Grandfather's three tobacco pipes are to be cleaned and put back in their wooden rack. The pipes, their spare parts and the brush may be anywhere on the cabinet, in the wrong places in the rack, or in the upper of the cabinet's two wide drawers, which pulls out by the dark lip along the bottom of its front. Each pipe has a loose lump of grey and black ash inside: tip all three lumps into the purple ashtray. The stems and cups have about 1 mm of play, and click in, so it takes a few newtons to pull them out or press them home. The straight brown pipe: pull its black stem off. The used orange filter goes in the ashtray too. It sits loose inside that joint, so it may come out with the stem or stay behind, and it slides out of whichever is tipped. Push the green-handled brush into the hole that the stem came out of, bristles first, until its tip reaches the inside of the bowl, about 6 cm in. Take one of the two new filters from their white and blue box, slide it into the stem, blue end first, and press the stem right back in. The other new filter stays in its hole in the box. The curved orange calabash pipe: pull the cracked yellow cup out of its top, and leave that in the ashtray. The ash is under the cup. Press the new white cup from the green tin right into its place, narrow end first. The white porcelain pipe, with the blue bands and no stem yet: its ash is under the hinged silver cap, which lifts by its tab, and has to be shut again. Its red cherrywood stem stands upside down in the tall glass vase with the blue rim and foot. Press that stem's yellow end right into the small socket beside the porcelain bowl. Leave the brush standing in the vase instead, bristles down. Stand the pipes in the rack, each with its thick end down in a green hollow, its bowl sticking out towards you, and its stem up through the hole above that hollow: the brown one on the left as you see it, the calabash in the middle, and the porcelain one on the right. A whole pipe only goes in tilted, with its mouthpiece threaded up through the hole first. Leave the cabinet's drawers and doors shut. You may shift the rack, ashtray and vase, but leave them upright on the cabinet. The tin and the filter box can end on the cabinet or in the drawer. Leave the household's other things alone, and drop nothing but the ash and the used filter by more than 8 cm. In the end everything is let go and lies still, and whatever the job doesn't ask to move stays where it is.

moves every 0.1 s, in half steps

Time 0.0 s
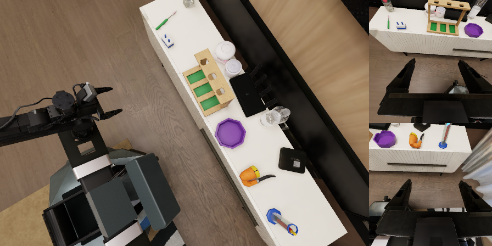C581 R511671153577549540547497412097 L436671302578546542550493414098

R507502508494492508460
R515506519487484516460
R539518556471466517460
R561530583456454516460
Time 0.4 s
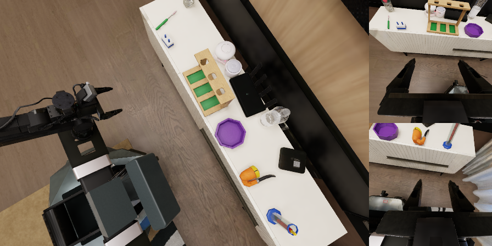C581 R514671156572554543555492417053 L436671302578546542550493414098

R570552601445454510467
R571566630441442506483
R562584657439434500495
R557600675435432496500
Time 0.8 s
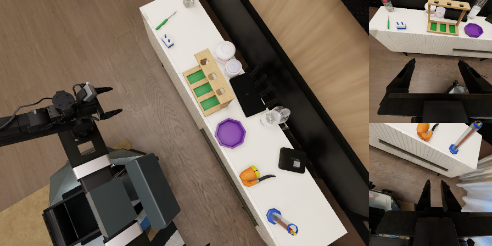C581 R524674167565564542569476431020 L436671302578546542550493414098

R546618687435432491500
R535636700435430487500
R520654708434430484500
R508670713436430481500
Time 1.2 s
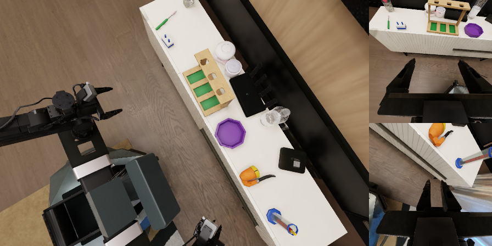C581 R532683186559570541580458456020 L436671302578546542550493414098

R492686714437430479500
R482700713438432477500
R469714706440434476500
R461726700443438475500
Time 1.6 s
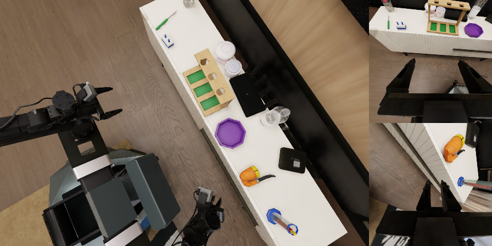C581 R535697206557572539581445483020 L436671302578546542550493414098

R458736689447442473500
R454744679449446472500
R459750665452450471500
R464752654454454472500
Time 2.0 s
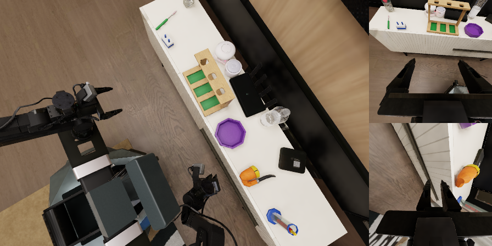C581 R535714223558572538576436505020 L436671302578546542550493414098

R482746637458460472500
R496734622464468473500
R504696589472476479500
R508656560479484485500
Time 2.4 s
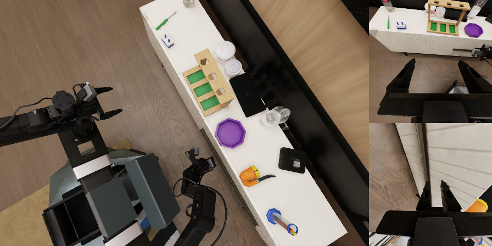C581 R537741244563569536563428528020 L436671302578546542550493414098

R502604523486492493500
R493554501494498499500
R490520497
R496506503
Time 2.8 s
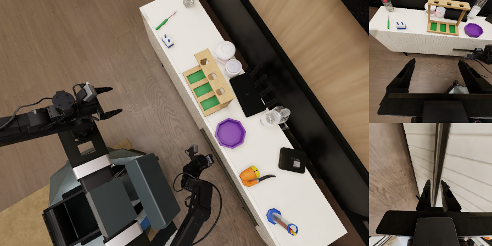C581 R537751244563570534561428533020 L436671302578546542550493414098

R496502503
R496502503
R496502503
hold
hold
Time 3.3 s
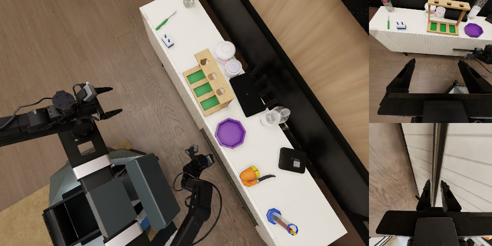C581 R537751245564569534561428532020 L436671302578546542550493414098

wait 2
R504512505
R512520508
R518528509
R521536506
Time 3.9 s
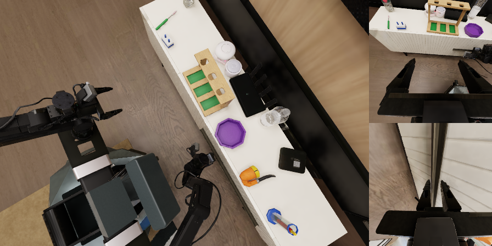C581 R539753247565568535560427531020 L436671302578546542550493414098

R517530502
R508522497
R502516496
R501512498
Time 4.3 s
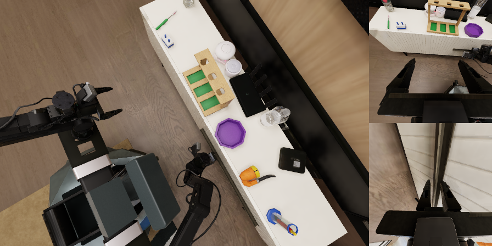C581 R541756248565568534560427531020 L436671302578546542550493414098

R501512498
R503512499
R501510498
R502506496
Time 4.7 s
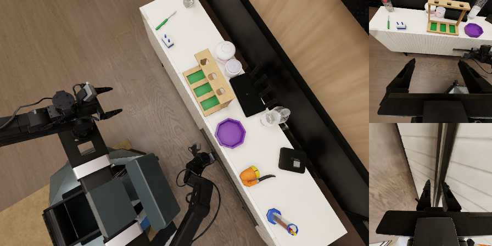C581 R541758248565568534560427532020 L436671302578546542550493414098

R501504498
R502506496
R502506496
R501504498
R501504498
R501504498
R501504498
R501504498
R501504498
R501504498
R501504498
R503500499499500502480
R506496501499500502480
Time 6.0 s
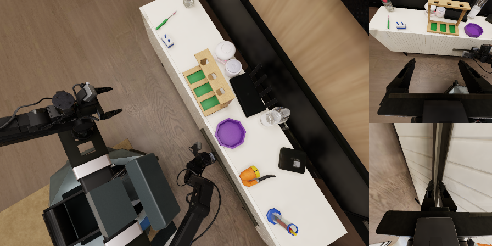C581 R542757248565568534560426531009 L436671302578546542550493414098

R501502498499498502491
R501504498499498502492
R495506493499498502492
R488510489
R480510486
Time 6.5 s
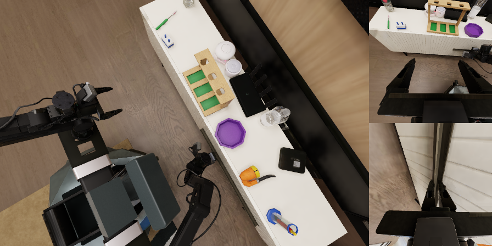C581 R541757248565567535560426531006 L436671302578546542550493414098

R473510482497500501493
R452510471
R434512462495500506500
R416512453491500509500
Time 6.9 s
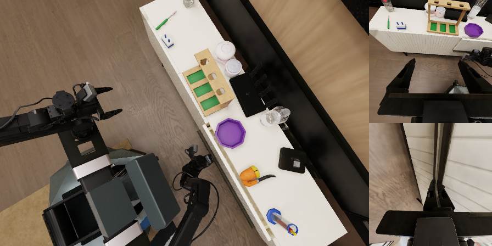C581 R535757245565567536560426530003 L436671302578546542550493414098

R411514450489498512500
R407514448487498512497
R406514447487496512497
R404514447486496513497
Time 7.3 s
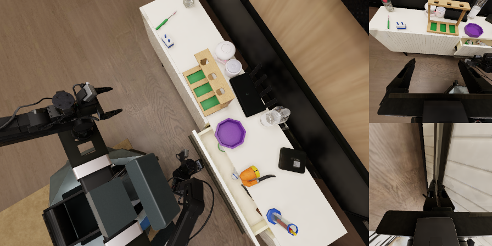C581 R522757237562571533565430530003 L436671302578546542550493414098

R404514447488494514497
R402514446488494514497
R403514444486494513497
R403516444486494513497
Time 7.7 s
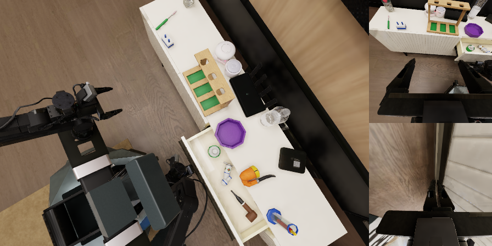C581 R508757230558576530569435532003 L436671302578546542550493414098

R403516444487492512497
R416516453490492511497
R429516459490492511497
R454514472491492509497
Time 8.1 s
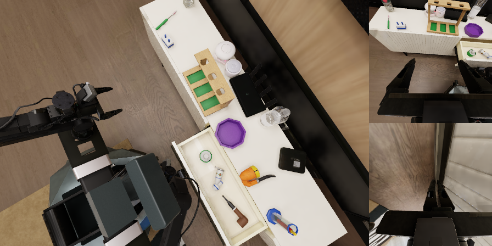C581 R498757224555579528571438534003 L436671302578546542550493414098

R467514481492492507497
R476514486493494505497
R478514486493494505497
R478514486495494506497
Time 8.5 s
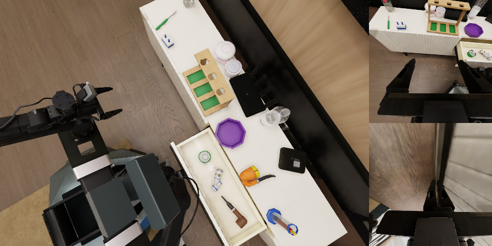C581 R497757224555579528571438534003 L436671302578546542550493414098

R478514486495494506497
R480514487495494506497
R480514487495494506497
R478514486495494506497
R478514486495494506497
R478514486495494506497
R480514487495494506497
R480514487495494506497
R483506489495494506514
R487498491495494506511
R478480486490494511508
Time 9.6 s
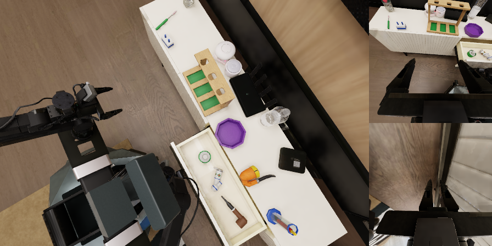C581 R496758223552581527572442537014 L436671302578546542550493414098

R472456484491496513500
R475444483488496523500
R485434490486500531500
R511444461485508529536
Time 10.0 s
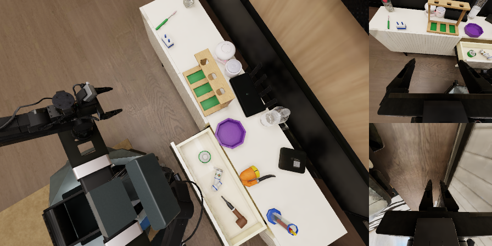C581 R490752216535592517580461545020 L436671302578546542550493414098

R533454436489514521536
R546464400491524518523
R548466379488530519505
R547456376491542518500
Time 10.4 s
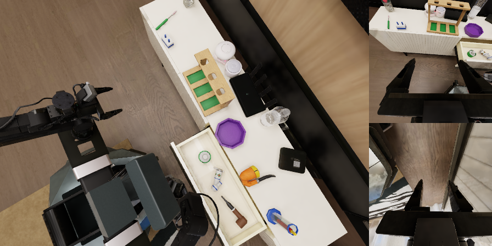C581 R495748200523597507590476537049 L436671302578546542550493414098

R546444382495552518500
R543432389501562516500
R541426393503572515500
R541424415511576510500
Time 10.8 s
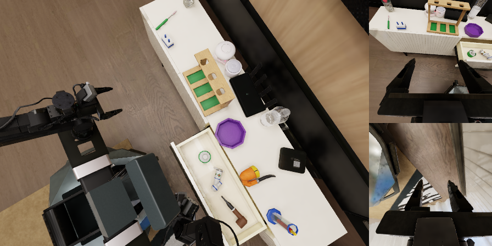C581 R501737177509600499599491491049 L436671302578546542550493414098

R542424434514578503500
R550424456521576497500
R556426470526574493500
R575422489532570485500
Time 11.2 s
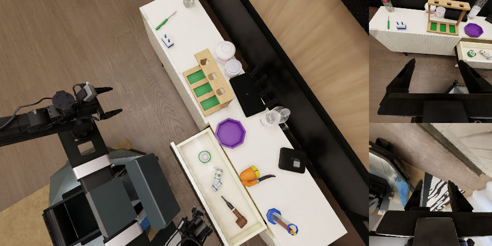C581 R509725169508599508582498443049 L436671302578546542550493414098

R589418502538564479500
R606412516540550469500
R617408526541540460500
R619404531538526456500
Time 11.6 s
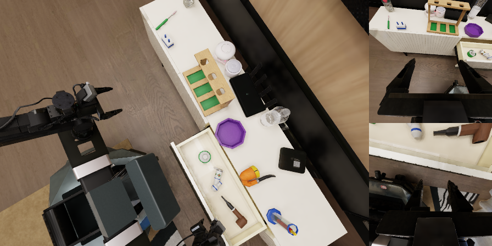C581 R524713171525594524562503422049 L436671302578546542550493414098

R614402531534516455500
R605402527528508454500
R596404524523502455500
R568426517515500465500
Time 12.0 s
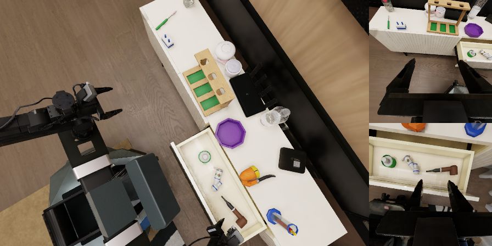C581 R545695177552576539559501419049 L436671302578546542550493414098

R546444510511500474500
R521472504506500488500
R508486502503500495500
R502492501
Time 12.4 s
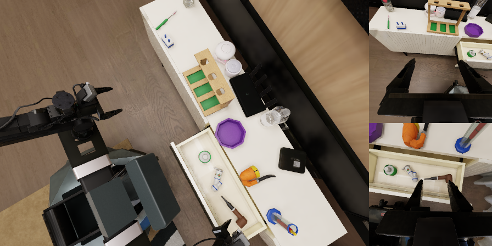C581 R549691178558570542559500419049 L436671302578546542550493414098

R502492501
R502492501
R502492501
R502496501
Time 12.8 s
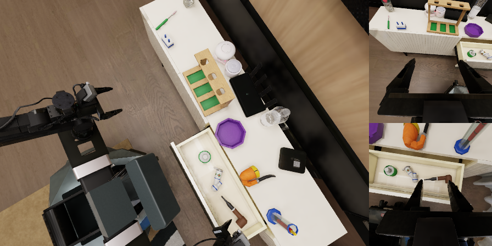C581 R549690178558570542559500419049 L436671302578546542550493414098

hold
hold
hold
R519492498502508496482
R538486499501516494482
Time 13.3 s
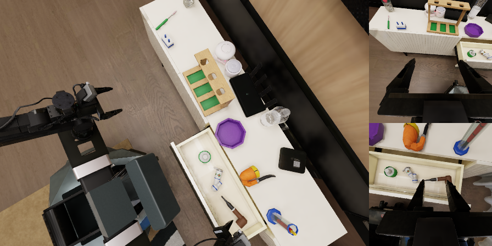C581 R550689178559569542558500419042 L436671302578546542550493414098

R580472498504532488489
R611460498506544483500
R626456499507548481500
R629460498506550483500
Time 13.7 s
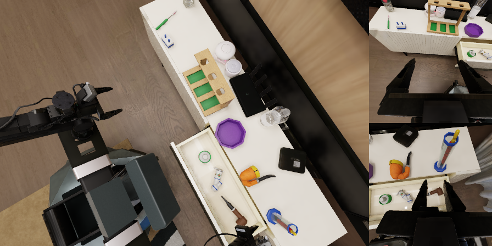C581 R572679177578558523529499404031 L436671302578546542550493414098

R623466500504548484500
R616470501504544484500
R584484502503530490500
R556496504502518496500
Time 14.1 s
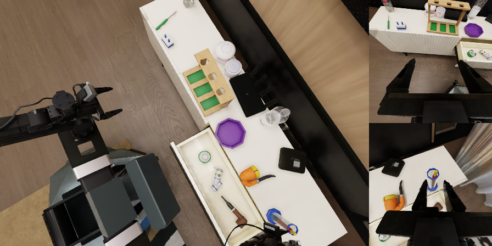C581 R591671177587549503503500400031 L436671302578546542550493414098

R526506502500510500500
R510508503
R500510500
R500508500
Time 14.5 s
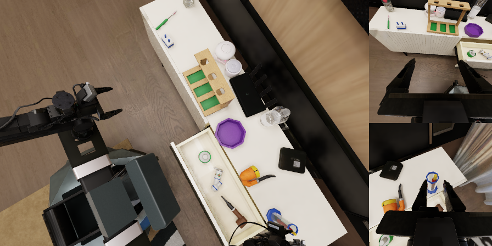C581 R593672177587548500501500400031 L436671302578546542550493414098

R500506500
R500508500
R500506500
hold
hold
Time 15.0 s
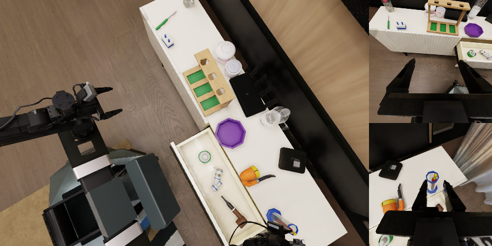C581 R593672177587549500500500400031 L436671302578546542550493414098

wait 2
R506504501500500500492
R513508500500500500492
R521514499500502500495
R524518497
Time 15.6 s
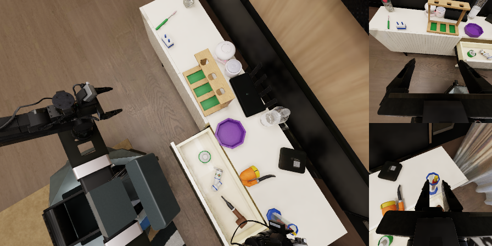C581 R595674177587549499499500400024 L436671302578546542550493414098

R526520497
R527520496500502500500
R524518497
R520516497
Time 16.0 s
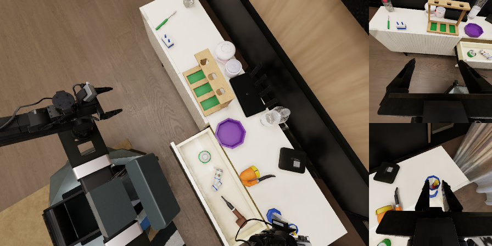C581 R599677177587549498498500400024 L436671302578546542550493414098

R513510497502502501476
R508504497503502499476
R504500497501500498489
R501500498500500500493
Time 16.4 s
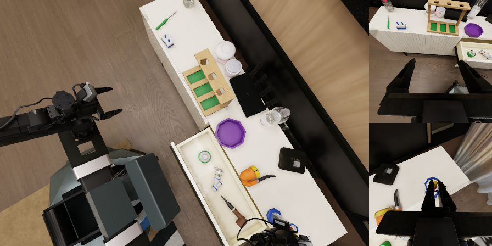C581 R601678177587549498497501400008 L436671302578546542550493414098

R501500498500500500493
R501500498500500500493
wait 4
R500482500 L508480502501500494460
R498464499 L516462504504500488460
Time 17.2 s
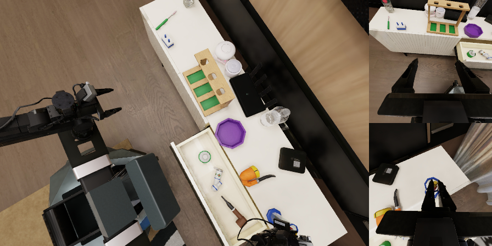C581 R601678176587550498497500400008 L436670302579544542550492414075

R500436500 L542430501509514487460
R504410502 L564408497513524488472
R505396503503500495493 L587432488521544504484
R504394502503500495493 L594466487530554520495
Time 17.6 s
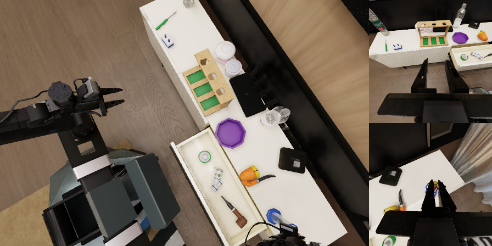C581 R601665176586551498497500400008 L449656300588538528529504404038

R502396501501500494493 L594504478530560529500
R502398501501500494493 L592516473533560528500
R500400500 L590526460537560524500
R500400500 L592532448537564521500
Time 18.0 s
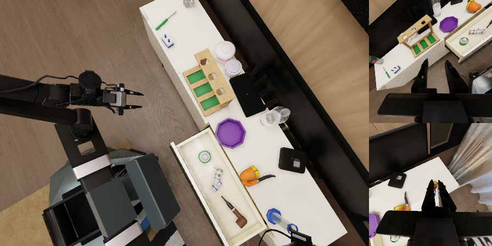C581 R601651177586550498497500400008 L464659296587549506491529405038

R491408509508502497493 L588540446539562515500
R483416520515506501493 L590542447542558510500
R450448553535514511493 L587546439545558505500
R423474582550522516493 L587548434548558502500
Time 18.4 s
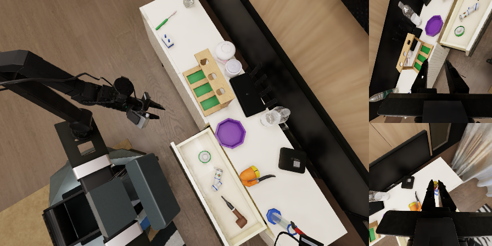C581 R595638182584555498486517402008 L483668284581557487449558436038

R404502600554518525493 L588552433548554498500
R400512604555514528493 L589552431548552493500
R408530601553514529493 L585552435550546490500
R413546601549510532493 L583552439549542487500
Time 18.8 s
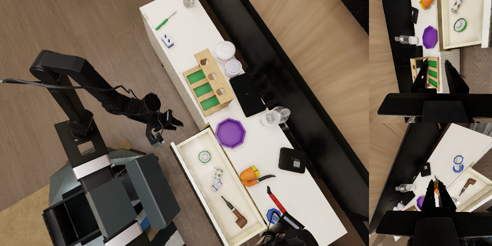C581 R578641199573567510466549420008 L499677273579559480438577483038

R423566598543506535493 L561538455535530489500
R427582595538502535493 L541526472522516493500
R434592590534500535493 L520510488509506496500
R435596588534498535493 L510500494
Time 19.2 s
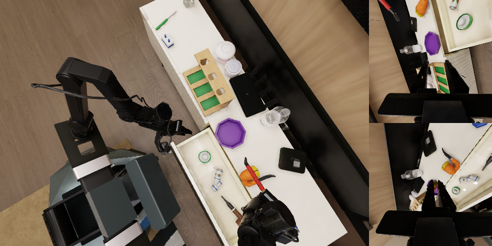C581 R566655216557577529450560437008 L506682268579558480441581500038

R438596583531498536493
R437598580531498536493
R433596578531498536493
R428596576531496536493
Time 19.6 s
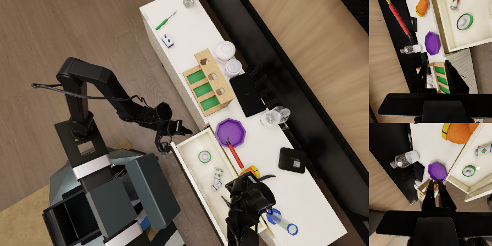C581 R554672232538579549436560453007 L506682268579558480441581500038

R418590573532494539493
R410586571533494541493
R398574567532492543493
R390564565530492542493
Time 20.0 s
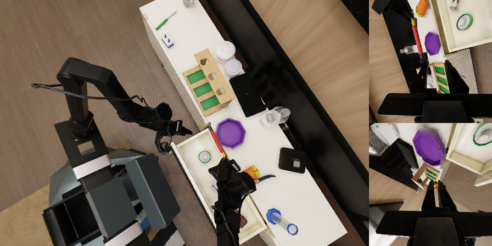C581 R538685246515571569421550465007 L506682268579558480441581500038

R388546557527492540493
R391534552524492537493
R417520536516492526493
R441512524510494516493
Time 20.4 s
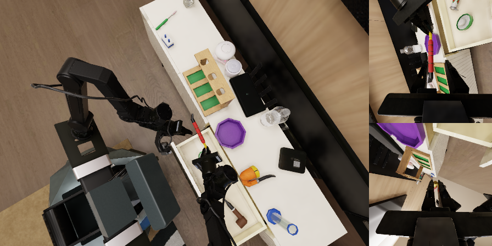C581 R522690255497561579413537469007 L506682268579558480441581500038

R470506511503496508493
R484502505
R493500501
R495498502
R495498502
R495498502
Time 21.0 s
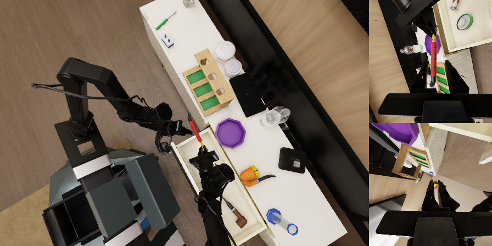C581 R519691256495560580412536468007 L506682268579558480441581500038

hold
hold
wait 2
L510504503504502497491
L521508504505502496491
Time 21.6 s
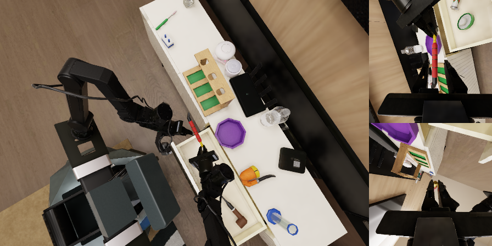C581 R519690256495560580412536468007 L507682268580557480442582501032

L528516503502502496495
L529520504502502496500
L528520503
L525520499
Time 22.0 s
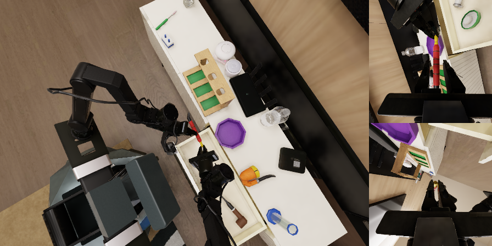C581 R519690256495560580412536468007 L513685267581556479444583503030

L521516497
L519514498
L511508501502500501471
L504504502502500501471
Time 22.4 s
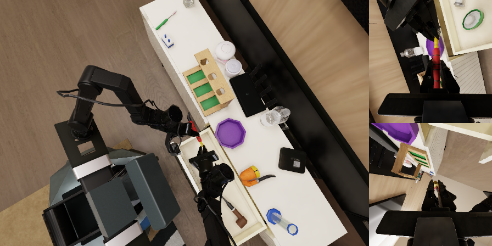C581 R519690257495560580412536468007 L516687267580556480444583503016

L501500503500500500484
L501498503500500500485
L501500503500500500485
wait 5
R500500500502500501519
R500500500502500501519
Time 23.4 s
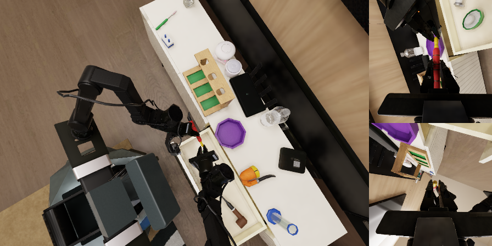C581 R519690257495560580412535468017 L516687267580556479444583504016

R501502498500500500515
hold
hold
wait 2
R503488486
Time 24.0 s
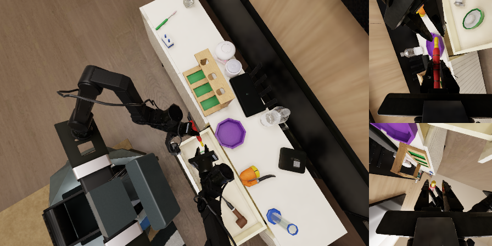C581 R518691256494560580412535467025 L516687267580556479444583504016

R504478471
R510478449496492494530
R517478437494484486530
R526512432486466470518
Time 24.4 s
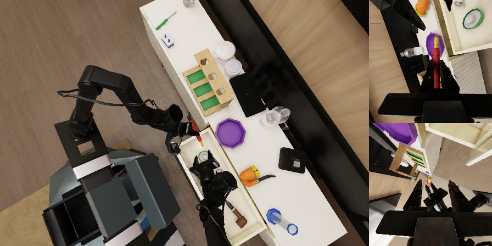C581 R519689247491564577420541457054 L516687267580556479444583504016

R529542434481452461500
R534562437477450461500
R534570439473448460500
R534576439473448460500
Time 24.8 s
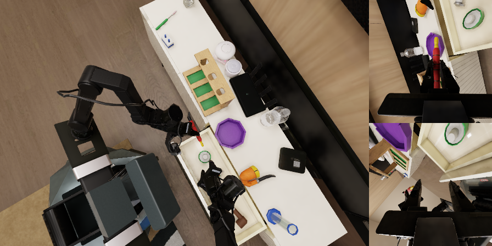C581 R524699235486577562458552425055 L516687267580556479444583504016

R533576440473448460500
R529576438473448461500
R527576438473448461500
R527576438473448460500
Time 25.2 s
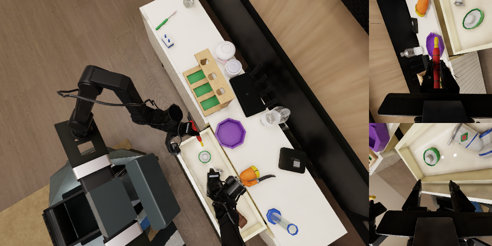C581 R529711225490589545500545411055 L516687267580556479444583504016

R527576438473446460500
R522578435473446461500
R525578434473446460500
R519574436474450462500
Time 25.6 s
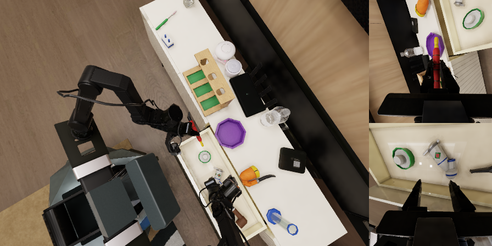C581 R536726212508596526552518416055 L516687267580556479444583504016

R517570439477456466500
R509552455483470476500
R505536469489482486500
R501520485494490495500
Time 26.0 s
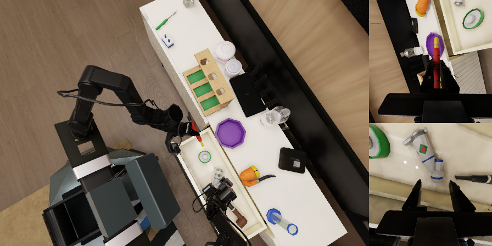C581 R538734205519596519569501428055 L516687267580556479444583504016

R502508492
R500504496
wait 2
R504516497502500501492
R505532498505502503492
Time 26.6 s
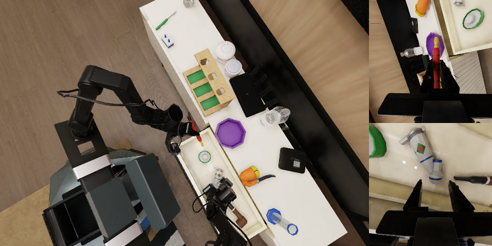C581 R539735204519596519570500428052 L516687267580556479444583504016

R504542497504502502495
R502546496
R500542500
R503538504
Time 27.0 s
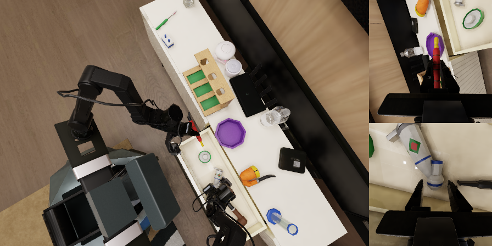C581 R539743204519596519569501428048 L516687267580556479444583504016

R504522506502502501460
R502510505502502501460
R503502504502500501466
R503502504502500501467
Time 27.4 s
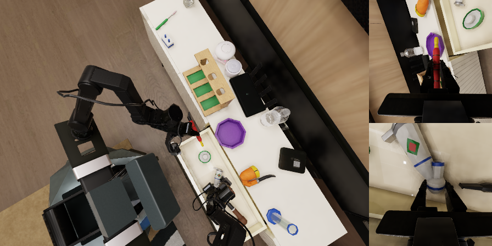C581 R540745204518596520569502428034 L516687267580556479444583504016

R503502504502500501467
R503502504502500501467
hold
hold
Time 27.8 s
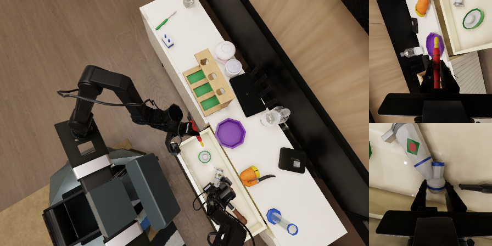C581 R540745204518596521569502427034 L516687267580556479444583504016

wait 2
R500482500 L496500498493494505490
R500464500 L495500497484490510490
R502442514505490496490 L490500493467482521490
R507424530511480492490 L490496493454474528490
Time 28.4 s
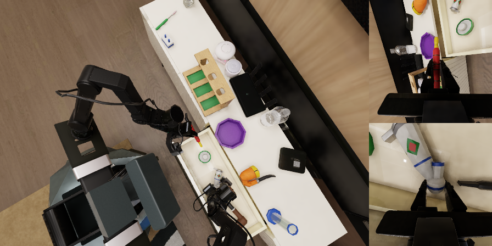C581 R539743204516597519570502429034 L514689267576561478436576489016

R508426560522458484490 L490492493448472532490
R507434580529440479490 L488494492447470534490
R501442586529434474490 L489496495449470535490
R499442582529436470490 L489496495447470534490
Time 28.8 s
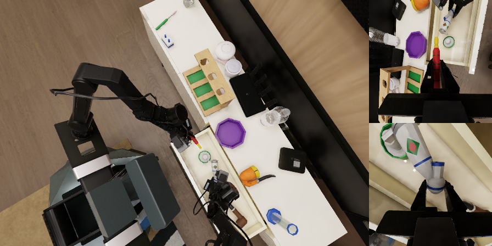C581 R540731218516589542594499466034 L510689264564569467427541445016

R497438581531438466490 L489496495447468534490
R496434579530438464490 L488496496449468535490
R492432572527440460490 L487496495446468535490
R491428570529442456490 L487498495444468534490
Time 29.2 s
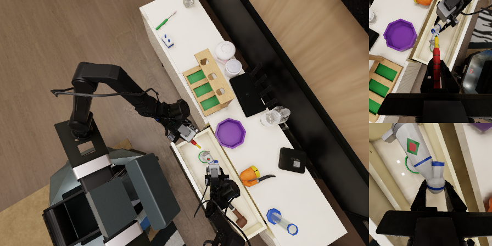C581 R539722232513577563597477509034 L507689261555568453438496422016

R489424566530444455490 L487500495442466538490
R489422562529446452490 L487502495441466542490
R487422556529448447490 L488502494442468538490
R484420553530450446490 L490506493446468535490
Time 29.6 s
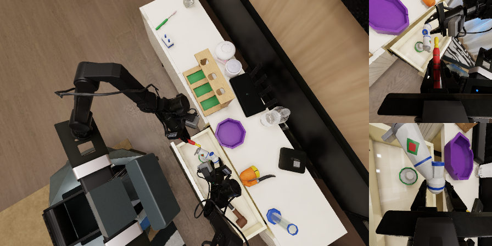C581 R537710243508561579573443537034 L505688260551559438466448422016

R483418547530454446490 L492508494458476530490
R483418543529456443490 L494510495468482524490
R484420537528462445490 L507506495483490512490
R483424534529466447490 L514506494495496504490
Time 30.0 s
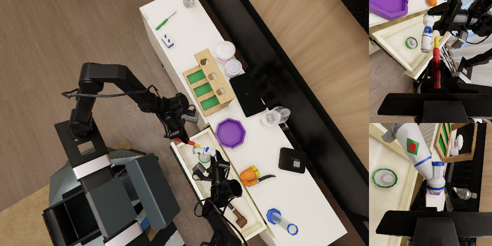C581 R533698250502544590533415541034 L505689259551554432482430431016

R486438524522478462490 L513504496
R490454515515486474490 L508500497
R494470508509494487490
R498478504505498496490
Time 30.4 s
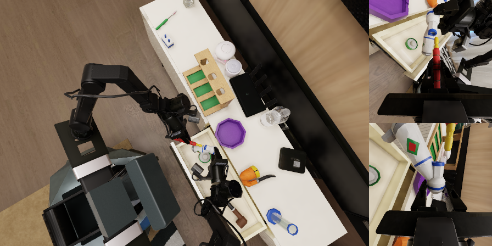C581 R532693253500538593516409537034 L506689258551553433482430431016

R497482501
R497484501
R499484502
R499484502
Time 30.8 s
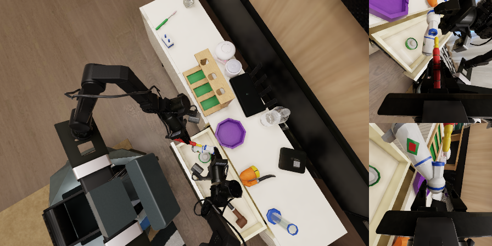C581 R532692253500537593516409537034 L506689258551554432482430431016

R499486502
R500492500
hold
hold
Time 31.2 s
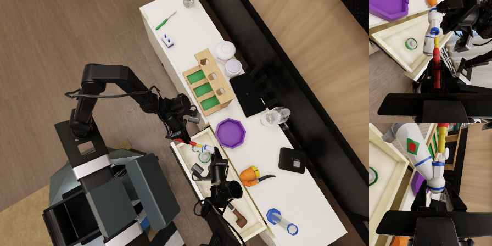C581 R532691253500537593516408536034 L506689258551553432482430431016

hold
L504504502500502500490
L507508504500506500490
L510508503
L513506500
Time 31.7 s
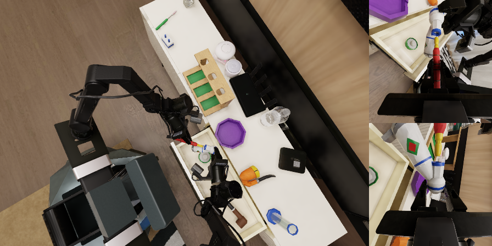C581 R532691253500537593516408536034 L508690258549554431481429432016

L507502499
L503500499
hold
hold
L508498497499498497490
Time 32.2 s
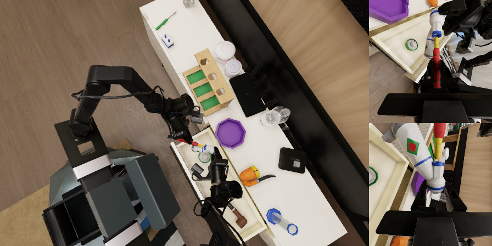C581 R532691253500537593516408536034 L508690258549554431481430432016

L513498496
L517500493
L520502492
L522502493
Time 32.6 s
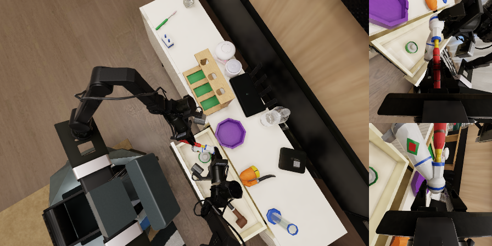C581 R532691253500537593516408536034 L512690257550553432481430432016

L522500493
L524500492
R495498502 L525498490
R492498503 L524498492
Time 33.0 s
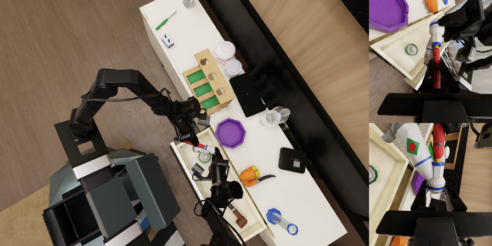C581 R533691253501537593516408536034 L515691255550553432481430432016

R494498504 L522498493
L513498496
R495498502 L509498496
R492498503 L508496497
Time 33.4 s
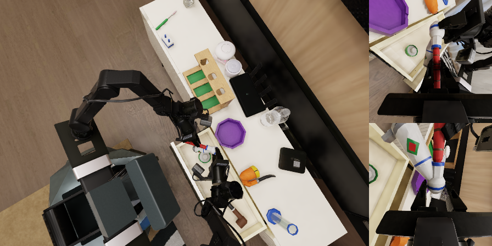C581 R533691253502537593516408537034 L517691255549554431482429432016

R492498503 L508496497
R492498503 L506498496
R492498503 L508498497
R494496504 L506498496
R492498503 L506498496
R492498503 L505498498
R492498503 L507496499
R492496503 L506498496
R492498503 L506498496
R492498503 L505498498
R494498504 L505498498
R492496503 L506496496
R492498503 L506496496
R492498503 L505498498
R492498503 L497496501
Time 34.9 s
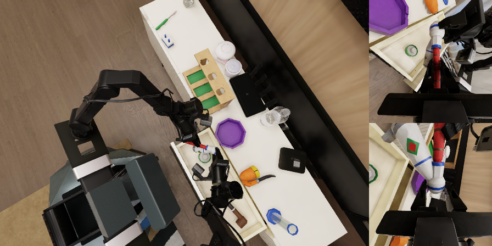C581 R533691253502537593515408537034 L517691255549554432482429432016

R492498503 L489496504
R503494486498502499490 L492496503499500497517
R516492468493508496490 L496498503498498499517
R545484429480520490490 L493490514500498500514
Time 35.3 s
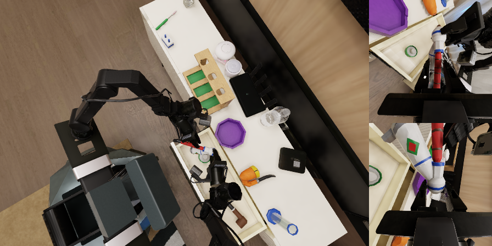C581 R530690251499537593516409537034 L516690255551552432481429432030

R575478397471534483490 L478484525
R604466393461544476490 L463484533506494501493
R614456408454548472490 L458484535511488496493
R621452474460546477490 L483510520523472489495
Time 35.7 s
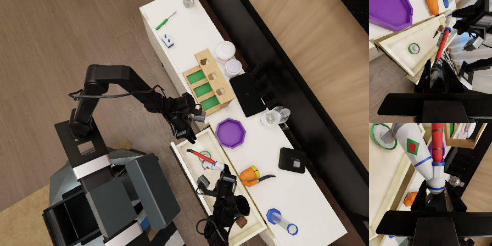C581 R544688234524562574517422560034 L512688261557555439485434426025

R624448534471542483490 L515534510535460484500
R610460579482538491490 L550538499535454480500
R591482594485536499490 L575540502533450479500
R574508589487536507490 L589530505530446477500
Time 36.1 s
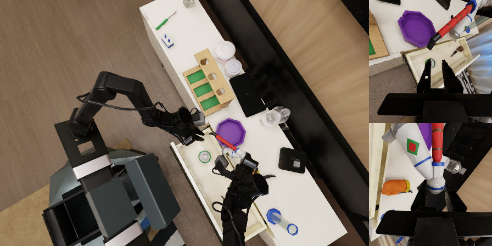C581 R561678248542568560528427562034 L524693265581556480507457410025

R567520584489540508490 L595522503524444474500
R560530567492542507490 L586514499518440473500
R555534555494546508490 L575516498513436475500
R542536532495536504490 L557518489505436478500
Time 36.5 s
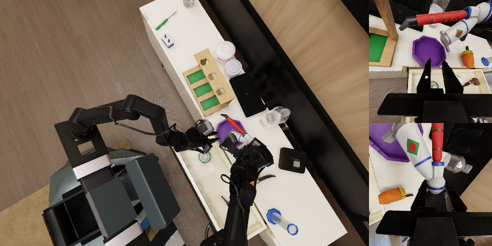C581 R568679260549572549547431555034 L540696267588541526541464416025

R533536515495528502490 L547520483498434477500
R526530497493516501490 L538514479491440478500
R523520489495510497490 L532510476485446477500
R526508484496510495490 L525498486487464482500
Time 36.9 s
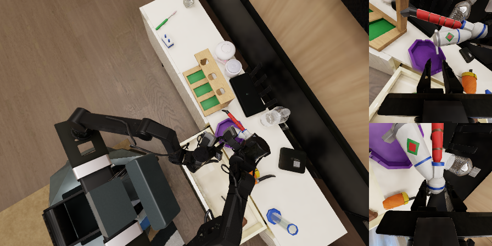C581 R569683263550574545552433553034 L547699264576532557565453441025

R527504482497510496490 L522488491489478486500
R525504481496508495490 L511490501496488495500
R525504481496508495490 L505494503
R521504486497506496490
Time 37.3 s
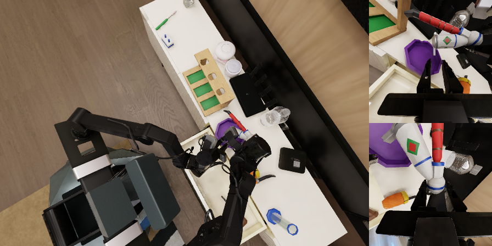C581 R570683262551574543553433552034 L549698263572531562567448448025

R513502491
R507502495
hold
hold
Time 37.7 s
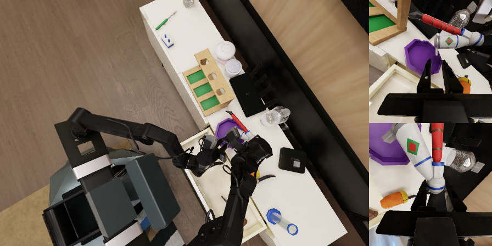C581 R571684262552574542553433552034 L549698263572531562567448447025

hold
hold
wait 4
L512504506498500499489
L522510514496500500489
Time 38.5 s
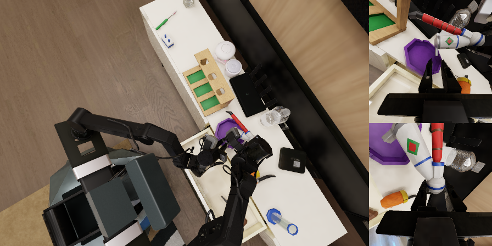C581 R572684261552574542553433552034 L550698263572532561567447448018

L528510523498500499494
L528514525
L511516523521520506500
L494516521540538514500
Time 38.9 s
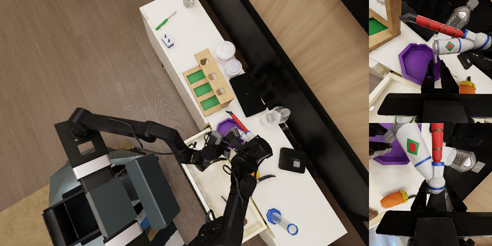C581 R572684261552574542553433552034 L554700267577528557563454437014

L480518526549544518500
L480514530549546518500
L483504534550546516500
L483502538550544516500
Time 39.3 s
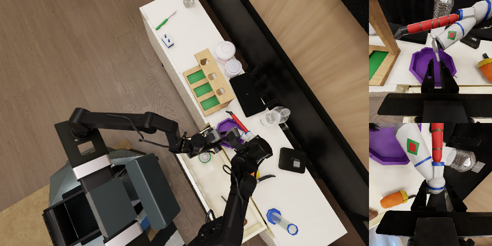C581 R572684261553574542553433551034 L551702270589522539543485411014

L485498539550544516500
L489496539550546516500
L493492539550546516500
L495488540550544516500
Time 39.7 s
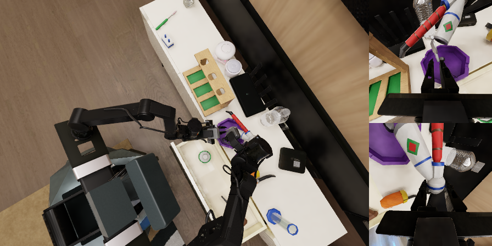C581 R572684261553574542553433551034 L549703276596524512505527404014

L498484539546540515500
L502482537543538513500
L503484526529526508500
L503486520518514505500
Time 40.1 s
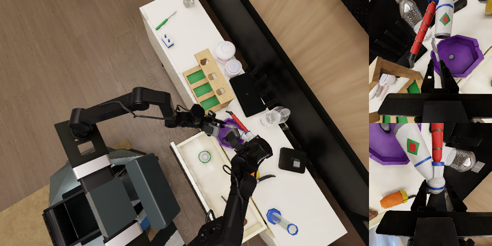C581 R572684261553574542553433551034 L549701280595532496480549415014

L504490509508508502500
L504490506
L504492502494492495500
L501496498487484491500
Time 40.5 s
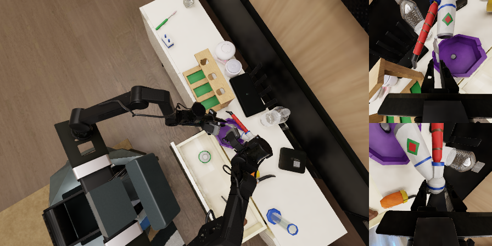C581 R572684261553574542553433551034 L549701281594532496479550416014

L499502484469470486500
L495514470455460486500
L496520460450456484500
L499518457448454483500
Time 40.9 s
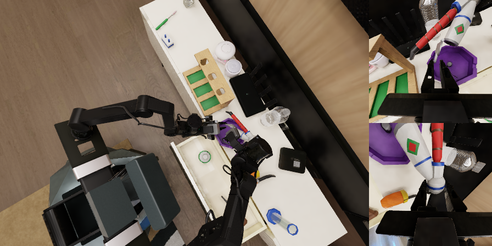C581 R571684261552574542553433552034 L549701280596524516510524404014

L505512455449452481500
L509502455449452481500
L515496458448452478500
L518490460448454478500
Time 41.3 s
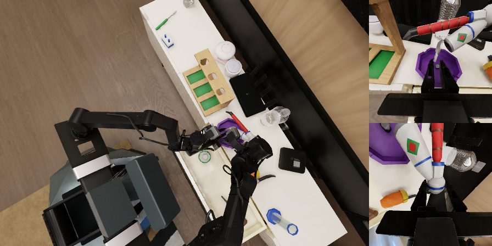C581 R572684261553574542553433552034 L550703273586523545549480415014

L521486463448452478500
L523484467447452480500
L523482472457462483500
L522480480467470485500
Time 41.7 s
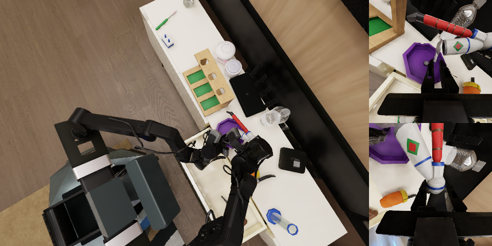C581 R572684261553574542553433551034 L553701268573532561567449446014

L518482487471472487500
L517482488471472487500
L516484490478480491500
L513486493485486495500
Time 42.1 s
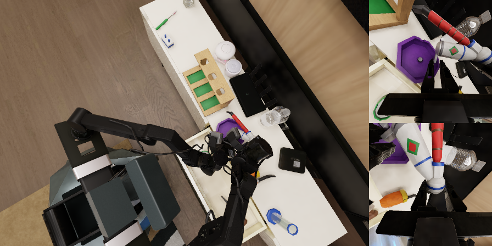C581 R572684261553574542553433551034 L555699266564539566571437469014

L508490497493492496500
L506492496
L504494497
L502496496
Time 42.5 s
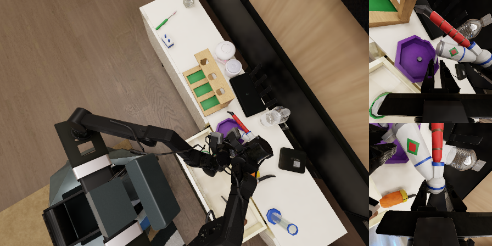C581 R572684261553574542553432551034 L556699266562540568572436472014

L502496496
L502496496
L502496496
L502496496
L502496496
L501498498
hold
L498502499505508503507
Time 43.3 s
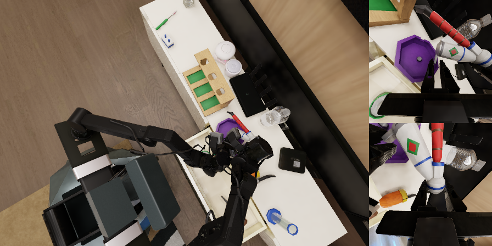C581 R572683261553574542553433552034 L556699266563540567571436471016

L496502500512514504507
L482502500521520508500
L470504498527524509500
L455498491516516508533
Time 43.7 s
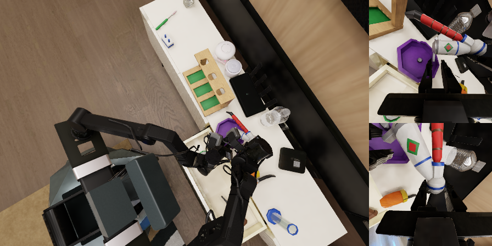C581 R572684261553574542553433552034 L553698264571533562568443453027

L444494487504506506533
R513488488504506502490 L430488518493510510520
R524476474508512502490 L421488554485516512500
R548448446516524504490 L401506575486524524500
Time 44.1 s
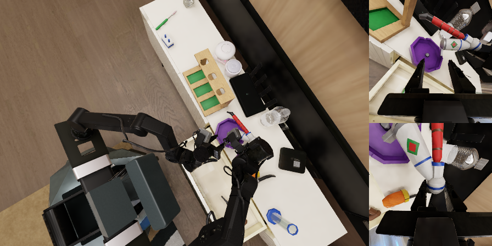C581 R573683259552574541557433548034 L541695266576540551564442450053

R568420420524534506490 L387526573491532531500
R571404399531540509490 L374552544491542540500
R563400389537544512490 L369566528491548545500
R529432398544542524490 L389558506493558539500
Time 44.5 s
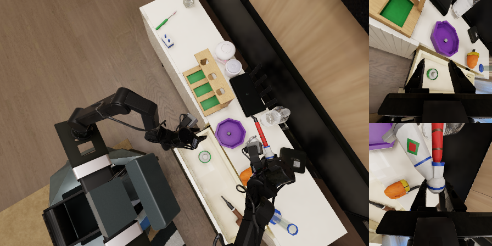C581 R582673245555572542571433521034 L523702271577559525559449437053

R501462411551540533490 L412544496494562533500
R458514459550522539490 L463506490497562514500
R431550503549508541490 L503476490500560500500
R417560548552494540490 L546438503504546484500
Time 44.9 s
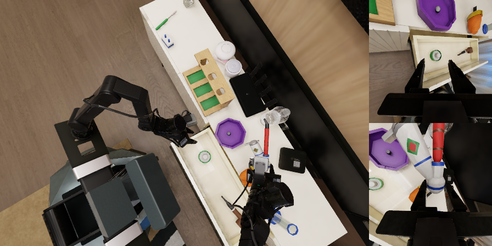C581 R574675239542565563589458483034 L514703265573567483524452415053

R415560571552484535490 L572414517507532472500
R423536593558476527490 L580398527508518466500
R433520605560472524490 L576394532508510466500
R450496598560470515490 L565392535509506469500
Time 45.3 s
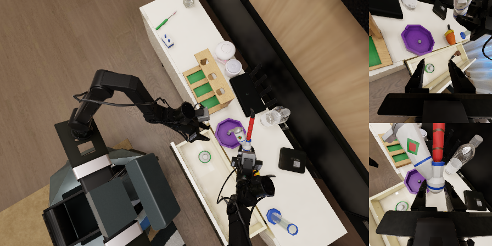C581 R561679255521543588597482485034 L527687267581552474502453412053

R464480589559470508490 L559390539510502471500
R482478562544480502490 L549392541510498471500
R493482539530486499490 L543394540509496473500
R499492520513494500490 L528424532506496483500
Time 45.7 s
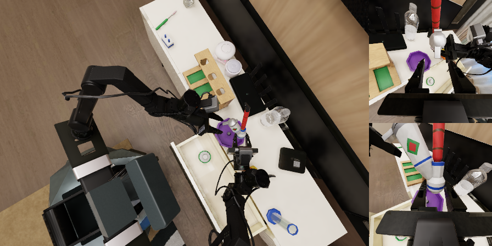C581 R555675268504514599599489498034 L538664273590535475491460409053

R504496509 L518450527504496488500
R505496503 L507482517
R504494502 L501500512
R504494502 L500506509
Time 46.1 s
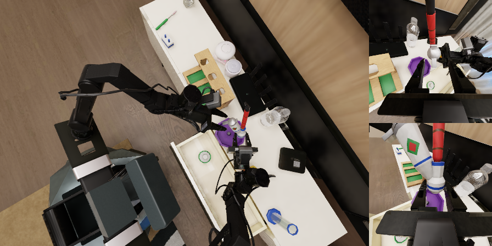C581 R555675269504514599599489498034 L539658274592531476489461409053

R504494502 L500506509
R502494501 L500506509
R503496499 L500506509
L498506508
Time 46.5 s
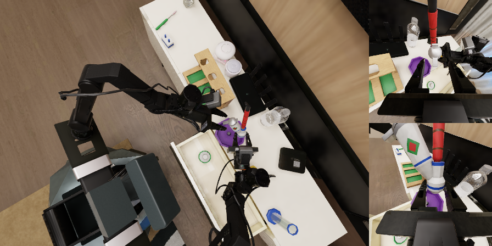C581 R556675269504513599599489498034 L539659275592532476490461409053

L498504504
L499502502
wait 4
L507504499500500500493
L515508497500500500493
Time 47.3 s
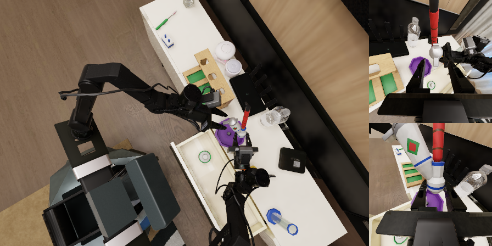C581 R556675269504513599599489498034 L539659275592532477490461408051

L524510497501500498495
L528516494
L529516492502498501500
L529514492
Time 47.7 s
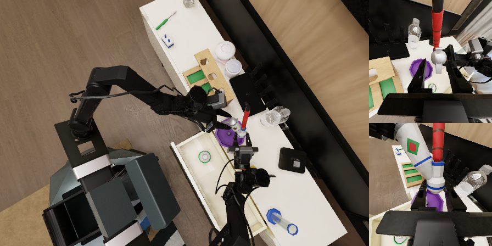C581 R556675269504513599599489498034 L545661275592532478491462408046

L525510490
L523510489
L515508492500500500460
L507504495500500500460
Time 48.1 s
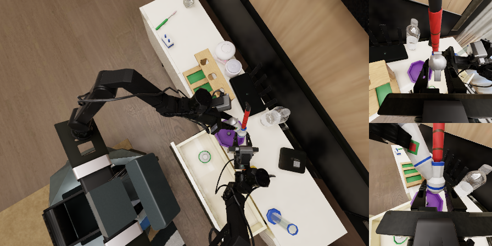C581 R556675269504513599599489497034 L548662273592531478491462408032

L501504498500500500468
L502504501500500500469
L500504500502500501469
L500506500
L502504501
L500504500
L500504500
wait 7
R499500502500500500519
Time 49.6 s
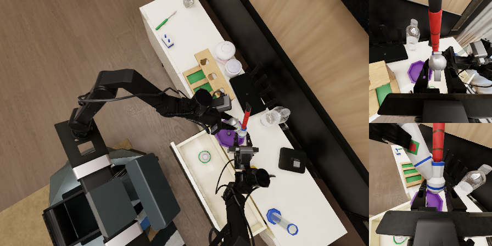C581 R556675269505513599599489497034 L548662273592531478491463408032

R499500502500500500519
R500502500500500500517
R500506500 L500486496495502497490
R500504500 L500484496496502495490
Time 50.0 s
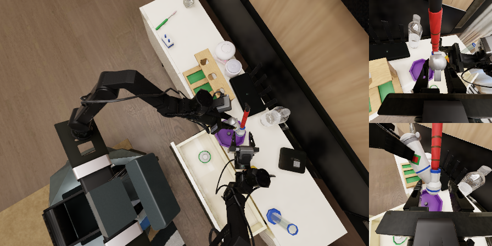C581 R556674269504512599599488497052 L548665274592534480493464407032

R500506500 L500486496
R498506499 L500488496
R497502480 L501490498
R498500461 L500494500
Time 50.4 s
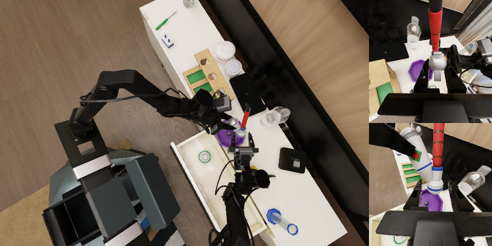C581 R555674267504512599599488498052 L548663274592533479492463407032

R493504425494496495493 L488506510502496505490
R495506399490496488493 L476514517505492512490
R496524379480496483500 L446532535511484523490
R498538371473494477500 L423544550516476531490
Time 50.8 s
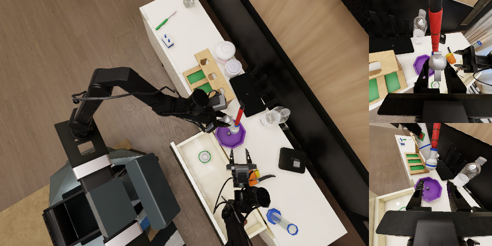C581 R553678250500520598598479504046 L541667278590543488503468405032

R506552369466494478500 L408554557517474538490
R515560369462498483500 L406558557516474539490
R523562370460500486500 L405558559519472539490
R527562372460500486500 L404558561520472539490
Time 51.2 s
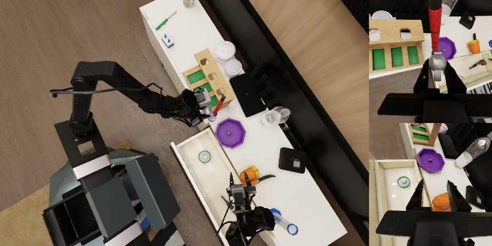C581 R555690226501544590593468515046 L524678289576564511528483405032

R530564374458500490500 L409554555517476538490
R531564372456500493500 L417550552514478534490
R533564373456500498500 L441534537511484523490
R539560374457500501500 L460524525508490515490
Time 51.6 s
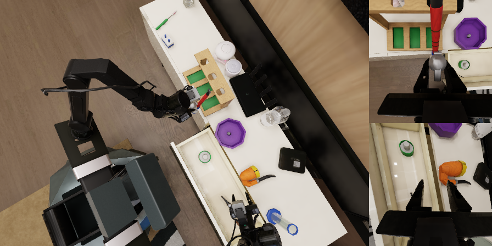C581 R559701206500565576591468527046 L511685297561576525541497409032

R537564375455496504500 L480512512504494509490
R533572373455496509500 L492506507
R529586382459494515500 L498502504
R526596387459492519500 L500500504
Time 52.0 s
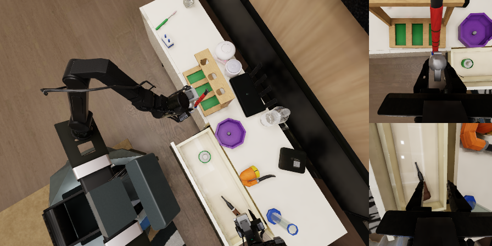C581 R565712184496584555589479540046 L508687298557577527543499410032

R520612416465490520500 L500500504
R513622444472490519500 L500502504
R503602472484492514500
R495576488492496512500
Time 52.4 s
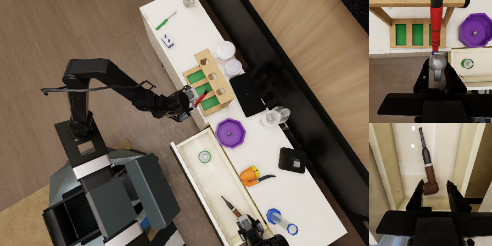C581 R569730172485592537588495548046 L508687299557577527543500410032

R493542496496498507500
R496518500
R498506499
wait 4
L497506496495500509490
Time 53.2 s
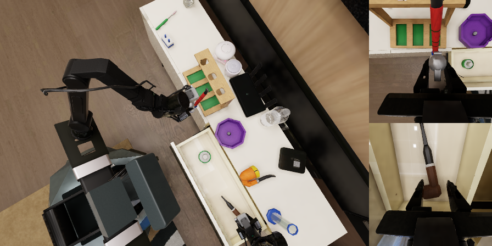C581 R569735172482592536588498548046 L508687299556578528544500410032

L496514495491502518490
L492526494485502535490
L491536491478502547490
L491540491477502554490
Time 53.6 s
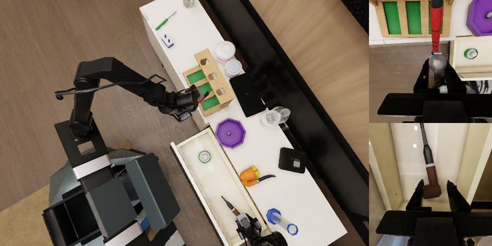C581 R569735172482592536587498548046 L505692297534592517543501410032

L495538493477502554490
L507530499481502542490
L521522506486500531490
L539512515492500516490
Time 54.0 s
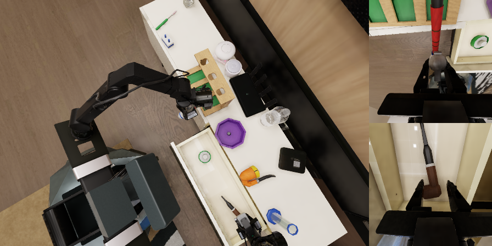C581 R569735172482592536587498549046 L505698297509599506541502409032

L552502522
L551496524503500490490
L542494519508500484490
L529492513510500480490
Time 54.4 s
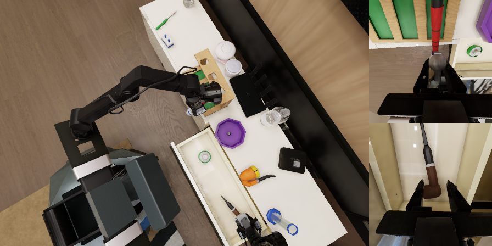C581 R569735172482592536587498549046 L516699301514599508542501409032

L524490510510500476490
L518486509510502476490
L514482507511502479490
L512478504507502486490
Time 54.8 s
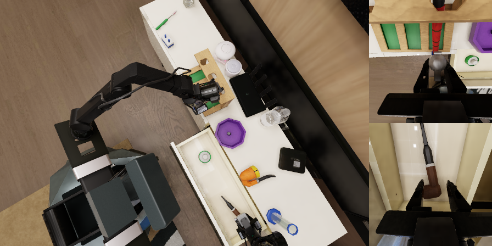C581 R569735172482592536587498549046 L520696304528595515543502410032

L509474500503502490490
L513476505504500488490
L521476508507500486490
L523486507510502480490
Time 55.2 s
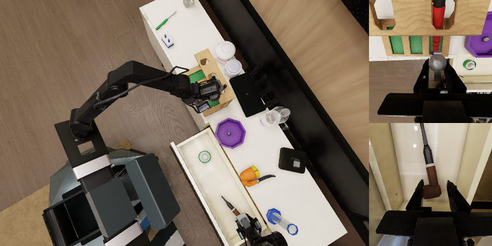C581 R569735172482592536587498549046 L524692306537591519543502410032

L524494506512502472490
L520504506515502467490
L515510505518502464490
L512512504519502463490
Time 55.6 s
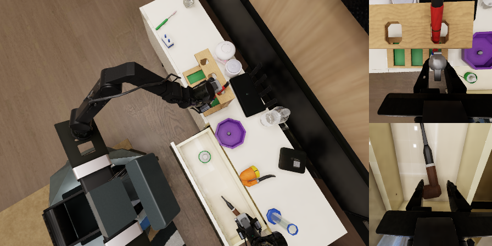C581 R569735172482592536587498549046 L529692308555579528543502410032

L508514502519502463490
L508510502517502462490
L510510503517500462490
L508518502516500468490
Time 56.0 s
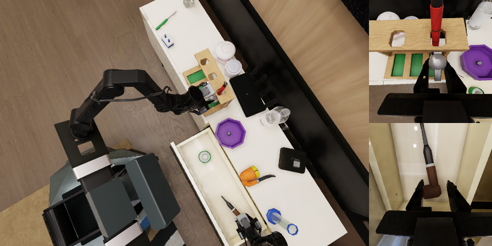C581 R569735172482592536587498549046 L533692310576553538543502410032

L506528501514500473490
L500530500507502486490
L496526500
L498510499
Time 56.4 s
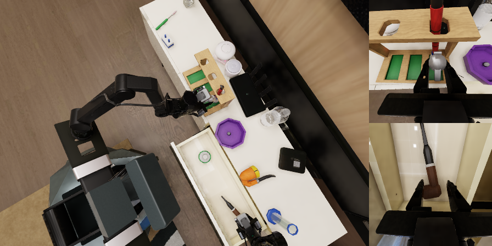C581 R569735172482592536587498549046 L533698310580546540543503410032

hold
hold
hold
hold
hold
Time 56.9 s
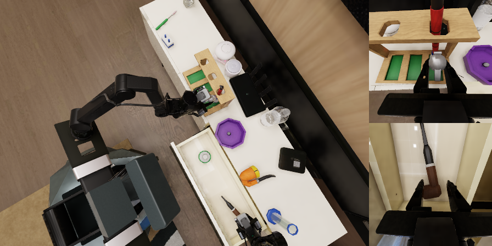C581 R569735172482592536587498549046 L533698310580545540543503410032

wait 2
R493514501500500504500 L500500500500500500515
R487526504503500508500 L500498500501500498515
R483538507503500508500 L488492494500500500513
R482544509503500508500 L473490486
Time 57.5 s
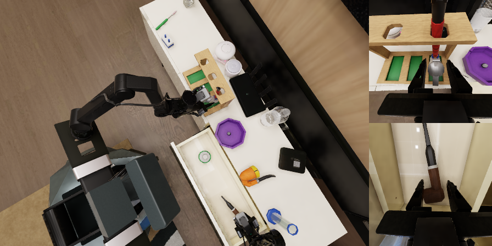C581 R566739172479591535587501549046 L532696310581544540543503410045

R485540512 L455476477
R487534512 L444466469
R494520508500502500460 L451472473
R495510504500502500460 L463482479
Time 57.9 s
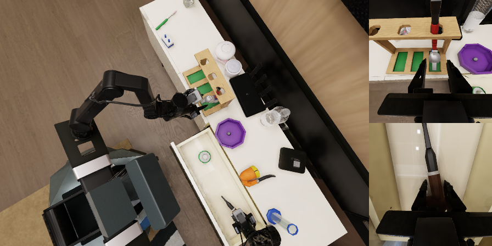C581 R565744174478590536587502549028 L524690306581544540543502410045

R495504502501500503468 L479496489
R496502500501500503476 L489504495
R496504498499502502476 L496504498
R498504499500502500476 L496504498
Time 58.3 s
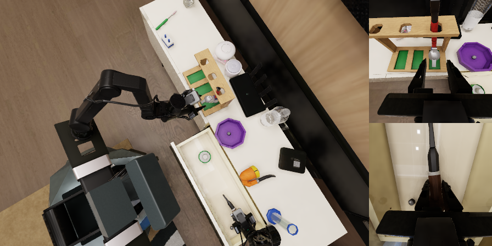C581 R565744174478590536587502549024 L523690305581544539543502410045

R497502501 L496504498
R496502500 L496504498
R496502498 L496504498
R496502498
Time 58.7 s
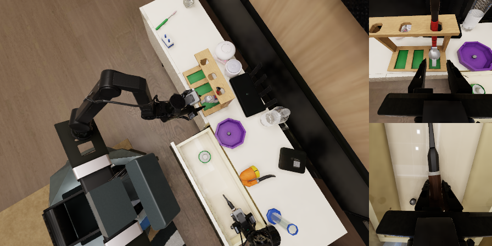C581 R565744174478590537587501549024 L522690305580545540543503410045

R496502498
R496502498
hold
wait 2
R498484499
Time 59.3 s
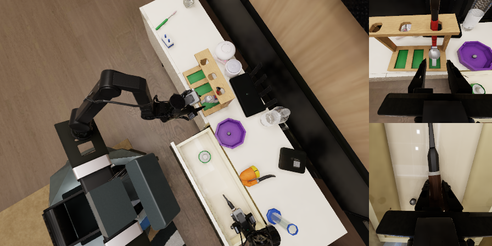C581 R565744174478590537587501549024 L522690305580545540543503410045

R498466499
R501430498501506503490
R509400500501512503490
R517368506505532507490
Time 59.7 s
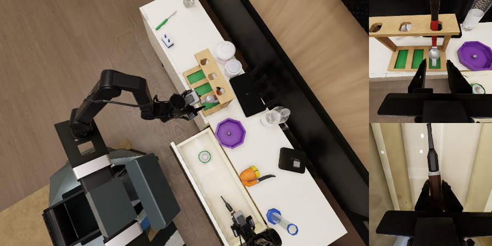C581 R562735174473589538591510541024 L522690305580545540543503410045

R515352514508546511490
R513354540512548508490
R512362564516546504490
R510380595523534498490
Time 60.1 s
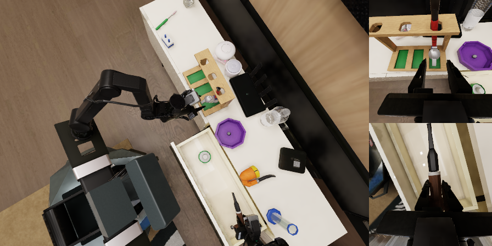C581 R562713181479582552598520508024 L522690305580545540543503410045

R508394612527524491490
R510410626531516487490
R507418632534510486490
R506426633536504487490
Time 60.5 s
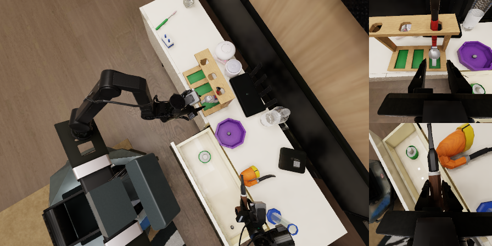C581 R563701200489574567598518496024 L522690305580545540543503410045

R504428634538500488490
R502432633538498488490
R501432635539498486490
R500436637540498487490
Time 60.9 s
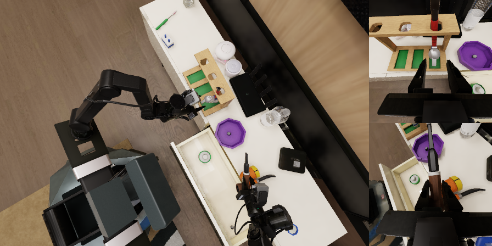C581 R564689227495554584599513497024 L522690305580545540543503410045

R501438635540496487490
R499448634539496489490
R500450637539496489490
R501462640540496487490
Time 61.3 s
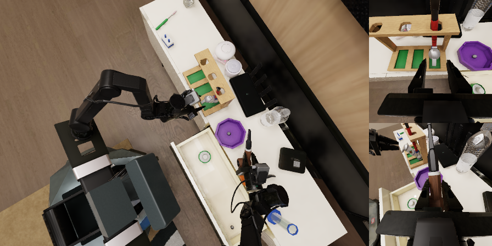C581 R564681252496531595600509501024 L522690305580545540543503410045

R503474640540498487490
R508506634539502486490
R510532631536504482490
R510562599525504477490
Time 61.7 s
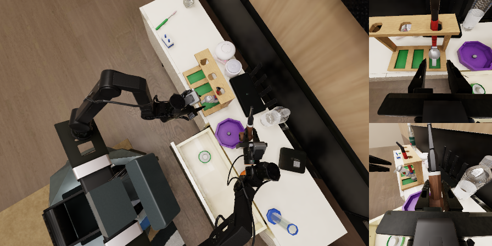C581 R566681276500508600600498500024 L522690305580545540543503410045

R506582572516504472490
R495566540508504453490
R486540522505504433490
R476512512502500434490
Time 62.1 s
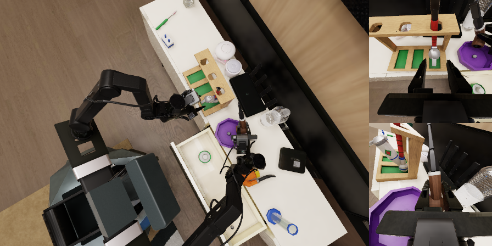C581 R564696283504505600593464498024 L522690305580545540543503410045

R478484509506500440490
R478478504504500439490
R476478503502500434490
R476478503504500435490
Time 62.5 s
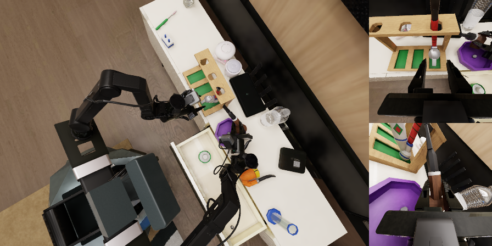C581 R559699283504505600570428500024 L522690305580545540543503410045

R478474504505500437490
R485474503506502454490
R492472503505502469490
R501470503505502482490
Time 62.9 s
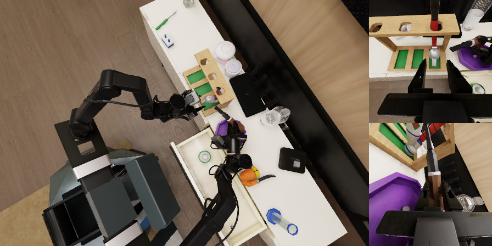C581 R555700284505504600548412501024 L522690305580545540543503410045

R508468502506502492490
R510466503505502494490
R510468503505500494490
R510468503505500496490
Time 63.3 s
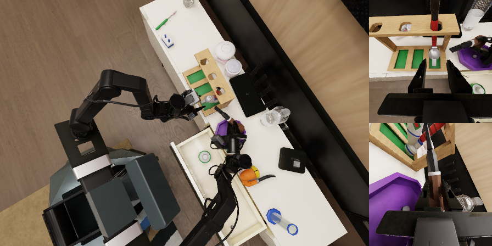C581 R554699284505504600548412501024 L522690305580545540543503410045

R510470503505502496490
R510472503505502496490
R506480501505500496490
R502490501
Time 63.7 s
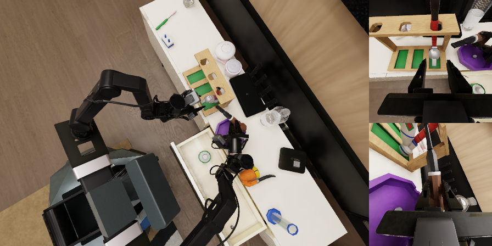C581 R556696284505502600546411499024 L522690305580545540543503410045

hold
hold
hold
R500484500 L487488495512498504500
R500466500 L472480488522498509500
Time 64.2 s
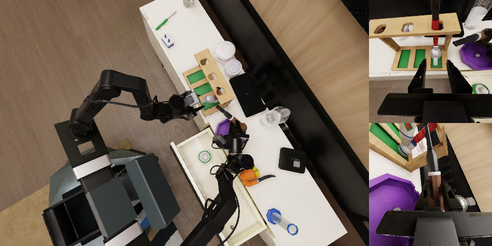C581 R556695284505502600546411499024 L521690305579544542544507410045

R491460491491490478490 L456462464537510521500
R482464482484482456490 L445448450548520529500
R481474472483478453490 L467448432546536528500
R481480468485478454490 L493460425541548525500
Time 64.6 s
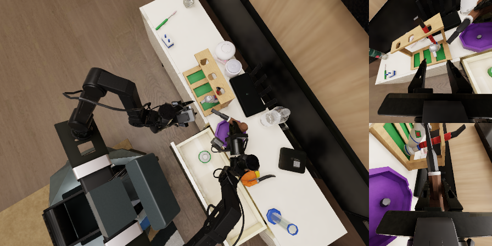C581 R552689281495511599516402511024 L513681295578544544522546414045

R489488472488484467490 L535480423531558523500
R493490478492488480490 L565490421524564519500
R497496487496494491490 L589502444515554514500
R499502493 L599514465505544512500
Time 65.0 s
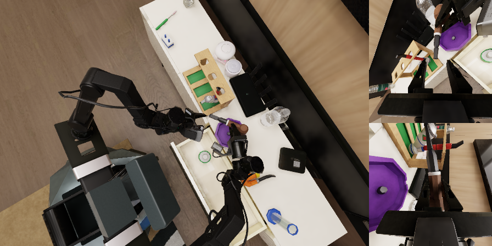C581 R550687278490516598501401516024 L525680280585550517480559422045

R500506496 L577524490502528510500
R500508496 L554518505501514507500
R500508496 L528508507
R500506496 L512500506
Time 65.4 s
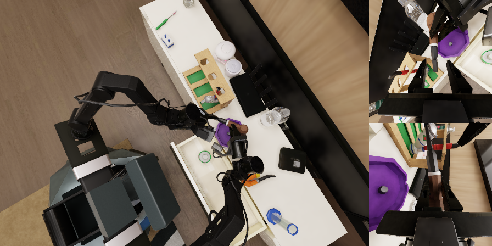C581 R550688278490516598502401517024 L533683280584554508470558425045

R500506496 L503500504
hold
hold
hold
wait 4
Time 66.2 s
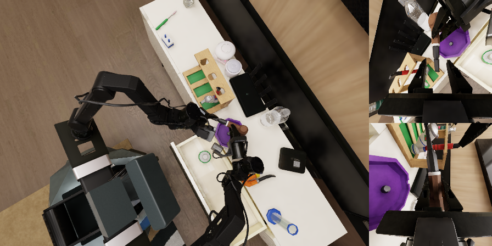C581 R550688278490517598502402517024 L534683280584554508470558425045

L509510505496502494489
L516520508494506486489
L520530513492506485493
L520538510493508487500
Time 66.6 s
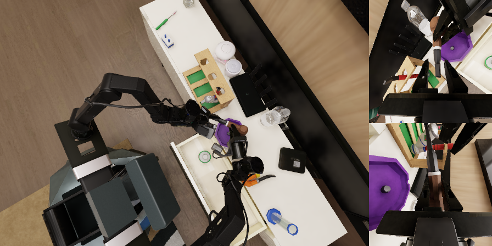C581 R550688278490517598502402517024 L537685281588547503472558424035

L523530507496504494500
L526524506
L529512501
L526506502
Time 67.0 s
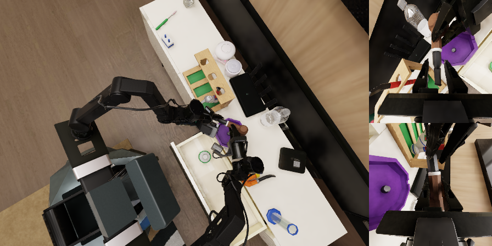C581 R550688278490517598502402517024 L542690282590545501472558423035

L513506500499500497465
L504502500498500499465
L502500501500500500479
L502498501500500500480
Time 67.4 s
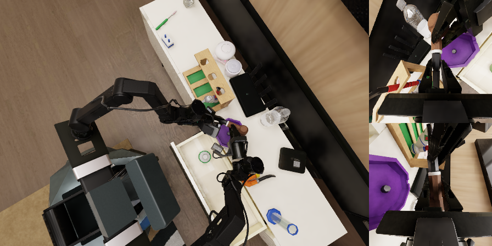C581 R551688278490517598502402517024 L543691282590544500472558423021

L501498503498498499480
L499498502498498499480
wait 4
L494500504502498501490
L487502507503496504490
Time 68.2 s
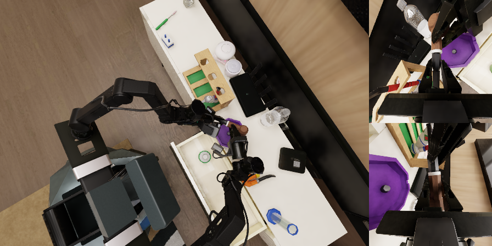C581 R551688278490517598502402517024 L543691282590544500472557423021

L481508511503494508490
L478508513502492510490
L474512516502490510490
R505500498 L469514520504490509490
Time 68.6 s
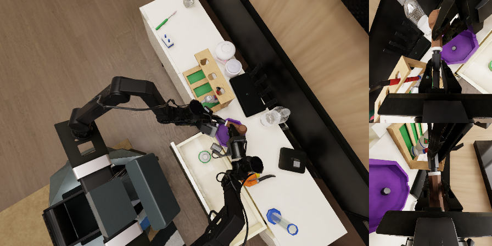C581 R550688278489517598502402517024 L540691283588547505474557422021

R505500498 L467516521504494506490
L465512520
R496498503 L469506516
R496498503 L472506515
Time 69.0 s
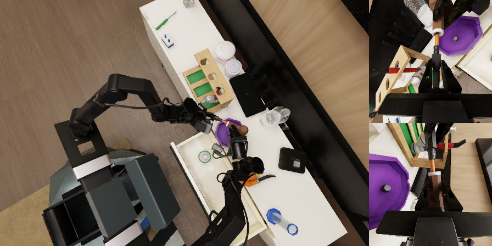C581 R551688277490517598502402518024 L534693287587549507474557422021

L483504507
L493500501
L499496497
L499494497
L499496497
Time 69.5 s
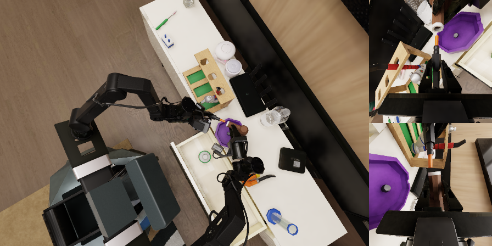C581 R551688277490517598502402517024 L533694288587549508474557422021

hold
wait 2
R509486500502500496490 L510504498508506497490
R519470498503500495490 L520510497518512496490
R540434491505502487490 L539524493535524489490
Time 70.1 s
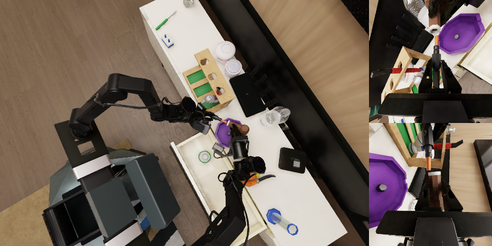C581 R552685278490517598500401517024 L535693287589545506471566430021

R559404485504504479490 L555540490548532484490
R572380478506508476490 L563550491556536483490
R569366475507508477490 L564550490556536483490
R559368467506508479490 L557536493556530495490
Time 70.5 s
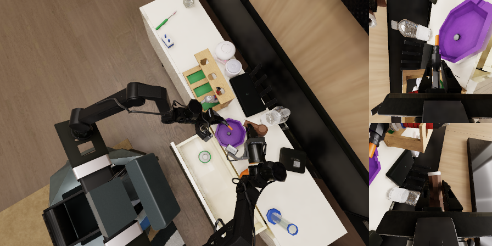C581 R561668275494516599488402515024 L545700285593535498466587465021

R551370461506508480490 L547524495558524509490
R545370456506508483490 L535506493555516524490
R540368453506508483490 L529490492555510528490
R531368448506510483490 L520482488546506528490
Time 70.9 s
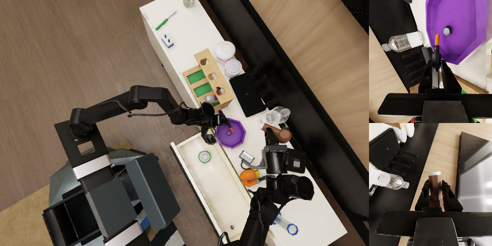C581 R569643267500513599477403513024 L551705284585552505448585511021

R525368446505510485490 L515480488536504525490
R517370439505510487490 L514482487540502532490
R512368437506512488490 L515482483546500537490
R504370435508514488490 L521478477545502534490
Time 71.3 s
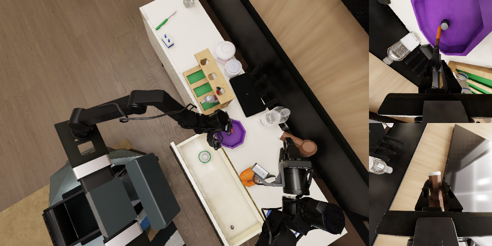C581 R571621257506510599471405511024 L553701283571566524430563534021

R499370432509516491490 L520486474544502533490
R493380443519520498490 L515496479532502525490
R488388453529522506490 L512498481519502516490
R481472506528514507490 L506498492510500507490
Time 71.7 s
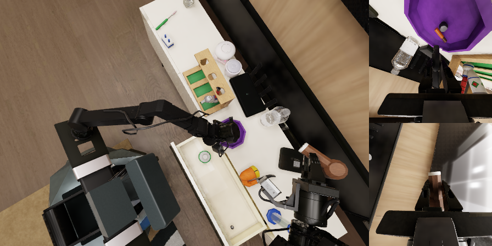C581 R571599248519495598472404501024 L555700280561571537422543545021

R478548556523504507490 L505498498
R475602579513498509490
R475630584506494510490 L499504497
R480604562501494507490 L499506497
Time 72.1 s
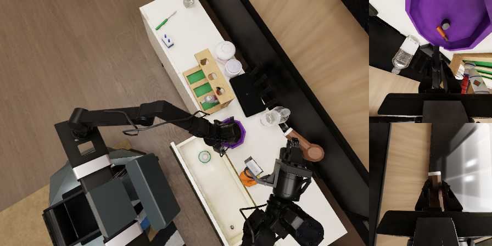C581 R567609258520484597473404490024 L556699280561570537422543545021

R486570540 L499506497
R494536520 L499504497
R498512508
R503508504
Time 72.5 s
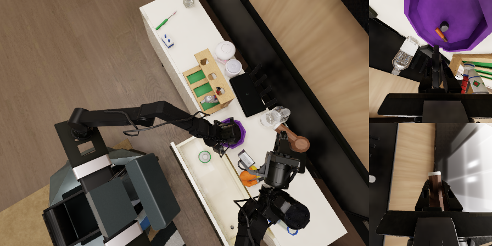C581 R565617263518485597476404490024 L555700280560570538422542546021

R504510502
R504508502
R502508501
R502506501
R502504501
R502504501
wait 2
L500482500
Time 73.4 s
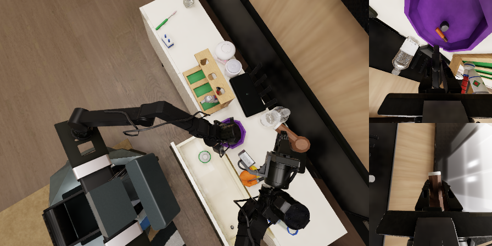C581 R565617263519485597476404490024 L555700280560571538422542546021

L497462501
L477434511489480495490
L454406524481460488490
L432400546477450488490
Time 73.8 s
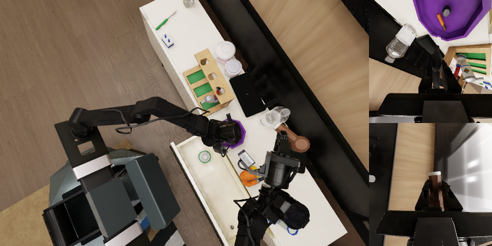C581 R565617263519485597476404490024 L551691282556572541417546532021

L418414559474448489490
L406446575471448494490
L402468587471448496490
L397490591470450502490
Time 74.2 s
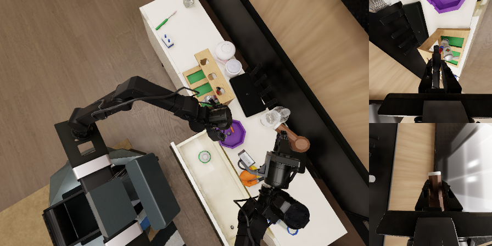C581 R565617263519485597476404490023 L532678296544578544418555484021

L396502591467452503490
L393518587463450506490
L389526585462448508490
L391534577457444510490
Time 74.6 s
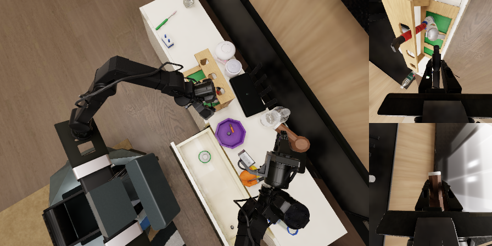C581 R565617263519485597476404490023 L513681311528590533430542442021

L392536571453442508490
L407536567453442503490
L418536564453440499490
L445536568453440492490
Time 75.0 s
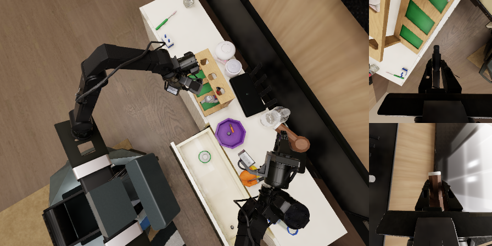C581 R565617263519485597476404490023 L498687321519598511455518413020

L463534578454442485490
L491534601462448474490
L508542616466452469490
L521546625478464469490
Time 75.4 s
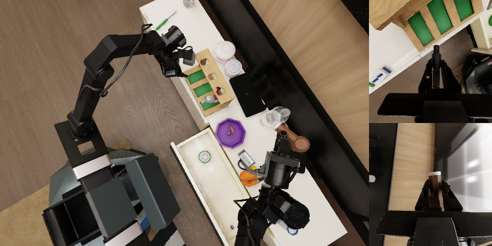C581 R565617263519485597476404490023 L497692337537592490489493401020

L530546630489474468490
L539546625501484467490
L543550623506490470490
L544558608509494473490
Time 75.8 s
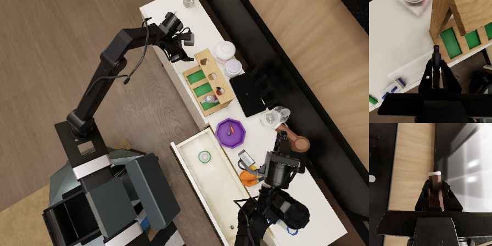C581 R565617263519485597476404490023 L504701360558581493499492400020

L544564599514496476490
L528564559510500485490
L511560526504500493490
L501542507
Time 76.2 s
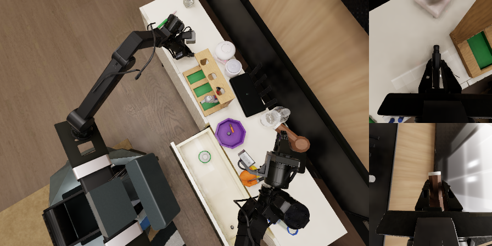C581 R565617263519485597476404490023 L510713373566575498500498400020

L501524503
L500510500
L498506499
hold
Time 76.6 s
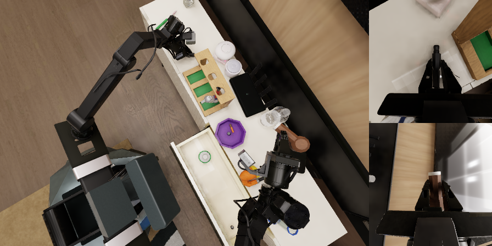C581 R565617263519485597476404490023 L511715373567574499499499400020

hold
hold
hold
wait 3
L500500500500500500518
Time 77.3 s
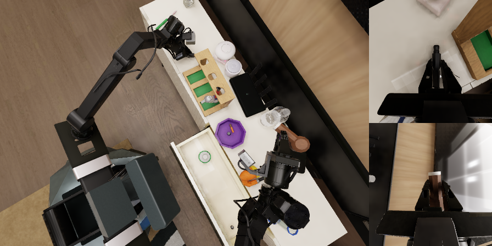C581 R565617263519485597476404490023 L510715373567575499500499400021

L500500500500500500518
L500500500500500500515
hold
hold
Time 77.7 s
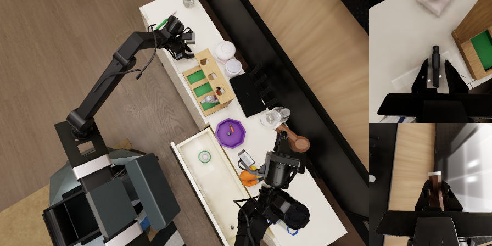C581 R565617263519485597476404490023 L511715373567575499500499400037

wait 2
L491484500
L480468499
L457440505500498500500
L444416509503496499500
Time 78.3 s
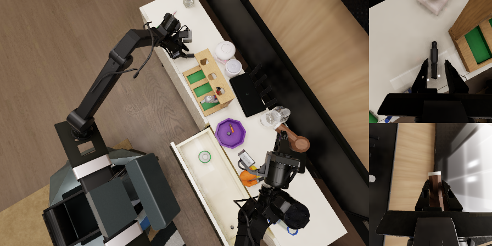C581 R565617263519485597476404490023 L505710373567575498501497400037

L418418528505484498500
L400432541506472496500
L385462558505462494500
L382482564506458492500
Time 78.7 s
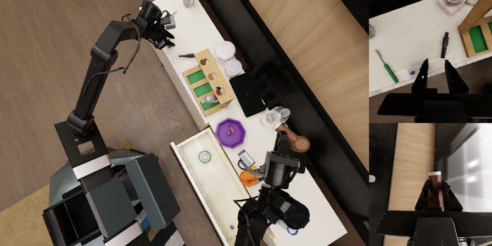C581 R565617263519485597476404490023 L487697382569571515520501402037

L382502568509454491500
L382508568511452488500
L385516572513450484500
L385524572512450481500
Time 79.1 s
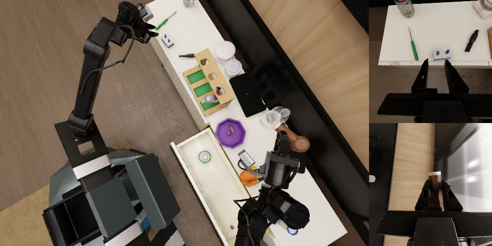C581 R565617263519485597476404490023 L469697395568563539547504412037

L413556566510454480500
L440574561510460480500
L479568537505478487500
L500554518501490494500
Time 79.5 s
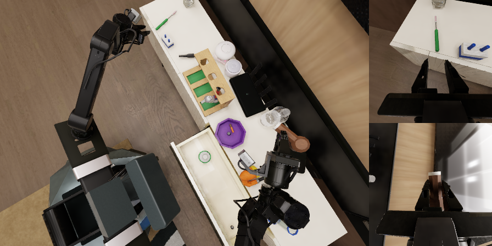C581 R565617263519485597476404490023 L455708406561552560570500429037

L510522507
L511498505
L504494505
L503496504
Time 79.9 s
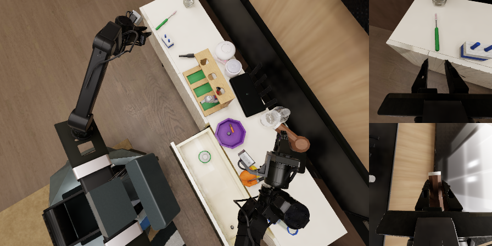C581 R565617263519485597476404490023 L456711407561551561571499429037

L503496504
hold
hold
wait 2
L509508505500500500489
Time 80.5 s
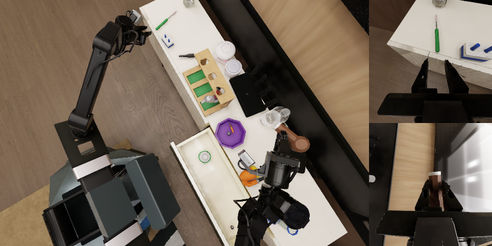C581 R565617263519485597476404490023 L457711408561551561571500430035

L516514508500500500489
L526520511500500500493
L523532512
L524530514
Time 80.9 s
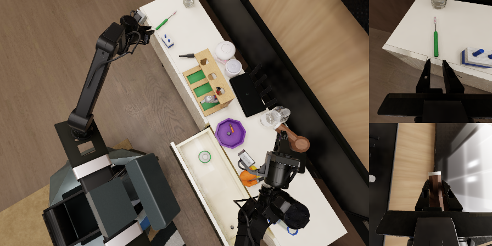C581 R565617263519485597476404490023 L461714410561550562571500430027

L522524518
L516516517
L512512513
L507512508
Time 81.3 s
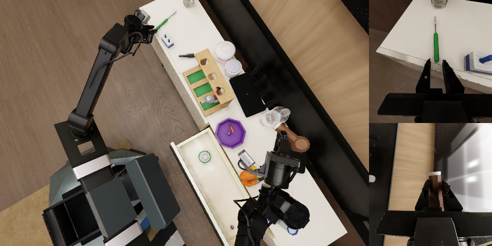C581 R565617263519485597476404490023 L464716413561550562571500430027

L506512505
L504508502500500500474
L500506500500500500474
L498504499500500500487
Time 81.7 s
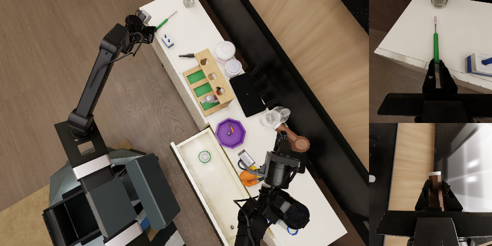C581 R565617263519485597476404490023 L465717414561550562571500430011

L498506499500500500490
L498506499498500499490
L498504499497500501490
hold
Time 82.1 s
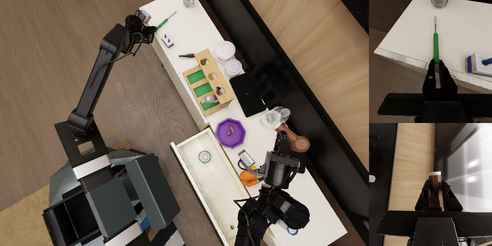C581 R565617263519485597476404490023 L465717414561550562571500430011

hold
hold
hold
hold
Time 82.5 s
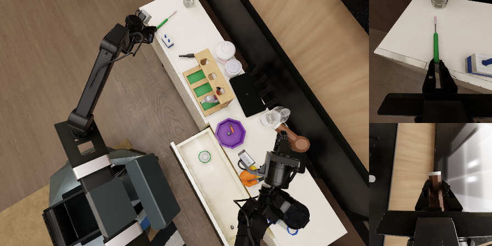C581 R565617263519485597476404490023 L465717414561550562571500430011

hold
R494518504495500504490 L498484499
R487536507491502509490 L498466499
R475576514480502517490 L498438495
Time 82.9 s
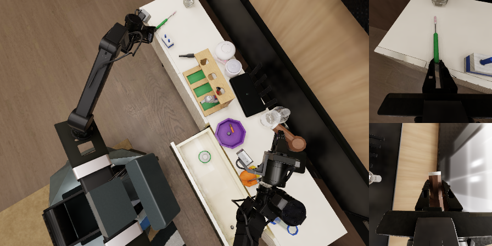C581 R565622264521490597479402494023 L464716413560552561572499430011

R461604519471500521490 L499412493505502498490
R453624521466500527490 L492394467511512501490
R452626523466500527490 L483394440514520503490
R452624525466500527490 L485404414512524504490
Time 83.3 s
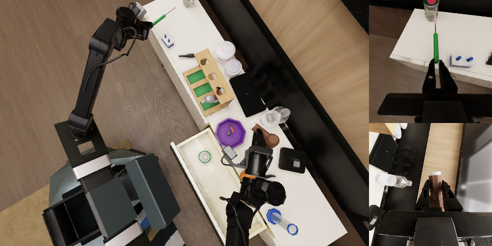C581 R559641267523511597493401513023 L463701407564551558566502425011

R451630526463500528490 L497414400511530505490
R452626525466500527490 L514424388510536503490
R454618524469500525490 L522430386509538500490
R466586519478498518490 L530442383507540499490
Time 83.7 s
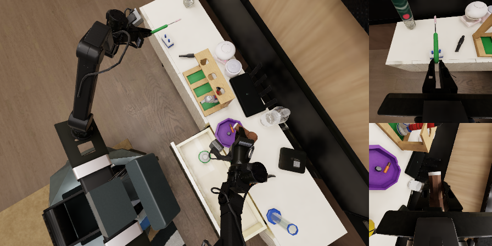C581 R550666271520539590512408537023 L465686383576550541543508410011

R478556513485498512490 L536448381507542499490
R491524509495500506490 L544454379506546496490
R497502505 L546458378505550494490
R500494504 L546464378504552493490
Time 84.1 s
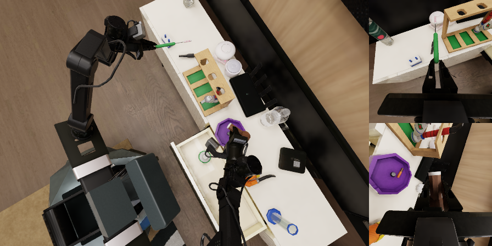C581 R548673272517545588516411543023 L473679360587547516512510401011

R501494503 L548468379505552491490
R501494503 L551470378504554488490
R499492502 L552472376501556485490
R499494502 L557478379498556481490
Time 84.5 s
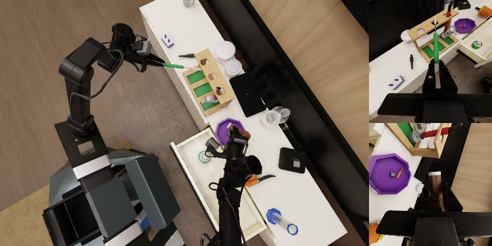C581 R548673272517544588516411542023 L483674337590540483477511403011

R499496502 L563482381498556481490
L572498389497554480490
L581510398494550481490
L587536412492540485490
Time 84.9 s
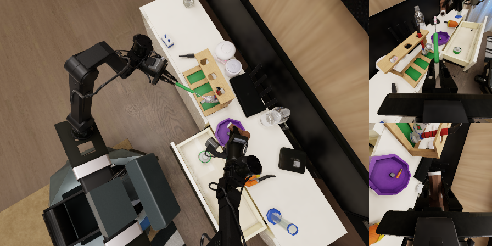C581 R548673272517544588516410542023 L494674318584530455449513415011

L590554425491530491490
L585562435494518495490
L579560442495510497490
L556532457497506496490
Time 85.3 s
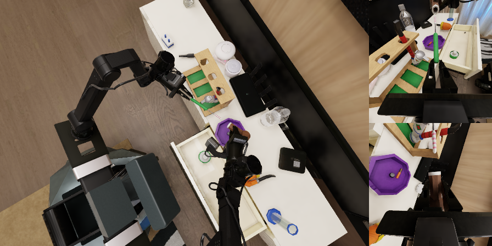C581 R548672272517544588516410542023 L511687304577525441438509422011

L538504470
L520488488
L511486496
L504490500
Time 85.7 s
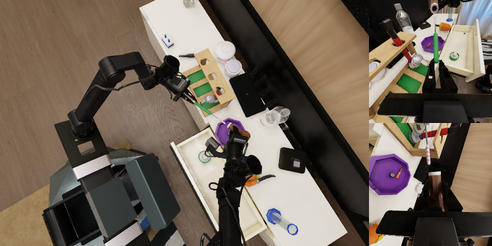C581 R548672272517544588516410542023 L514688301577524440437509423011

L504490500
L504490500
L504490500
L504492502
L502494501
hold
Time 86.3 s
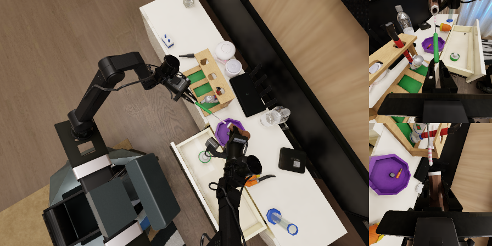C581 R548672272517544588516410542023 L514687301577524441437510423011

hold
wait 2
L502494501
L504486500502498501490
L508484497
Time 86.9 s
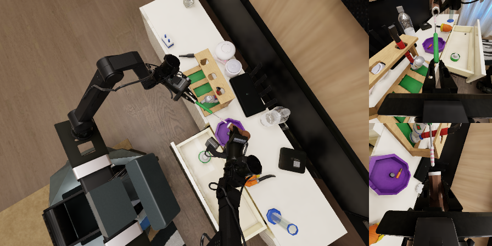C581 R548672272517544588516410542023 L515685301577524442438510422011

L508488493
L505496496
hold
hold
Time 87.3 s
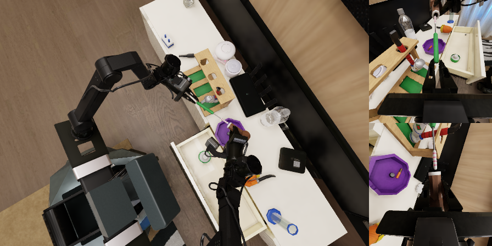C581 R548672272517544588516410542023 L516684300577524442438510422011

hold
L500502500499498502490
L499504497
L497504496
L496504498
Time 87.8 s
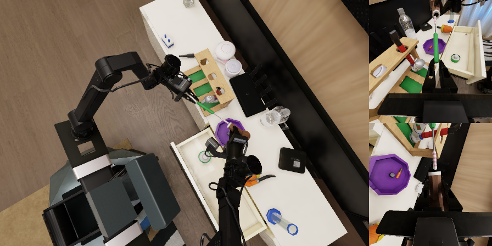C581 R548672272517544588516410542023 L516684300578525442438510422011

L498504499
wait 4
L508500493501498503490
L515498488
L522492480
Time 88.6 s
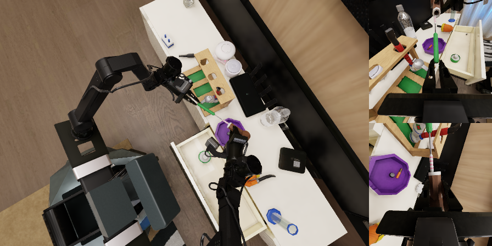C581 R549672272518544588516411542023 L517685299578526443440509421011

L528486481
R496500500 L531484475
R488500505 L531486471
R480500508501494503490 L531484466
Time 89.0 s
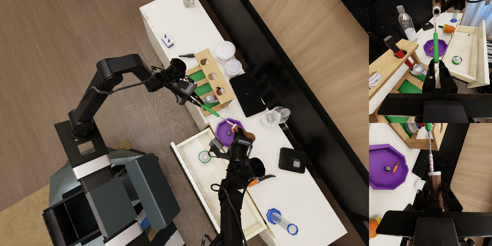C581 R553671271523543587515410540023 L522685297579528445441509420011

R477498511503492504490 L532482463
R470508511500490504490 L534478459498506495490
R465516511499488506490 L535474457498508495490
R458522512496488507490 L535468457498508490490
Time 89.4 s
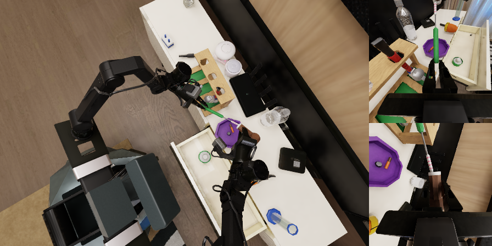C581 R556667270527539588514408537023 L526686294579531447443505418011

R453528512495486509490 L535460457499508488490
R451536513493486510490 L526460462498510486490
R445542515492484512490 L519458467499510484490
R445546515492484512490 L515458470499510484490
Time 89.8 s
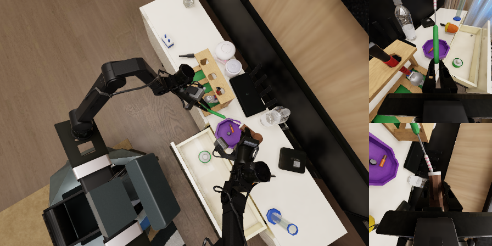C581 R557664270528538588513407535023 L528687293579532447443504418011

R444548514491484513490 L515456471499510484490
R444548514491484513490 L515456471499510484490
R444548514489484512490 L514456473499510484490
R444548514490484511490 L514456473499510484490
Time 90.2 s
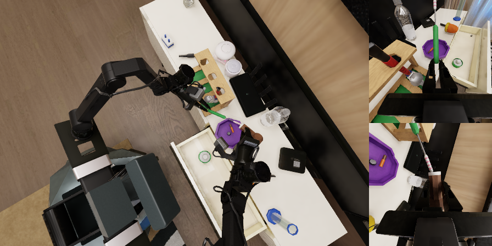C581 R557664270528538588513407535023 L528687292579532447443504418011

R444550514490484511490 L514456473499510484490
R444550514490484511490 L514456473499510484490
R444550514491484513490 L514456473499510484490
R444550514491484513490 L514456473501510485490
R444550514490484511490 L514456473501510485490
R444550514490484511490 L514456473500510482490
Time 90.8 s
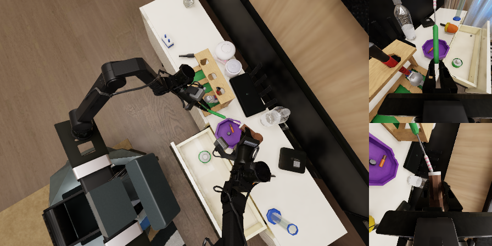C581 R557664270528537588513407535023 L528687292578532447443504418011

R444550514489484512490 L500500500500500500490
R444550514489484512490
R446550513490484511490 L502494496
R457546510491488509490 L508482493502504492490
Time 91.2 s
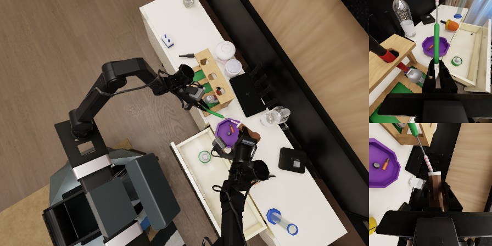C581 R555665271526538589514408536023 L527689293578535448444502417011

R458544508491488509490 L509480491500504491490
R458544508491488509490 L509480491500504491490
R458542508493488510490 L502478496500504491490
R458542508493488510490 L496474500498506490490
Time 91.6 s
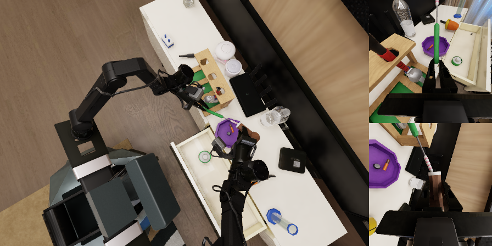C581 R554665271525538589514408536023 L527689293578534447444502418011

R461542507491488509490 L490472506496508489490
R468542506489492508490 L488470510497508487490
R477540502490494506490 L488466510498508486490
R499522497 L485474517498504490490
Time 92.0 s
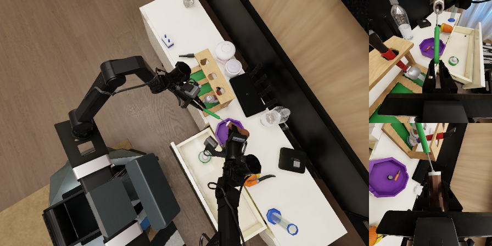C581 R546671274516543589516410540023 L523687294576529441439501421011

R520502492499506497490 L484478523500502491490
R524492492502506496490 L483480525500502491490
R522490493502506496490 L481484524499502493490
R516490495 L479486523498504495490
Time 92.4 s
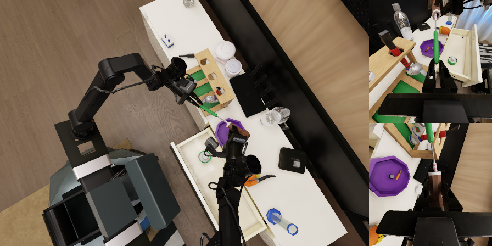C581 R547672273516543589516410541023 L519685297575525439437502423011

R510490498 L481486520498504495490
R504492500 L484488519
R504494500 L491488513
R502494501 L496490507
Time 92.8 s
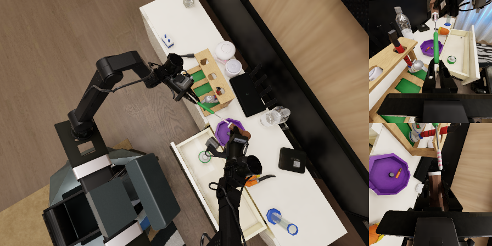C581 R548672272518544588516410541023 L517684300575523438436503423011

R498494504 L499496502
R496494503
R497496501
R499496502
L502500501504502502490
L504500502506502505490
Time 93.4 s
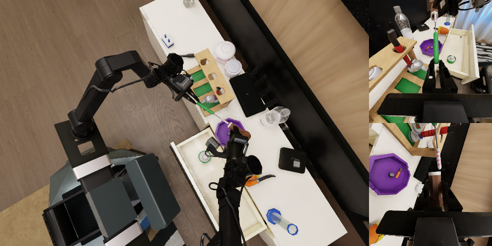C581 R548672272518544588516410541023 L516684300574525438435502424011

L505500503508502506490
L504498502510502507490
L502498501506500505490
L503496499
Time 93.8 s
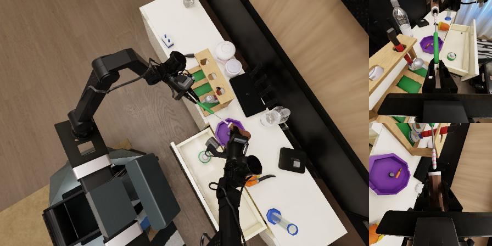C581 R548672272518544588516410541023 L516684300573531439435503424011

hold
hold
hold
L505504498
L510504498500504500490
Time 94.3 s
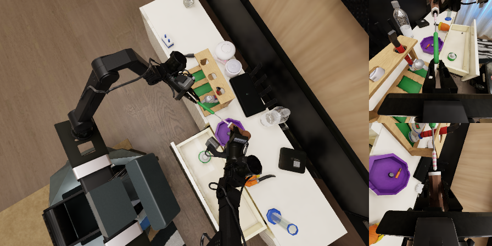C581 R548672273518543588516410541023 L517684300573531439435504424011

L511504496
L510502494
L509502491
L509500491
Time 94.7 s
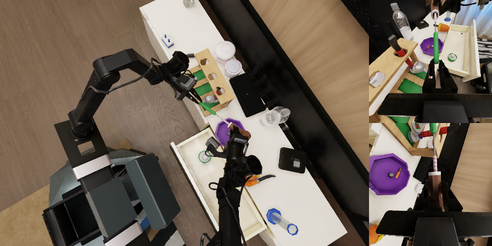C581 R548672273518543588516410541023 L519683299572530438434504425011

L505502496
L501504498
L501504498
L501504498
L501504498
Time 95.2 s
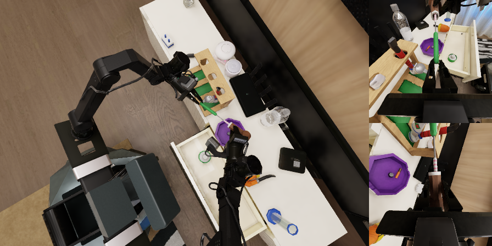C581 R548672273518543588516410541023 L519683299572530438433504425011

L500504500
hold
hold
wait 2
L505496494
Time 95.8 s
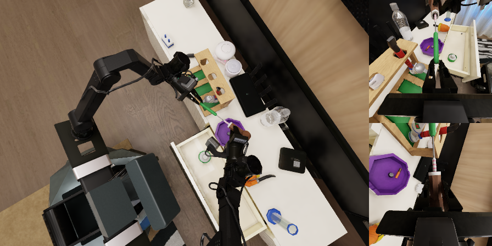C581 R548672273518543588516410541023 L519683299572530437433504425011

L514490487502498501490
L517486480
L518484478500498500490
L519486480
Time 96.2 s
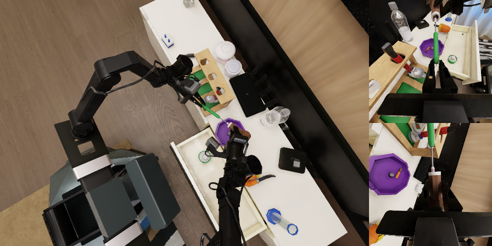C581 R548672273518544588516410541023 L523683295572532439435503424011

L520488479500500500490
L522490480
L522488480
L521486481
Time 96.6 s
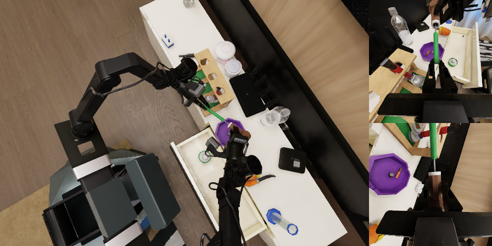C581 R548672273518544588516410541023 L527680292573532439435504424011

L521490481
L521492481
L520492483
L512494490
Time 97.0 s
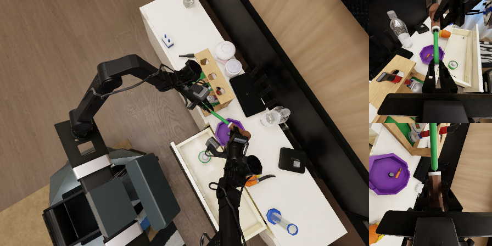C581 R548672273518544588516410541023 L530679289572532439435504424011

L505496496
hold
hold
L487504512
L476508521
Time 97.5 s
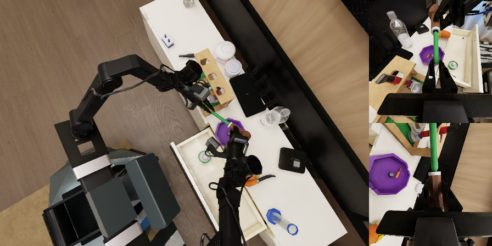C581 R548672273518544588516410541023 L530679288572532439435503424011

L459518537
L450522546498500499490
L444524552
L444526552
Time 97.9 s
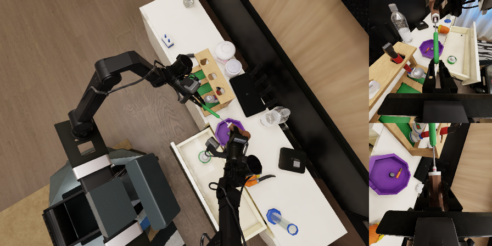C581 R548672272518544588516410542023 L521683297572530438434502425011

R504510493503506504490 L455520540
R505520487508514506490 L467514530
R504546462515528519490 L481506515
R505570437519540530490 L492502507
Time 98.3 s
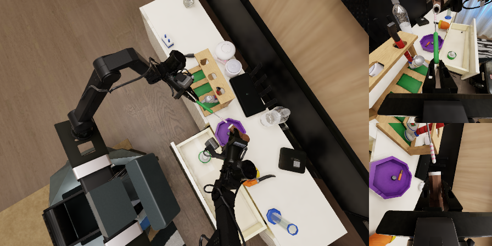C581 R549676269526537589529409529023 L516686302572531438435502424011

R495586412515544541490 L496498503
R484590400512542551490
R476590402507536557490
R476586407502534562490
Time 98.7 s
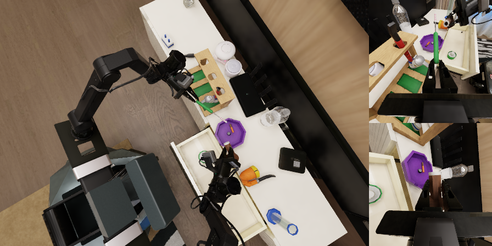C581 R547690254536539585562422509023 L516686302572531438435502424011

R477588417497534563490
R480590425491532563490
R483598435484530562490
R487604442481530564490
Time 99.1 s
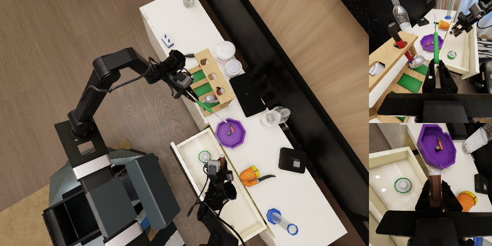C581 R543707240533559574592462489023 L515685302572531438435502424011

R497610449477532562490
R505616455475532562490
R518616464477532554490
R525616468477530545490
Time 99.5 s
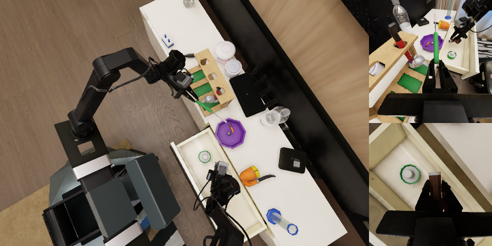C581 R544727232520578559596497471023 L515685302572531438435502424011

R520598479485518526490
R508580488492508512490
R497556492497502505490
R494538495
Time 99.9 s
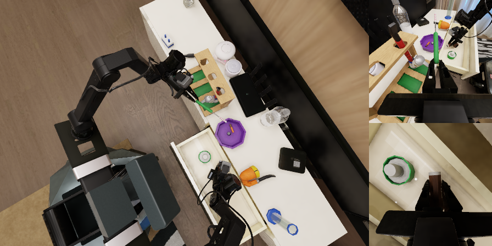C581 R545739230516583554594504466023 L515685302572531438435502424011

R497520496
R501510498
R503504499
R503502499
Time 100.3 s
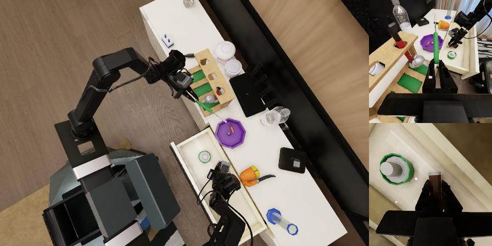C581 R545741230516583554594504466023 L515685302572531438435502424011

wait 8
R500500500500500500518 L486496493489498504490
R500500500500500500518 L471490485478496507490
R497484492500500500515 L473482473463490524490
R495468484 L483478462451486538490
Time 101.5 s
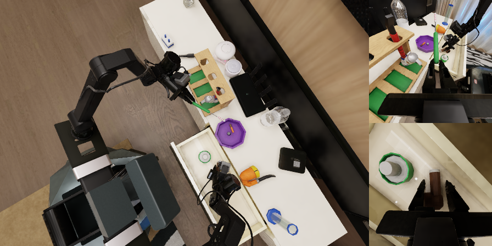C581 R545740229516583553594504465039 L511683299572527436440479423011

R489440481500496496494 L496474455449486543490
R490412488504492488494 L502476452448486545490
R487390525512478472500 L506478454449486548490
R482380558518466460500 L507480454449486548490
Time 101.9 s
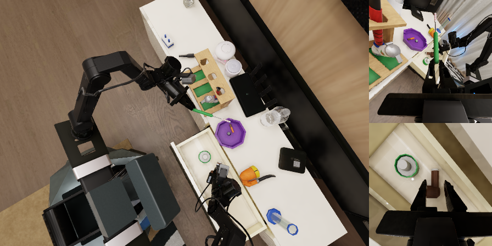C581 R543726230519579558597494476034 L511679291570527434464434434011

R474376577523460455500 L513480457450484551490
R473378576523460455500 L516480459452484550490
R474380574521460455500 L521478459452484550490
R474380574521460455500 L524480461454482551490
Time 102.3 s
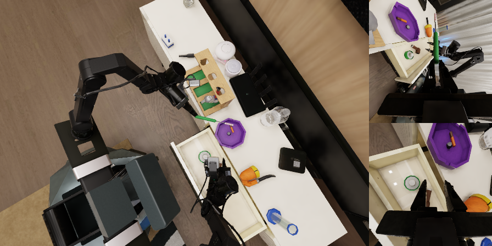C581 R539708242523566571595469499034 L514676284568529433497409458011

R474380574523462455500 L529484461454482551490
R476376578524462456500 L532484460454480551490
R477382571521464459500 L538488461458480552490
R477390567520466461500 L542494461458480552490
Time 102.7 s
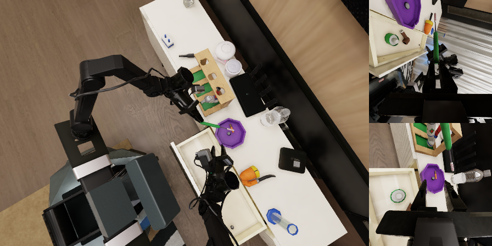C581 R535685258519548586576437518034 L520673276567534433542409496011

R483420547515476474500 L554502465461478550490
R486446531510484485500 L560514466467480548490
R491476513504492493500 L552516473478486534490
R495488504 L543512482487490520490
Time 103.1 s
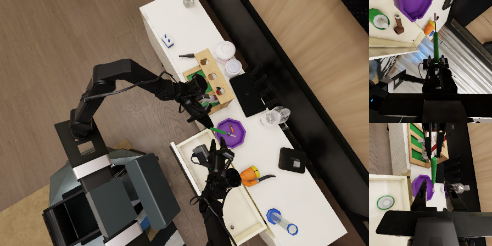C581 R533677263515541590567429521034 L529675271565539435565427520011

R496496500 L524506492493496510490
R497496501 L512502495
R497496501 L504502497
R497496501
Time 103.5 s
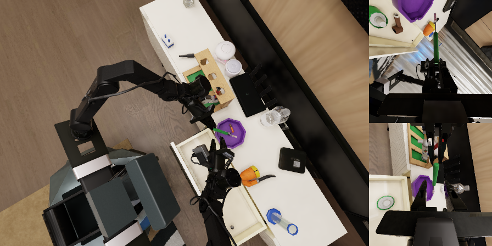C581 R533676263515541590567429521034 L531676271564540435567429522011

R498496499
hold
hold
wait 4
R499504511498500499491
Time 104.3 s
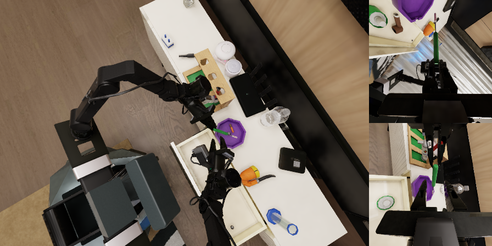C581 R533676263515541590567429521032 L532676271564540435567429522011

R498506521497500501491
R497510532497500501495
R496520534
R497524532
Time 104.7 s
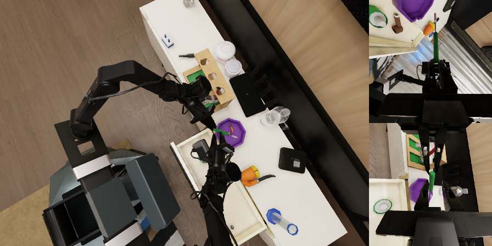C581 R533675268515541590567429521026 L532676271564540435567429522011

R500526531
R502522528
R501522525 L497498496
R498520517497500501474 L496494489
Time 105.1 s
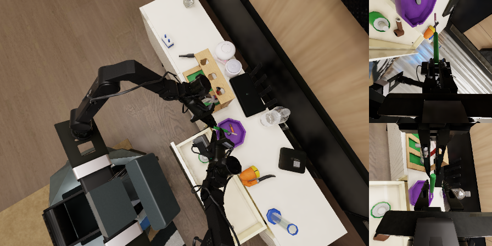C581 R534678272514542590567429523020 L533677273566542437567429523011

R495516509497500501474 L497492485
R499508506500502500487 L494494481496506500490
R498506508 L493494478496506498490
R498506508 L494494481496506498490
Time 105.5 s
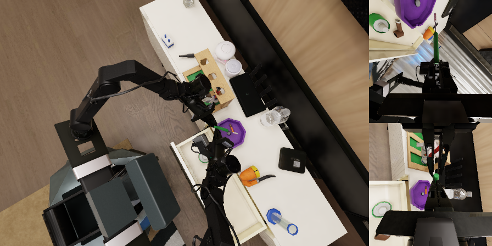C581 R534678272515543589567430523000 L533677274566542438566429523011

R498506508 L494494481496506500490
R498506508 L494494481496506500490
R498506508 L494494481496506500490
R498506508 L494494481496506500490
R498506508 L494494481496506500490
R498506508 L494494481496506500490
R498506508 L494494481496506500490
R499506506 L494494481496506500490
R498506508 L494494481496506500490
R498506508 L494494481496506500490
R498506508 L494494481496506500490
R498506508 L494494481496506500490
R498506508 L494494481496506500490
R498506508 L494494481496506500490
R497504501502502501536 L494494481496506500490
R499502493503502499536 L494494481497506501490
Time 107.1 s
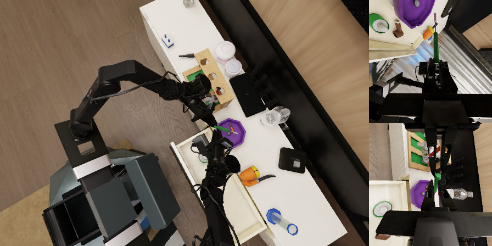C581 R533679272514544589567430524018 L533677274566541438566428523011

R500496487503504499526 L492496480497506501490
R506486483504506497508 L491498482
R499492479 L503508520504492500490
R498492481 L507506526504492500490
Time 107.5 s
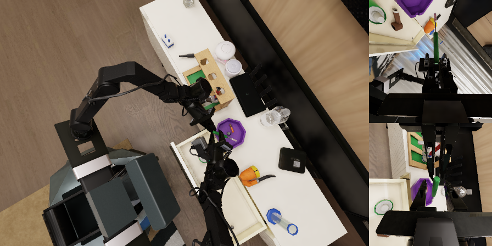C581 R533679269516543589567429522035 L531676269563539433567430522011

R502494487 L505504516504496500490
R501498494 L503500508
L503500504
hold
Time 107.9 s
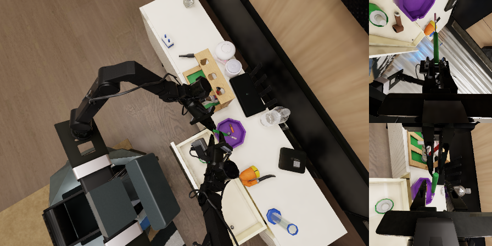C581 R533678268516543589567429522035 L531677270564540434568430522011

hold
hold
hold
R505508507500506500500
R508516515500512500500
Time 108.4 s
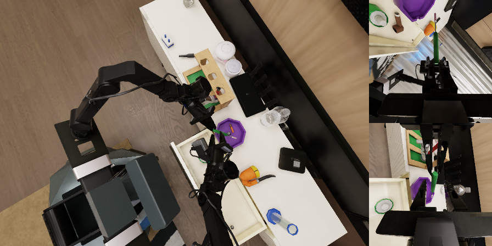C581 R534678268520542589568429519035 L531677270564540434568430522011

R506518523500508500500
R500522527
R499516520499500502464
R499510511500500500464
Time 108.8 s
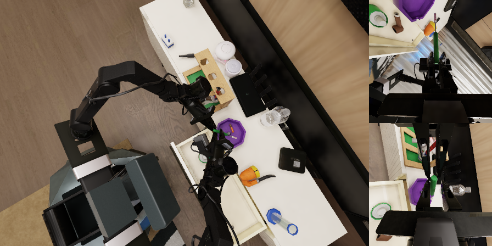C581 R535680271522542588568429517016 L532676270564540434567429522011

R498506504500500500478
R501502503500500500489
R501502503500500500489
R499502502500500500489
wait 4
L500500500500500500519
L500498500500500500519
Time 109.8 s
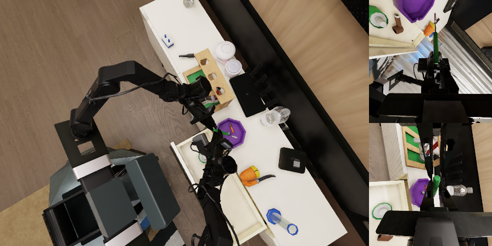C581 R534680272521542588568429517011 L532677270564540435567429522021

L500498500500500500515
hold
hold
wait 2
L489492512
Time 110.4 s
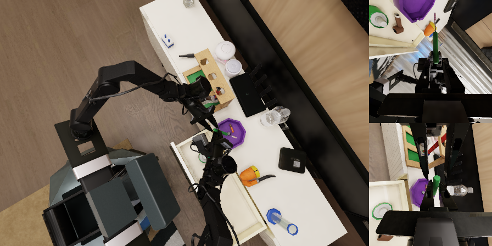C581 R534681272521542588568429518011 L532677270564541435567429522029

L477486524
R509492487504506502490 L460482552508498502500
R517488471506512505490 L450486571513496505500
R535478435511522510490 L448504597528492512500
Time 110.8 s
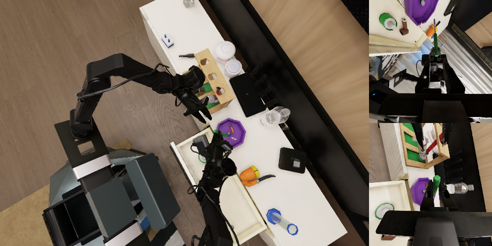C581 R535680269524540588572431512011 L524674280563546438569429517029

R554462406518534514490 L450522611542488519500
R568452389520540514490 L451530619546486524500
R567446386520540513490 L454526618545488521500
R568446384520540513490 L455524619546488519500
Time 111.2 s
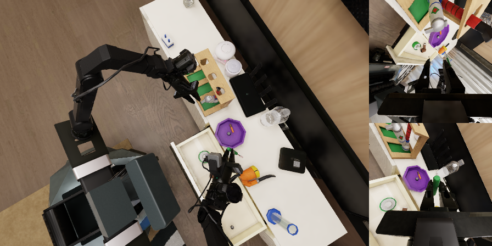C581 R546673250542533585579441484011 L514681303558572462578437501029

R566446383522540514490 L454526618546488519500
R565448381522540514490 L454526618546488519500
R565448381520540513490 L454526618546488519500
R565448381520540514490 L452528617546488519500
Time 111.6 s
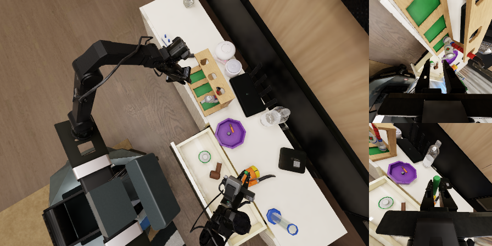C581 R558665229560527576577455455011 L505686326549587492586450488029

R564446382520542513490 L451530619545488521500
R564446382519542512490 L450530616545488521500
R563450381518540514490 L450534616545488521500
R563450381520540514490 L448538615545490521500
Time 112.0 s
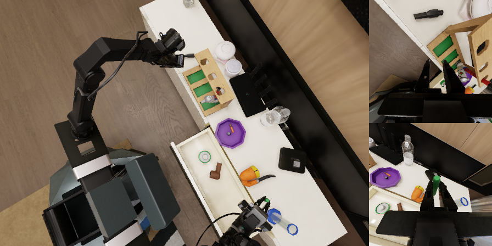C581 R570657208576525561566473430011 L495690349537589526593468481029

R563446381520542513490 L448538615543490522500
R563444381519542512490 L446540614543488522500
R563442381519540512490 L446538614545488521500
R559444389517538511490 L449536604542488519500
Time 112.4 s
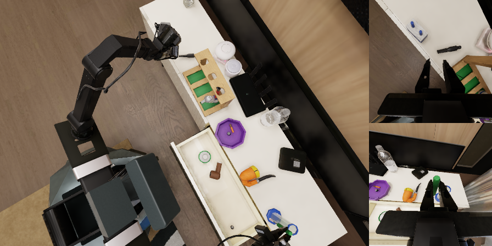C581 R580651190585527545549490414011 L487695369523582553597485480029

R555448396513536509490 L451536596537490519500
R538462425509526505490 L465528570527492514500
R526472448505518503490 L475522545516494508500
R513488475504508502490 L487512520507498504500
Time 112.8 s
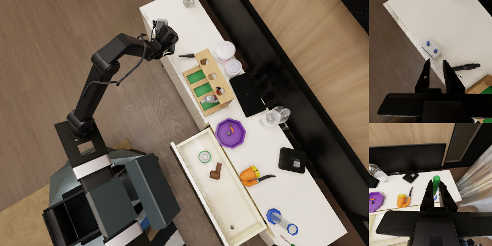C581 R588644175590529531533499405011 L480700383513571569599498484029

R505492489 L494504508
L496502503
hold
hold
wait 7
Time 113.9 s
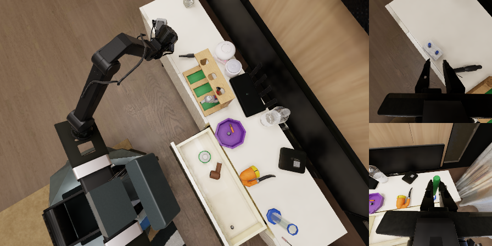C581 R588643174591529530532500405011 L480700384512570570599499484029

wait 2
R513504505
R529506510
R545512518497500501490
R554522521
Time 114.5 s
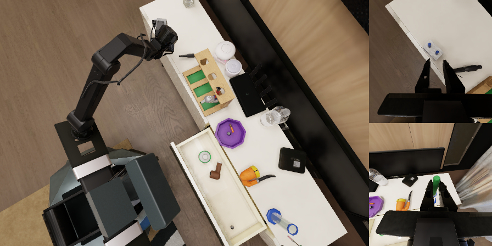C581 R593641176591527531532500405011 L480700384512571570599499484029

R556530522
R554532521
R534546513
R516558508
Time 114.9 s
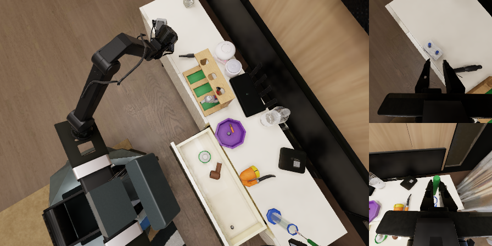C581 R601645179591527531532500405011 L480700384512571570599499484029

R504582502497500505490
R499598502497500505490
R500616500496500507490
R497624501496500507490
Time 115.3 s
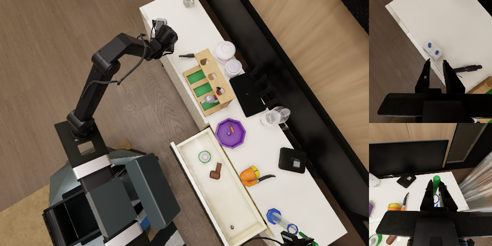C581 R602659179591527531532500405011 L480700384512571570599499484029

R497620501496500507490
R496612500496500507490
R497584501497500505490
R496564500497500505490
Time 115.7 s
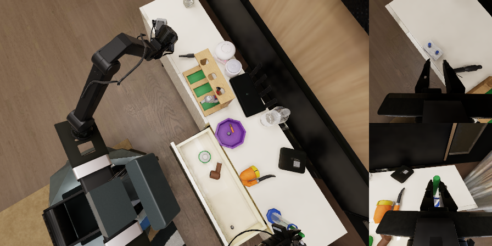C581 R602674179591529531532500405011 L480700384512571570599499484029

R496538500
R497522501
R497512501
R497510501
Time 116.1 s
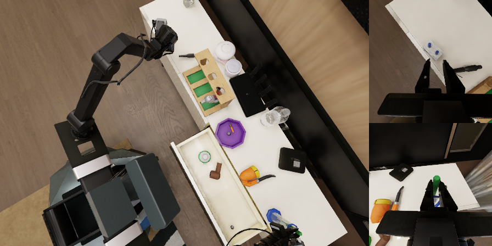C581 R602676179590529531532500405011 L480700384512571570599499484029

R497508501
R497508501
R497508501
R497506501
hold
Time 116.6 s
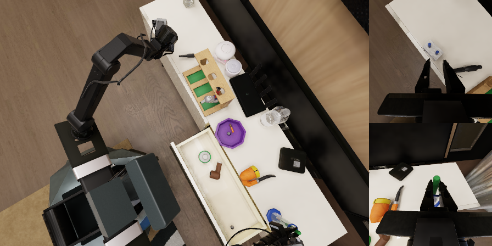C581 R602677179590530531532499405011 L480700384512571570599499484029

hold
hold
hold
R500500500500500500522
R500500500500500500522
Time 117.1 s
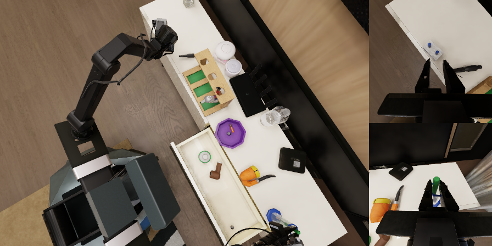C581 R602677179590530531532499405014 L480700384512571570599499484029

R500500500500500500517
hold
hold
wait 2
R487490495
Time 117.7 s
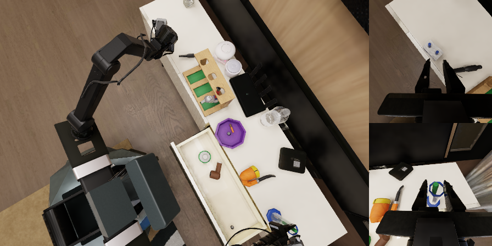C581 R602677179590530531532499405031 L480700384512571570599499484029

R474480489
R453470483496498503500
R441456479495496502500
R440492476481486515500
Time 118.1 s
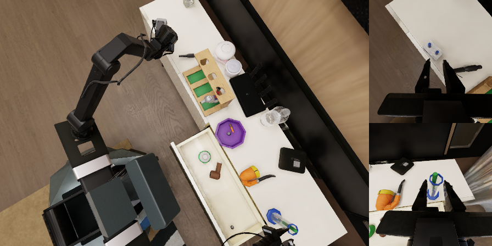C581 R593676177588535532535496407031 L480700384512571570599499484029

R446534475466476527500
R455566470456472538500
R457582469453472544500
R463582472453472544500
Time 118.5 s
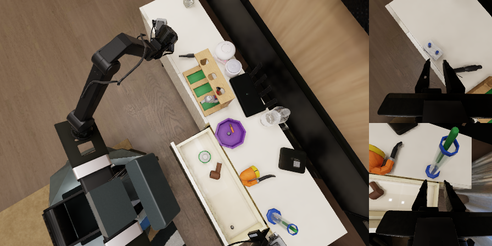C581 R583688172571563532554481418031 L480700384512571570599499484029

R464584473453470544500
R462590474453470548500
R460594473451472547500
R462596474451472547500
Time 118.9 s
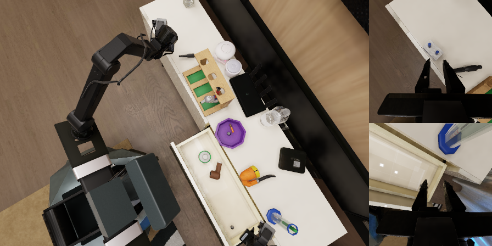C581 R574706166538591515579476443031 L480700384512571570599499484029

R457600478453470548500
R456602480450470549500
R455604479450470549500
R457598483456470547500
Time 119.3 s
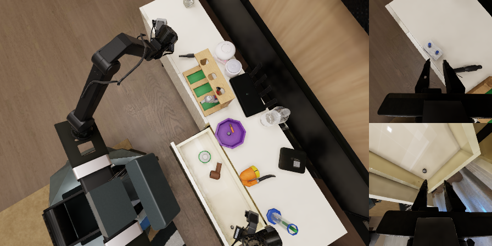C581 R567723161508599486594487468031 L480700384512571570599499484029

R459594484459472544500
R470572489470482532500
R478552495480488521500
R488526496490494511500
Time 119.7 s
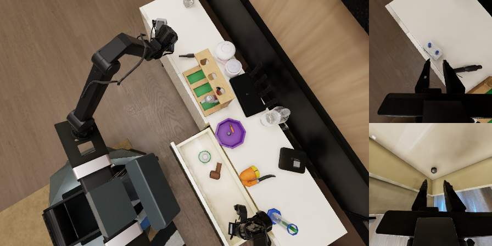C581 R561735158492594468598502480031 L480700384512571570599499484029

R497510501
hold
R504498502
R504496502
R504496502
R504498502
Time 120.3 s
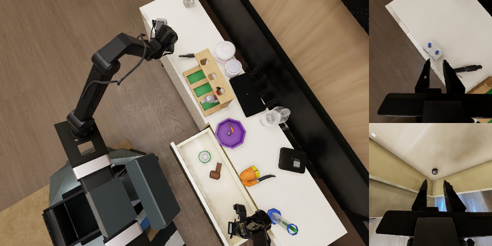C581 R561736159491594467598502481031 L480700384512571570599499484029

hold
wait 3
R499512497
R498524495
R494534490
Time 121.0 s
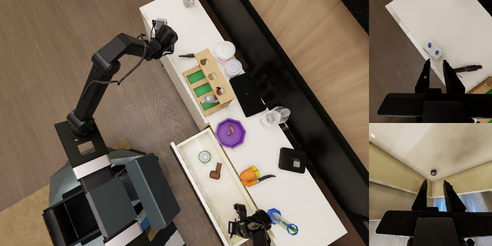C581 R562737159493594467598501481031 L480700384512571570599499484029

R488544487
R487542486
R489536486
R491528487
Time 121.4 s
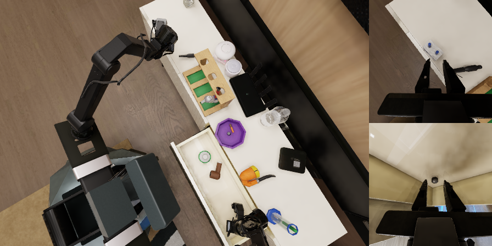C581 R561743158492594467598501481031 L480700384512571570599499484029

R491524487
R492516489
R496510491
R496506494499500502476
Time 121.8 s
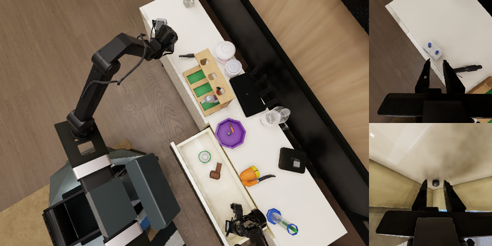C581 R560745157492594467598502481031 L480700384512571570599499484029

R498504495499500502476
R497504496502500501487
R497504496
R500502496
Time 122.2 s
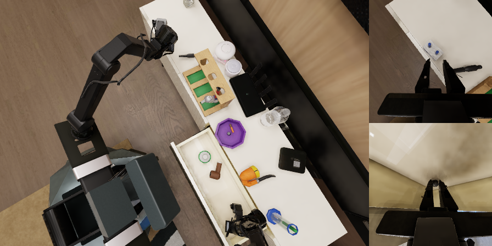C581 R560745157492594467598502482012 L480700384512571570599499484029

R500502496
R499502497499502502504
hold
hold
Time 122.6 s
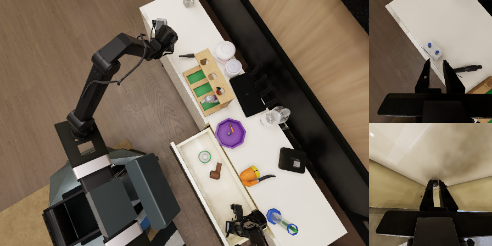C581 R560745156492594467598502481012 L480700384512571570599499484029

hold
hold
R499486506
R501470512
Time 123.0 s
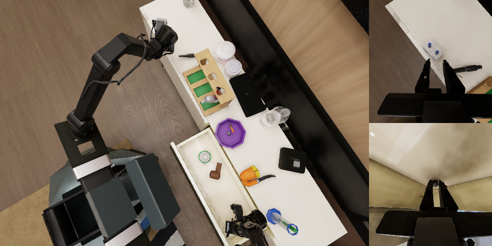C581 R559745156490594466598503481012 L480700384512571570599499484029

R506442523
R513422536503498495500
R513406563509498482500
R506400581514500476500
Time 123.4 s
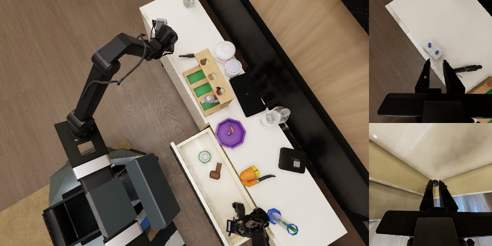C581 R559736160491594467598502479012 L480700384512571570599499484029

R490398598520500474500
R485398605523500473500
R484402611525500472500
R486406616530500472500
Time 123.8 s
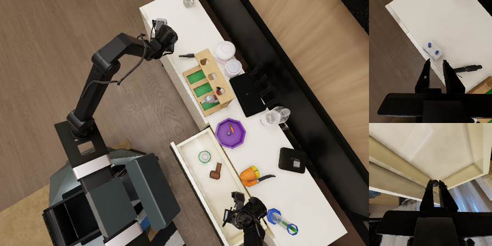C581 R556719181506598481596489475012 L480700384512571570599499484029

R489416622534502473500
R493422624535504475500
R498432627535504480500
R504438632537506481500
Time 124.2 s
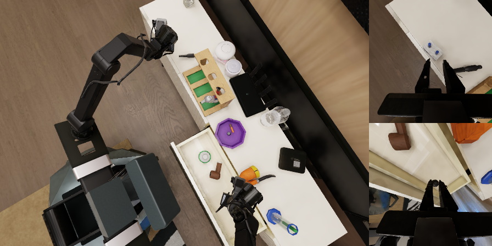C581 R554708203519598501593482467012 L480700384512571570599499484029

R508448634538506483500
R508456634536506487500
R510466635535506489500
R510476635533506492500
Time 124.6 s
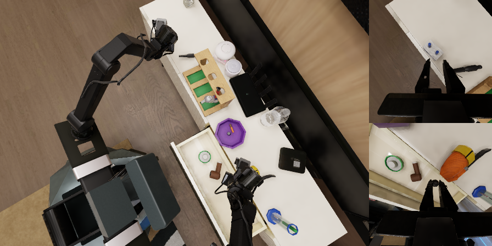C581 R557701224528594520589482459012 L480700384512571570599499484029

R510486635534506495500
R510492635533506497500
R510504635533506497500
R508512634532506498500
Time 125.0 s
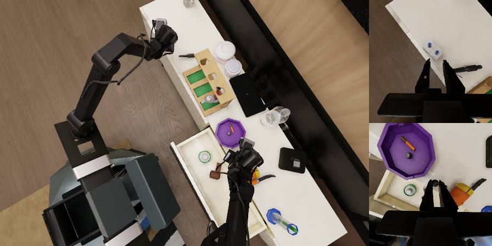C581 R560698248533586538586489451012 L480700384512571570599499484029

R506530624531504500500
R505542617530504499500
R499560576518502500500
R494568542509500500500
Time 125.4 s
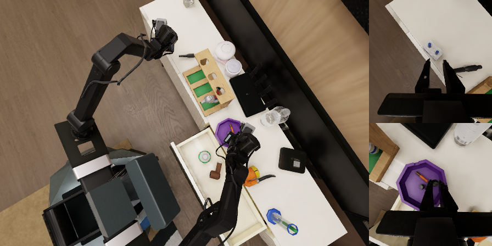C581 R562705270535577554585499447012 L480700384512571570599499484029

R493560514
R497542505
R502520501500502500516
R504500500503502499516
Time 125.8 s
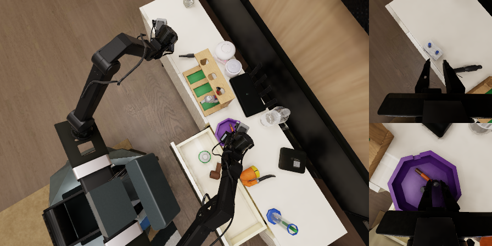C581 R561714271534577554585499447021 L480700384512571570599499484029

R504490500503500499511
R503490499
R504488497
R504486500
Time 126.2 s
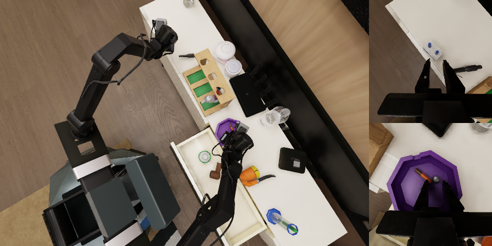C581 R561714272534577554585500447027 L480700384512571570599499484029

R503492499
R504492500
R503492499
R502494501
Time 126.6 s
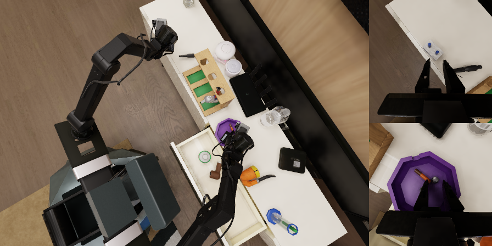C581 R561713271535576554585499447027 L480700384512571570599499484029

R502496501
hold
hold
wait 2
R500482500 L505510507501502503494
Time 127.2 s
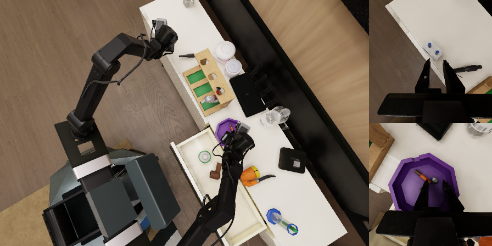C581 R562713271535576554585500447027 L480701384512571570599499484028

R500464500 L509522513504502505494
R499452502 L510530521504502505500
R502442505 L509530522
R499458506 L508522524
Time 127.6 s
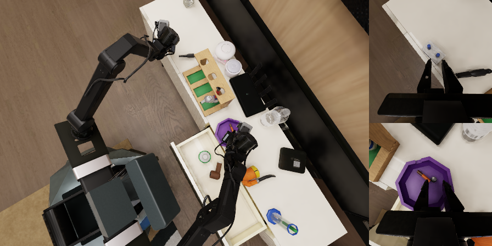C581 R562706271534577555585500447027 L480706388511570571599502483024

R500478504 L506518523
R499494502 L503508515502500501477
L504502506500500500477
L505496503501500498489
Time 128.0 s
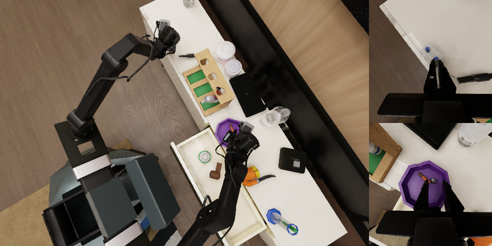C581 R562704271534576555585500447027 L481708390511570571598503483008

L504496502501500498493
L504498502500500500493
L502498501500500500493
L504496502
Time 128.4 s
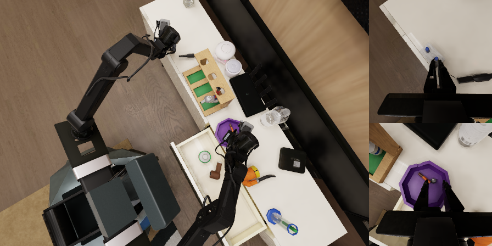C581 R562704272534576555585500447027 L481708390510570571598503483008

hold
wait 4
R495496502504496497500 L500482500
R491494504506492496500 L500466500
R477488506513480491500 L502442496
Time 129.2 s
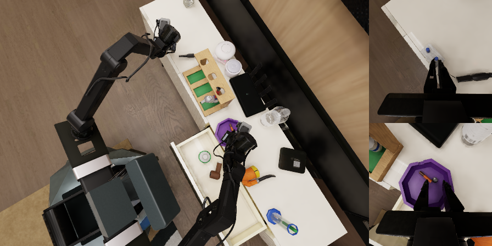C581 R560705272534574558587499450027 L481705390510570570599503483008

R473470513523470485500 L505422496500500496493
R461458514532460481500 L522432462484502487493
R455452518539452477500 L536452429468502479493
R452452514541450476500 L548470401456504476493
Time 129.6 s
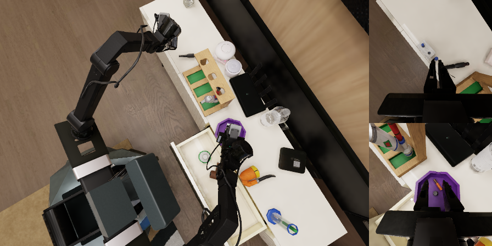C581 R551698278520554582598495479027 L485695380518579559598491483008

R455456513541450476500 L554478389453506474493
R455460513540450475500 L556478385453504474493
R456464516540450475500 L556478385451504473493
R454468515540450475500 L557478383451506473493
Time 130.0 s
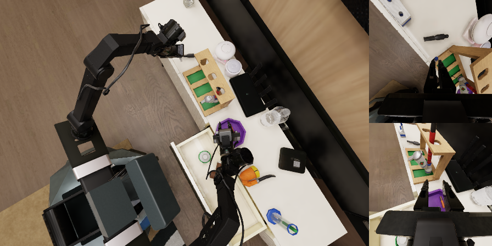C581 R542688281497529596598481508027 L495692361533589532594469487008

R455470518540450475500 L556478385451506473493
R457482518536454478500 L555478382451506473493
R461482519535456480500 L554480384451504473493
R473490513523468485500 L553482383451504473493
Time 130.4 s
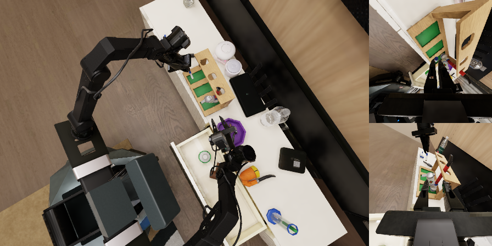C581 R532680285465504594584458533027 L508687335554584497584446502008

R487498509514482489500 L551484382452506476493
R494506504506492496500 L551484382452506476493
R497508501 L551484382451506473493
R498508499 L545486389455506475493
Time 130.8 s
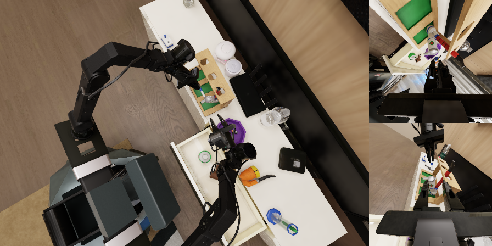C581 R531680286460501592581454536027 L519683313568566469573435520008

R501506498 L542488396458506476493
R501504498 L529494425471504483493
R501504498 L516502450480504490493
L504508475489502499493
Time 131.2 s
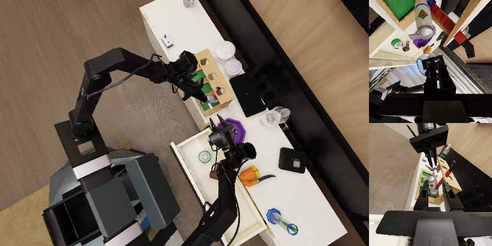C581 R531680286460501591581454536027 L525680301574551456566432531008

L498508490
L497504496
L497504496
L497504496
L497504496
L497504496
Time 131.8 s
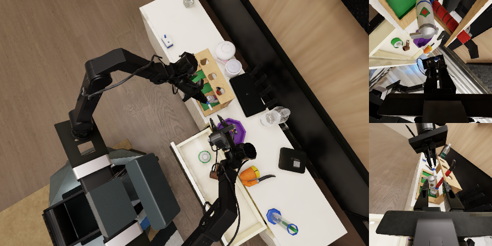C581 R531680286460501591581454536027 L525681300574551456566432532008

hold
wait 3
R496502512498498499495
R491506522496496498495
R486508531496496498500
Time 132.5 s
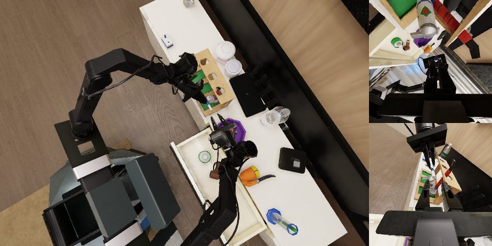C581 R531680288458503591580454538023 L525681300573551455567432532008

R479510537496494500500
R479510537
R480510535
R481510528
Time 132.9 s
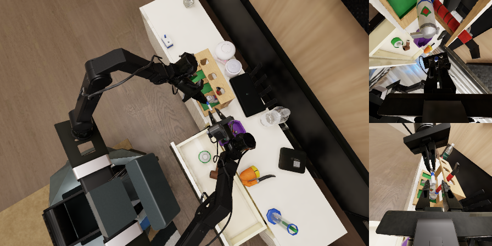C581 R529681294457504590579454540023 L525681300573551455567432532008

R480510526
R486508515500500500477
R489506508500500500477
R494504504499500502490
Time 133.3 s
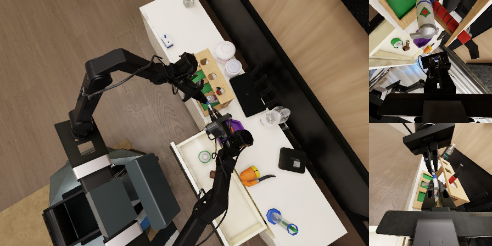C581 R527682296456504590579454540008 L525681300574551456566432532008

R495504502497500501493
R495504502498500499493
R495502502500500500493
R496500503
R496502503
R496502503
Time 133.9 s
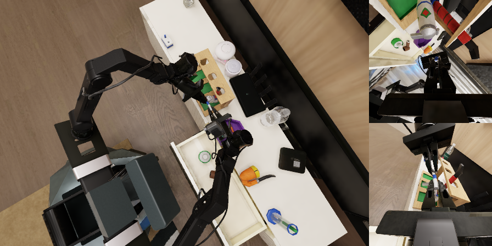C581 R527682296456504590579454540008 L525681300574551456566432532008

hold
hold
hold
L501498498501502498519
L501498498501500498519
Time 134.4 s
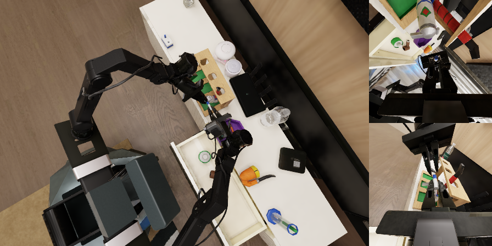C581 R527682297456504590579454540008 L525681299573551455566432532017

L502498501500500500515
R505496496 L500502509
R509496496 L500502509
R506498496 L501500507
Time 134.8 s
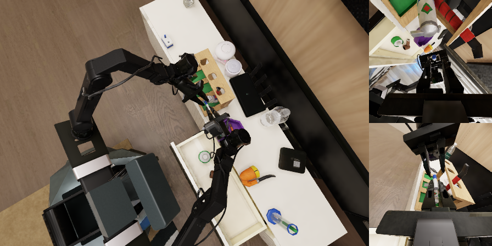C581 R525683297456504590579455541008 L525681299573551454567433532026

R505500498 L500500504
R505498498 L487490509
R503496499 L473482518
L452470541511502496516
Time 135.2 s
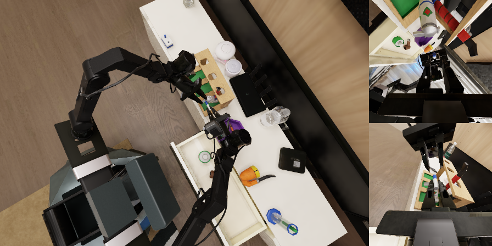C581 R526683297456504590579455541008 L523680301573551455567433532026

L440466557520506492516
L436478582540514487509
L440494595556520482500
L452510599561522482500
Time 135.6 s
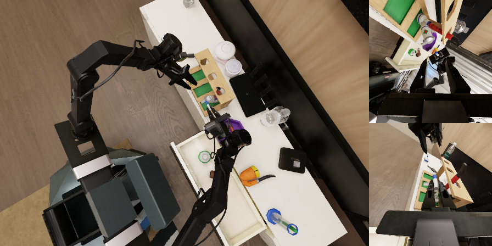C581 R526683297456504590579455541008 L510676317574556462559420497041

L460516596564524481500
L468524594565526483500
L472532596563526487500
L476538596563526491500
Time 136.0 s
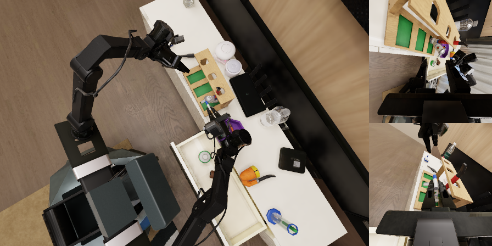C581 R526683297456504590579455541008 L504680335575561475543426448041

L478542596563528491500
L482550596564530494500
L486556598563530496500
L490566598562532498500
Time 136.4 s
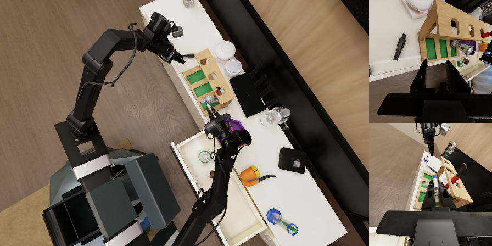C581 R526683297456504590579455541008 L501689353574566487523457413041

L494574600563532500500
L501582590556528504500
L508584581549526505500
L511564553532520503500
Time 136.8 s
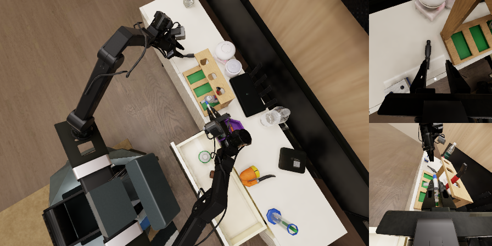C581 R526683297456504590579455541008 L501702368571570498505492400041

L510544534520512501500
L505520516509504500500
L505502507
hold
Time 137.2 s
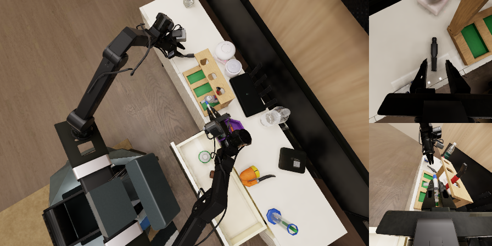C581 R526683297456504590579455541008 L502709373571571500501499400041

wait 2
L508512502501502498493
L516524504501502498493
L523534503499502497496
L528542498
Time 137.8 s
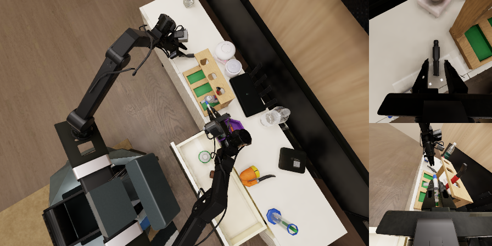C581 R526683297456504590579455541008 L505712374572569500500501400035

L526534497
L523524498
L516514499
L512512499
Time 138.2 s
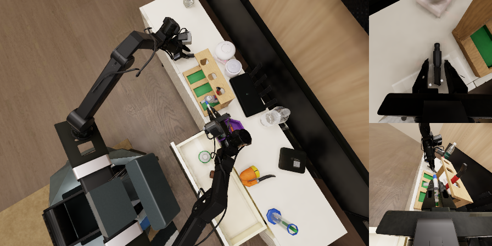C581 R526683297456504590579455541008 L509715374572569500499501400035

L506510496500500500465
L504506497500500500465
L499504497499500502479
L499504497497500501481
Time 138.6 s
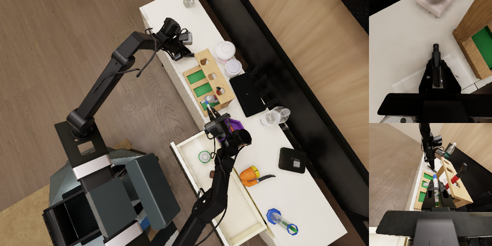C581 R526683297456504590579455541008 L510716374572569501499502400020

L499504497497500501481
L499504497499500502481
L499504497
L499504497
L499504497
L499504497
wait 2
R513498496495506502493 L501484498
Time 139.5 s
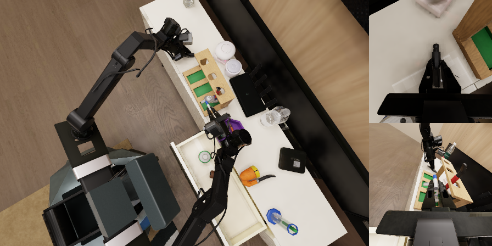C581 R526683296457505590580455541008 L510716374572570500499501400020

R530494490489510504493 L500466500
R559474472481520506493 L496436495499500497490
R585458456476528508493 L495412493498502495490
R587436434474522507493 L479400462490510488490
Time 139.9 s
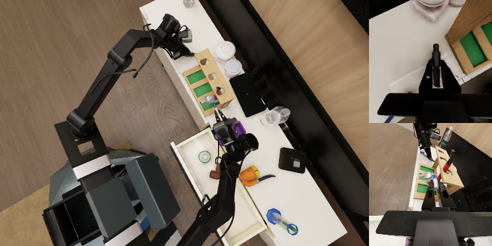C581 R536681291467516593586465536008 L508707370572569495498496400020

R581416425478516504493 L463410432483516485490
R554412411480502503493 L456430406481524484490
R532416402483492507493 L462438393485530481490
R494458401485480529493 L479444386493536478490
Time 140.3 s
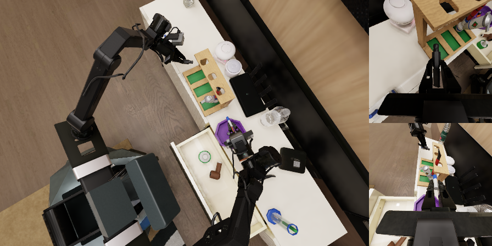C581 R544668275464526590588476542008 L502694351577558474478485404020

R468496403488474546493 L491446381499540475490
R458548427485480551493 L513454374506546471490
R460586451481488551493 L524462373513548471490
R470570485488494532493 L539470374516550468490
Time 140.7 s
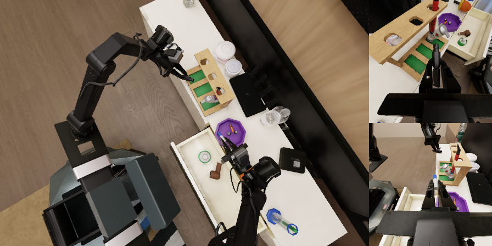C581 R536674262446519582584507553008 L504688328574547452447497415020

R481546506493496514493 L546474378519550467490
R490520511 L558482381521548468490
R494506508 L565486385523544469490
R496502503 L571486388524540470490
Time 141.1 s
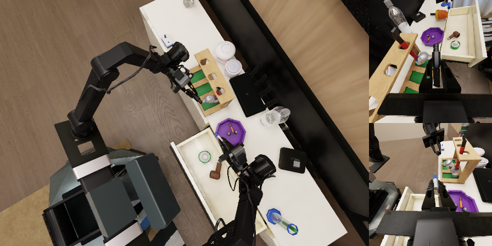C581 R535678263445518581584511554008 L515685304565541436425522438019

L570492390523536473490
R496502503 L565490394519532476490
R496502503 L562490401518528478490
L544490431513518484490
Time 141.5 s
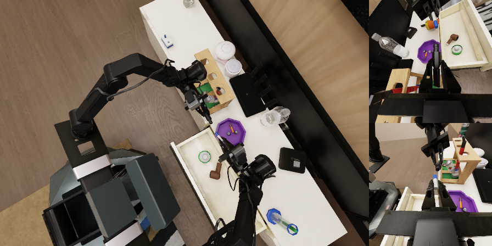C581 R535678264445518581583510554008 L525685287558541430419539456019

L530490455506510488490
L514490485504504493490
L508492497
L504492505
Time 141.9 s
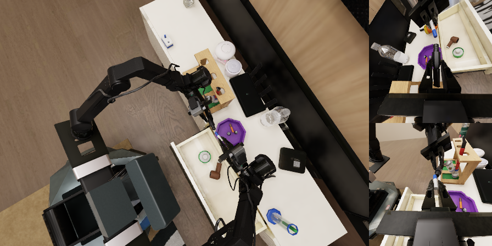C581 R535678264445518581583510554008 L529685280556541428418543461019

L504494505
L503494504
L503494504
L503494504
L503496504
L501496503
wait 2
R502506501504498502493
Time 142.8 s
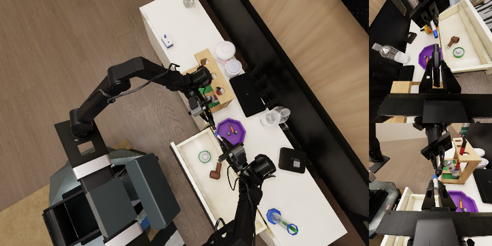C581 R535678264445518581583511554008 L529685281556541428419543462019

R503510504506496505493
R504518506506496505493
R502522505504496505493
R503516504
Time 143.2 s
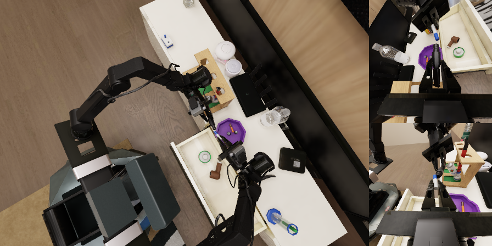C581 R534680265441512580581511558008 L529685281556541428419544462019

R504510500
R505504498
R504502497
R504502497
R504502497
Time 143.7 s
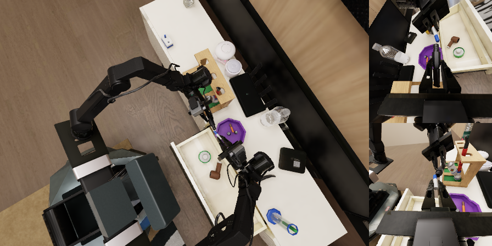C581 R535680265441512580581512558008 L529685281556541428419544462019

hold
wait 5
R496500507
R493498514496500498493
R495498515
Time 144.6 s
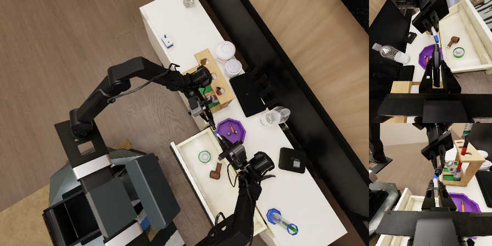C581 R535680266441513580581511558008 L529685281556541428419544462019

R496498516
R503504513
R507508508
R500504509496506498493
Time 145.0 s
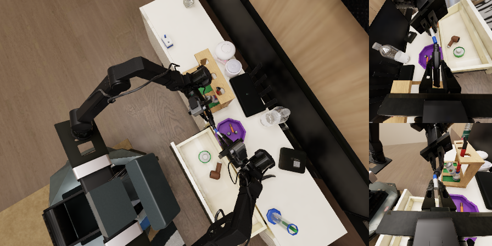C581 R535680267441513580581512558008 L529685281556541428419544461019

R495500511496514495493
R488498505496516494493
R489490504497516492493 L499496493
R493490501498510495493 L501498494
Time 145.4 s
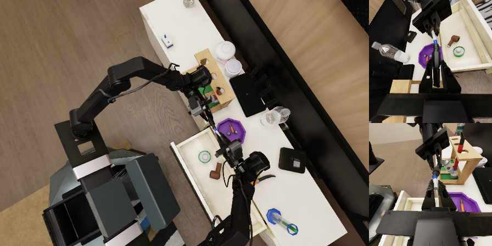C581 R534682269449517584586511550008 L529685281556542429419543461019

R496492500
R499494502
R499496502
R499496502
R499496502
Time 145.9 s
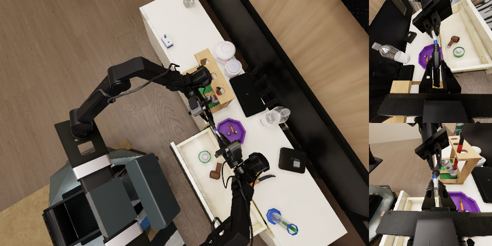C581 R534681268451518585587510548008 L529685281556541428419544461019

R499496502
hold
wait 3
R495498504501508498493
R493500505500516496493
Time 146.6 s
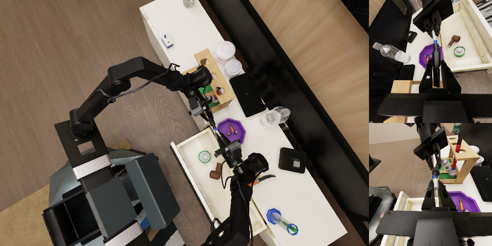C581 R534681269455519587589510544008 L529685281557541429419544461019

R489500508500520491493
R487500509500520491493
R485504512498514495493
R486508515499508497493
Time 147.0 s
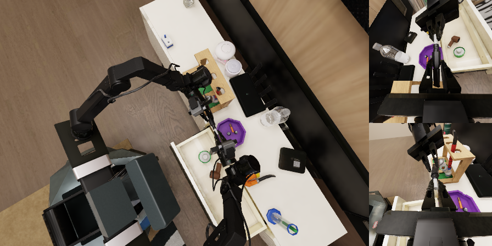C581 R532682271466521592594506533008 L529685281556541428419544461019

R490508511
R495506504
R499504502
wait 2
R500504500
hold
R500502500500500500515
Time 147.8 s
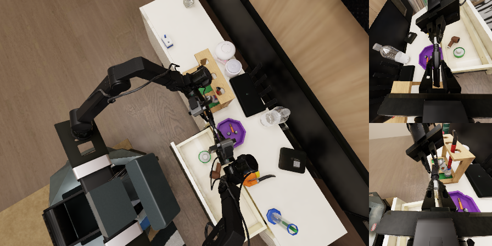C581 R532682272468522592595506532008 L529685281556541428419544462019

R500502500500500500515
R500502500500500500512
hold
hold
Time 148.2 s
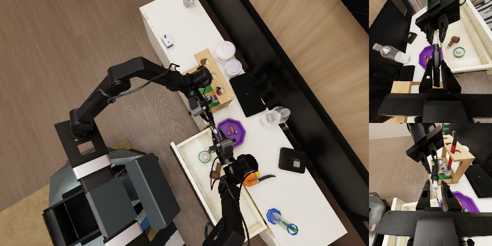C581 R531682272468521592595505532021 L529685281556541428419544462019

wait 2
R507498481
R514494464
R521506437491506500540
R529510421484510496540
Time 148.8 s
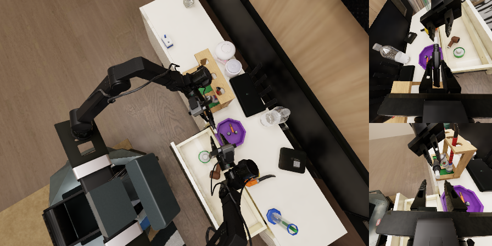C581 R532685265468524591595508531044 L529685281556541428419544462019

R526544410470518494536
R519572409456526493517
R510592406449528494507
R507594407449526494500
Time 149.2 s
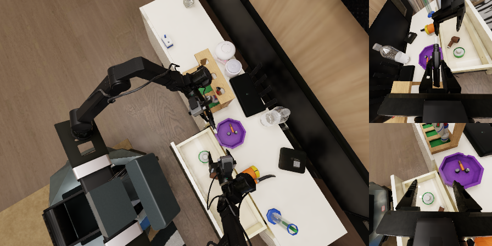C581 R536700249485551585599510512071 L529685281556541428419544462019

R505596406450524497500
R507594407451526495500
R507598407448526496500
R504600408448526496500
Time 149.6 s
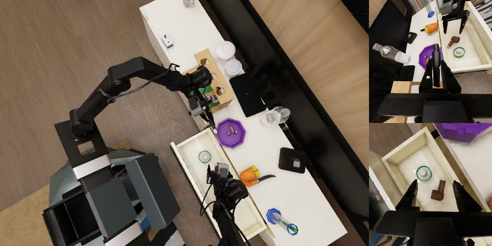C581 R539717232502577564599506490071 L529685281556541428419544462019

R503594414452524498500
R497596418455522500500
R497572440466516501500
R495550457477510502500
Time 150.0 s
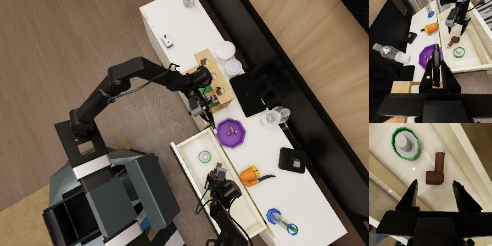C581 R539732219510590542597500476071 L529685281556541428419544462019

R497524479488504501500
R501510489
R500504496
R500502496
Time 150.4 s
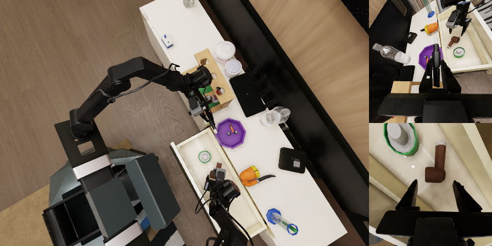C581 R539734217511592539597500475071 L529685281556541428419544462019

R500502496
hold
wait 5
R501510503507500499492
R501520507514498498492
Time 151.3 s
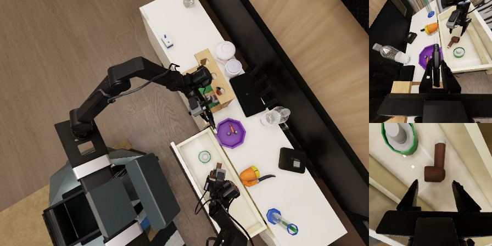C581 R539735217511591540597499474066 L529685281556541428419544462019

R500532509515498501495
R498538508513498502500
R499536511507498499500
R499534511
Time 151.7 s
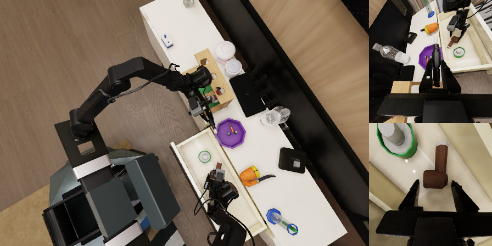C581 R539741219511588546597501475064 L529685281556541428419544462019

R500528513
R504522518
R503512515503500499460
R502504510503500499460
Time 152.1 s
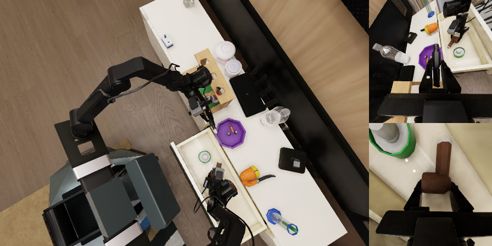C581 R540745220511588546597502475050 L529685281556541428419544462019

R500498509503500499460
R501498507503498499460
R501498507503498499460
R501498507
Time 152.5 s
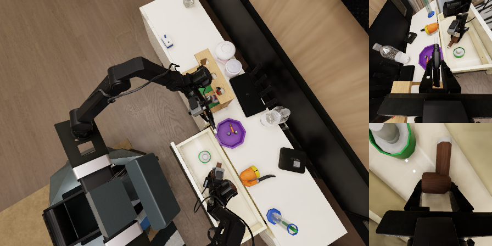C581 R540745220511588546597501475050 L529685281556541428419544462019

R501498507
R502498505
R501498503
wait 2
R500482500 L480498503498498508490
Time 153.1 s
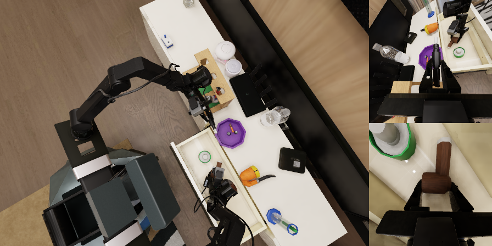C581 R540745220511588547597501475050 L529685281556541428419543462019

R500466500 L462496505496494516490
R500444509502494496490 L431512503493486539490
R500426518504486493490 L411530499491480558490
R493424539508466479490 L416568489491478567490
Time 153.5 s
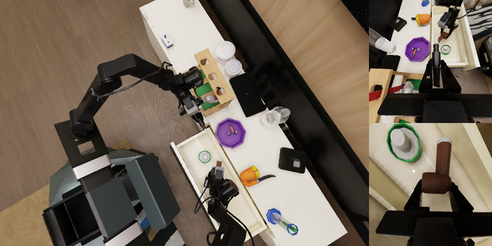C581 R539736223510587548599498484050 L516689281550553431415517451019

R491430558512450468490 L430594483494478569490
R483436565512444463490 L462604474496484556490
R482438567513444462490 L483604467495488545490
R483432570515444458490 L503566468497494523490
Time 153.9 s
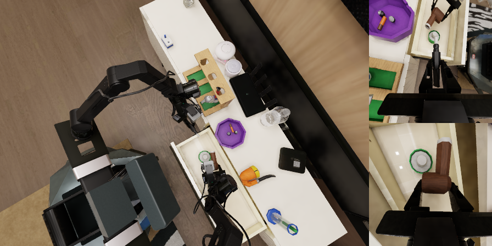C581 R535726234509581557594474523050 L509707277536567435421484441019

R481430569516444456490 L516526472499500506490
R480434562515450458490 L517498484
R481438555515456463490 L512494495
R487452538510470471490
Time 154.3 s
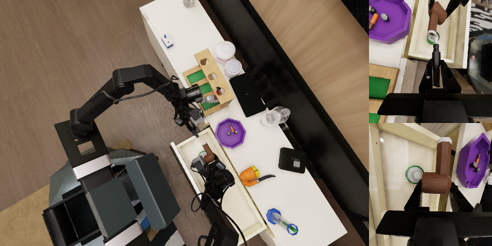C581 R531716244509574566570448548050 L511709274535567434421483441019

R494464526507482481490
R498478513505492491490
R502488505
R504492502
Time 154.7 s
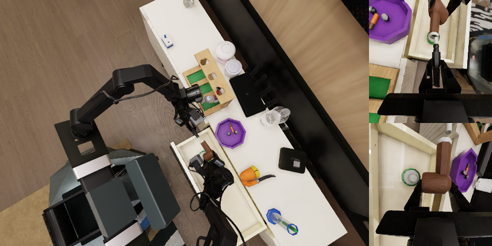C581 R530713247509572569565443551050 L511709274535567435421483441019

R504492502
R504494502
R504494502
R502494501
R502496501
hold
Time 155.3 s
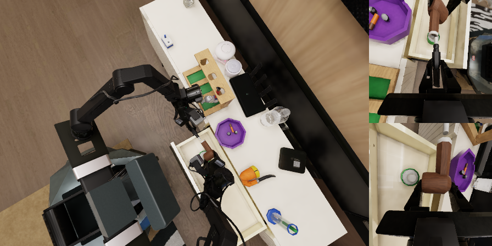C581 R531712247509572569564443551050 L511709274535567435421483441019

hold
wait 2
L504504505496504498490
L507510508495508497490
L511516510493508496490
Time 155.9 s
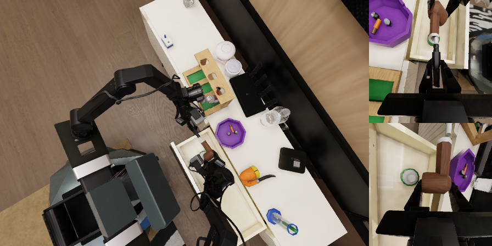C581 R531712247510572569564443551050 L513709274534565432419484444019

L508520511493508496490
L505512507496504498490
L502504505
hold
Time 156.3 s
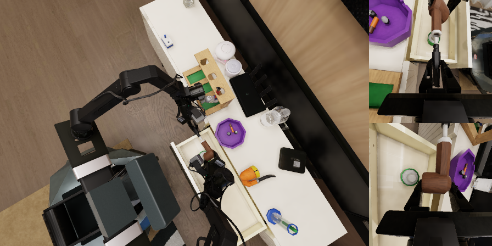C581 R531712247509572569564443551050 L513711275533563430417484447019

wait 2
L503500495
L506500488500502500490
L511498483
L514496480
L513500480
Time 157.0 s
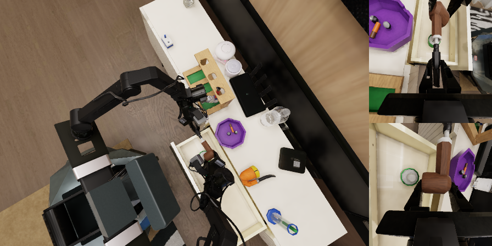C581 R531712247510572569564443551050 L516711273533563430417484447019

L513500480
L512500481
L513498480
L513498480
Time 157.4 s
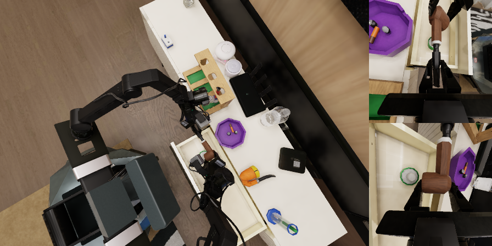C581 R532712247511572568564443551050 L517711270532564430417484447019

L512498477
R495498502 L514496473
R494498504 L515494470
R491496504 L515492465497504496490
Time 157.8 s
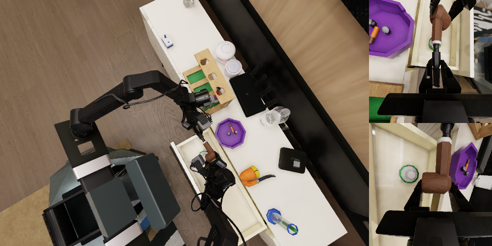C581 R533713245512573567565443550050 L519711269532566432418483445019

R487496507 L516490463496504495490
R486494511504496502490 L513488466494504495490
R483492512505494503490 L509486469494506495490
R482492513505494503490 L509486469495506493490
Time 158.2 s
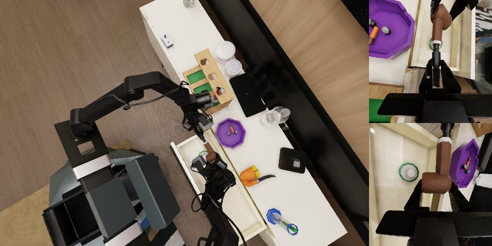C581 R534713245513574566565443550050 L520712268532566433419483444019

R482492513505494503490 L509486469495506493490
R482492513505494503490 L508486471495506493490
R479492514505494503490 L506486470495506493490
R479492514505494503490 L506486470494506495490
R481492515505494503490 L506486470492506494490
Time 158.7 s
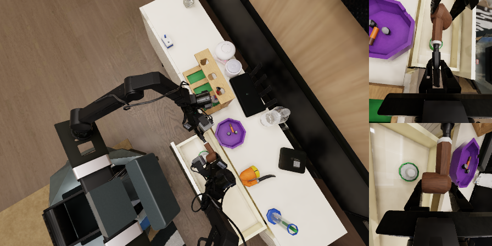C581 R534714244513574566565443550050 L520712268532567433419483444019

R481492515505494503490 L506486470492506494490
R481492515505494503490 L508486471492506494490
R481492515505494503490 L506486470492506494490
R481492515505494503490 L506484470492506494490
R481492515505494503490 L506484471492506494490
R481492515505494503490 L503486477492506494490
R481490515505494503490 L500486482492506494490
R481492515505494503490 L495488488494506495490
R482492513505494503490 L492490494494506495490
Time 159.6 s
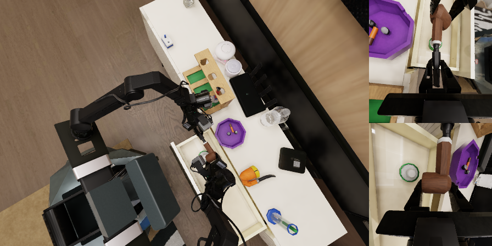C581 R533713245513574567565443551050 L519712269532565431418483445019

R484492514505494503490 L489492499496504495490
R487494512504496502490 L489496504
R496500503 L493496505
R508504493 L493500514
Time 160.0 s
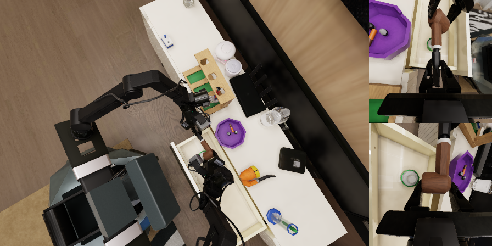C581 R530711248509571569564442551050 L517711268532563429417483448019

R509506491 L495502511
R509506491 L497502510
R509506491 L499502506
R508506493 L500500504
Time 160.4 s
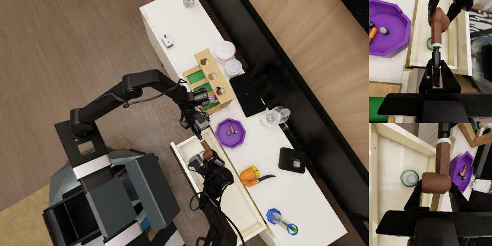C581 R530711248509571570564442551050 L517711269532563429416483448019

R507504495 L500500504
R504502497
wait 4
L504500493
L507502486498504499490
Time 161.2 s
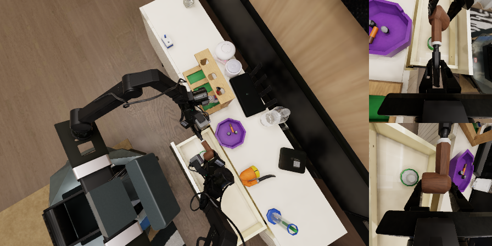C581 R531712247510571569564442551050 L517711270532563430417484447019

L511502483
L516500481498500499490
L516498477
L514498478
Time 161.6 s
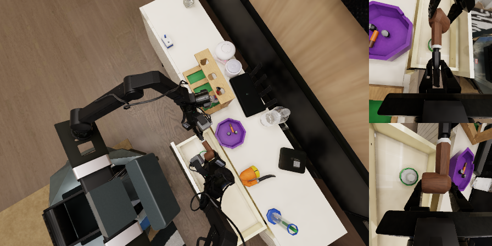C581 R532712247511572569564442550050 L519711268532564430417484447019

L513496475
R496500503 L514494473
L508494479
L505496487
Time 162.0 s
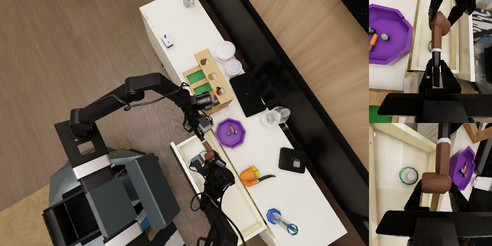C581 R532712247511572568564442550050 L520711266532564430417484447019

R496498503 L505496487
R496498503 L505496487
R496498503 L505496487
R497498501 L505494487
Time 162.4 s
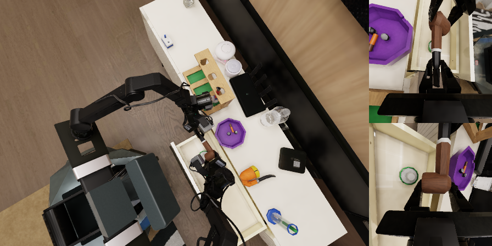C581 R532712247511572568564442550050 L520711266532564430417484447019

R497498501 L504494488
R496498503 L504494488
R495498502 L503496490
R496498503 L502496492
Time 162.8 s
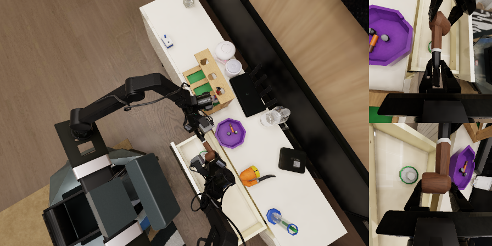C581 R532712246511572568565443550050 L521711266532564430417484447019

R495498504 L502496492
R494498504 L502496492
R494498504 L502496492
R494498504 L502496492
R494498504 L501496494
R494498504 L501496494
R494498504 L502496492
R494498504 L501496494
R494498504 L502496492
R494498504 L495498502
R494498504 L487500512
R494498504 L487502512498502499517
R496498503 L491502509500500500517
L494504508501498503514
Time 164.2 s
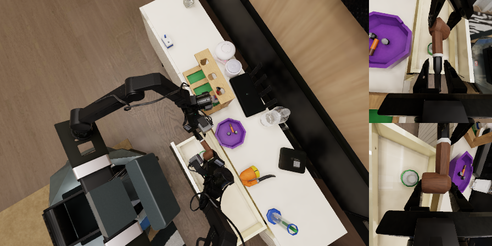C581 R530711248509571570564442551050 L520710265533561428415485449033

R510504494 L492508516504498505500
R513506493 L491512518504498505500
R509504496 L491512518504496505500
R506504496 L495508515
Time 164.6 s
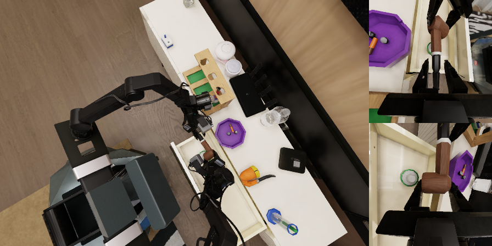C581 R531711247509571569564442551050 L520710265532561428415484449035

R504502497 L492496521
L488482528
R507490486493510501490 L484456541498492504528
R514480473487518500490 L479436550495484504528
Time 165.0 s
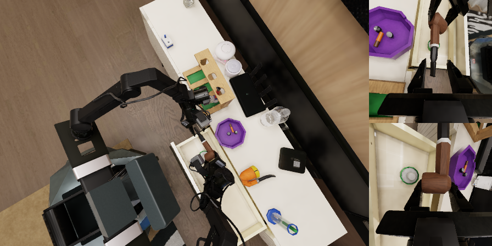C581 R532712245513574566566445550050 L517706271534562429418483446053

R530452455482536504490 L483408543485466508516
R547420448482554504490 L485390530477450511500
R559402467500562509490 L486380513470450505500
R563394496519564512490 L487376503468454502500
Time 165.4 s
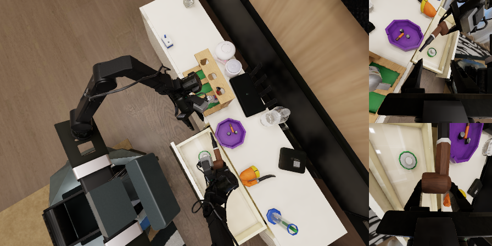C581 R540702236529582550586455525050 L516684276552552433441465427062

R559410525537558516490 L514390494464458500500
R552426547546552519490 L540398487463462497500
R542442566554540523490 L578434484462468505500
R537450577558534523490 L600468484458472517500
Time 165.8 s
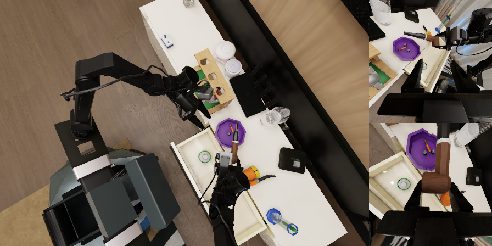C581 R550688245537568564593468480050 L525666275568537437464442427062

R524454586562524527490 L604502490460474525500
R508460590564514528490 L591518493462476530500
R491458588561504526490 L563518496473484522500
R478458583556498522490 L541514498485490512500
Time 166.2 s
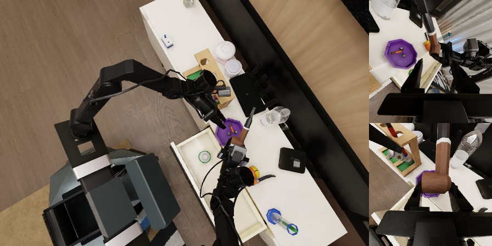C581 R551678261533542584593500463050 L541668274571534439485422439062

R470470563539494515490 L518508500492494507500
R474480543527494509490 L507502499
R485492521513496505490
R493494510
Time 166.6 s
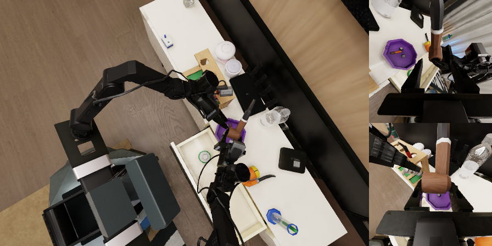C581 R548676268529530591594510466050 L542669274572534439487420441062

R495496504
R495494504
R497494505
R498494504
R498494504
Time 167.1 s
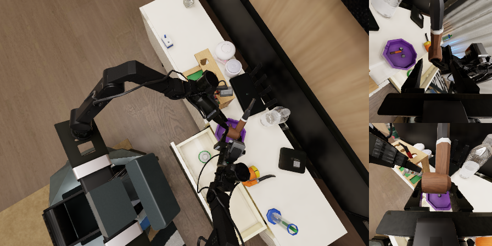C581 R548675268529530591594511467050 L542669274572534439488420441062

R499496502
hold
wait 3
L507504495500500500493
L514506487500500500493
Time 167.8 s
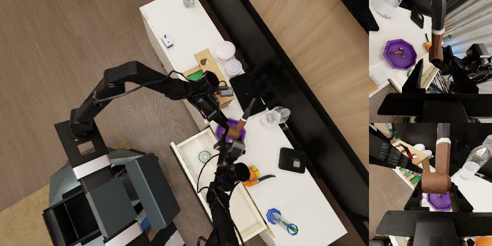C581 R547675269529530591594511467050 L543669273572534439488420441058

L519510480500502500495
L520510479
L522510480
L522510480
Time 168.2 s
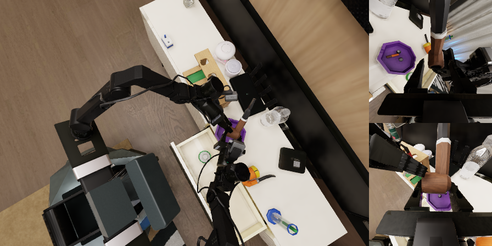C581 R547675269529529591594511467050 L546671270572534439487421441055

L518510482
L515510483
L509506491500500500460
L505502496500500500460
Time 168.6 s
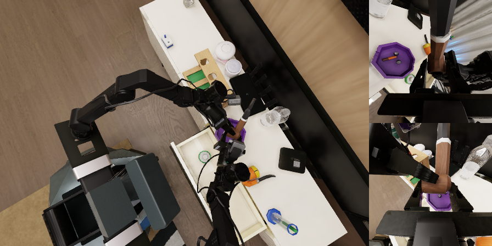C581 R547675269529529591594511467050 L549672267571534439487420441042

L500500500500500500460
L500498500500500500461
L500498500500500500461
L500498500500500500461
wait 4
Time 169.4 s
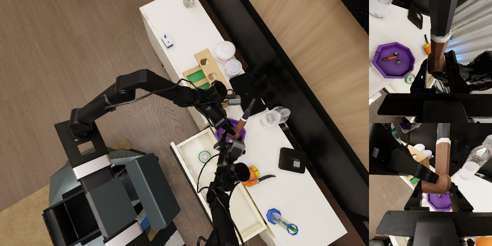C581 R548675269529529591594511467050 L549673267571534439487420441040

R498502499500500500519
R500500500500500500519
R500500500498500499517
hold
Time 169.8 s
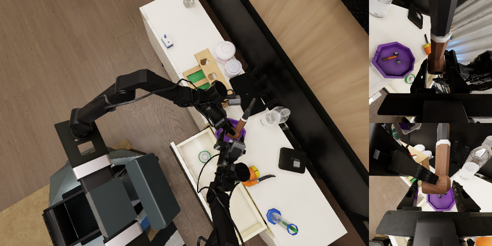C581 R548674269529529591594511467068 L549673267571534439488420441040

hold
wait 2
R495496484
R489490468
R491494442496506507505 L484500510
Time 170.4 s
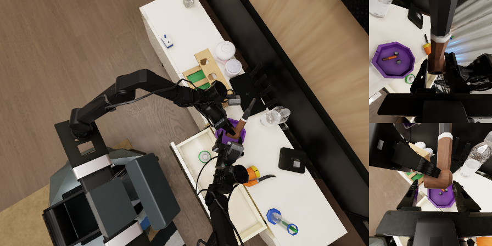C581 R545675266528531591594512467069 L549673267571534439487420441040

R499492428495514513505 L469500520499498497490
R526520414483536520500 L433508540504492493490
R548546410470554523500 L406512557508488488490
R555562405462556517500 L387530564516484490490
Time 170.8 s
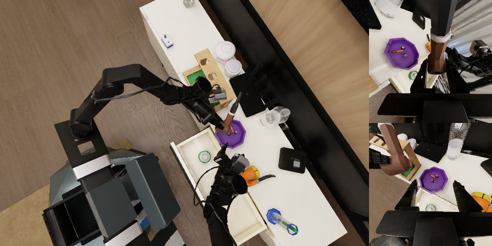C581 R551681251546547576579518442072 L537674274577531444486423437040

R552568403458554508500 L385544563520482492490
R553570399456552502500 L387556564527478496490
R552574403455548500500 L390560570533476497490
R550578415456540498500 L402558578538472499490
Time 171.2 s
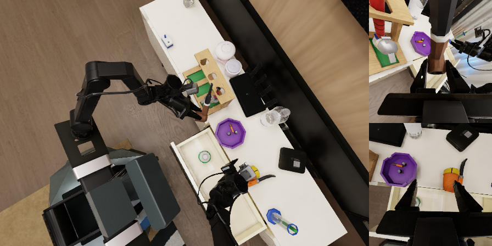C581 R561692232566564540553498415072 L518684288586536463492438422040

R547584430458534499500 L410558589543468504490
R534572455470522501500 L420554596546466510490
R524556474481514502500 L427548604547466513490
R514532487493506501500 L433536610546464516490
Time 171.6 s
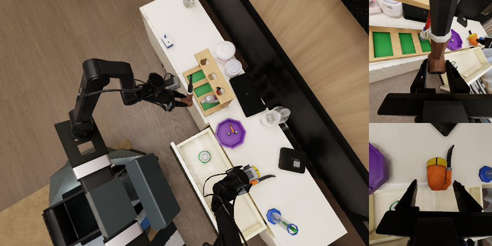C581 R567703224570569519541483410072 L504693307588547498515467407040

R505516494 L435532615544462520490
R501508494 L438522608537466521490
R500504496 L444512602532468521490
R500506496 L457502575524476514490
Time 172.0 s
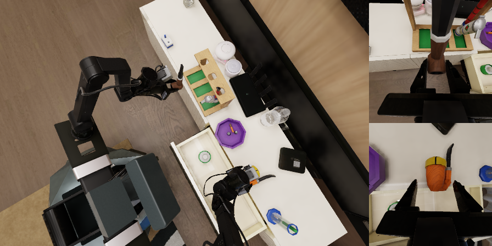C581 R568704224570569518540483410072 L493698327578555530539494408040

R500506496 L472494546516484508490
R500506496 L486496522507492504490
R500504496 L492498507
L496498503
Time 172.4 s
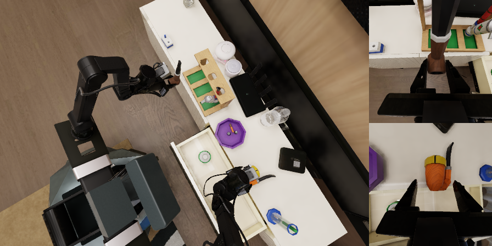C581 R568704223570569518540482410072 L491697331575556536544499410040

L496498503
L496498503
L496498503
hold
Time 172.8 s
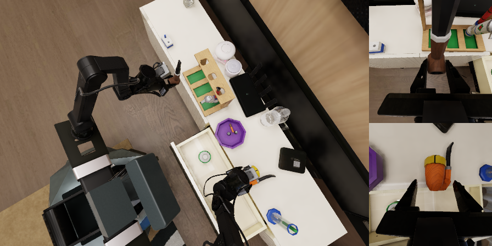C581 R568705223570569518540482410072 L491697332575556536544499410040

hold
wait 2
L496506498495502509490
L495514497491502518490
L496520498486502531490
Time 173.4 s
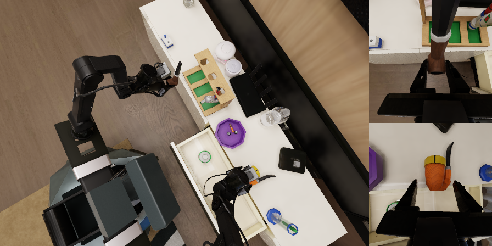C581 R568705223570569518540482410072 L488700331568565533544500410040

L496524498482504540490
L497526496479504545490
L498526499478504547490
L501528498478504547490
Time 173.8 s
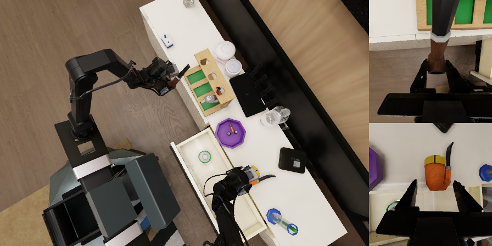C581 R568705223570569518540482410072 L486706330544588520541500409040

L506528501478504547490
L520526506482502536490
L536518514489502521490
L552508522496502507490
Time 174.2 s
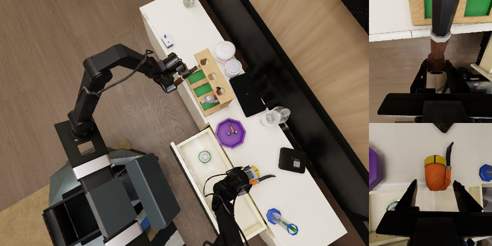C581 R568705223570569518540482410072 L489710331524597510540499408040

L559502525
L555496524504500493490
L550490521507500486490
L536484514507502486490
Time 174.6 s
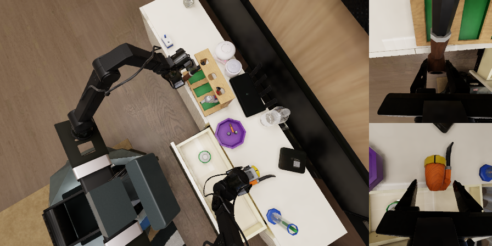C581 R568705223570569518540482410072 L498709336529595512540500408040

L530478511505502485490
L530480511505500487490
L536482514507500486490
L539494515511500479490
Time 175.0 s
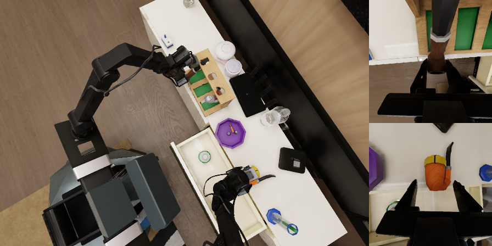C581 R568705223570569518540482410072 L504705339539591517539501408040

L539504515512502472490
L530516511512502472490
L527520509513500471490
L530520511515500467490
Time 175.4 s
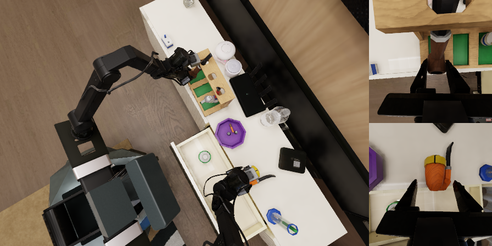C581 R568705223570569518540482410072 L512705343558577527539503408040

L530520511515502465490
L532514512517502462490
L534512513519500458490
L532518512517500462490
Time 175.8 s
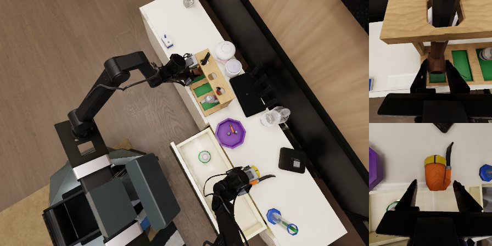C581 R568705223570569518540482410072 L519705346577553535539505408040

L527528509514502469490
L515530505506500483490
L504528500
L501514498
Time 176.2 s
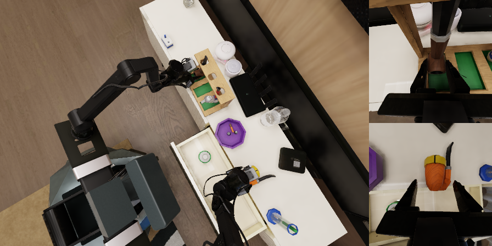C581 R568705223570569518540482410072 L521710347582544537539505408040

hold
hold
L502502496
L502502496
L501504498
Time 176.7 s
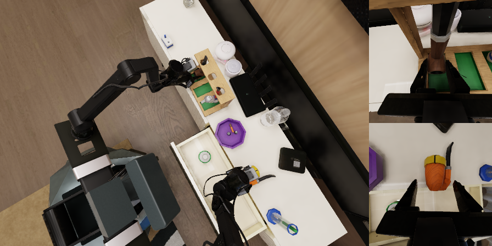C581 R568705223570569518540482410072 L521710347582543537539505408040

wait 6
R510510503505500503492 L502500501500500500515
R520518506513500505492 L502498501500500500515
R527526505512500504495 L489492495500500500513
R529528504508502502500 L474488489
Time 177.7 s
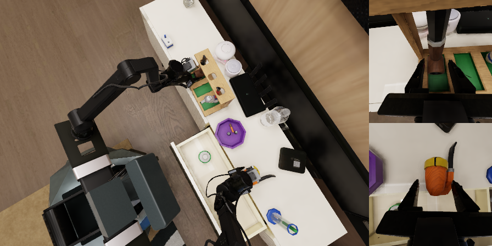C581 R571708224569569523541489410065 L521709347582543537539504408053

R526528506 L453476478
R523526507 L441464475
R512516506500500500460 L448470478
R504508505500500500460 L460482486
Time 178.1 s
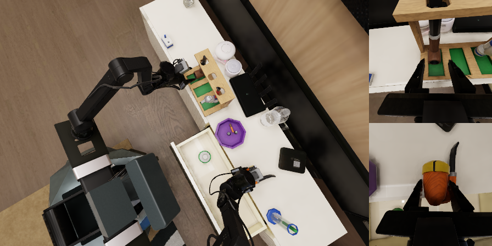C581 R574711225569569523540490409050 L513703342583542537539505408053

R501502503500500500460 L479494494
R501502503500500500460 L487502498
R501502503500500500460 L496500500
R501500503500500500460 L496500500
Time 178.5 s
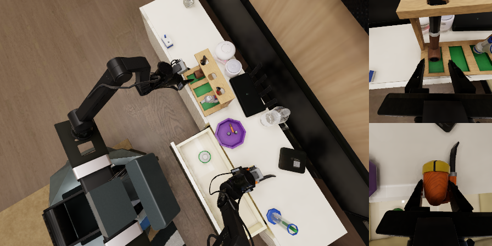C581 R574711225569569523540490409049 L511703342582543537539504408053

hold
L496502500
hold
hold
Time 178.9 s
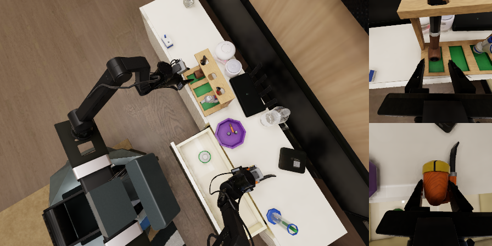C581 R574711225569569523540490409049 L511703342582543537539504408053

hold
hold
R500482500 L496484489495502497524
R500464500 L491470478491504495524
R488442505502494501490 L493440447477510488514
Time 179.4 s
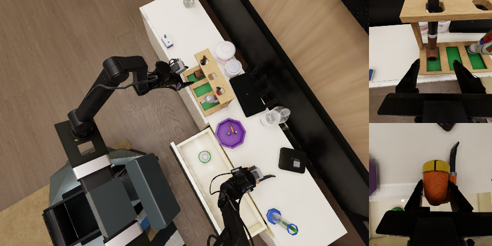C581 R573710224567571522541489410049 L510699339584543533538498407076

R479418514507490499490 L501422420463516484500
R451406535514474498490 L516414403455522482500
R423406550518460500490 L530414396449524481500
R410412566524448501490 L542424396445524485500
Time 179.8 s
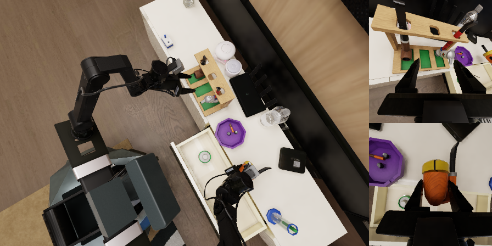C581 R562698231559570539559495420049 L513685320591540506523462410077

R415412575528442498490 L552424398444526487500
R431408584530442495490 L562424401445528490500
R440408591531440491490 L566426401445528492500
R458408600533440488490 L572430402446528495500
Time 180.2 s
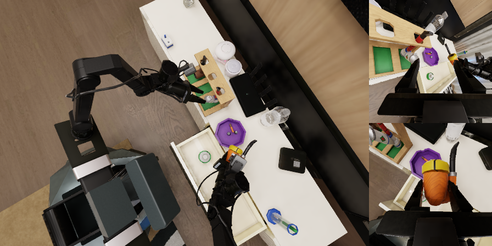C581 R548685248535560572588505452049 L523671300592531475506428431077

R472406604535442484490 L577434402450528497500
R491420601536448482490 L579452410458524499500
R504436598533450483490 L578474412465522502500
R516462571522466487490 L559492436477514502500
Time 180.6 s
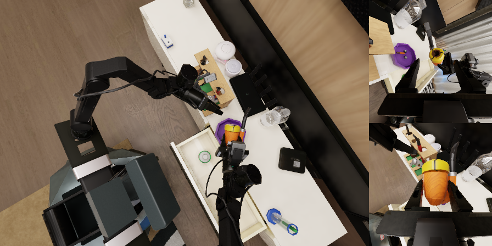C581 R545669267510539592599501489049 L537662284586521454497411454077

R522484545513482491490 L542498456487510500500
R512500520505492496490 L522500480495504502500
R506496510 L511500492
R504490502 L505500496
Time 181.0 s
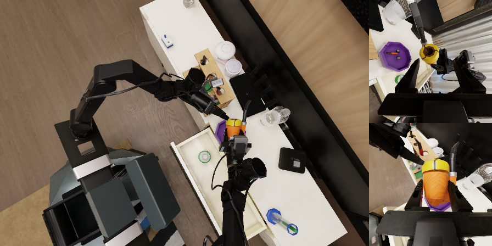C581 R547671271505537593600500494049 L541662280584520450497410457077

R504488502 L504500497
R502488501 L502500496
R502488501
R502488501
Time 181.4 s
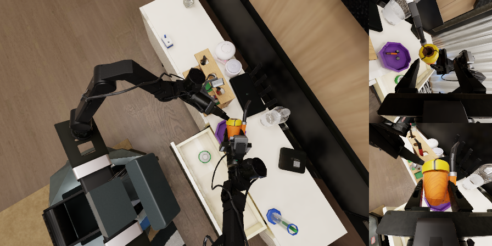C581 R547671271505537593600499494049 L541662280584520450496410458077

R503490499
R503490499
R503492499
R502496501
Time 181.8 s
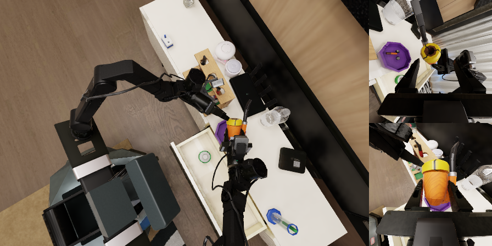C581 R547669271505536593600499495049 L541662280584520450496410458077

hold
hold
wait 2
L508508497500504496493
L516516495497506492493
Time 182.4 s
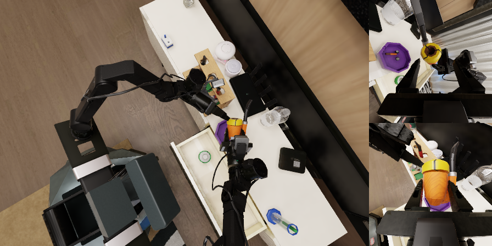C581 R547669271506536593600499494049 L542663279584518449494409458073

L524524492497508492495
L526526489499506493500
L528514489500504496500
L527506487
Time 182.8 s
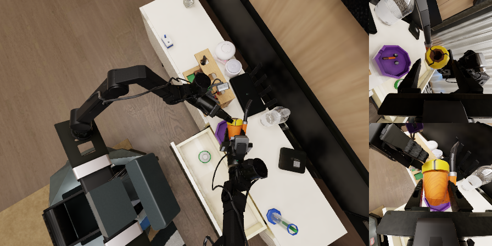C581 R547669271506535593600499494049 L546667278583515447491409459070

L522500487
L520500488
L511502492501500498460
L505500496501500498460
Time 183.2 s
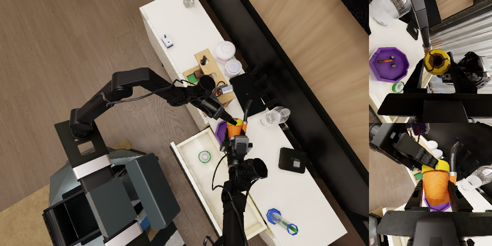C581 R547669271506535593600499494049 L550667275583515446490409460057

L500500500501500498460
L500500500501500498460
L500500500501500498460
hold
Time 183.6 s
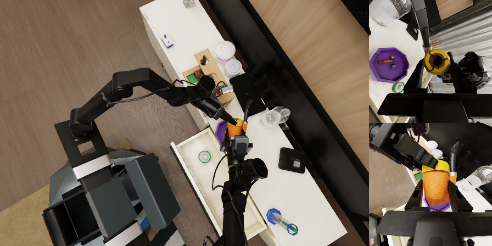C581 R547669271506535593600499494049 L550667275583514446490409460056

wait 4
L499494506
L500490513503496499490
L499486520504494497490
L499484524504494497490
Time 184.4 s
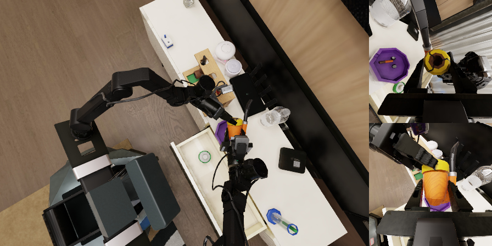C581 R547669271505535593600499495049 L550667276583515446489409459056

L499478533505494496490
L500476540505492496490
L502476539504494497490
L502478532
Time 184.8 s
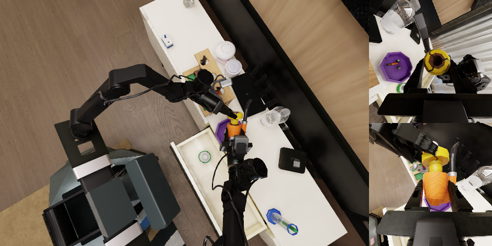C581 R547669271505535593600499495049 L550664282585515450490411457056

L501484521
L501488512
L500490504
L501492503
L501492503
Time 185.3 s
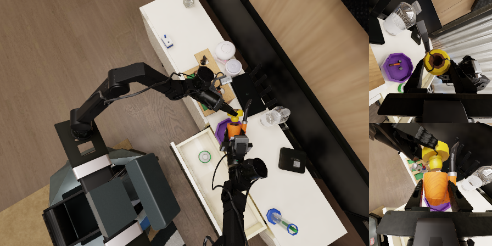C581 R547669271505535593600499495049 L550664283585515450490411456056

L501492503
L501494503
L499494502
hold
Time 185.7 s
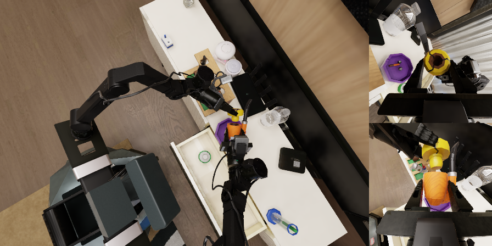C581 R547669271505535593600499495049 L550663284585515450489411456056

hold
hold
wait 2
R504506497498500490490
R508514493497498479490
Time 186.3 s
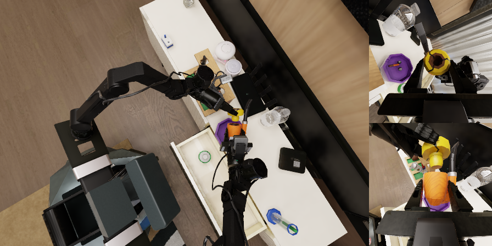C581 R547669271506535593600496495049 L550662284585514450489411456056

R515532488493498456490
R522546482489498438490
R522556480488496431490
R522560480488496431490
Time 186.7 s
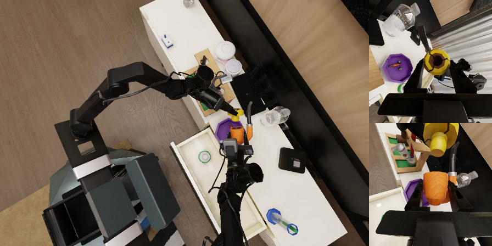C581 R553675268520534592587450500049 L550662284585514450489411456056

R522566480486496430490
R522570480485496432490
R522570480485496432490
R522570480483496431490
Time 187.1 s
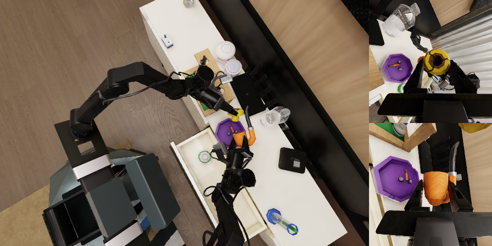C581 R557683265532529590555417507049 L550662284585514450489411456056

R515564483474496442490
R511558488464496452490
R505540496454494463490
R503520499451496468490
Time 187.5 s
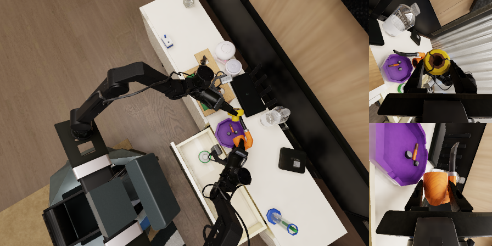C581 R560697261542542580519409538049 L550662284585514450489411456056

R498498508450498475490
R495484513449498476490
R494478520450498479490
R494478521450498479490
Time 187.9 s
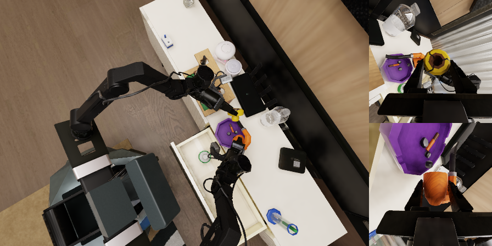C581 R560697261551562559505429570049 L550662284585514450489411456056

R493482519464498486490
R491490518477498493490
R493500510488498496490
R494506508
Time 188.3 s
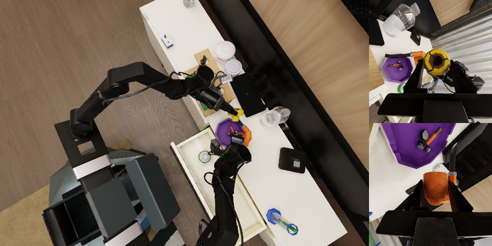C581 R560693263555567551501439579049 L550662284585514450489411456056

R494508504
R495504504
R495502504
R495502504
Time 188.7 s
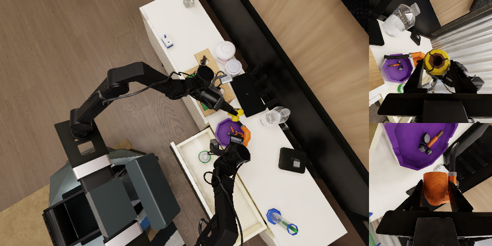C581 R560695263554567551501440580049 L550662284585514450489411456056

R498502504
hold
hold
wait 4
R500482500 L490510497504490500490
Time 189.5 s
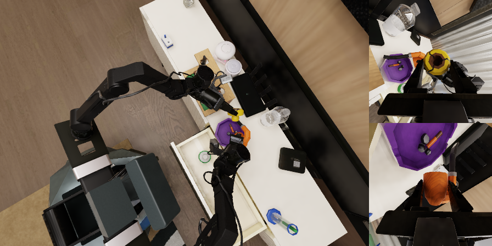C581 R560694263554567551500440580049 L550663284586515451490411455056

R500466500 L480518494507480499490
R505430496509502496490 L452536467525480499490
R515392492520504492490 L431548442542484497490
R525364486529506488490 L431554424552504499490
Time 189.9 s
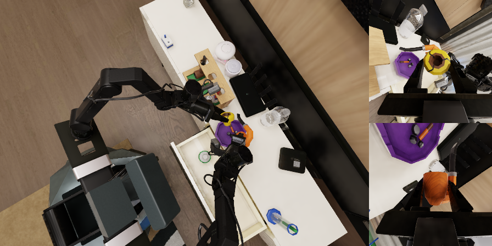C581 R560684263556563554499436576049 L541670279592522467494424435056

R531356480534506486490 L442558421560520501490
R527366478531504487490 L467556436563526500490
R523380478529504488490 L485554445561530500490
R518412482522504491490 L516566468560530501490
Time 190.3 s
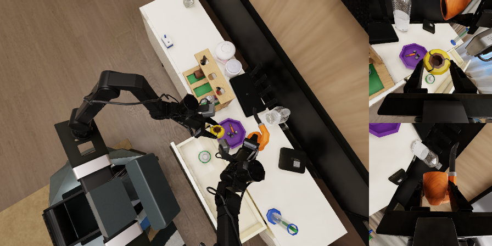C581 R565661260562547563495422563049 L536681268586536464479461411056

R512440486514502494490 L539576484561528504490
R505474491505502498490 L562582518555518506490
R501492494 L574580540548510507490
R500498496 L572572561538500506490
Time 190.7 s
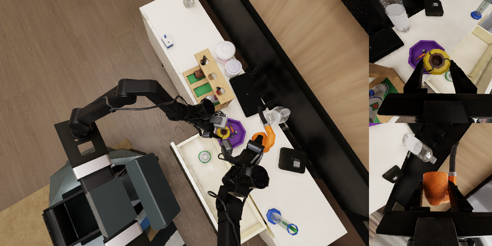C581 R566656259564543564494420559049 L546697271579553470468494406056

L562566563527496505490
L536558539514496503490
L518550518
L505536503
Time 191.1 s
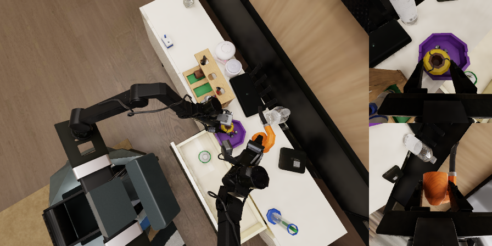C581 R566656259564543564494420560049 L552708278578558476470502405056

L504522500
L504508500
L504498502
hold
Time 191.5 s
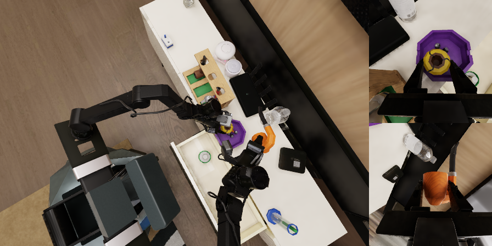C581 R566656259564543564494420560049 L552710278578558477470502405056

hold
R496502503507500508490 L502500501501500498518
R491504504514502516490 L502500501501500498518
R482510509526502533490 L487486504500500500516
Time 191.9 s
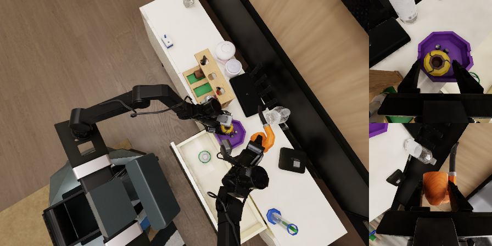C581 R564657260560544567503415553049 L552710278579557477470503405072

R473514513535504547490 L472474506
R469518516538506553490 L450448506505502498500
R469520516539506556490 L435430505509504496500
R469520516539504556490 L415416495499504497500
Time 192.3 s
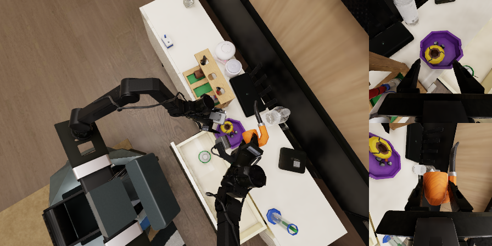C581 R558659263546543578540412525049 L543700279579556477468506405073

R470522514540504554490 L409408485488506496500
R472524515540506554490 L420402486461504498500
R469528516540506554490 L435402491438502502500
R469528518540506554490 L462412505431500508500
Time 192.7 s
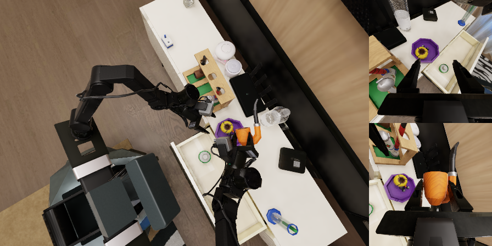C581 R552660266535532588572431496049 L529680276579545458465476409073

R466532519539504556490 L482420509427500510500
R466534519539504556490 L513432509428500513500
R466532519541506557490 L533442510432500515500
R467532517537504550490 L545464505451500509500
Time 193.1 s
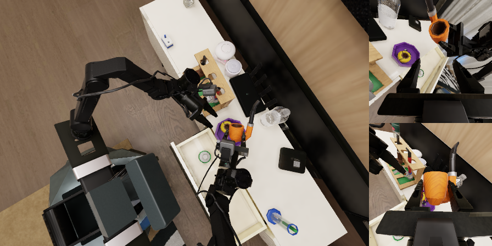C581 R547663269530516594592469476049 L531666277575526439469432433073

R466532519533502546490 L547488499469500504500
R472528515522500531490 L530502498485500503500
R478522511513500518490 L513504497
R487516507506500510490
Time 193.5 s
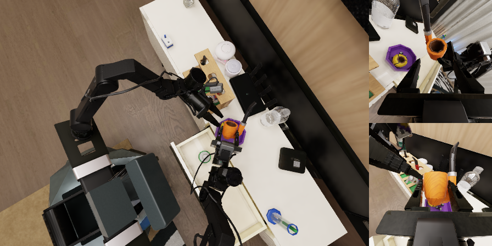C581 R543667272528508596596492472049 L536666277574521437471425440073

R494508504
R496504503
R497504501
R497504501
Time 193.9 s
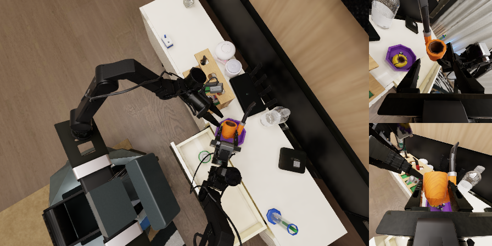C581 R542667272528508596596493472049 L536666277574521437471425440073

R497504501
R499504502
R499504502
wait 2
L507502495500500500493
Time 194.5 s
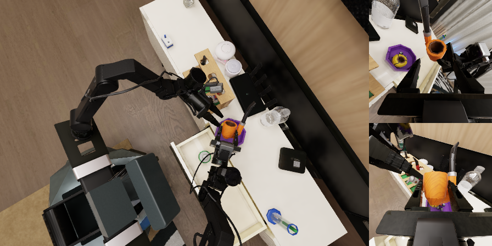C581 R542667272528508596596493472049 L536666276574521437471425440072

L515504488501502498493
L521504481501502498495
L523512478
L523512476500502500500
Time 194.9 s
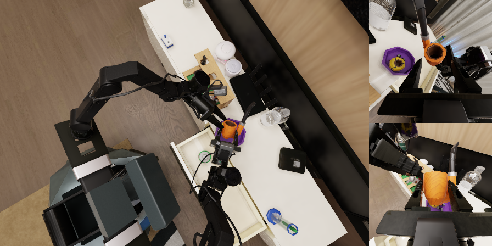C581 R542667272528508596596493472049 L539666274574521436470425441066

L525510477501504498500
L523510480
L520508483
L512506490500502500460
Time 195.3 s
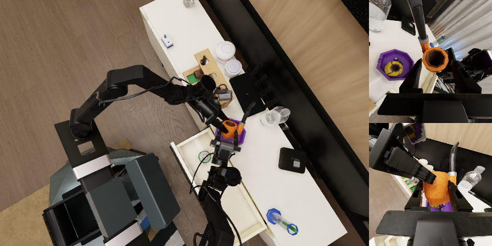C581 R542667272528507596596493472049 L544667270574520435469426441060

L505504496500502500460
L501502498501502498460
L500500496501502498460
L500500496501502498460
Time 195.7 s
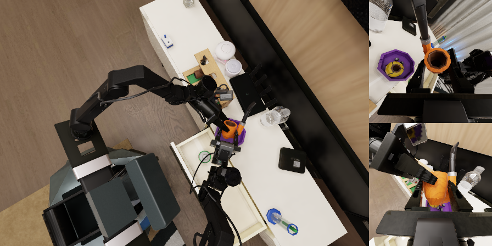C581 R542667272528507596596493472049 L544667270574521436469426441050

L498500495501502498460
L497500496
L497502496
hold
hold
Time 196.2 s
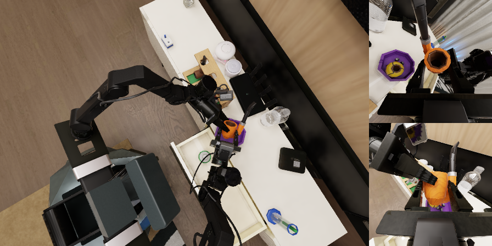C581 R542667272529507596596493472049 L544667270574521436469426440050

R500500500500500500519
R500500500500500500519
R500500500500500500516
L503500508
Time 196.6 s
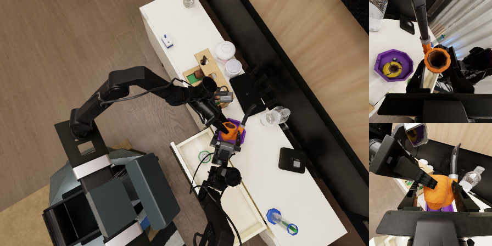C581 R542667272528507596596493472066 L544668268572520434467426441050

L503500508
L504500506
L502498505
R495498484
R490496466
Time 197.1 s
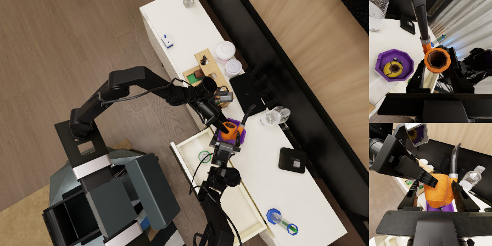C581 R542667271528507596596493472066 L544668269572521434467426441050

R482516444492498503481 L486500513504494502490
R481522432487498503481 L474502525506488501490
R482564435470496505489 L441504553515478501490
R481596445455492509500 L416508572521470502490
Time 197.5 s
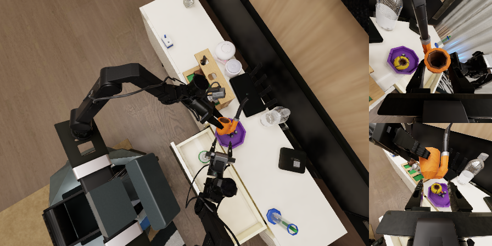C581 R537676260525521595597493476048 L537670276579526445476430433050

R480618452447490511500 L400514582528468507490
R480622452447492511500 L397518580531472509490
R482622452447492511500 L397524580537478515490
R480626452447492511500 L397530582540480518490
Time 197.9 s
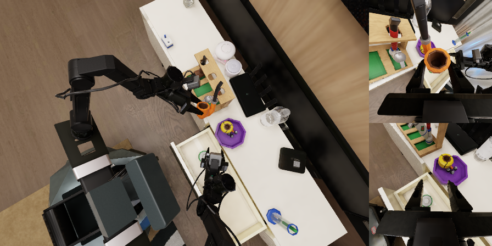C581 R532697252516553583599494485048 L518674292585542468494448415050

R479630453446492513500 L404538583543488526490
R478630455446490513500 L407546585546494533490
R481620459450490510500 L424556578537506537490
R481614461453492510500 L437558571530516538490
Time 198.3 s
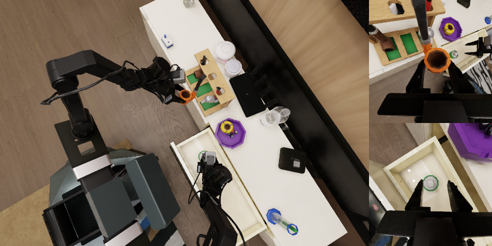C581 R529719244507579562600497493048 L501684308573566484501476403050

R486586470467494508500 L463548551517514529490
R490560479478496504500 L484536532506508519490
R497532487487498503500 L496520512503506508490
R500514496 L500508504
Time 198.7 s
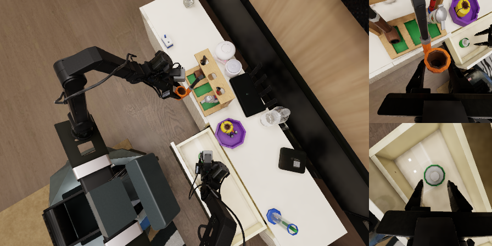C581 R527728241503586551600500495048 L498690313564575484498481402050

R503506499
R502504496
R502504496
R501504498
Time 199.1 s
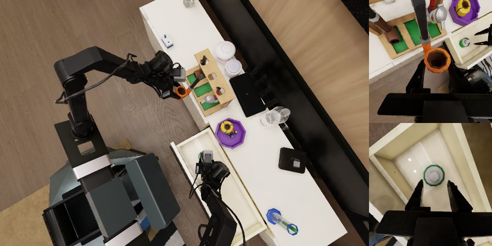C581 R527729241503586551600500495048 L498690313564575484497481402050

R499502497
hold
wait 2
L496518498495500511490
L491536495489500521490
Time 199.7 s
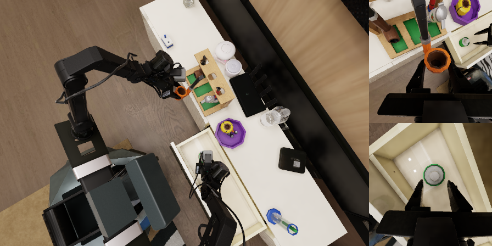C581 R527729241503586550600500495048 L497691313561577482498479402050

L492556494485500530490
L492566494484498537490
L517542506490498524490
L541514516495500509490
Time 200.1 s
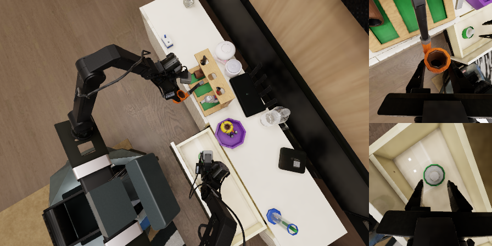C581 R527729241503586550600500495048 L497701313545586475503471404050

L554494523
L555488524503500495490
L546492519505500489490
L537494515508500484490
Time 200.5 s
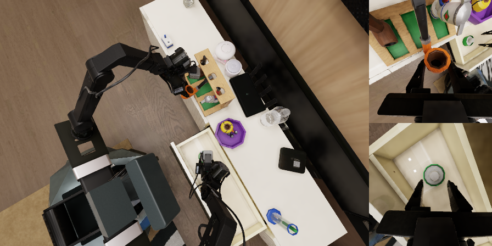C581 R527729241503586550600500495048 L507699318550584477501473404050

L532496512510500480490
L527496509509500478490
L525500508508500479490
L528504512508500479490
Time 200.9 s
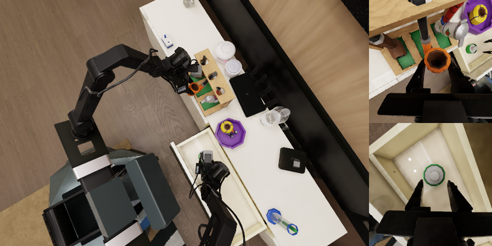C581 R527729241503586550600500495048 L513698321562577483497481402050

L528508512512500477490
L522512509515500471490
L517520506515500465490
L517522506517500462490
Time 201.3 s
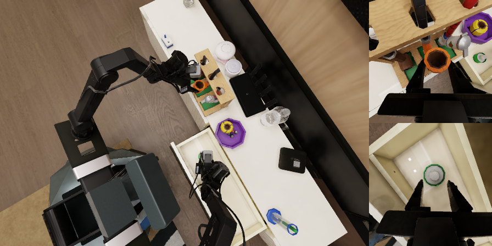C581 R527729240502586550600500495048 L519698324579561491494493400050

L512530504515500467490
L508536502511500474490
L503534499505500487490
L496526498
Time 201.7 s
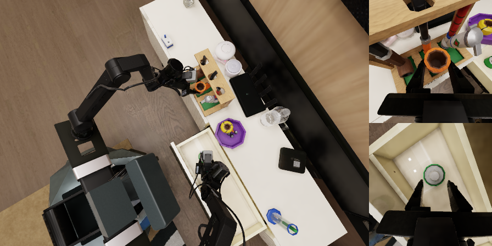C581 R527729240502586550600500495048 L521705324587550494493501400050

L496512498
hold
hold
hold
hold
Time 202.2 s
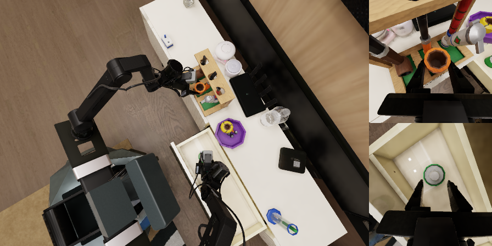C581 R527729240502586550600500495048 L521705324587549494493501400050

hold
hold
hold
R499506502502510501492 L498500499500500500515
R498512504504518502492 L500500500500500500515
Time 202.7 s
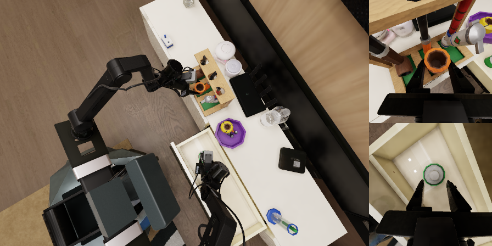C581 R527729240503586550600500493045 L521705324587549494493501400051

R495522504504528502495 L487490500500500500513
R492532507504534505500 L473484500
R487536512502524505500 L453470503
R489538512500512504500 L439462505
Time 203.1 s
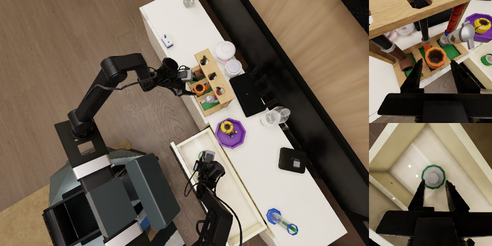C581 R527734241512585551596503472040 L515701324587549494493500400063

R495532515 L448468505
R500526518 L462478503
R500516513501500498460 L480492499
R499508506501500498460 L489500499
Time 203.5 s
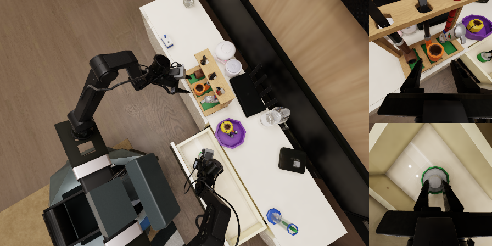C581 R527738243512585551596503471026 L509697325587549494494500400063

R500502504500500500474
R498502504500500500475
R500500504502500501475
R500500504502500501475
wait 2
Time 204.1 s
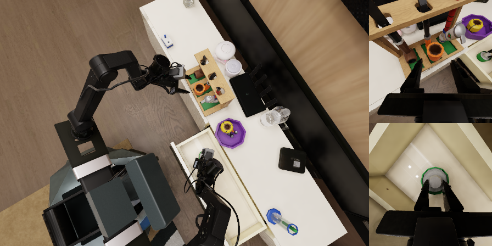C581 R527738244513585551596503471025 L509697325587549494494500400063

hold
hold
hold
R500484500 L493506501492494503514
R500466500 L487514500481490506514
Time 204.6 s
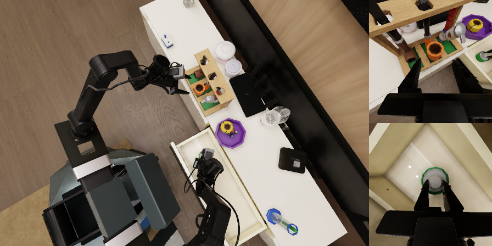C581 R527738243512585550596503471025 L508697325587550494495497400073

R499434502502502501490 L479520494459482510508
R502408505506504501490 L472522488442474513500
R508378511524518506490 L479514476436472515500
R512362513538530513490 L489502468435472514500
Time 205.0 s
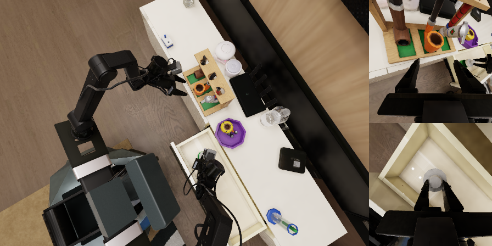C581 R526727243512584552594508466025 L504700323584553490513463408077

R513356514551536519490 L505480455434474511500
R514356516557540525490 L514468446435474509500
R515366523559538530490 L525456437434476507500
R515376528561534531490 L534448434434478507500
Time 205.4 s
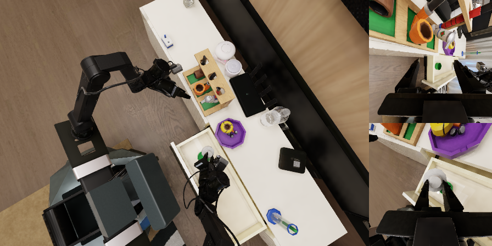C581 R528704247515565575577540450025 L505696313583553481533426441077

R518388540560530533490 L541438429434480507500
R517398547560524537490 L546430427432482506500
R519408564561518540490 L552422419430486505500
R522416576561514540490 L558420417430490505500
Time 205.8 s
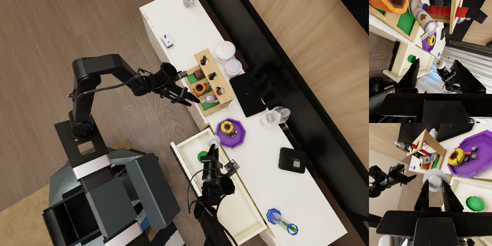C581 R531684256518534592551577462025 L513684299583545468545411489077

R520430589556506540490 L563424420436496501500
R513450594551500537490 L565434425440500499500
R509470574535498524490 L552458446459504497500
R502486553521498515490 L537482463474504498500
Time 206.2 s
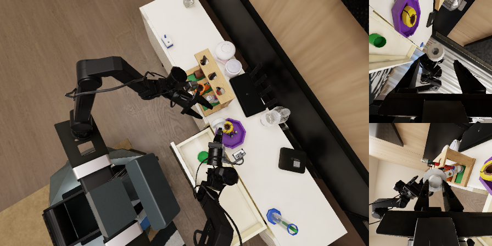C581 R535673273515505599527596491025 L525671285583530453545415527077

R498494526510498507490 L520496483487502500500
R499494511506498501490 L509498491
R499492502 L505500498
R502490501 L504500497
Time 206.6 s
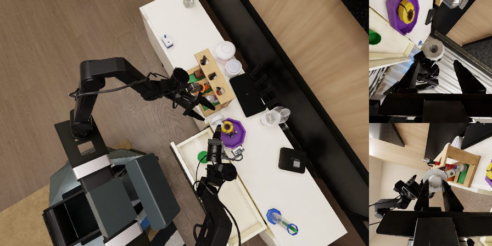C581 R534674275514503599525597493025 L526670284583528452545416530077

R503488499 L504502497
R503488499 L504502497
R503492499
R503492499
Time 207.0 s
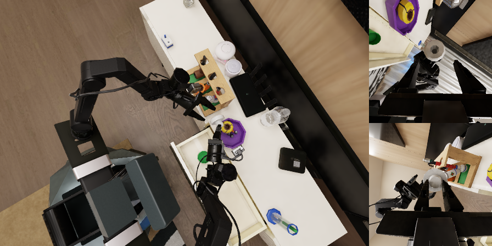C581 R534674275514502599525597494025 L526670284583528452545416530077

R503494499
R503494499
R500496500
hold
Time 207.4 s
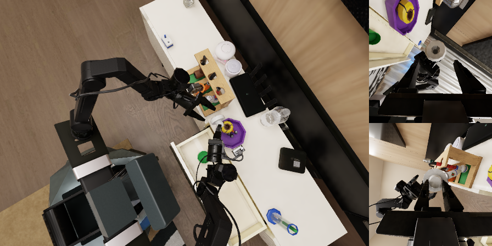C581 R534673275514502599525597494025 L526670283583528452545416530077

hold
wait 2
L511506496502500501493
L523512494501498503493
L532514489501498503495
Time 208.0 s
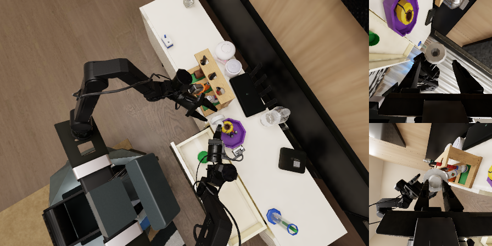C581 R534673275514502599525597495025 L529671283583528452546416530071

L531514487
L528510485
L524510488
L515506492500500500460
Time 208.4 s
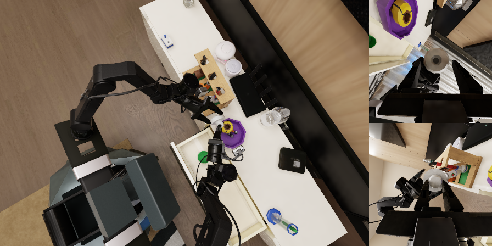C581 R534673275514502599525597495025 L534673280583528452546416530064

L505502498500500500460
L500500500500500500460
L500500500500500500460
L500500500500500500460
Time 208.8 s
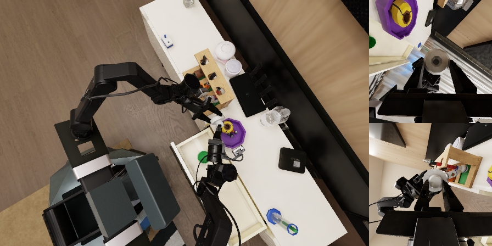C581 R534673275514502599525597494025 L535674280583528452546416530056

L500500500500500500460
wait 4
R500500500500500500519
R500500500500500500519
R500500500500500500516
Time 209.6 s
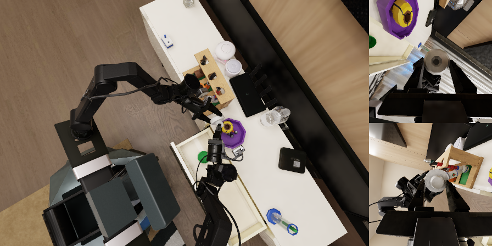C581 R534672276514501599525597495042 L535674280583529452546417530056

R503504499
R503506499
R503504499
R501504498
R498504481
R494502463
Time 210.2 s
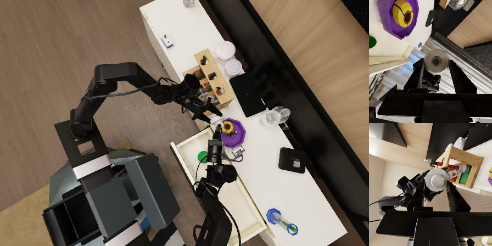C581 R534672274514501599526597495043 L535674280583529452546417530056

R496500428496504498460 L493502510513502502490
R498494402496506495460 L486506518523504503490
R495500381488512494470 L472508537544508507490
R491506372479516492490 L465506556564512506490
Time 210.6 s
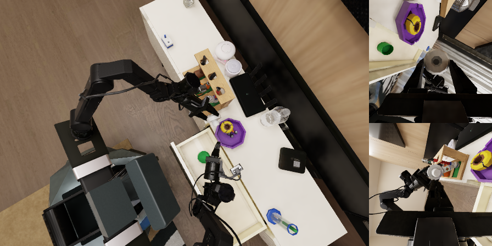C581 R532674256519506598528595488000 L531678284579543456551414507056

R472526374471512496500 L458504566571514507490
R460540381464510500500 L458506566571514507490
R448556391458506503500 L456510565571512509490
R441564400456502507500 L455512562571512509490
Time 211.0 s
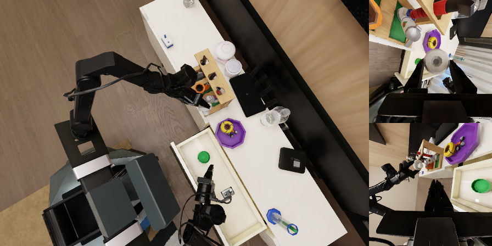C581 R525683235526530592527589464000 L522681296572565477553426458056

R435570407453498508500 L453512561571514509490
R432576409452496507500 L451514560571514509490
R432578409449494503500 L448518559572514512490
R432580409445492501500 L449518560572514512490
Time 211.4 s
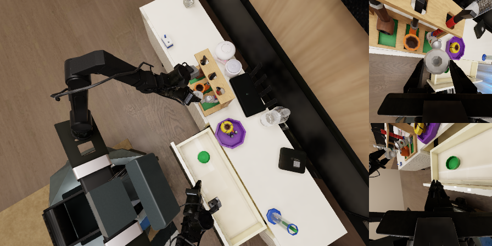C581 R514698218524559577525573436000 L514684309567574507550462422056

R434584410440488499500 L454514555567514509490
R435584411437484497500 L457514550562512507490
R448588422435480487500 L466512536542508506490
R458592434431478481500 L473512522527504505490
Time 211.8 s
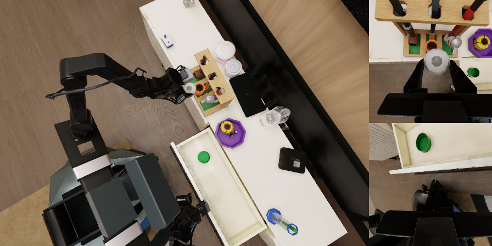C581 R506713202526584548535539414000 L507686317565570529544496410056

R474594476438480473500 L486504513514502503490
R490590515447480467500 L493500505
R494570533466486474500 L496500503
R490554529480492483500 L496498503
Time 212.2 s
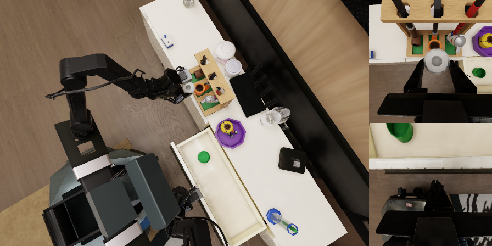C581 R506725204539588526545506411000 L506687318565570531543500410056

R491532513490494493500 L496498503
R493516505 L498498504
R497508496
R499504497
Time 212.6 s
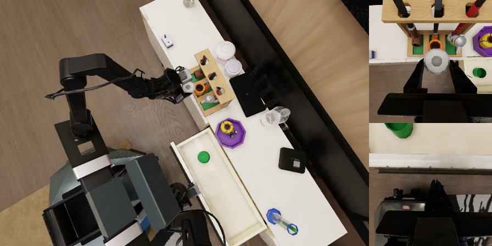C581 R505728205542588523547500412000 L506687318565569531543500410056

hold
hold
hold
hold
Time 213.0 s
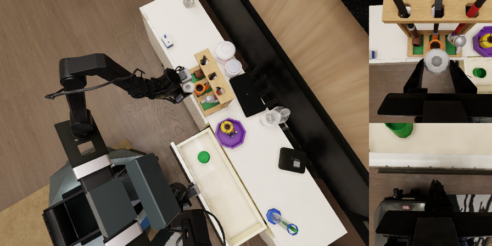C581 R505729205541588523548500412000 L506686318565569531543500410056

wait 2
L512502506502500496490
L528504512504500493490
L545508518505502489490
L554514523505502489490
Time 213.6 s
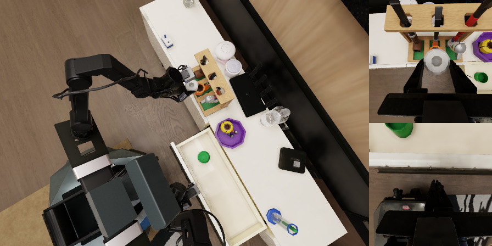C581 R505729205541588523548500412000 L511686321568565533543501410056

L552516522505502491490
L548514520505502491490
L532518512504500493490
L517522506
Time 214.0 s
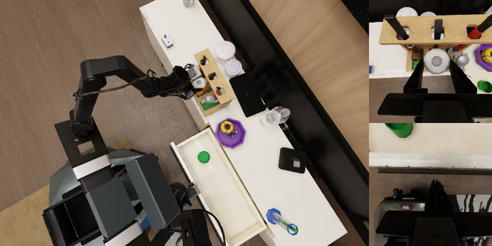C581 R505729205542588523548500412000 L519689324572560535543501410056

L504526500
L502528501
L500528500
L499528497
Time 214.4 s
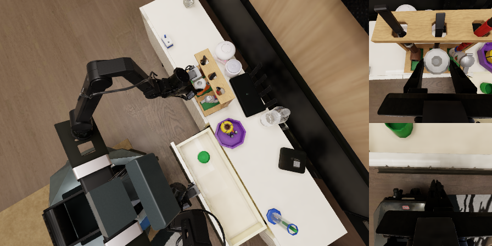C581 R505729205541588523548500412000 L519693325572560536543501410056

L499528497
L501526498
L499526497
L499528497
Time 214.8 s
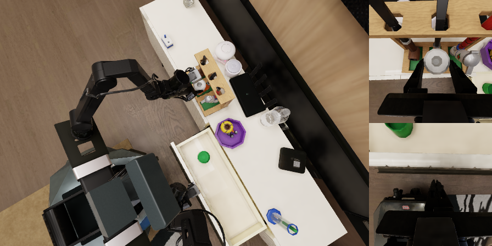C581 R505729205541588523548500412000 L519696325572559536543501410056

L499526497
L498526499
L496524498
L495524497497502505490
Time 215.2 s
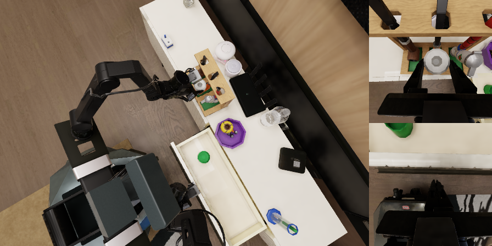C581 R505729205541588523548500412000 L520697325573558536543501410056

L496520495
L495516497
L495516497
L495516497
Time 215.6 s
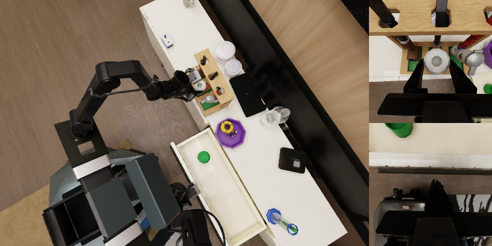C581 R505729205541588523548500412000 L520698325573559535543501410056

L496514498
L496510498
L496510498
L496508498
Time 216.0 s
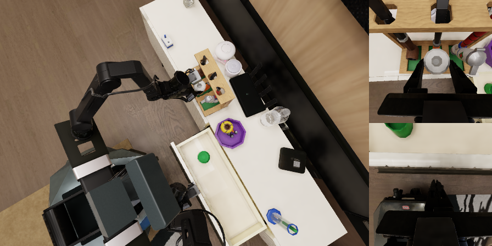C581 R505729205541588523548500412000 L520699325573559535542501409056

L498504499
hold
hold
L498504499500500504490
L500506500498500508490
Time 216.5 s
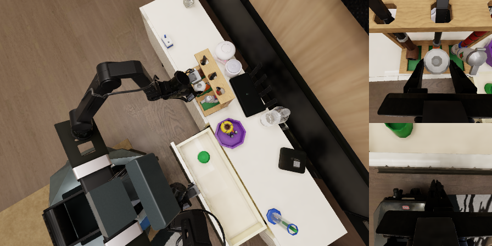C581 R505729205541588523548500412000 L520699325572560534542501409056

L501510498495500511490
L501512498494500512490
L498512499496500512490
L498514499495500511490
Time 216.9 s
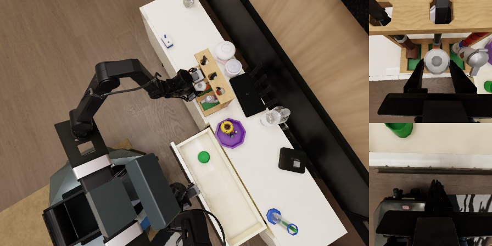C581 R505729205541588523548500412000 L520700325568565533542502409056

L498514499496500507490
L498512499
L496512498
L496512498
L496512498
L498512499
L498512499
L498512499
L496512498
L496512498
L496512498
L498512499
L496512498
R510498507 L496504498
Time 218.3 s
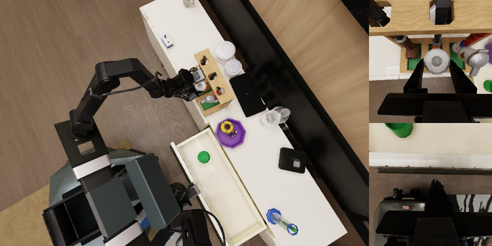C581 R505729205541588523548500412000 L520700325568566533542502409056

R519498512 L496496498
R528498519 L496496498498500504515
R534496522 L498496499499500502515
R548494529 L491484495500498500513
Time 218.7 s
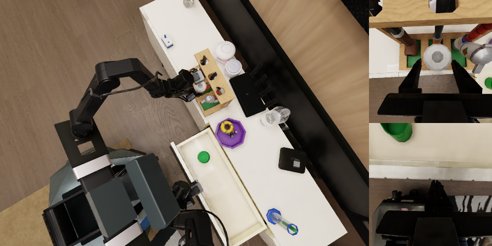C581 R509730207541589522549499413000 L518702325564570531542503409069

R558492536505504496500 L492458494
R576490545506504492500 L480434487502500492500
R594486557511508488500 L473412482501500489500
R607482563516510486500 L476422486502500492500
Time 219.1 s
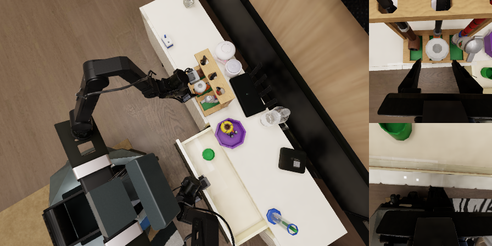C581 R518731212540589521552497414000 L512695322564571531542503409069

R607480563516510486500 L486438488502500492500
R603480562514508487500 L498460495502500492500
R603480562514508487500 L504474497501500494500
R603480562514508487500 L506476501502500492500
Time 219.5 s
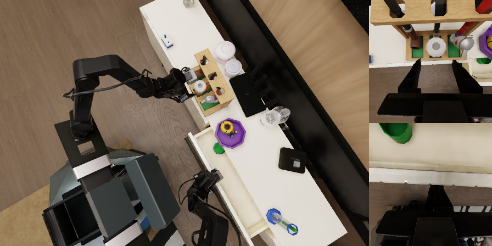C581 R533731220544587523550498414000 L510692321564570531542503409069

R603480562514506487500 L508476502502500492500
R594480557513506488500 L509476500502498492500
R586480551513506488500 L510476503502498492500
R567480541510504489500 L509480500501500494500
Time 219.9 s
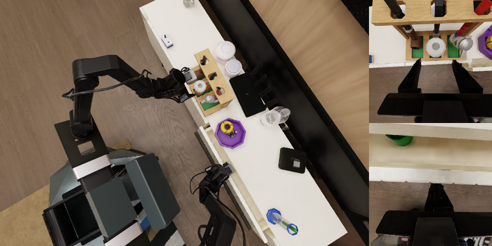C581 R546730227547585525550498413000 L510691321564570532542503409069

R553482533508504493500 L506486501
R542482528507504495500 L504492502
R541482525507504495500 L502496501
R541482525507504495500
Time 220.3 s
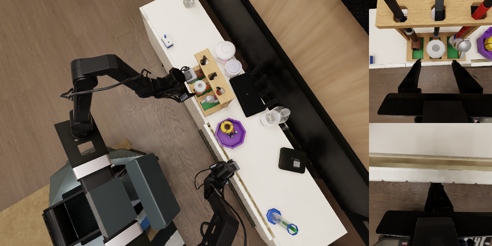C581 R551730230548584524549497413000 L511690321565569532542503409069

R542482524507504495500
R533484519508502493500
R526484515508502493500
R518484514507504495500
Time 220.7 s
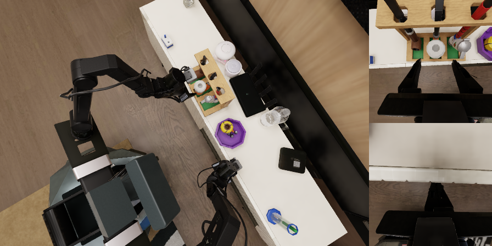C581 R553730231548584525549498413000 L511690321565569532542503409069

R516484513507504495500
R516484513507502495500
R516484513507502495500
R516484513506502496500
R516484513506502496500
R515486510505502496500
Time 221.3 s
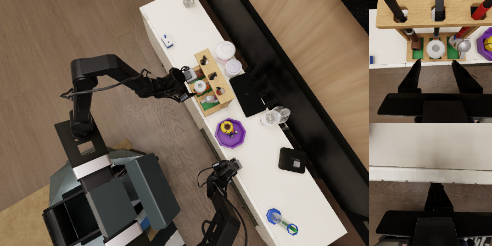C581 R553730231548584525549498413000 L511690321565569532542502409069

R515486510505502494500
R514486512507502495500
R514486512507502495500
R515486510507504495500
R514484512507504495500
R514484512507502495500
R514486512506502496500
R504486506507502495500
R494486499507502495500
R474480489506502496540
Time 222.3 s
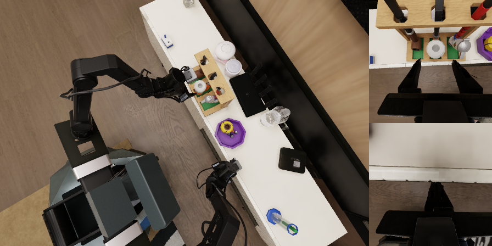C581 R553730231549583526549499413000 L511690321565569532542502409069

R455476477503500499540
R441468470497498501530
R430468465493496505510
R444472474495496506500
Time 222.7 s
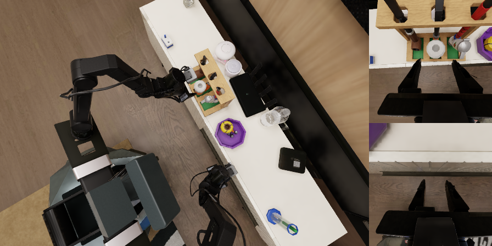C581 R546723227552581528547500412039 L511690321565569532542502409069

R461478480495496504500
R474492485496496503500
R480502487495496504500
R481508488494498504500
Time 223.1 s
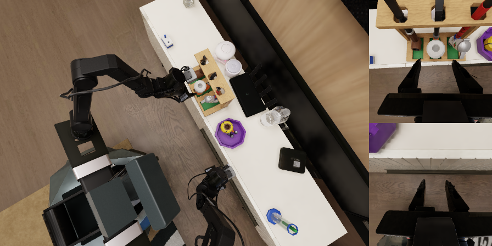C581 R544719227552580529547501412039 L511690321565569532542502409069

R482510486493498505500
R483510489493496505500
R483510489494496504500
R487508491495498502500
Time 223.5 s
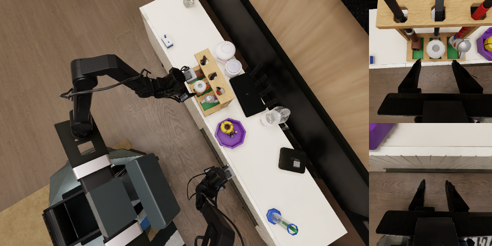C581 R543720226552581528547501412039 L511690321565569532542502409069

R489506495
R496502498
hold
hold
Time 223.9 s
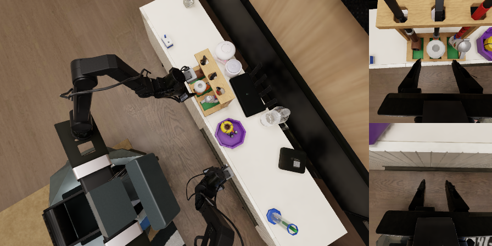C581 R542720226551581528548500412039 L511690321565569532542502409069

hold
hold
hold
hold
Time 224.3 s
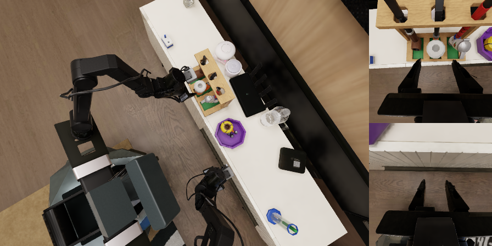C581 R542720226551581527548500412039 L511690321565569532542502409069

hold
hold
hold
hold
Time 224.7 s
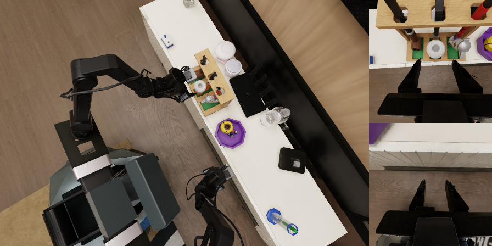C581 R542720226551581527548500412039 L511690321565569532542502409069

hold
hold
hold
hold
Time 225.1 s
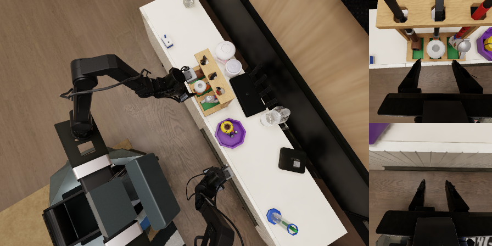C581 R542720226551581527548500412039 L511690321565569532542502409069

done
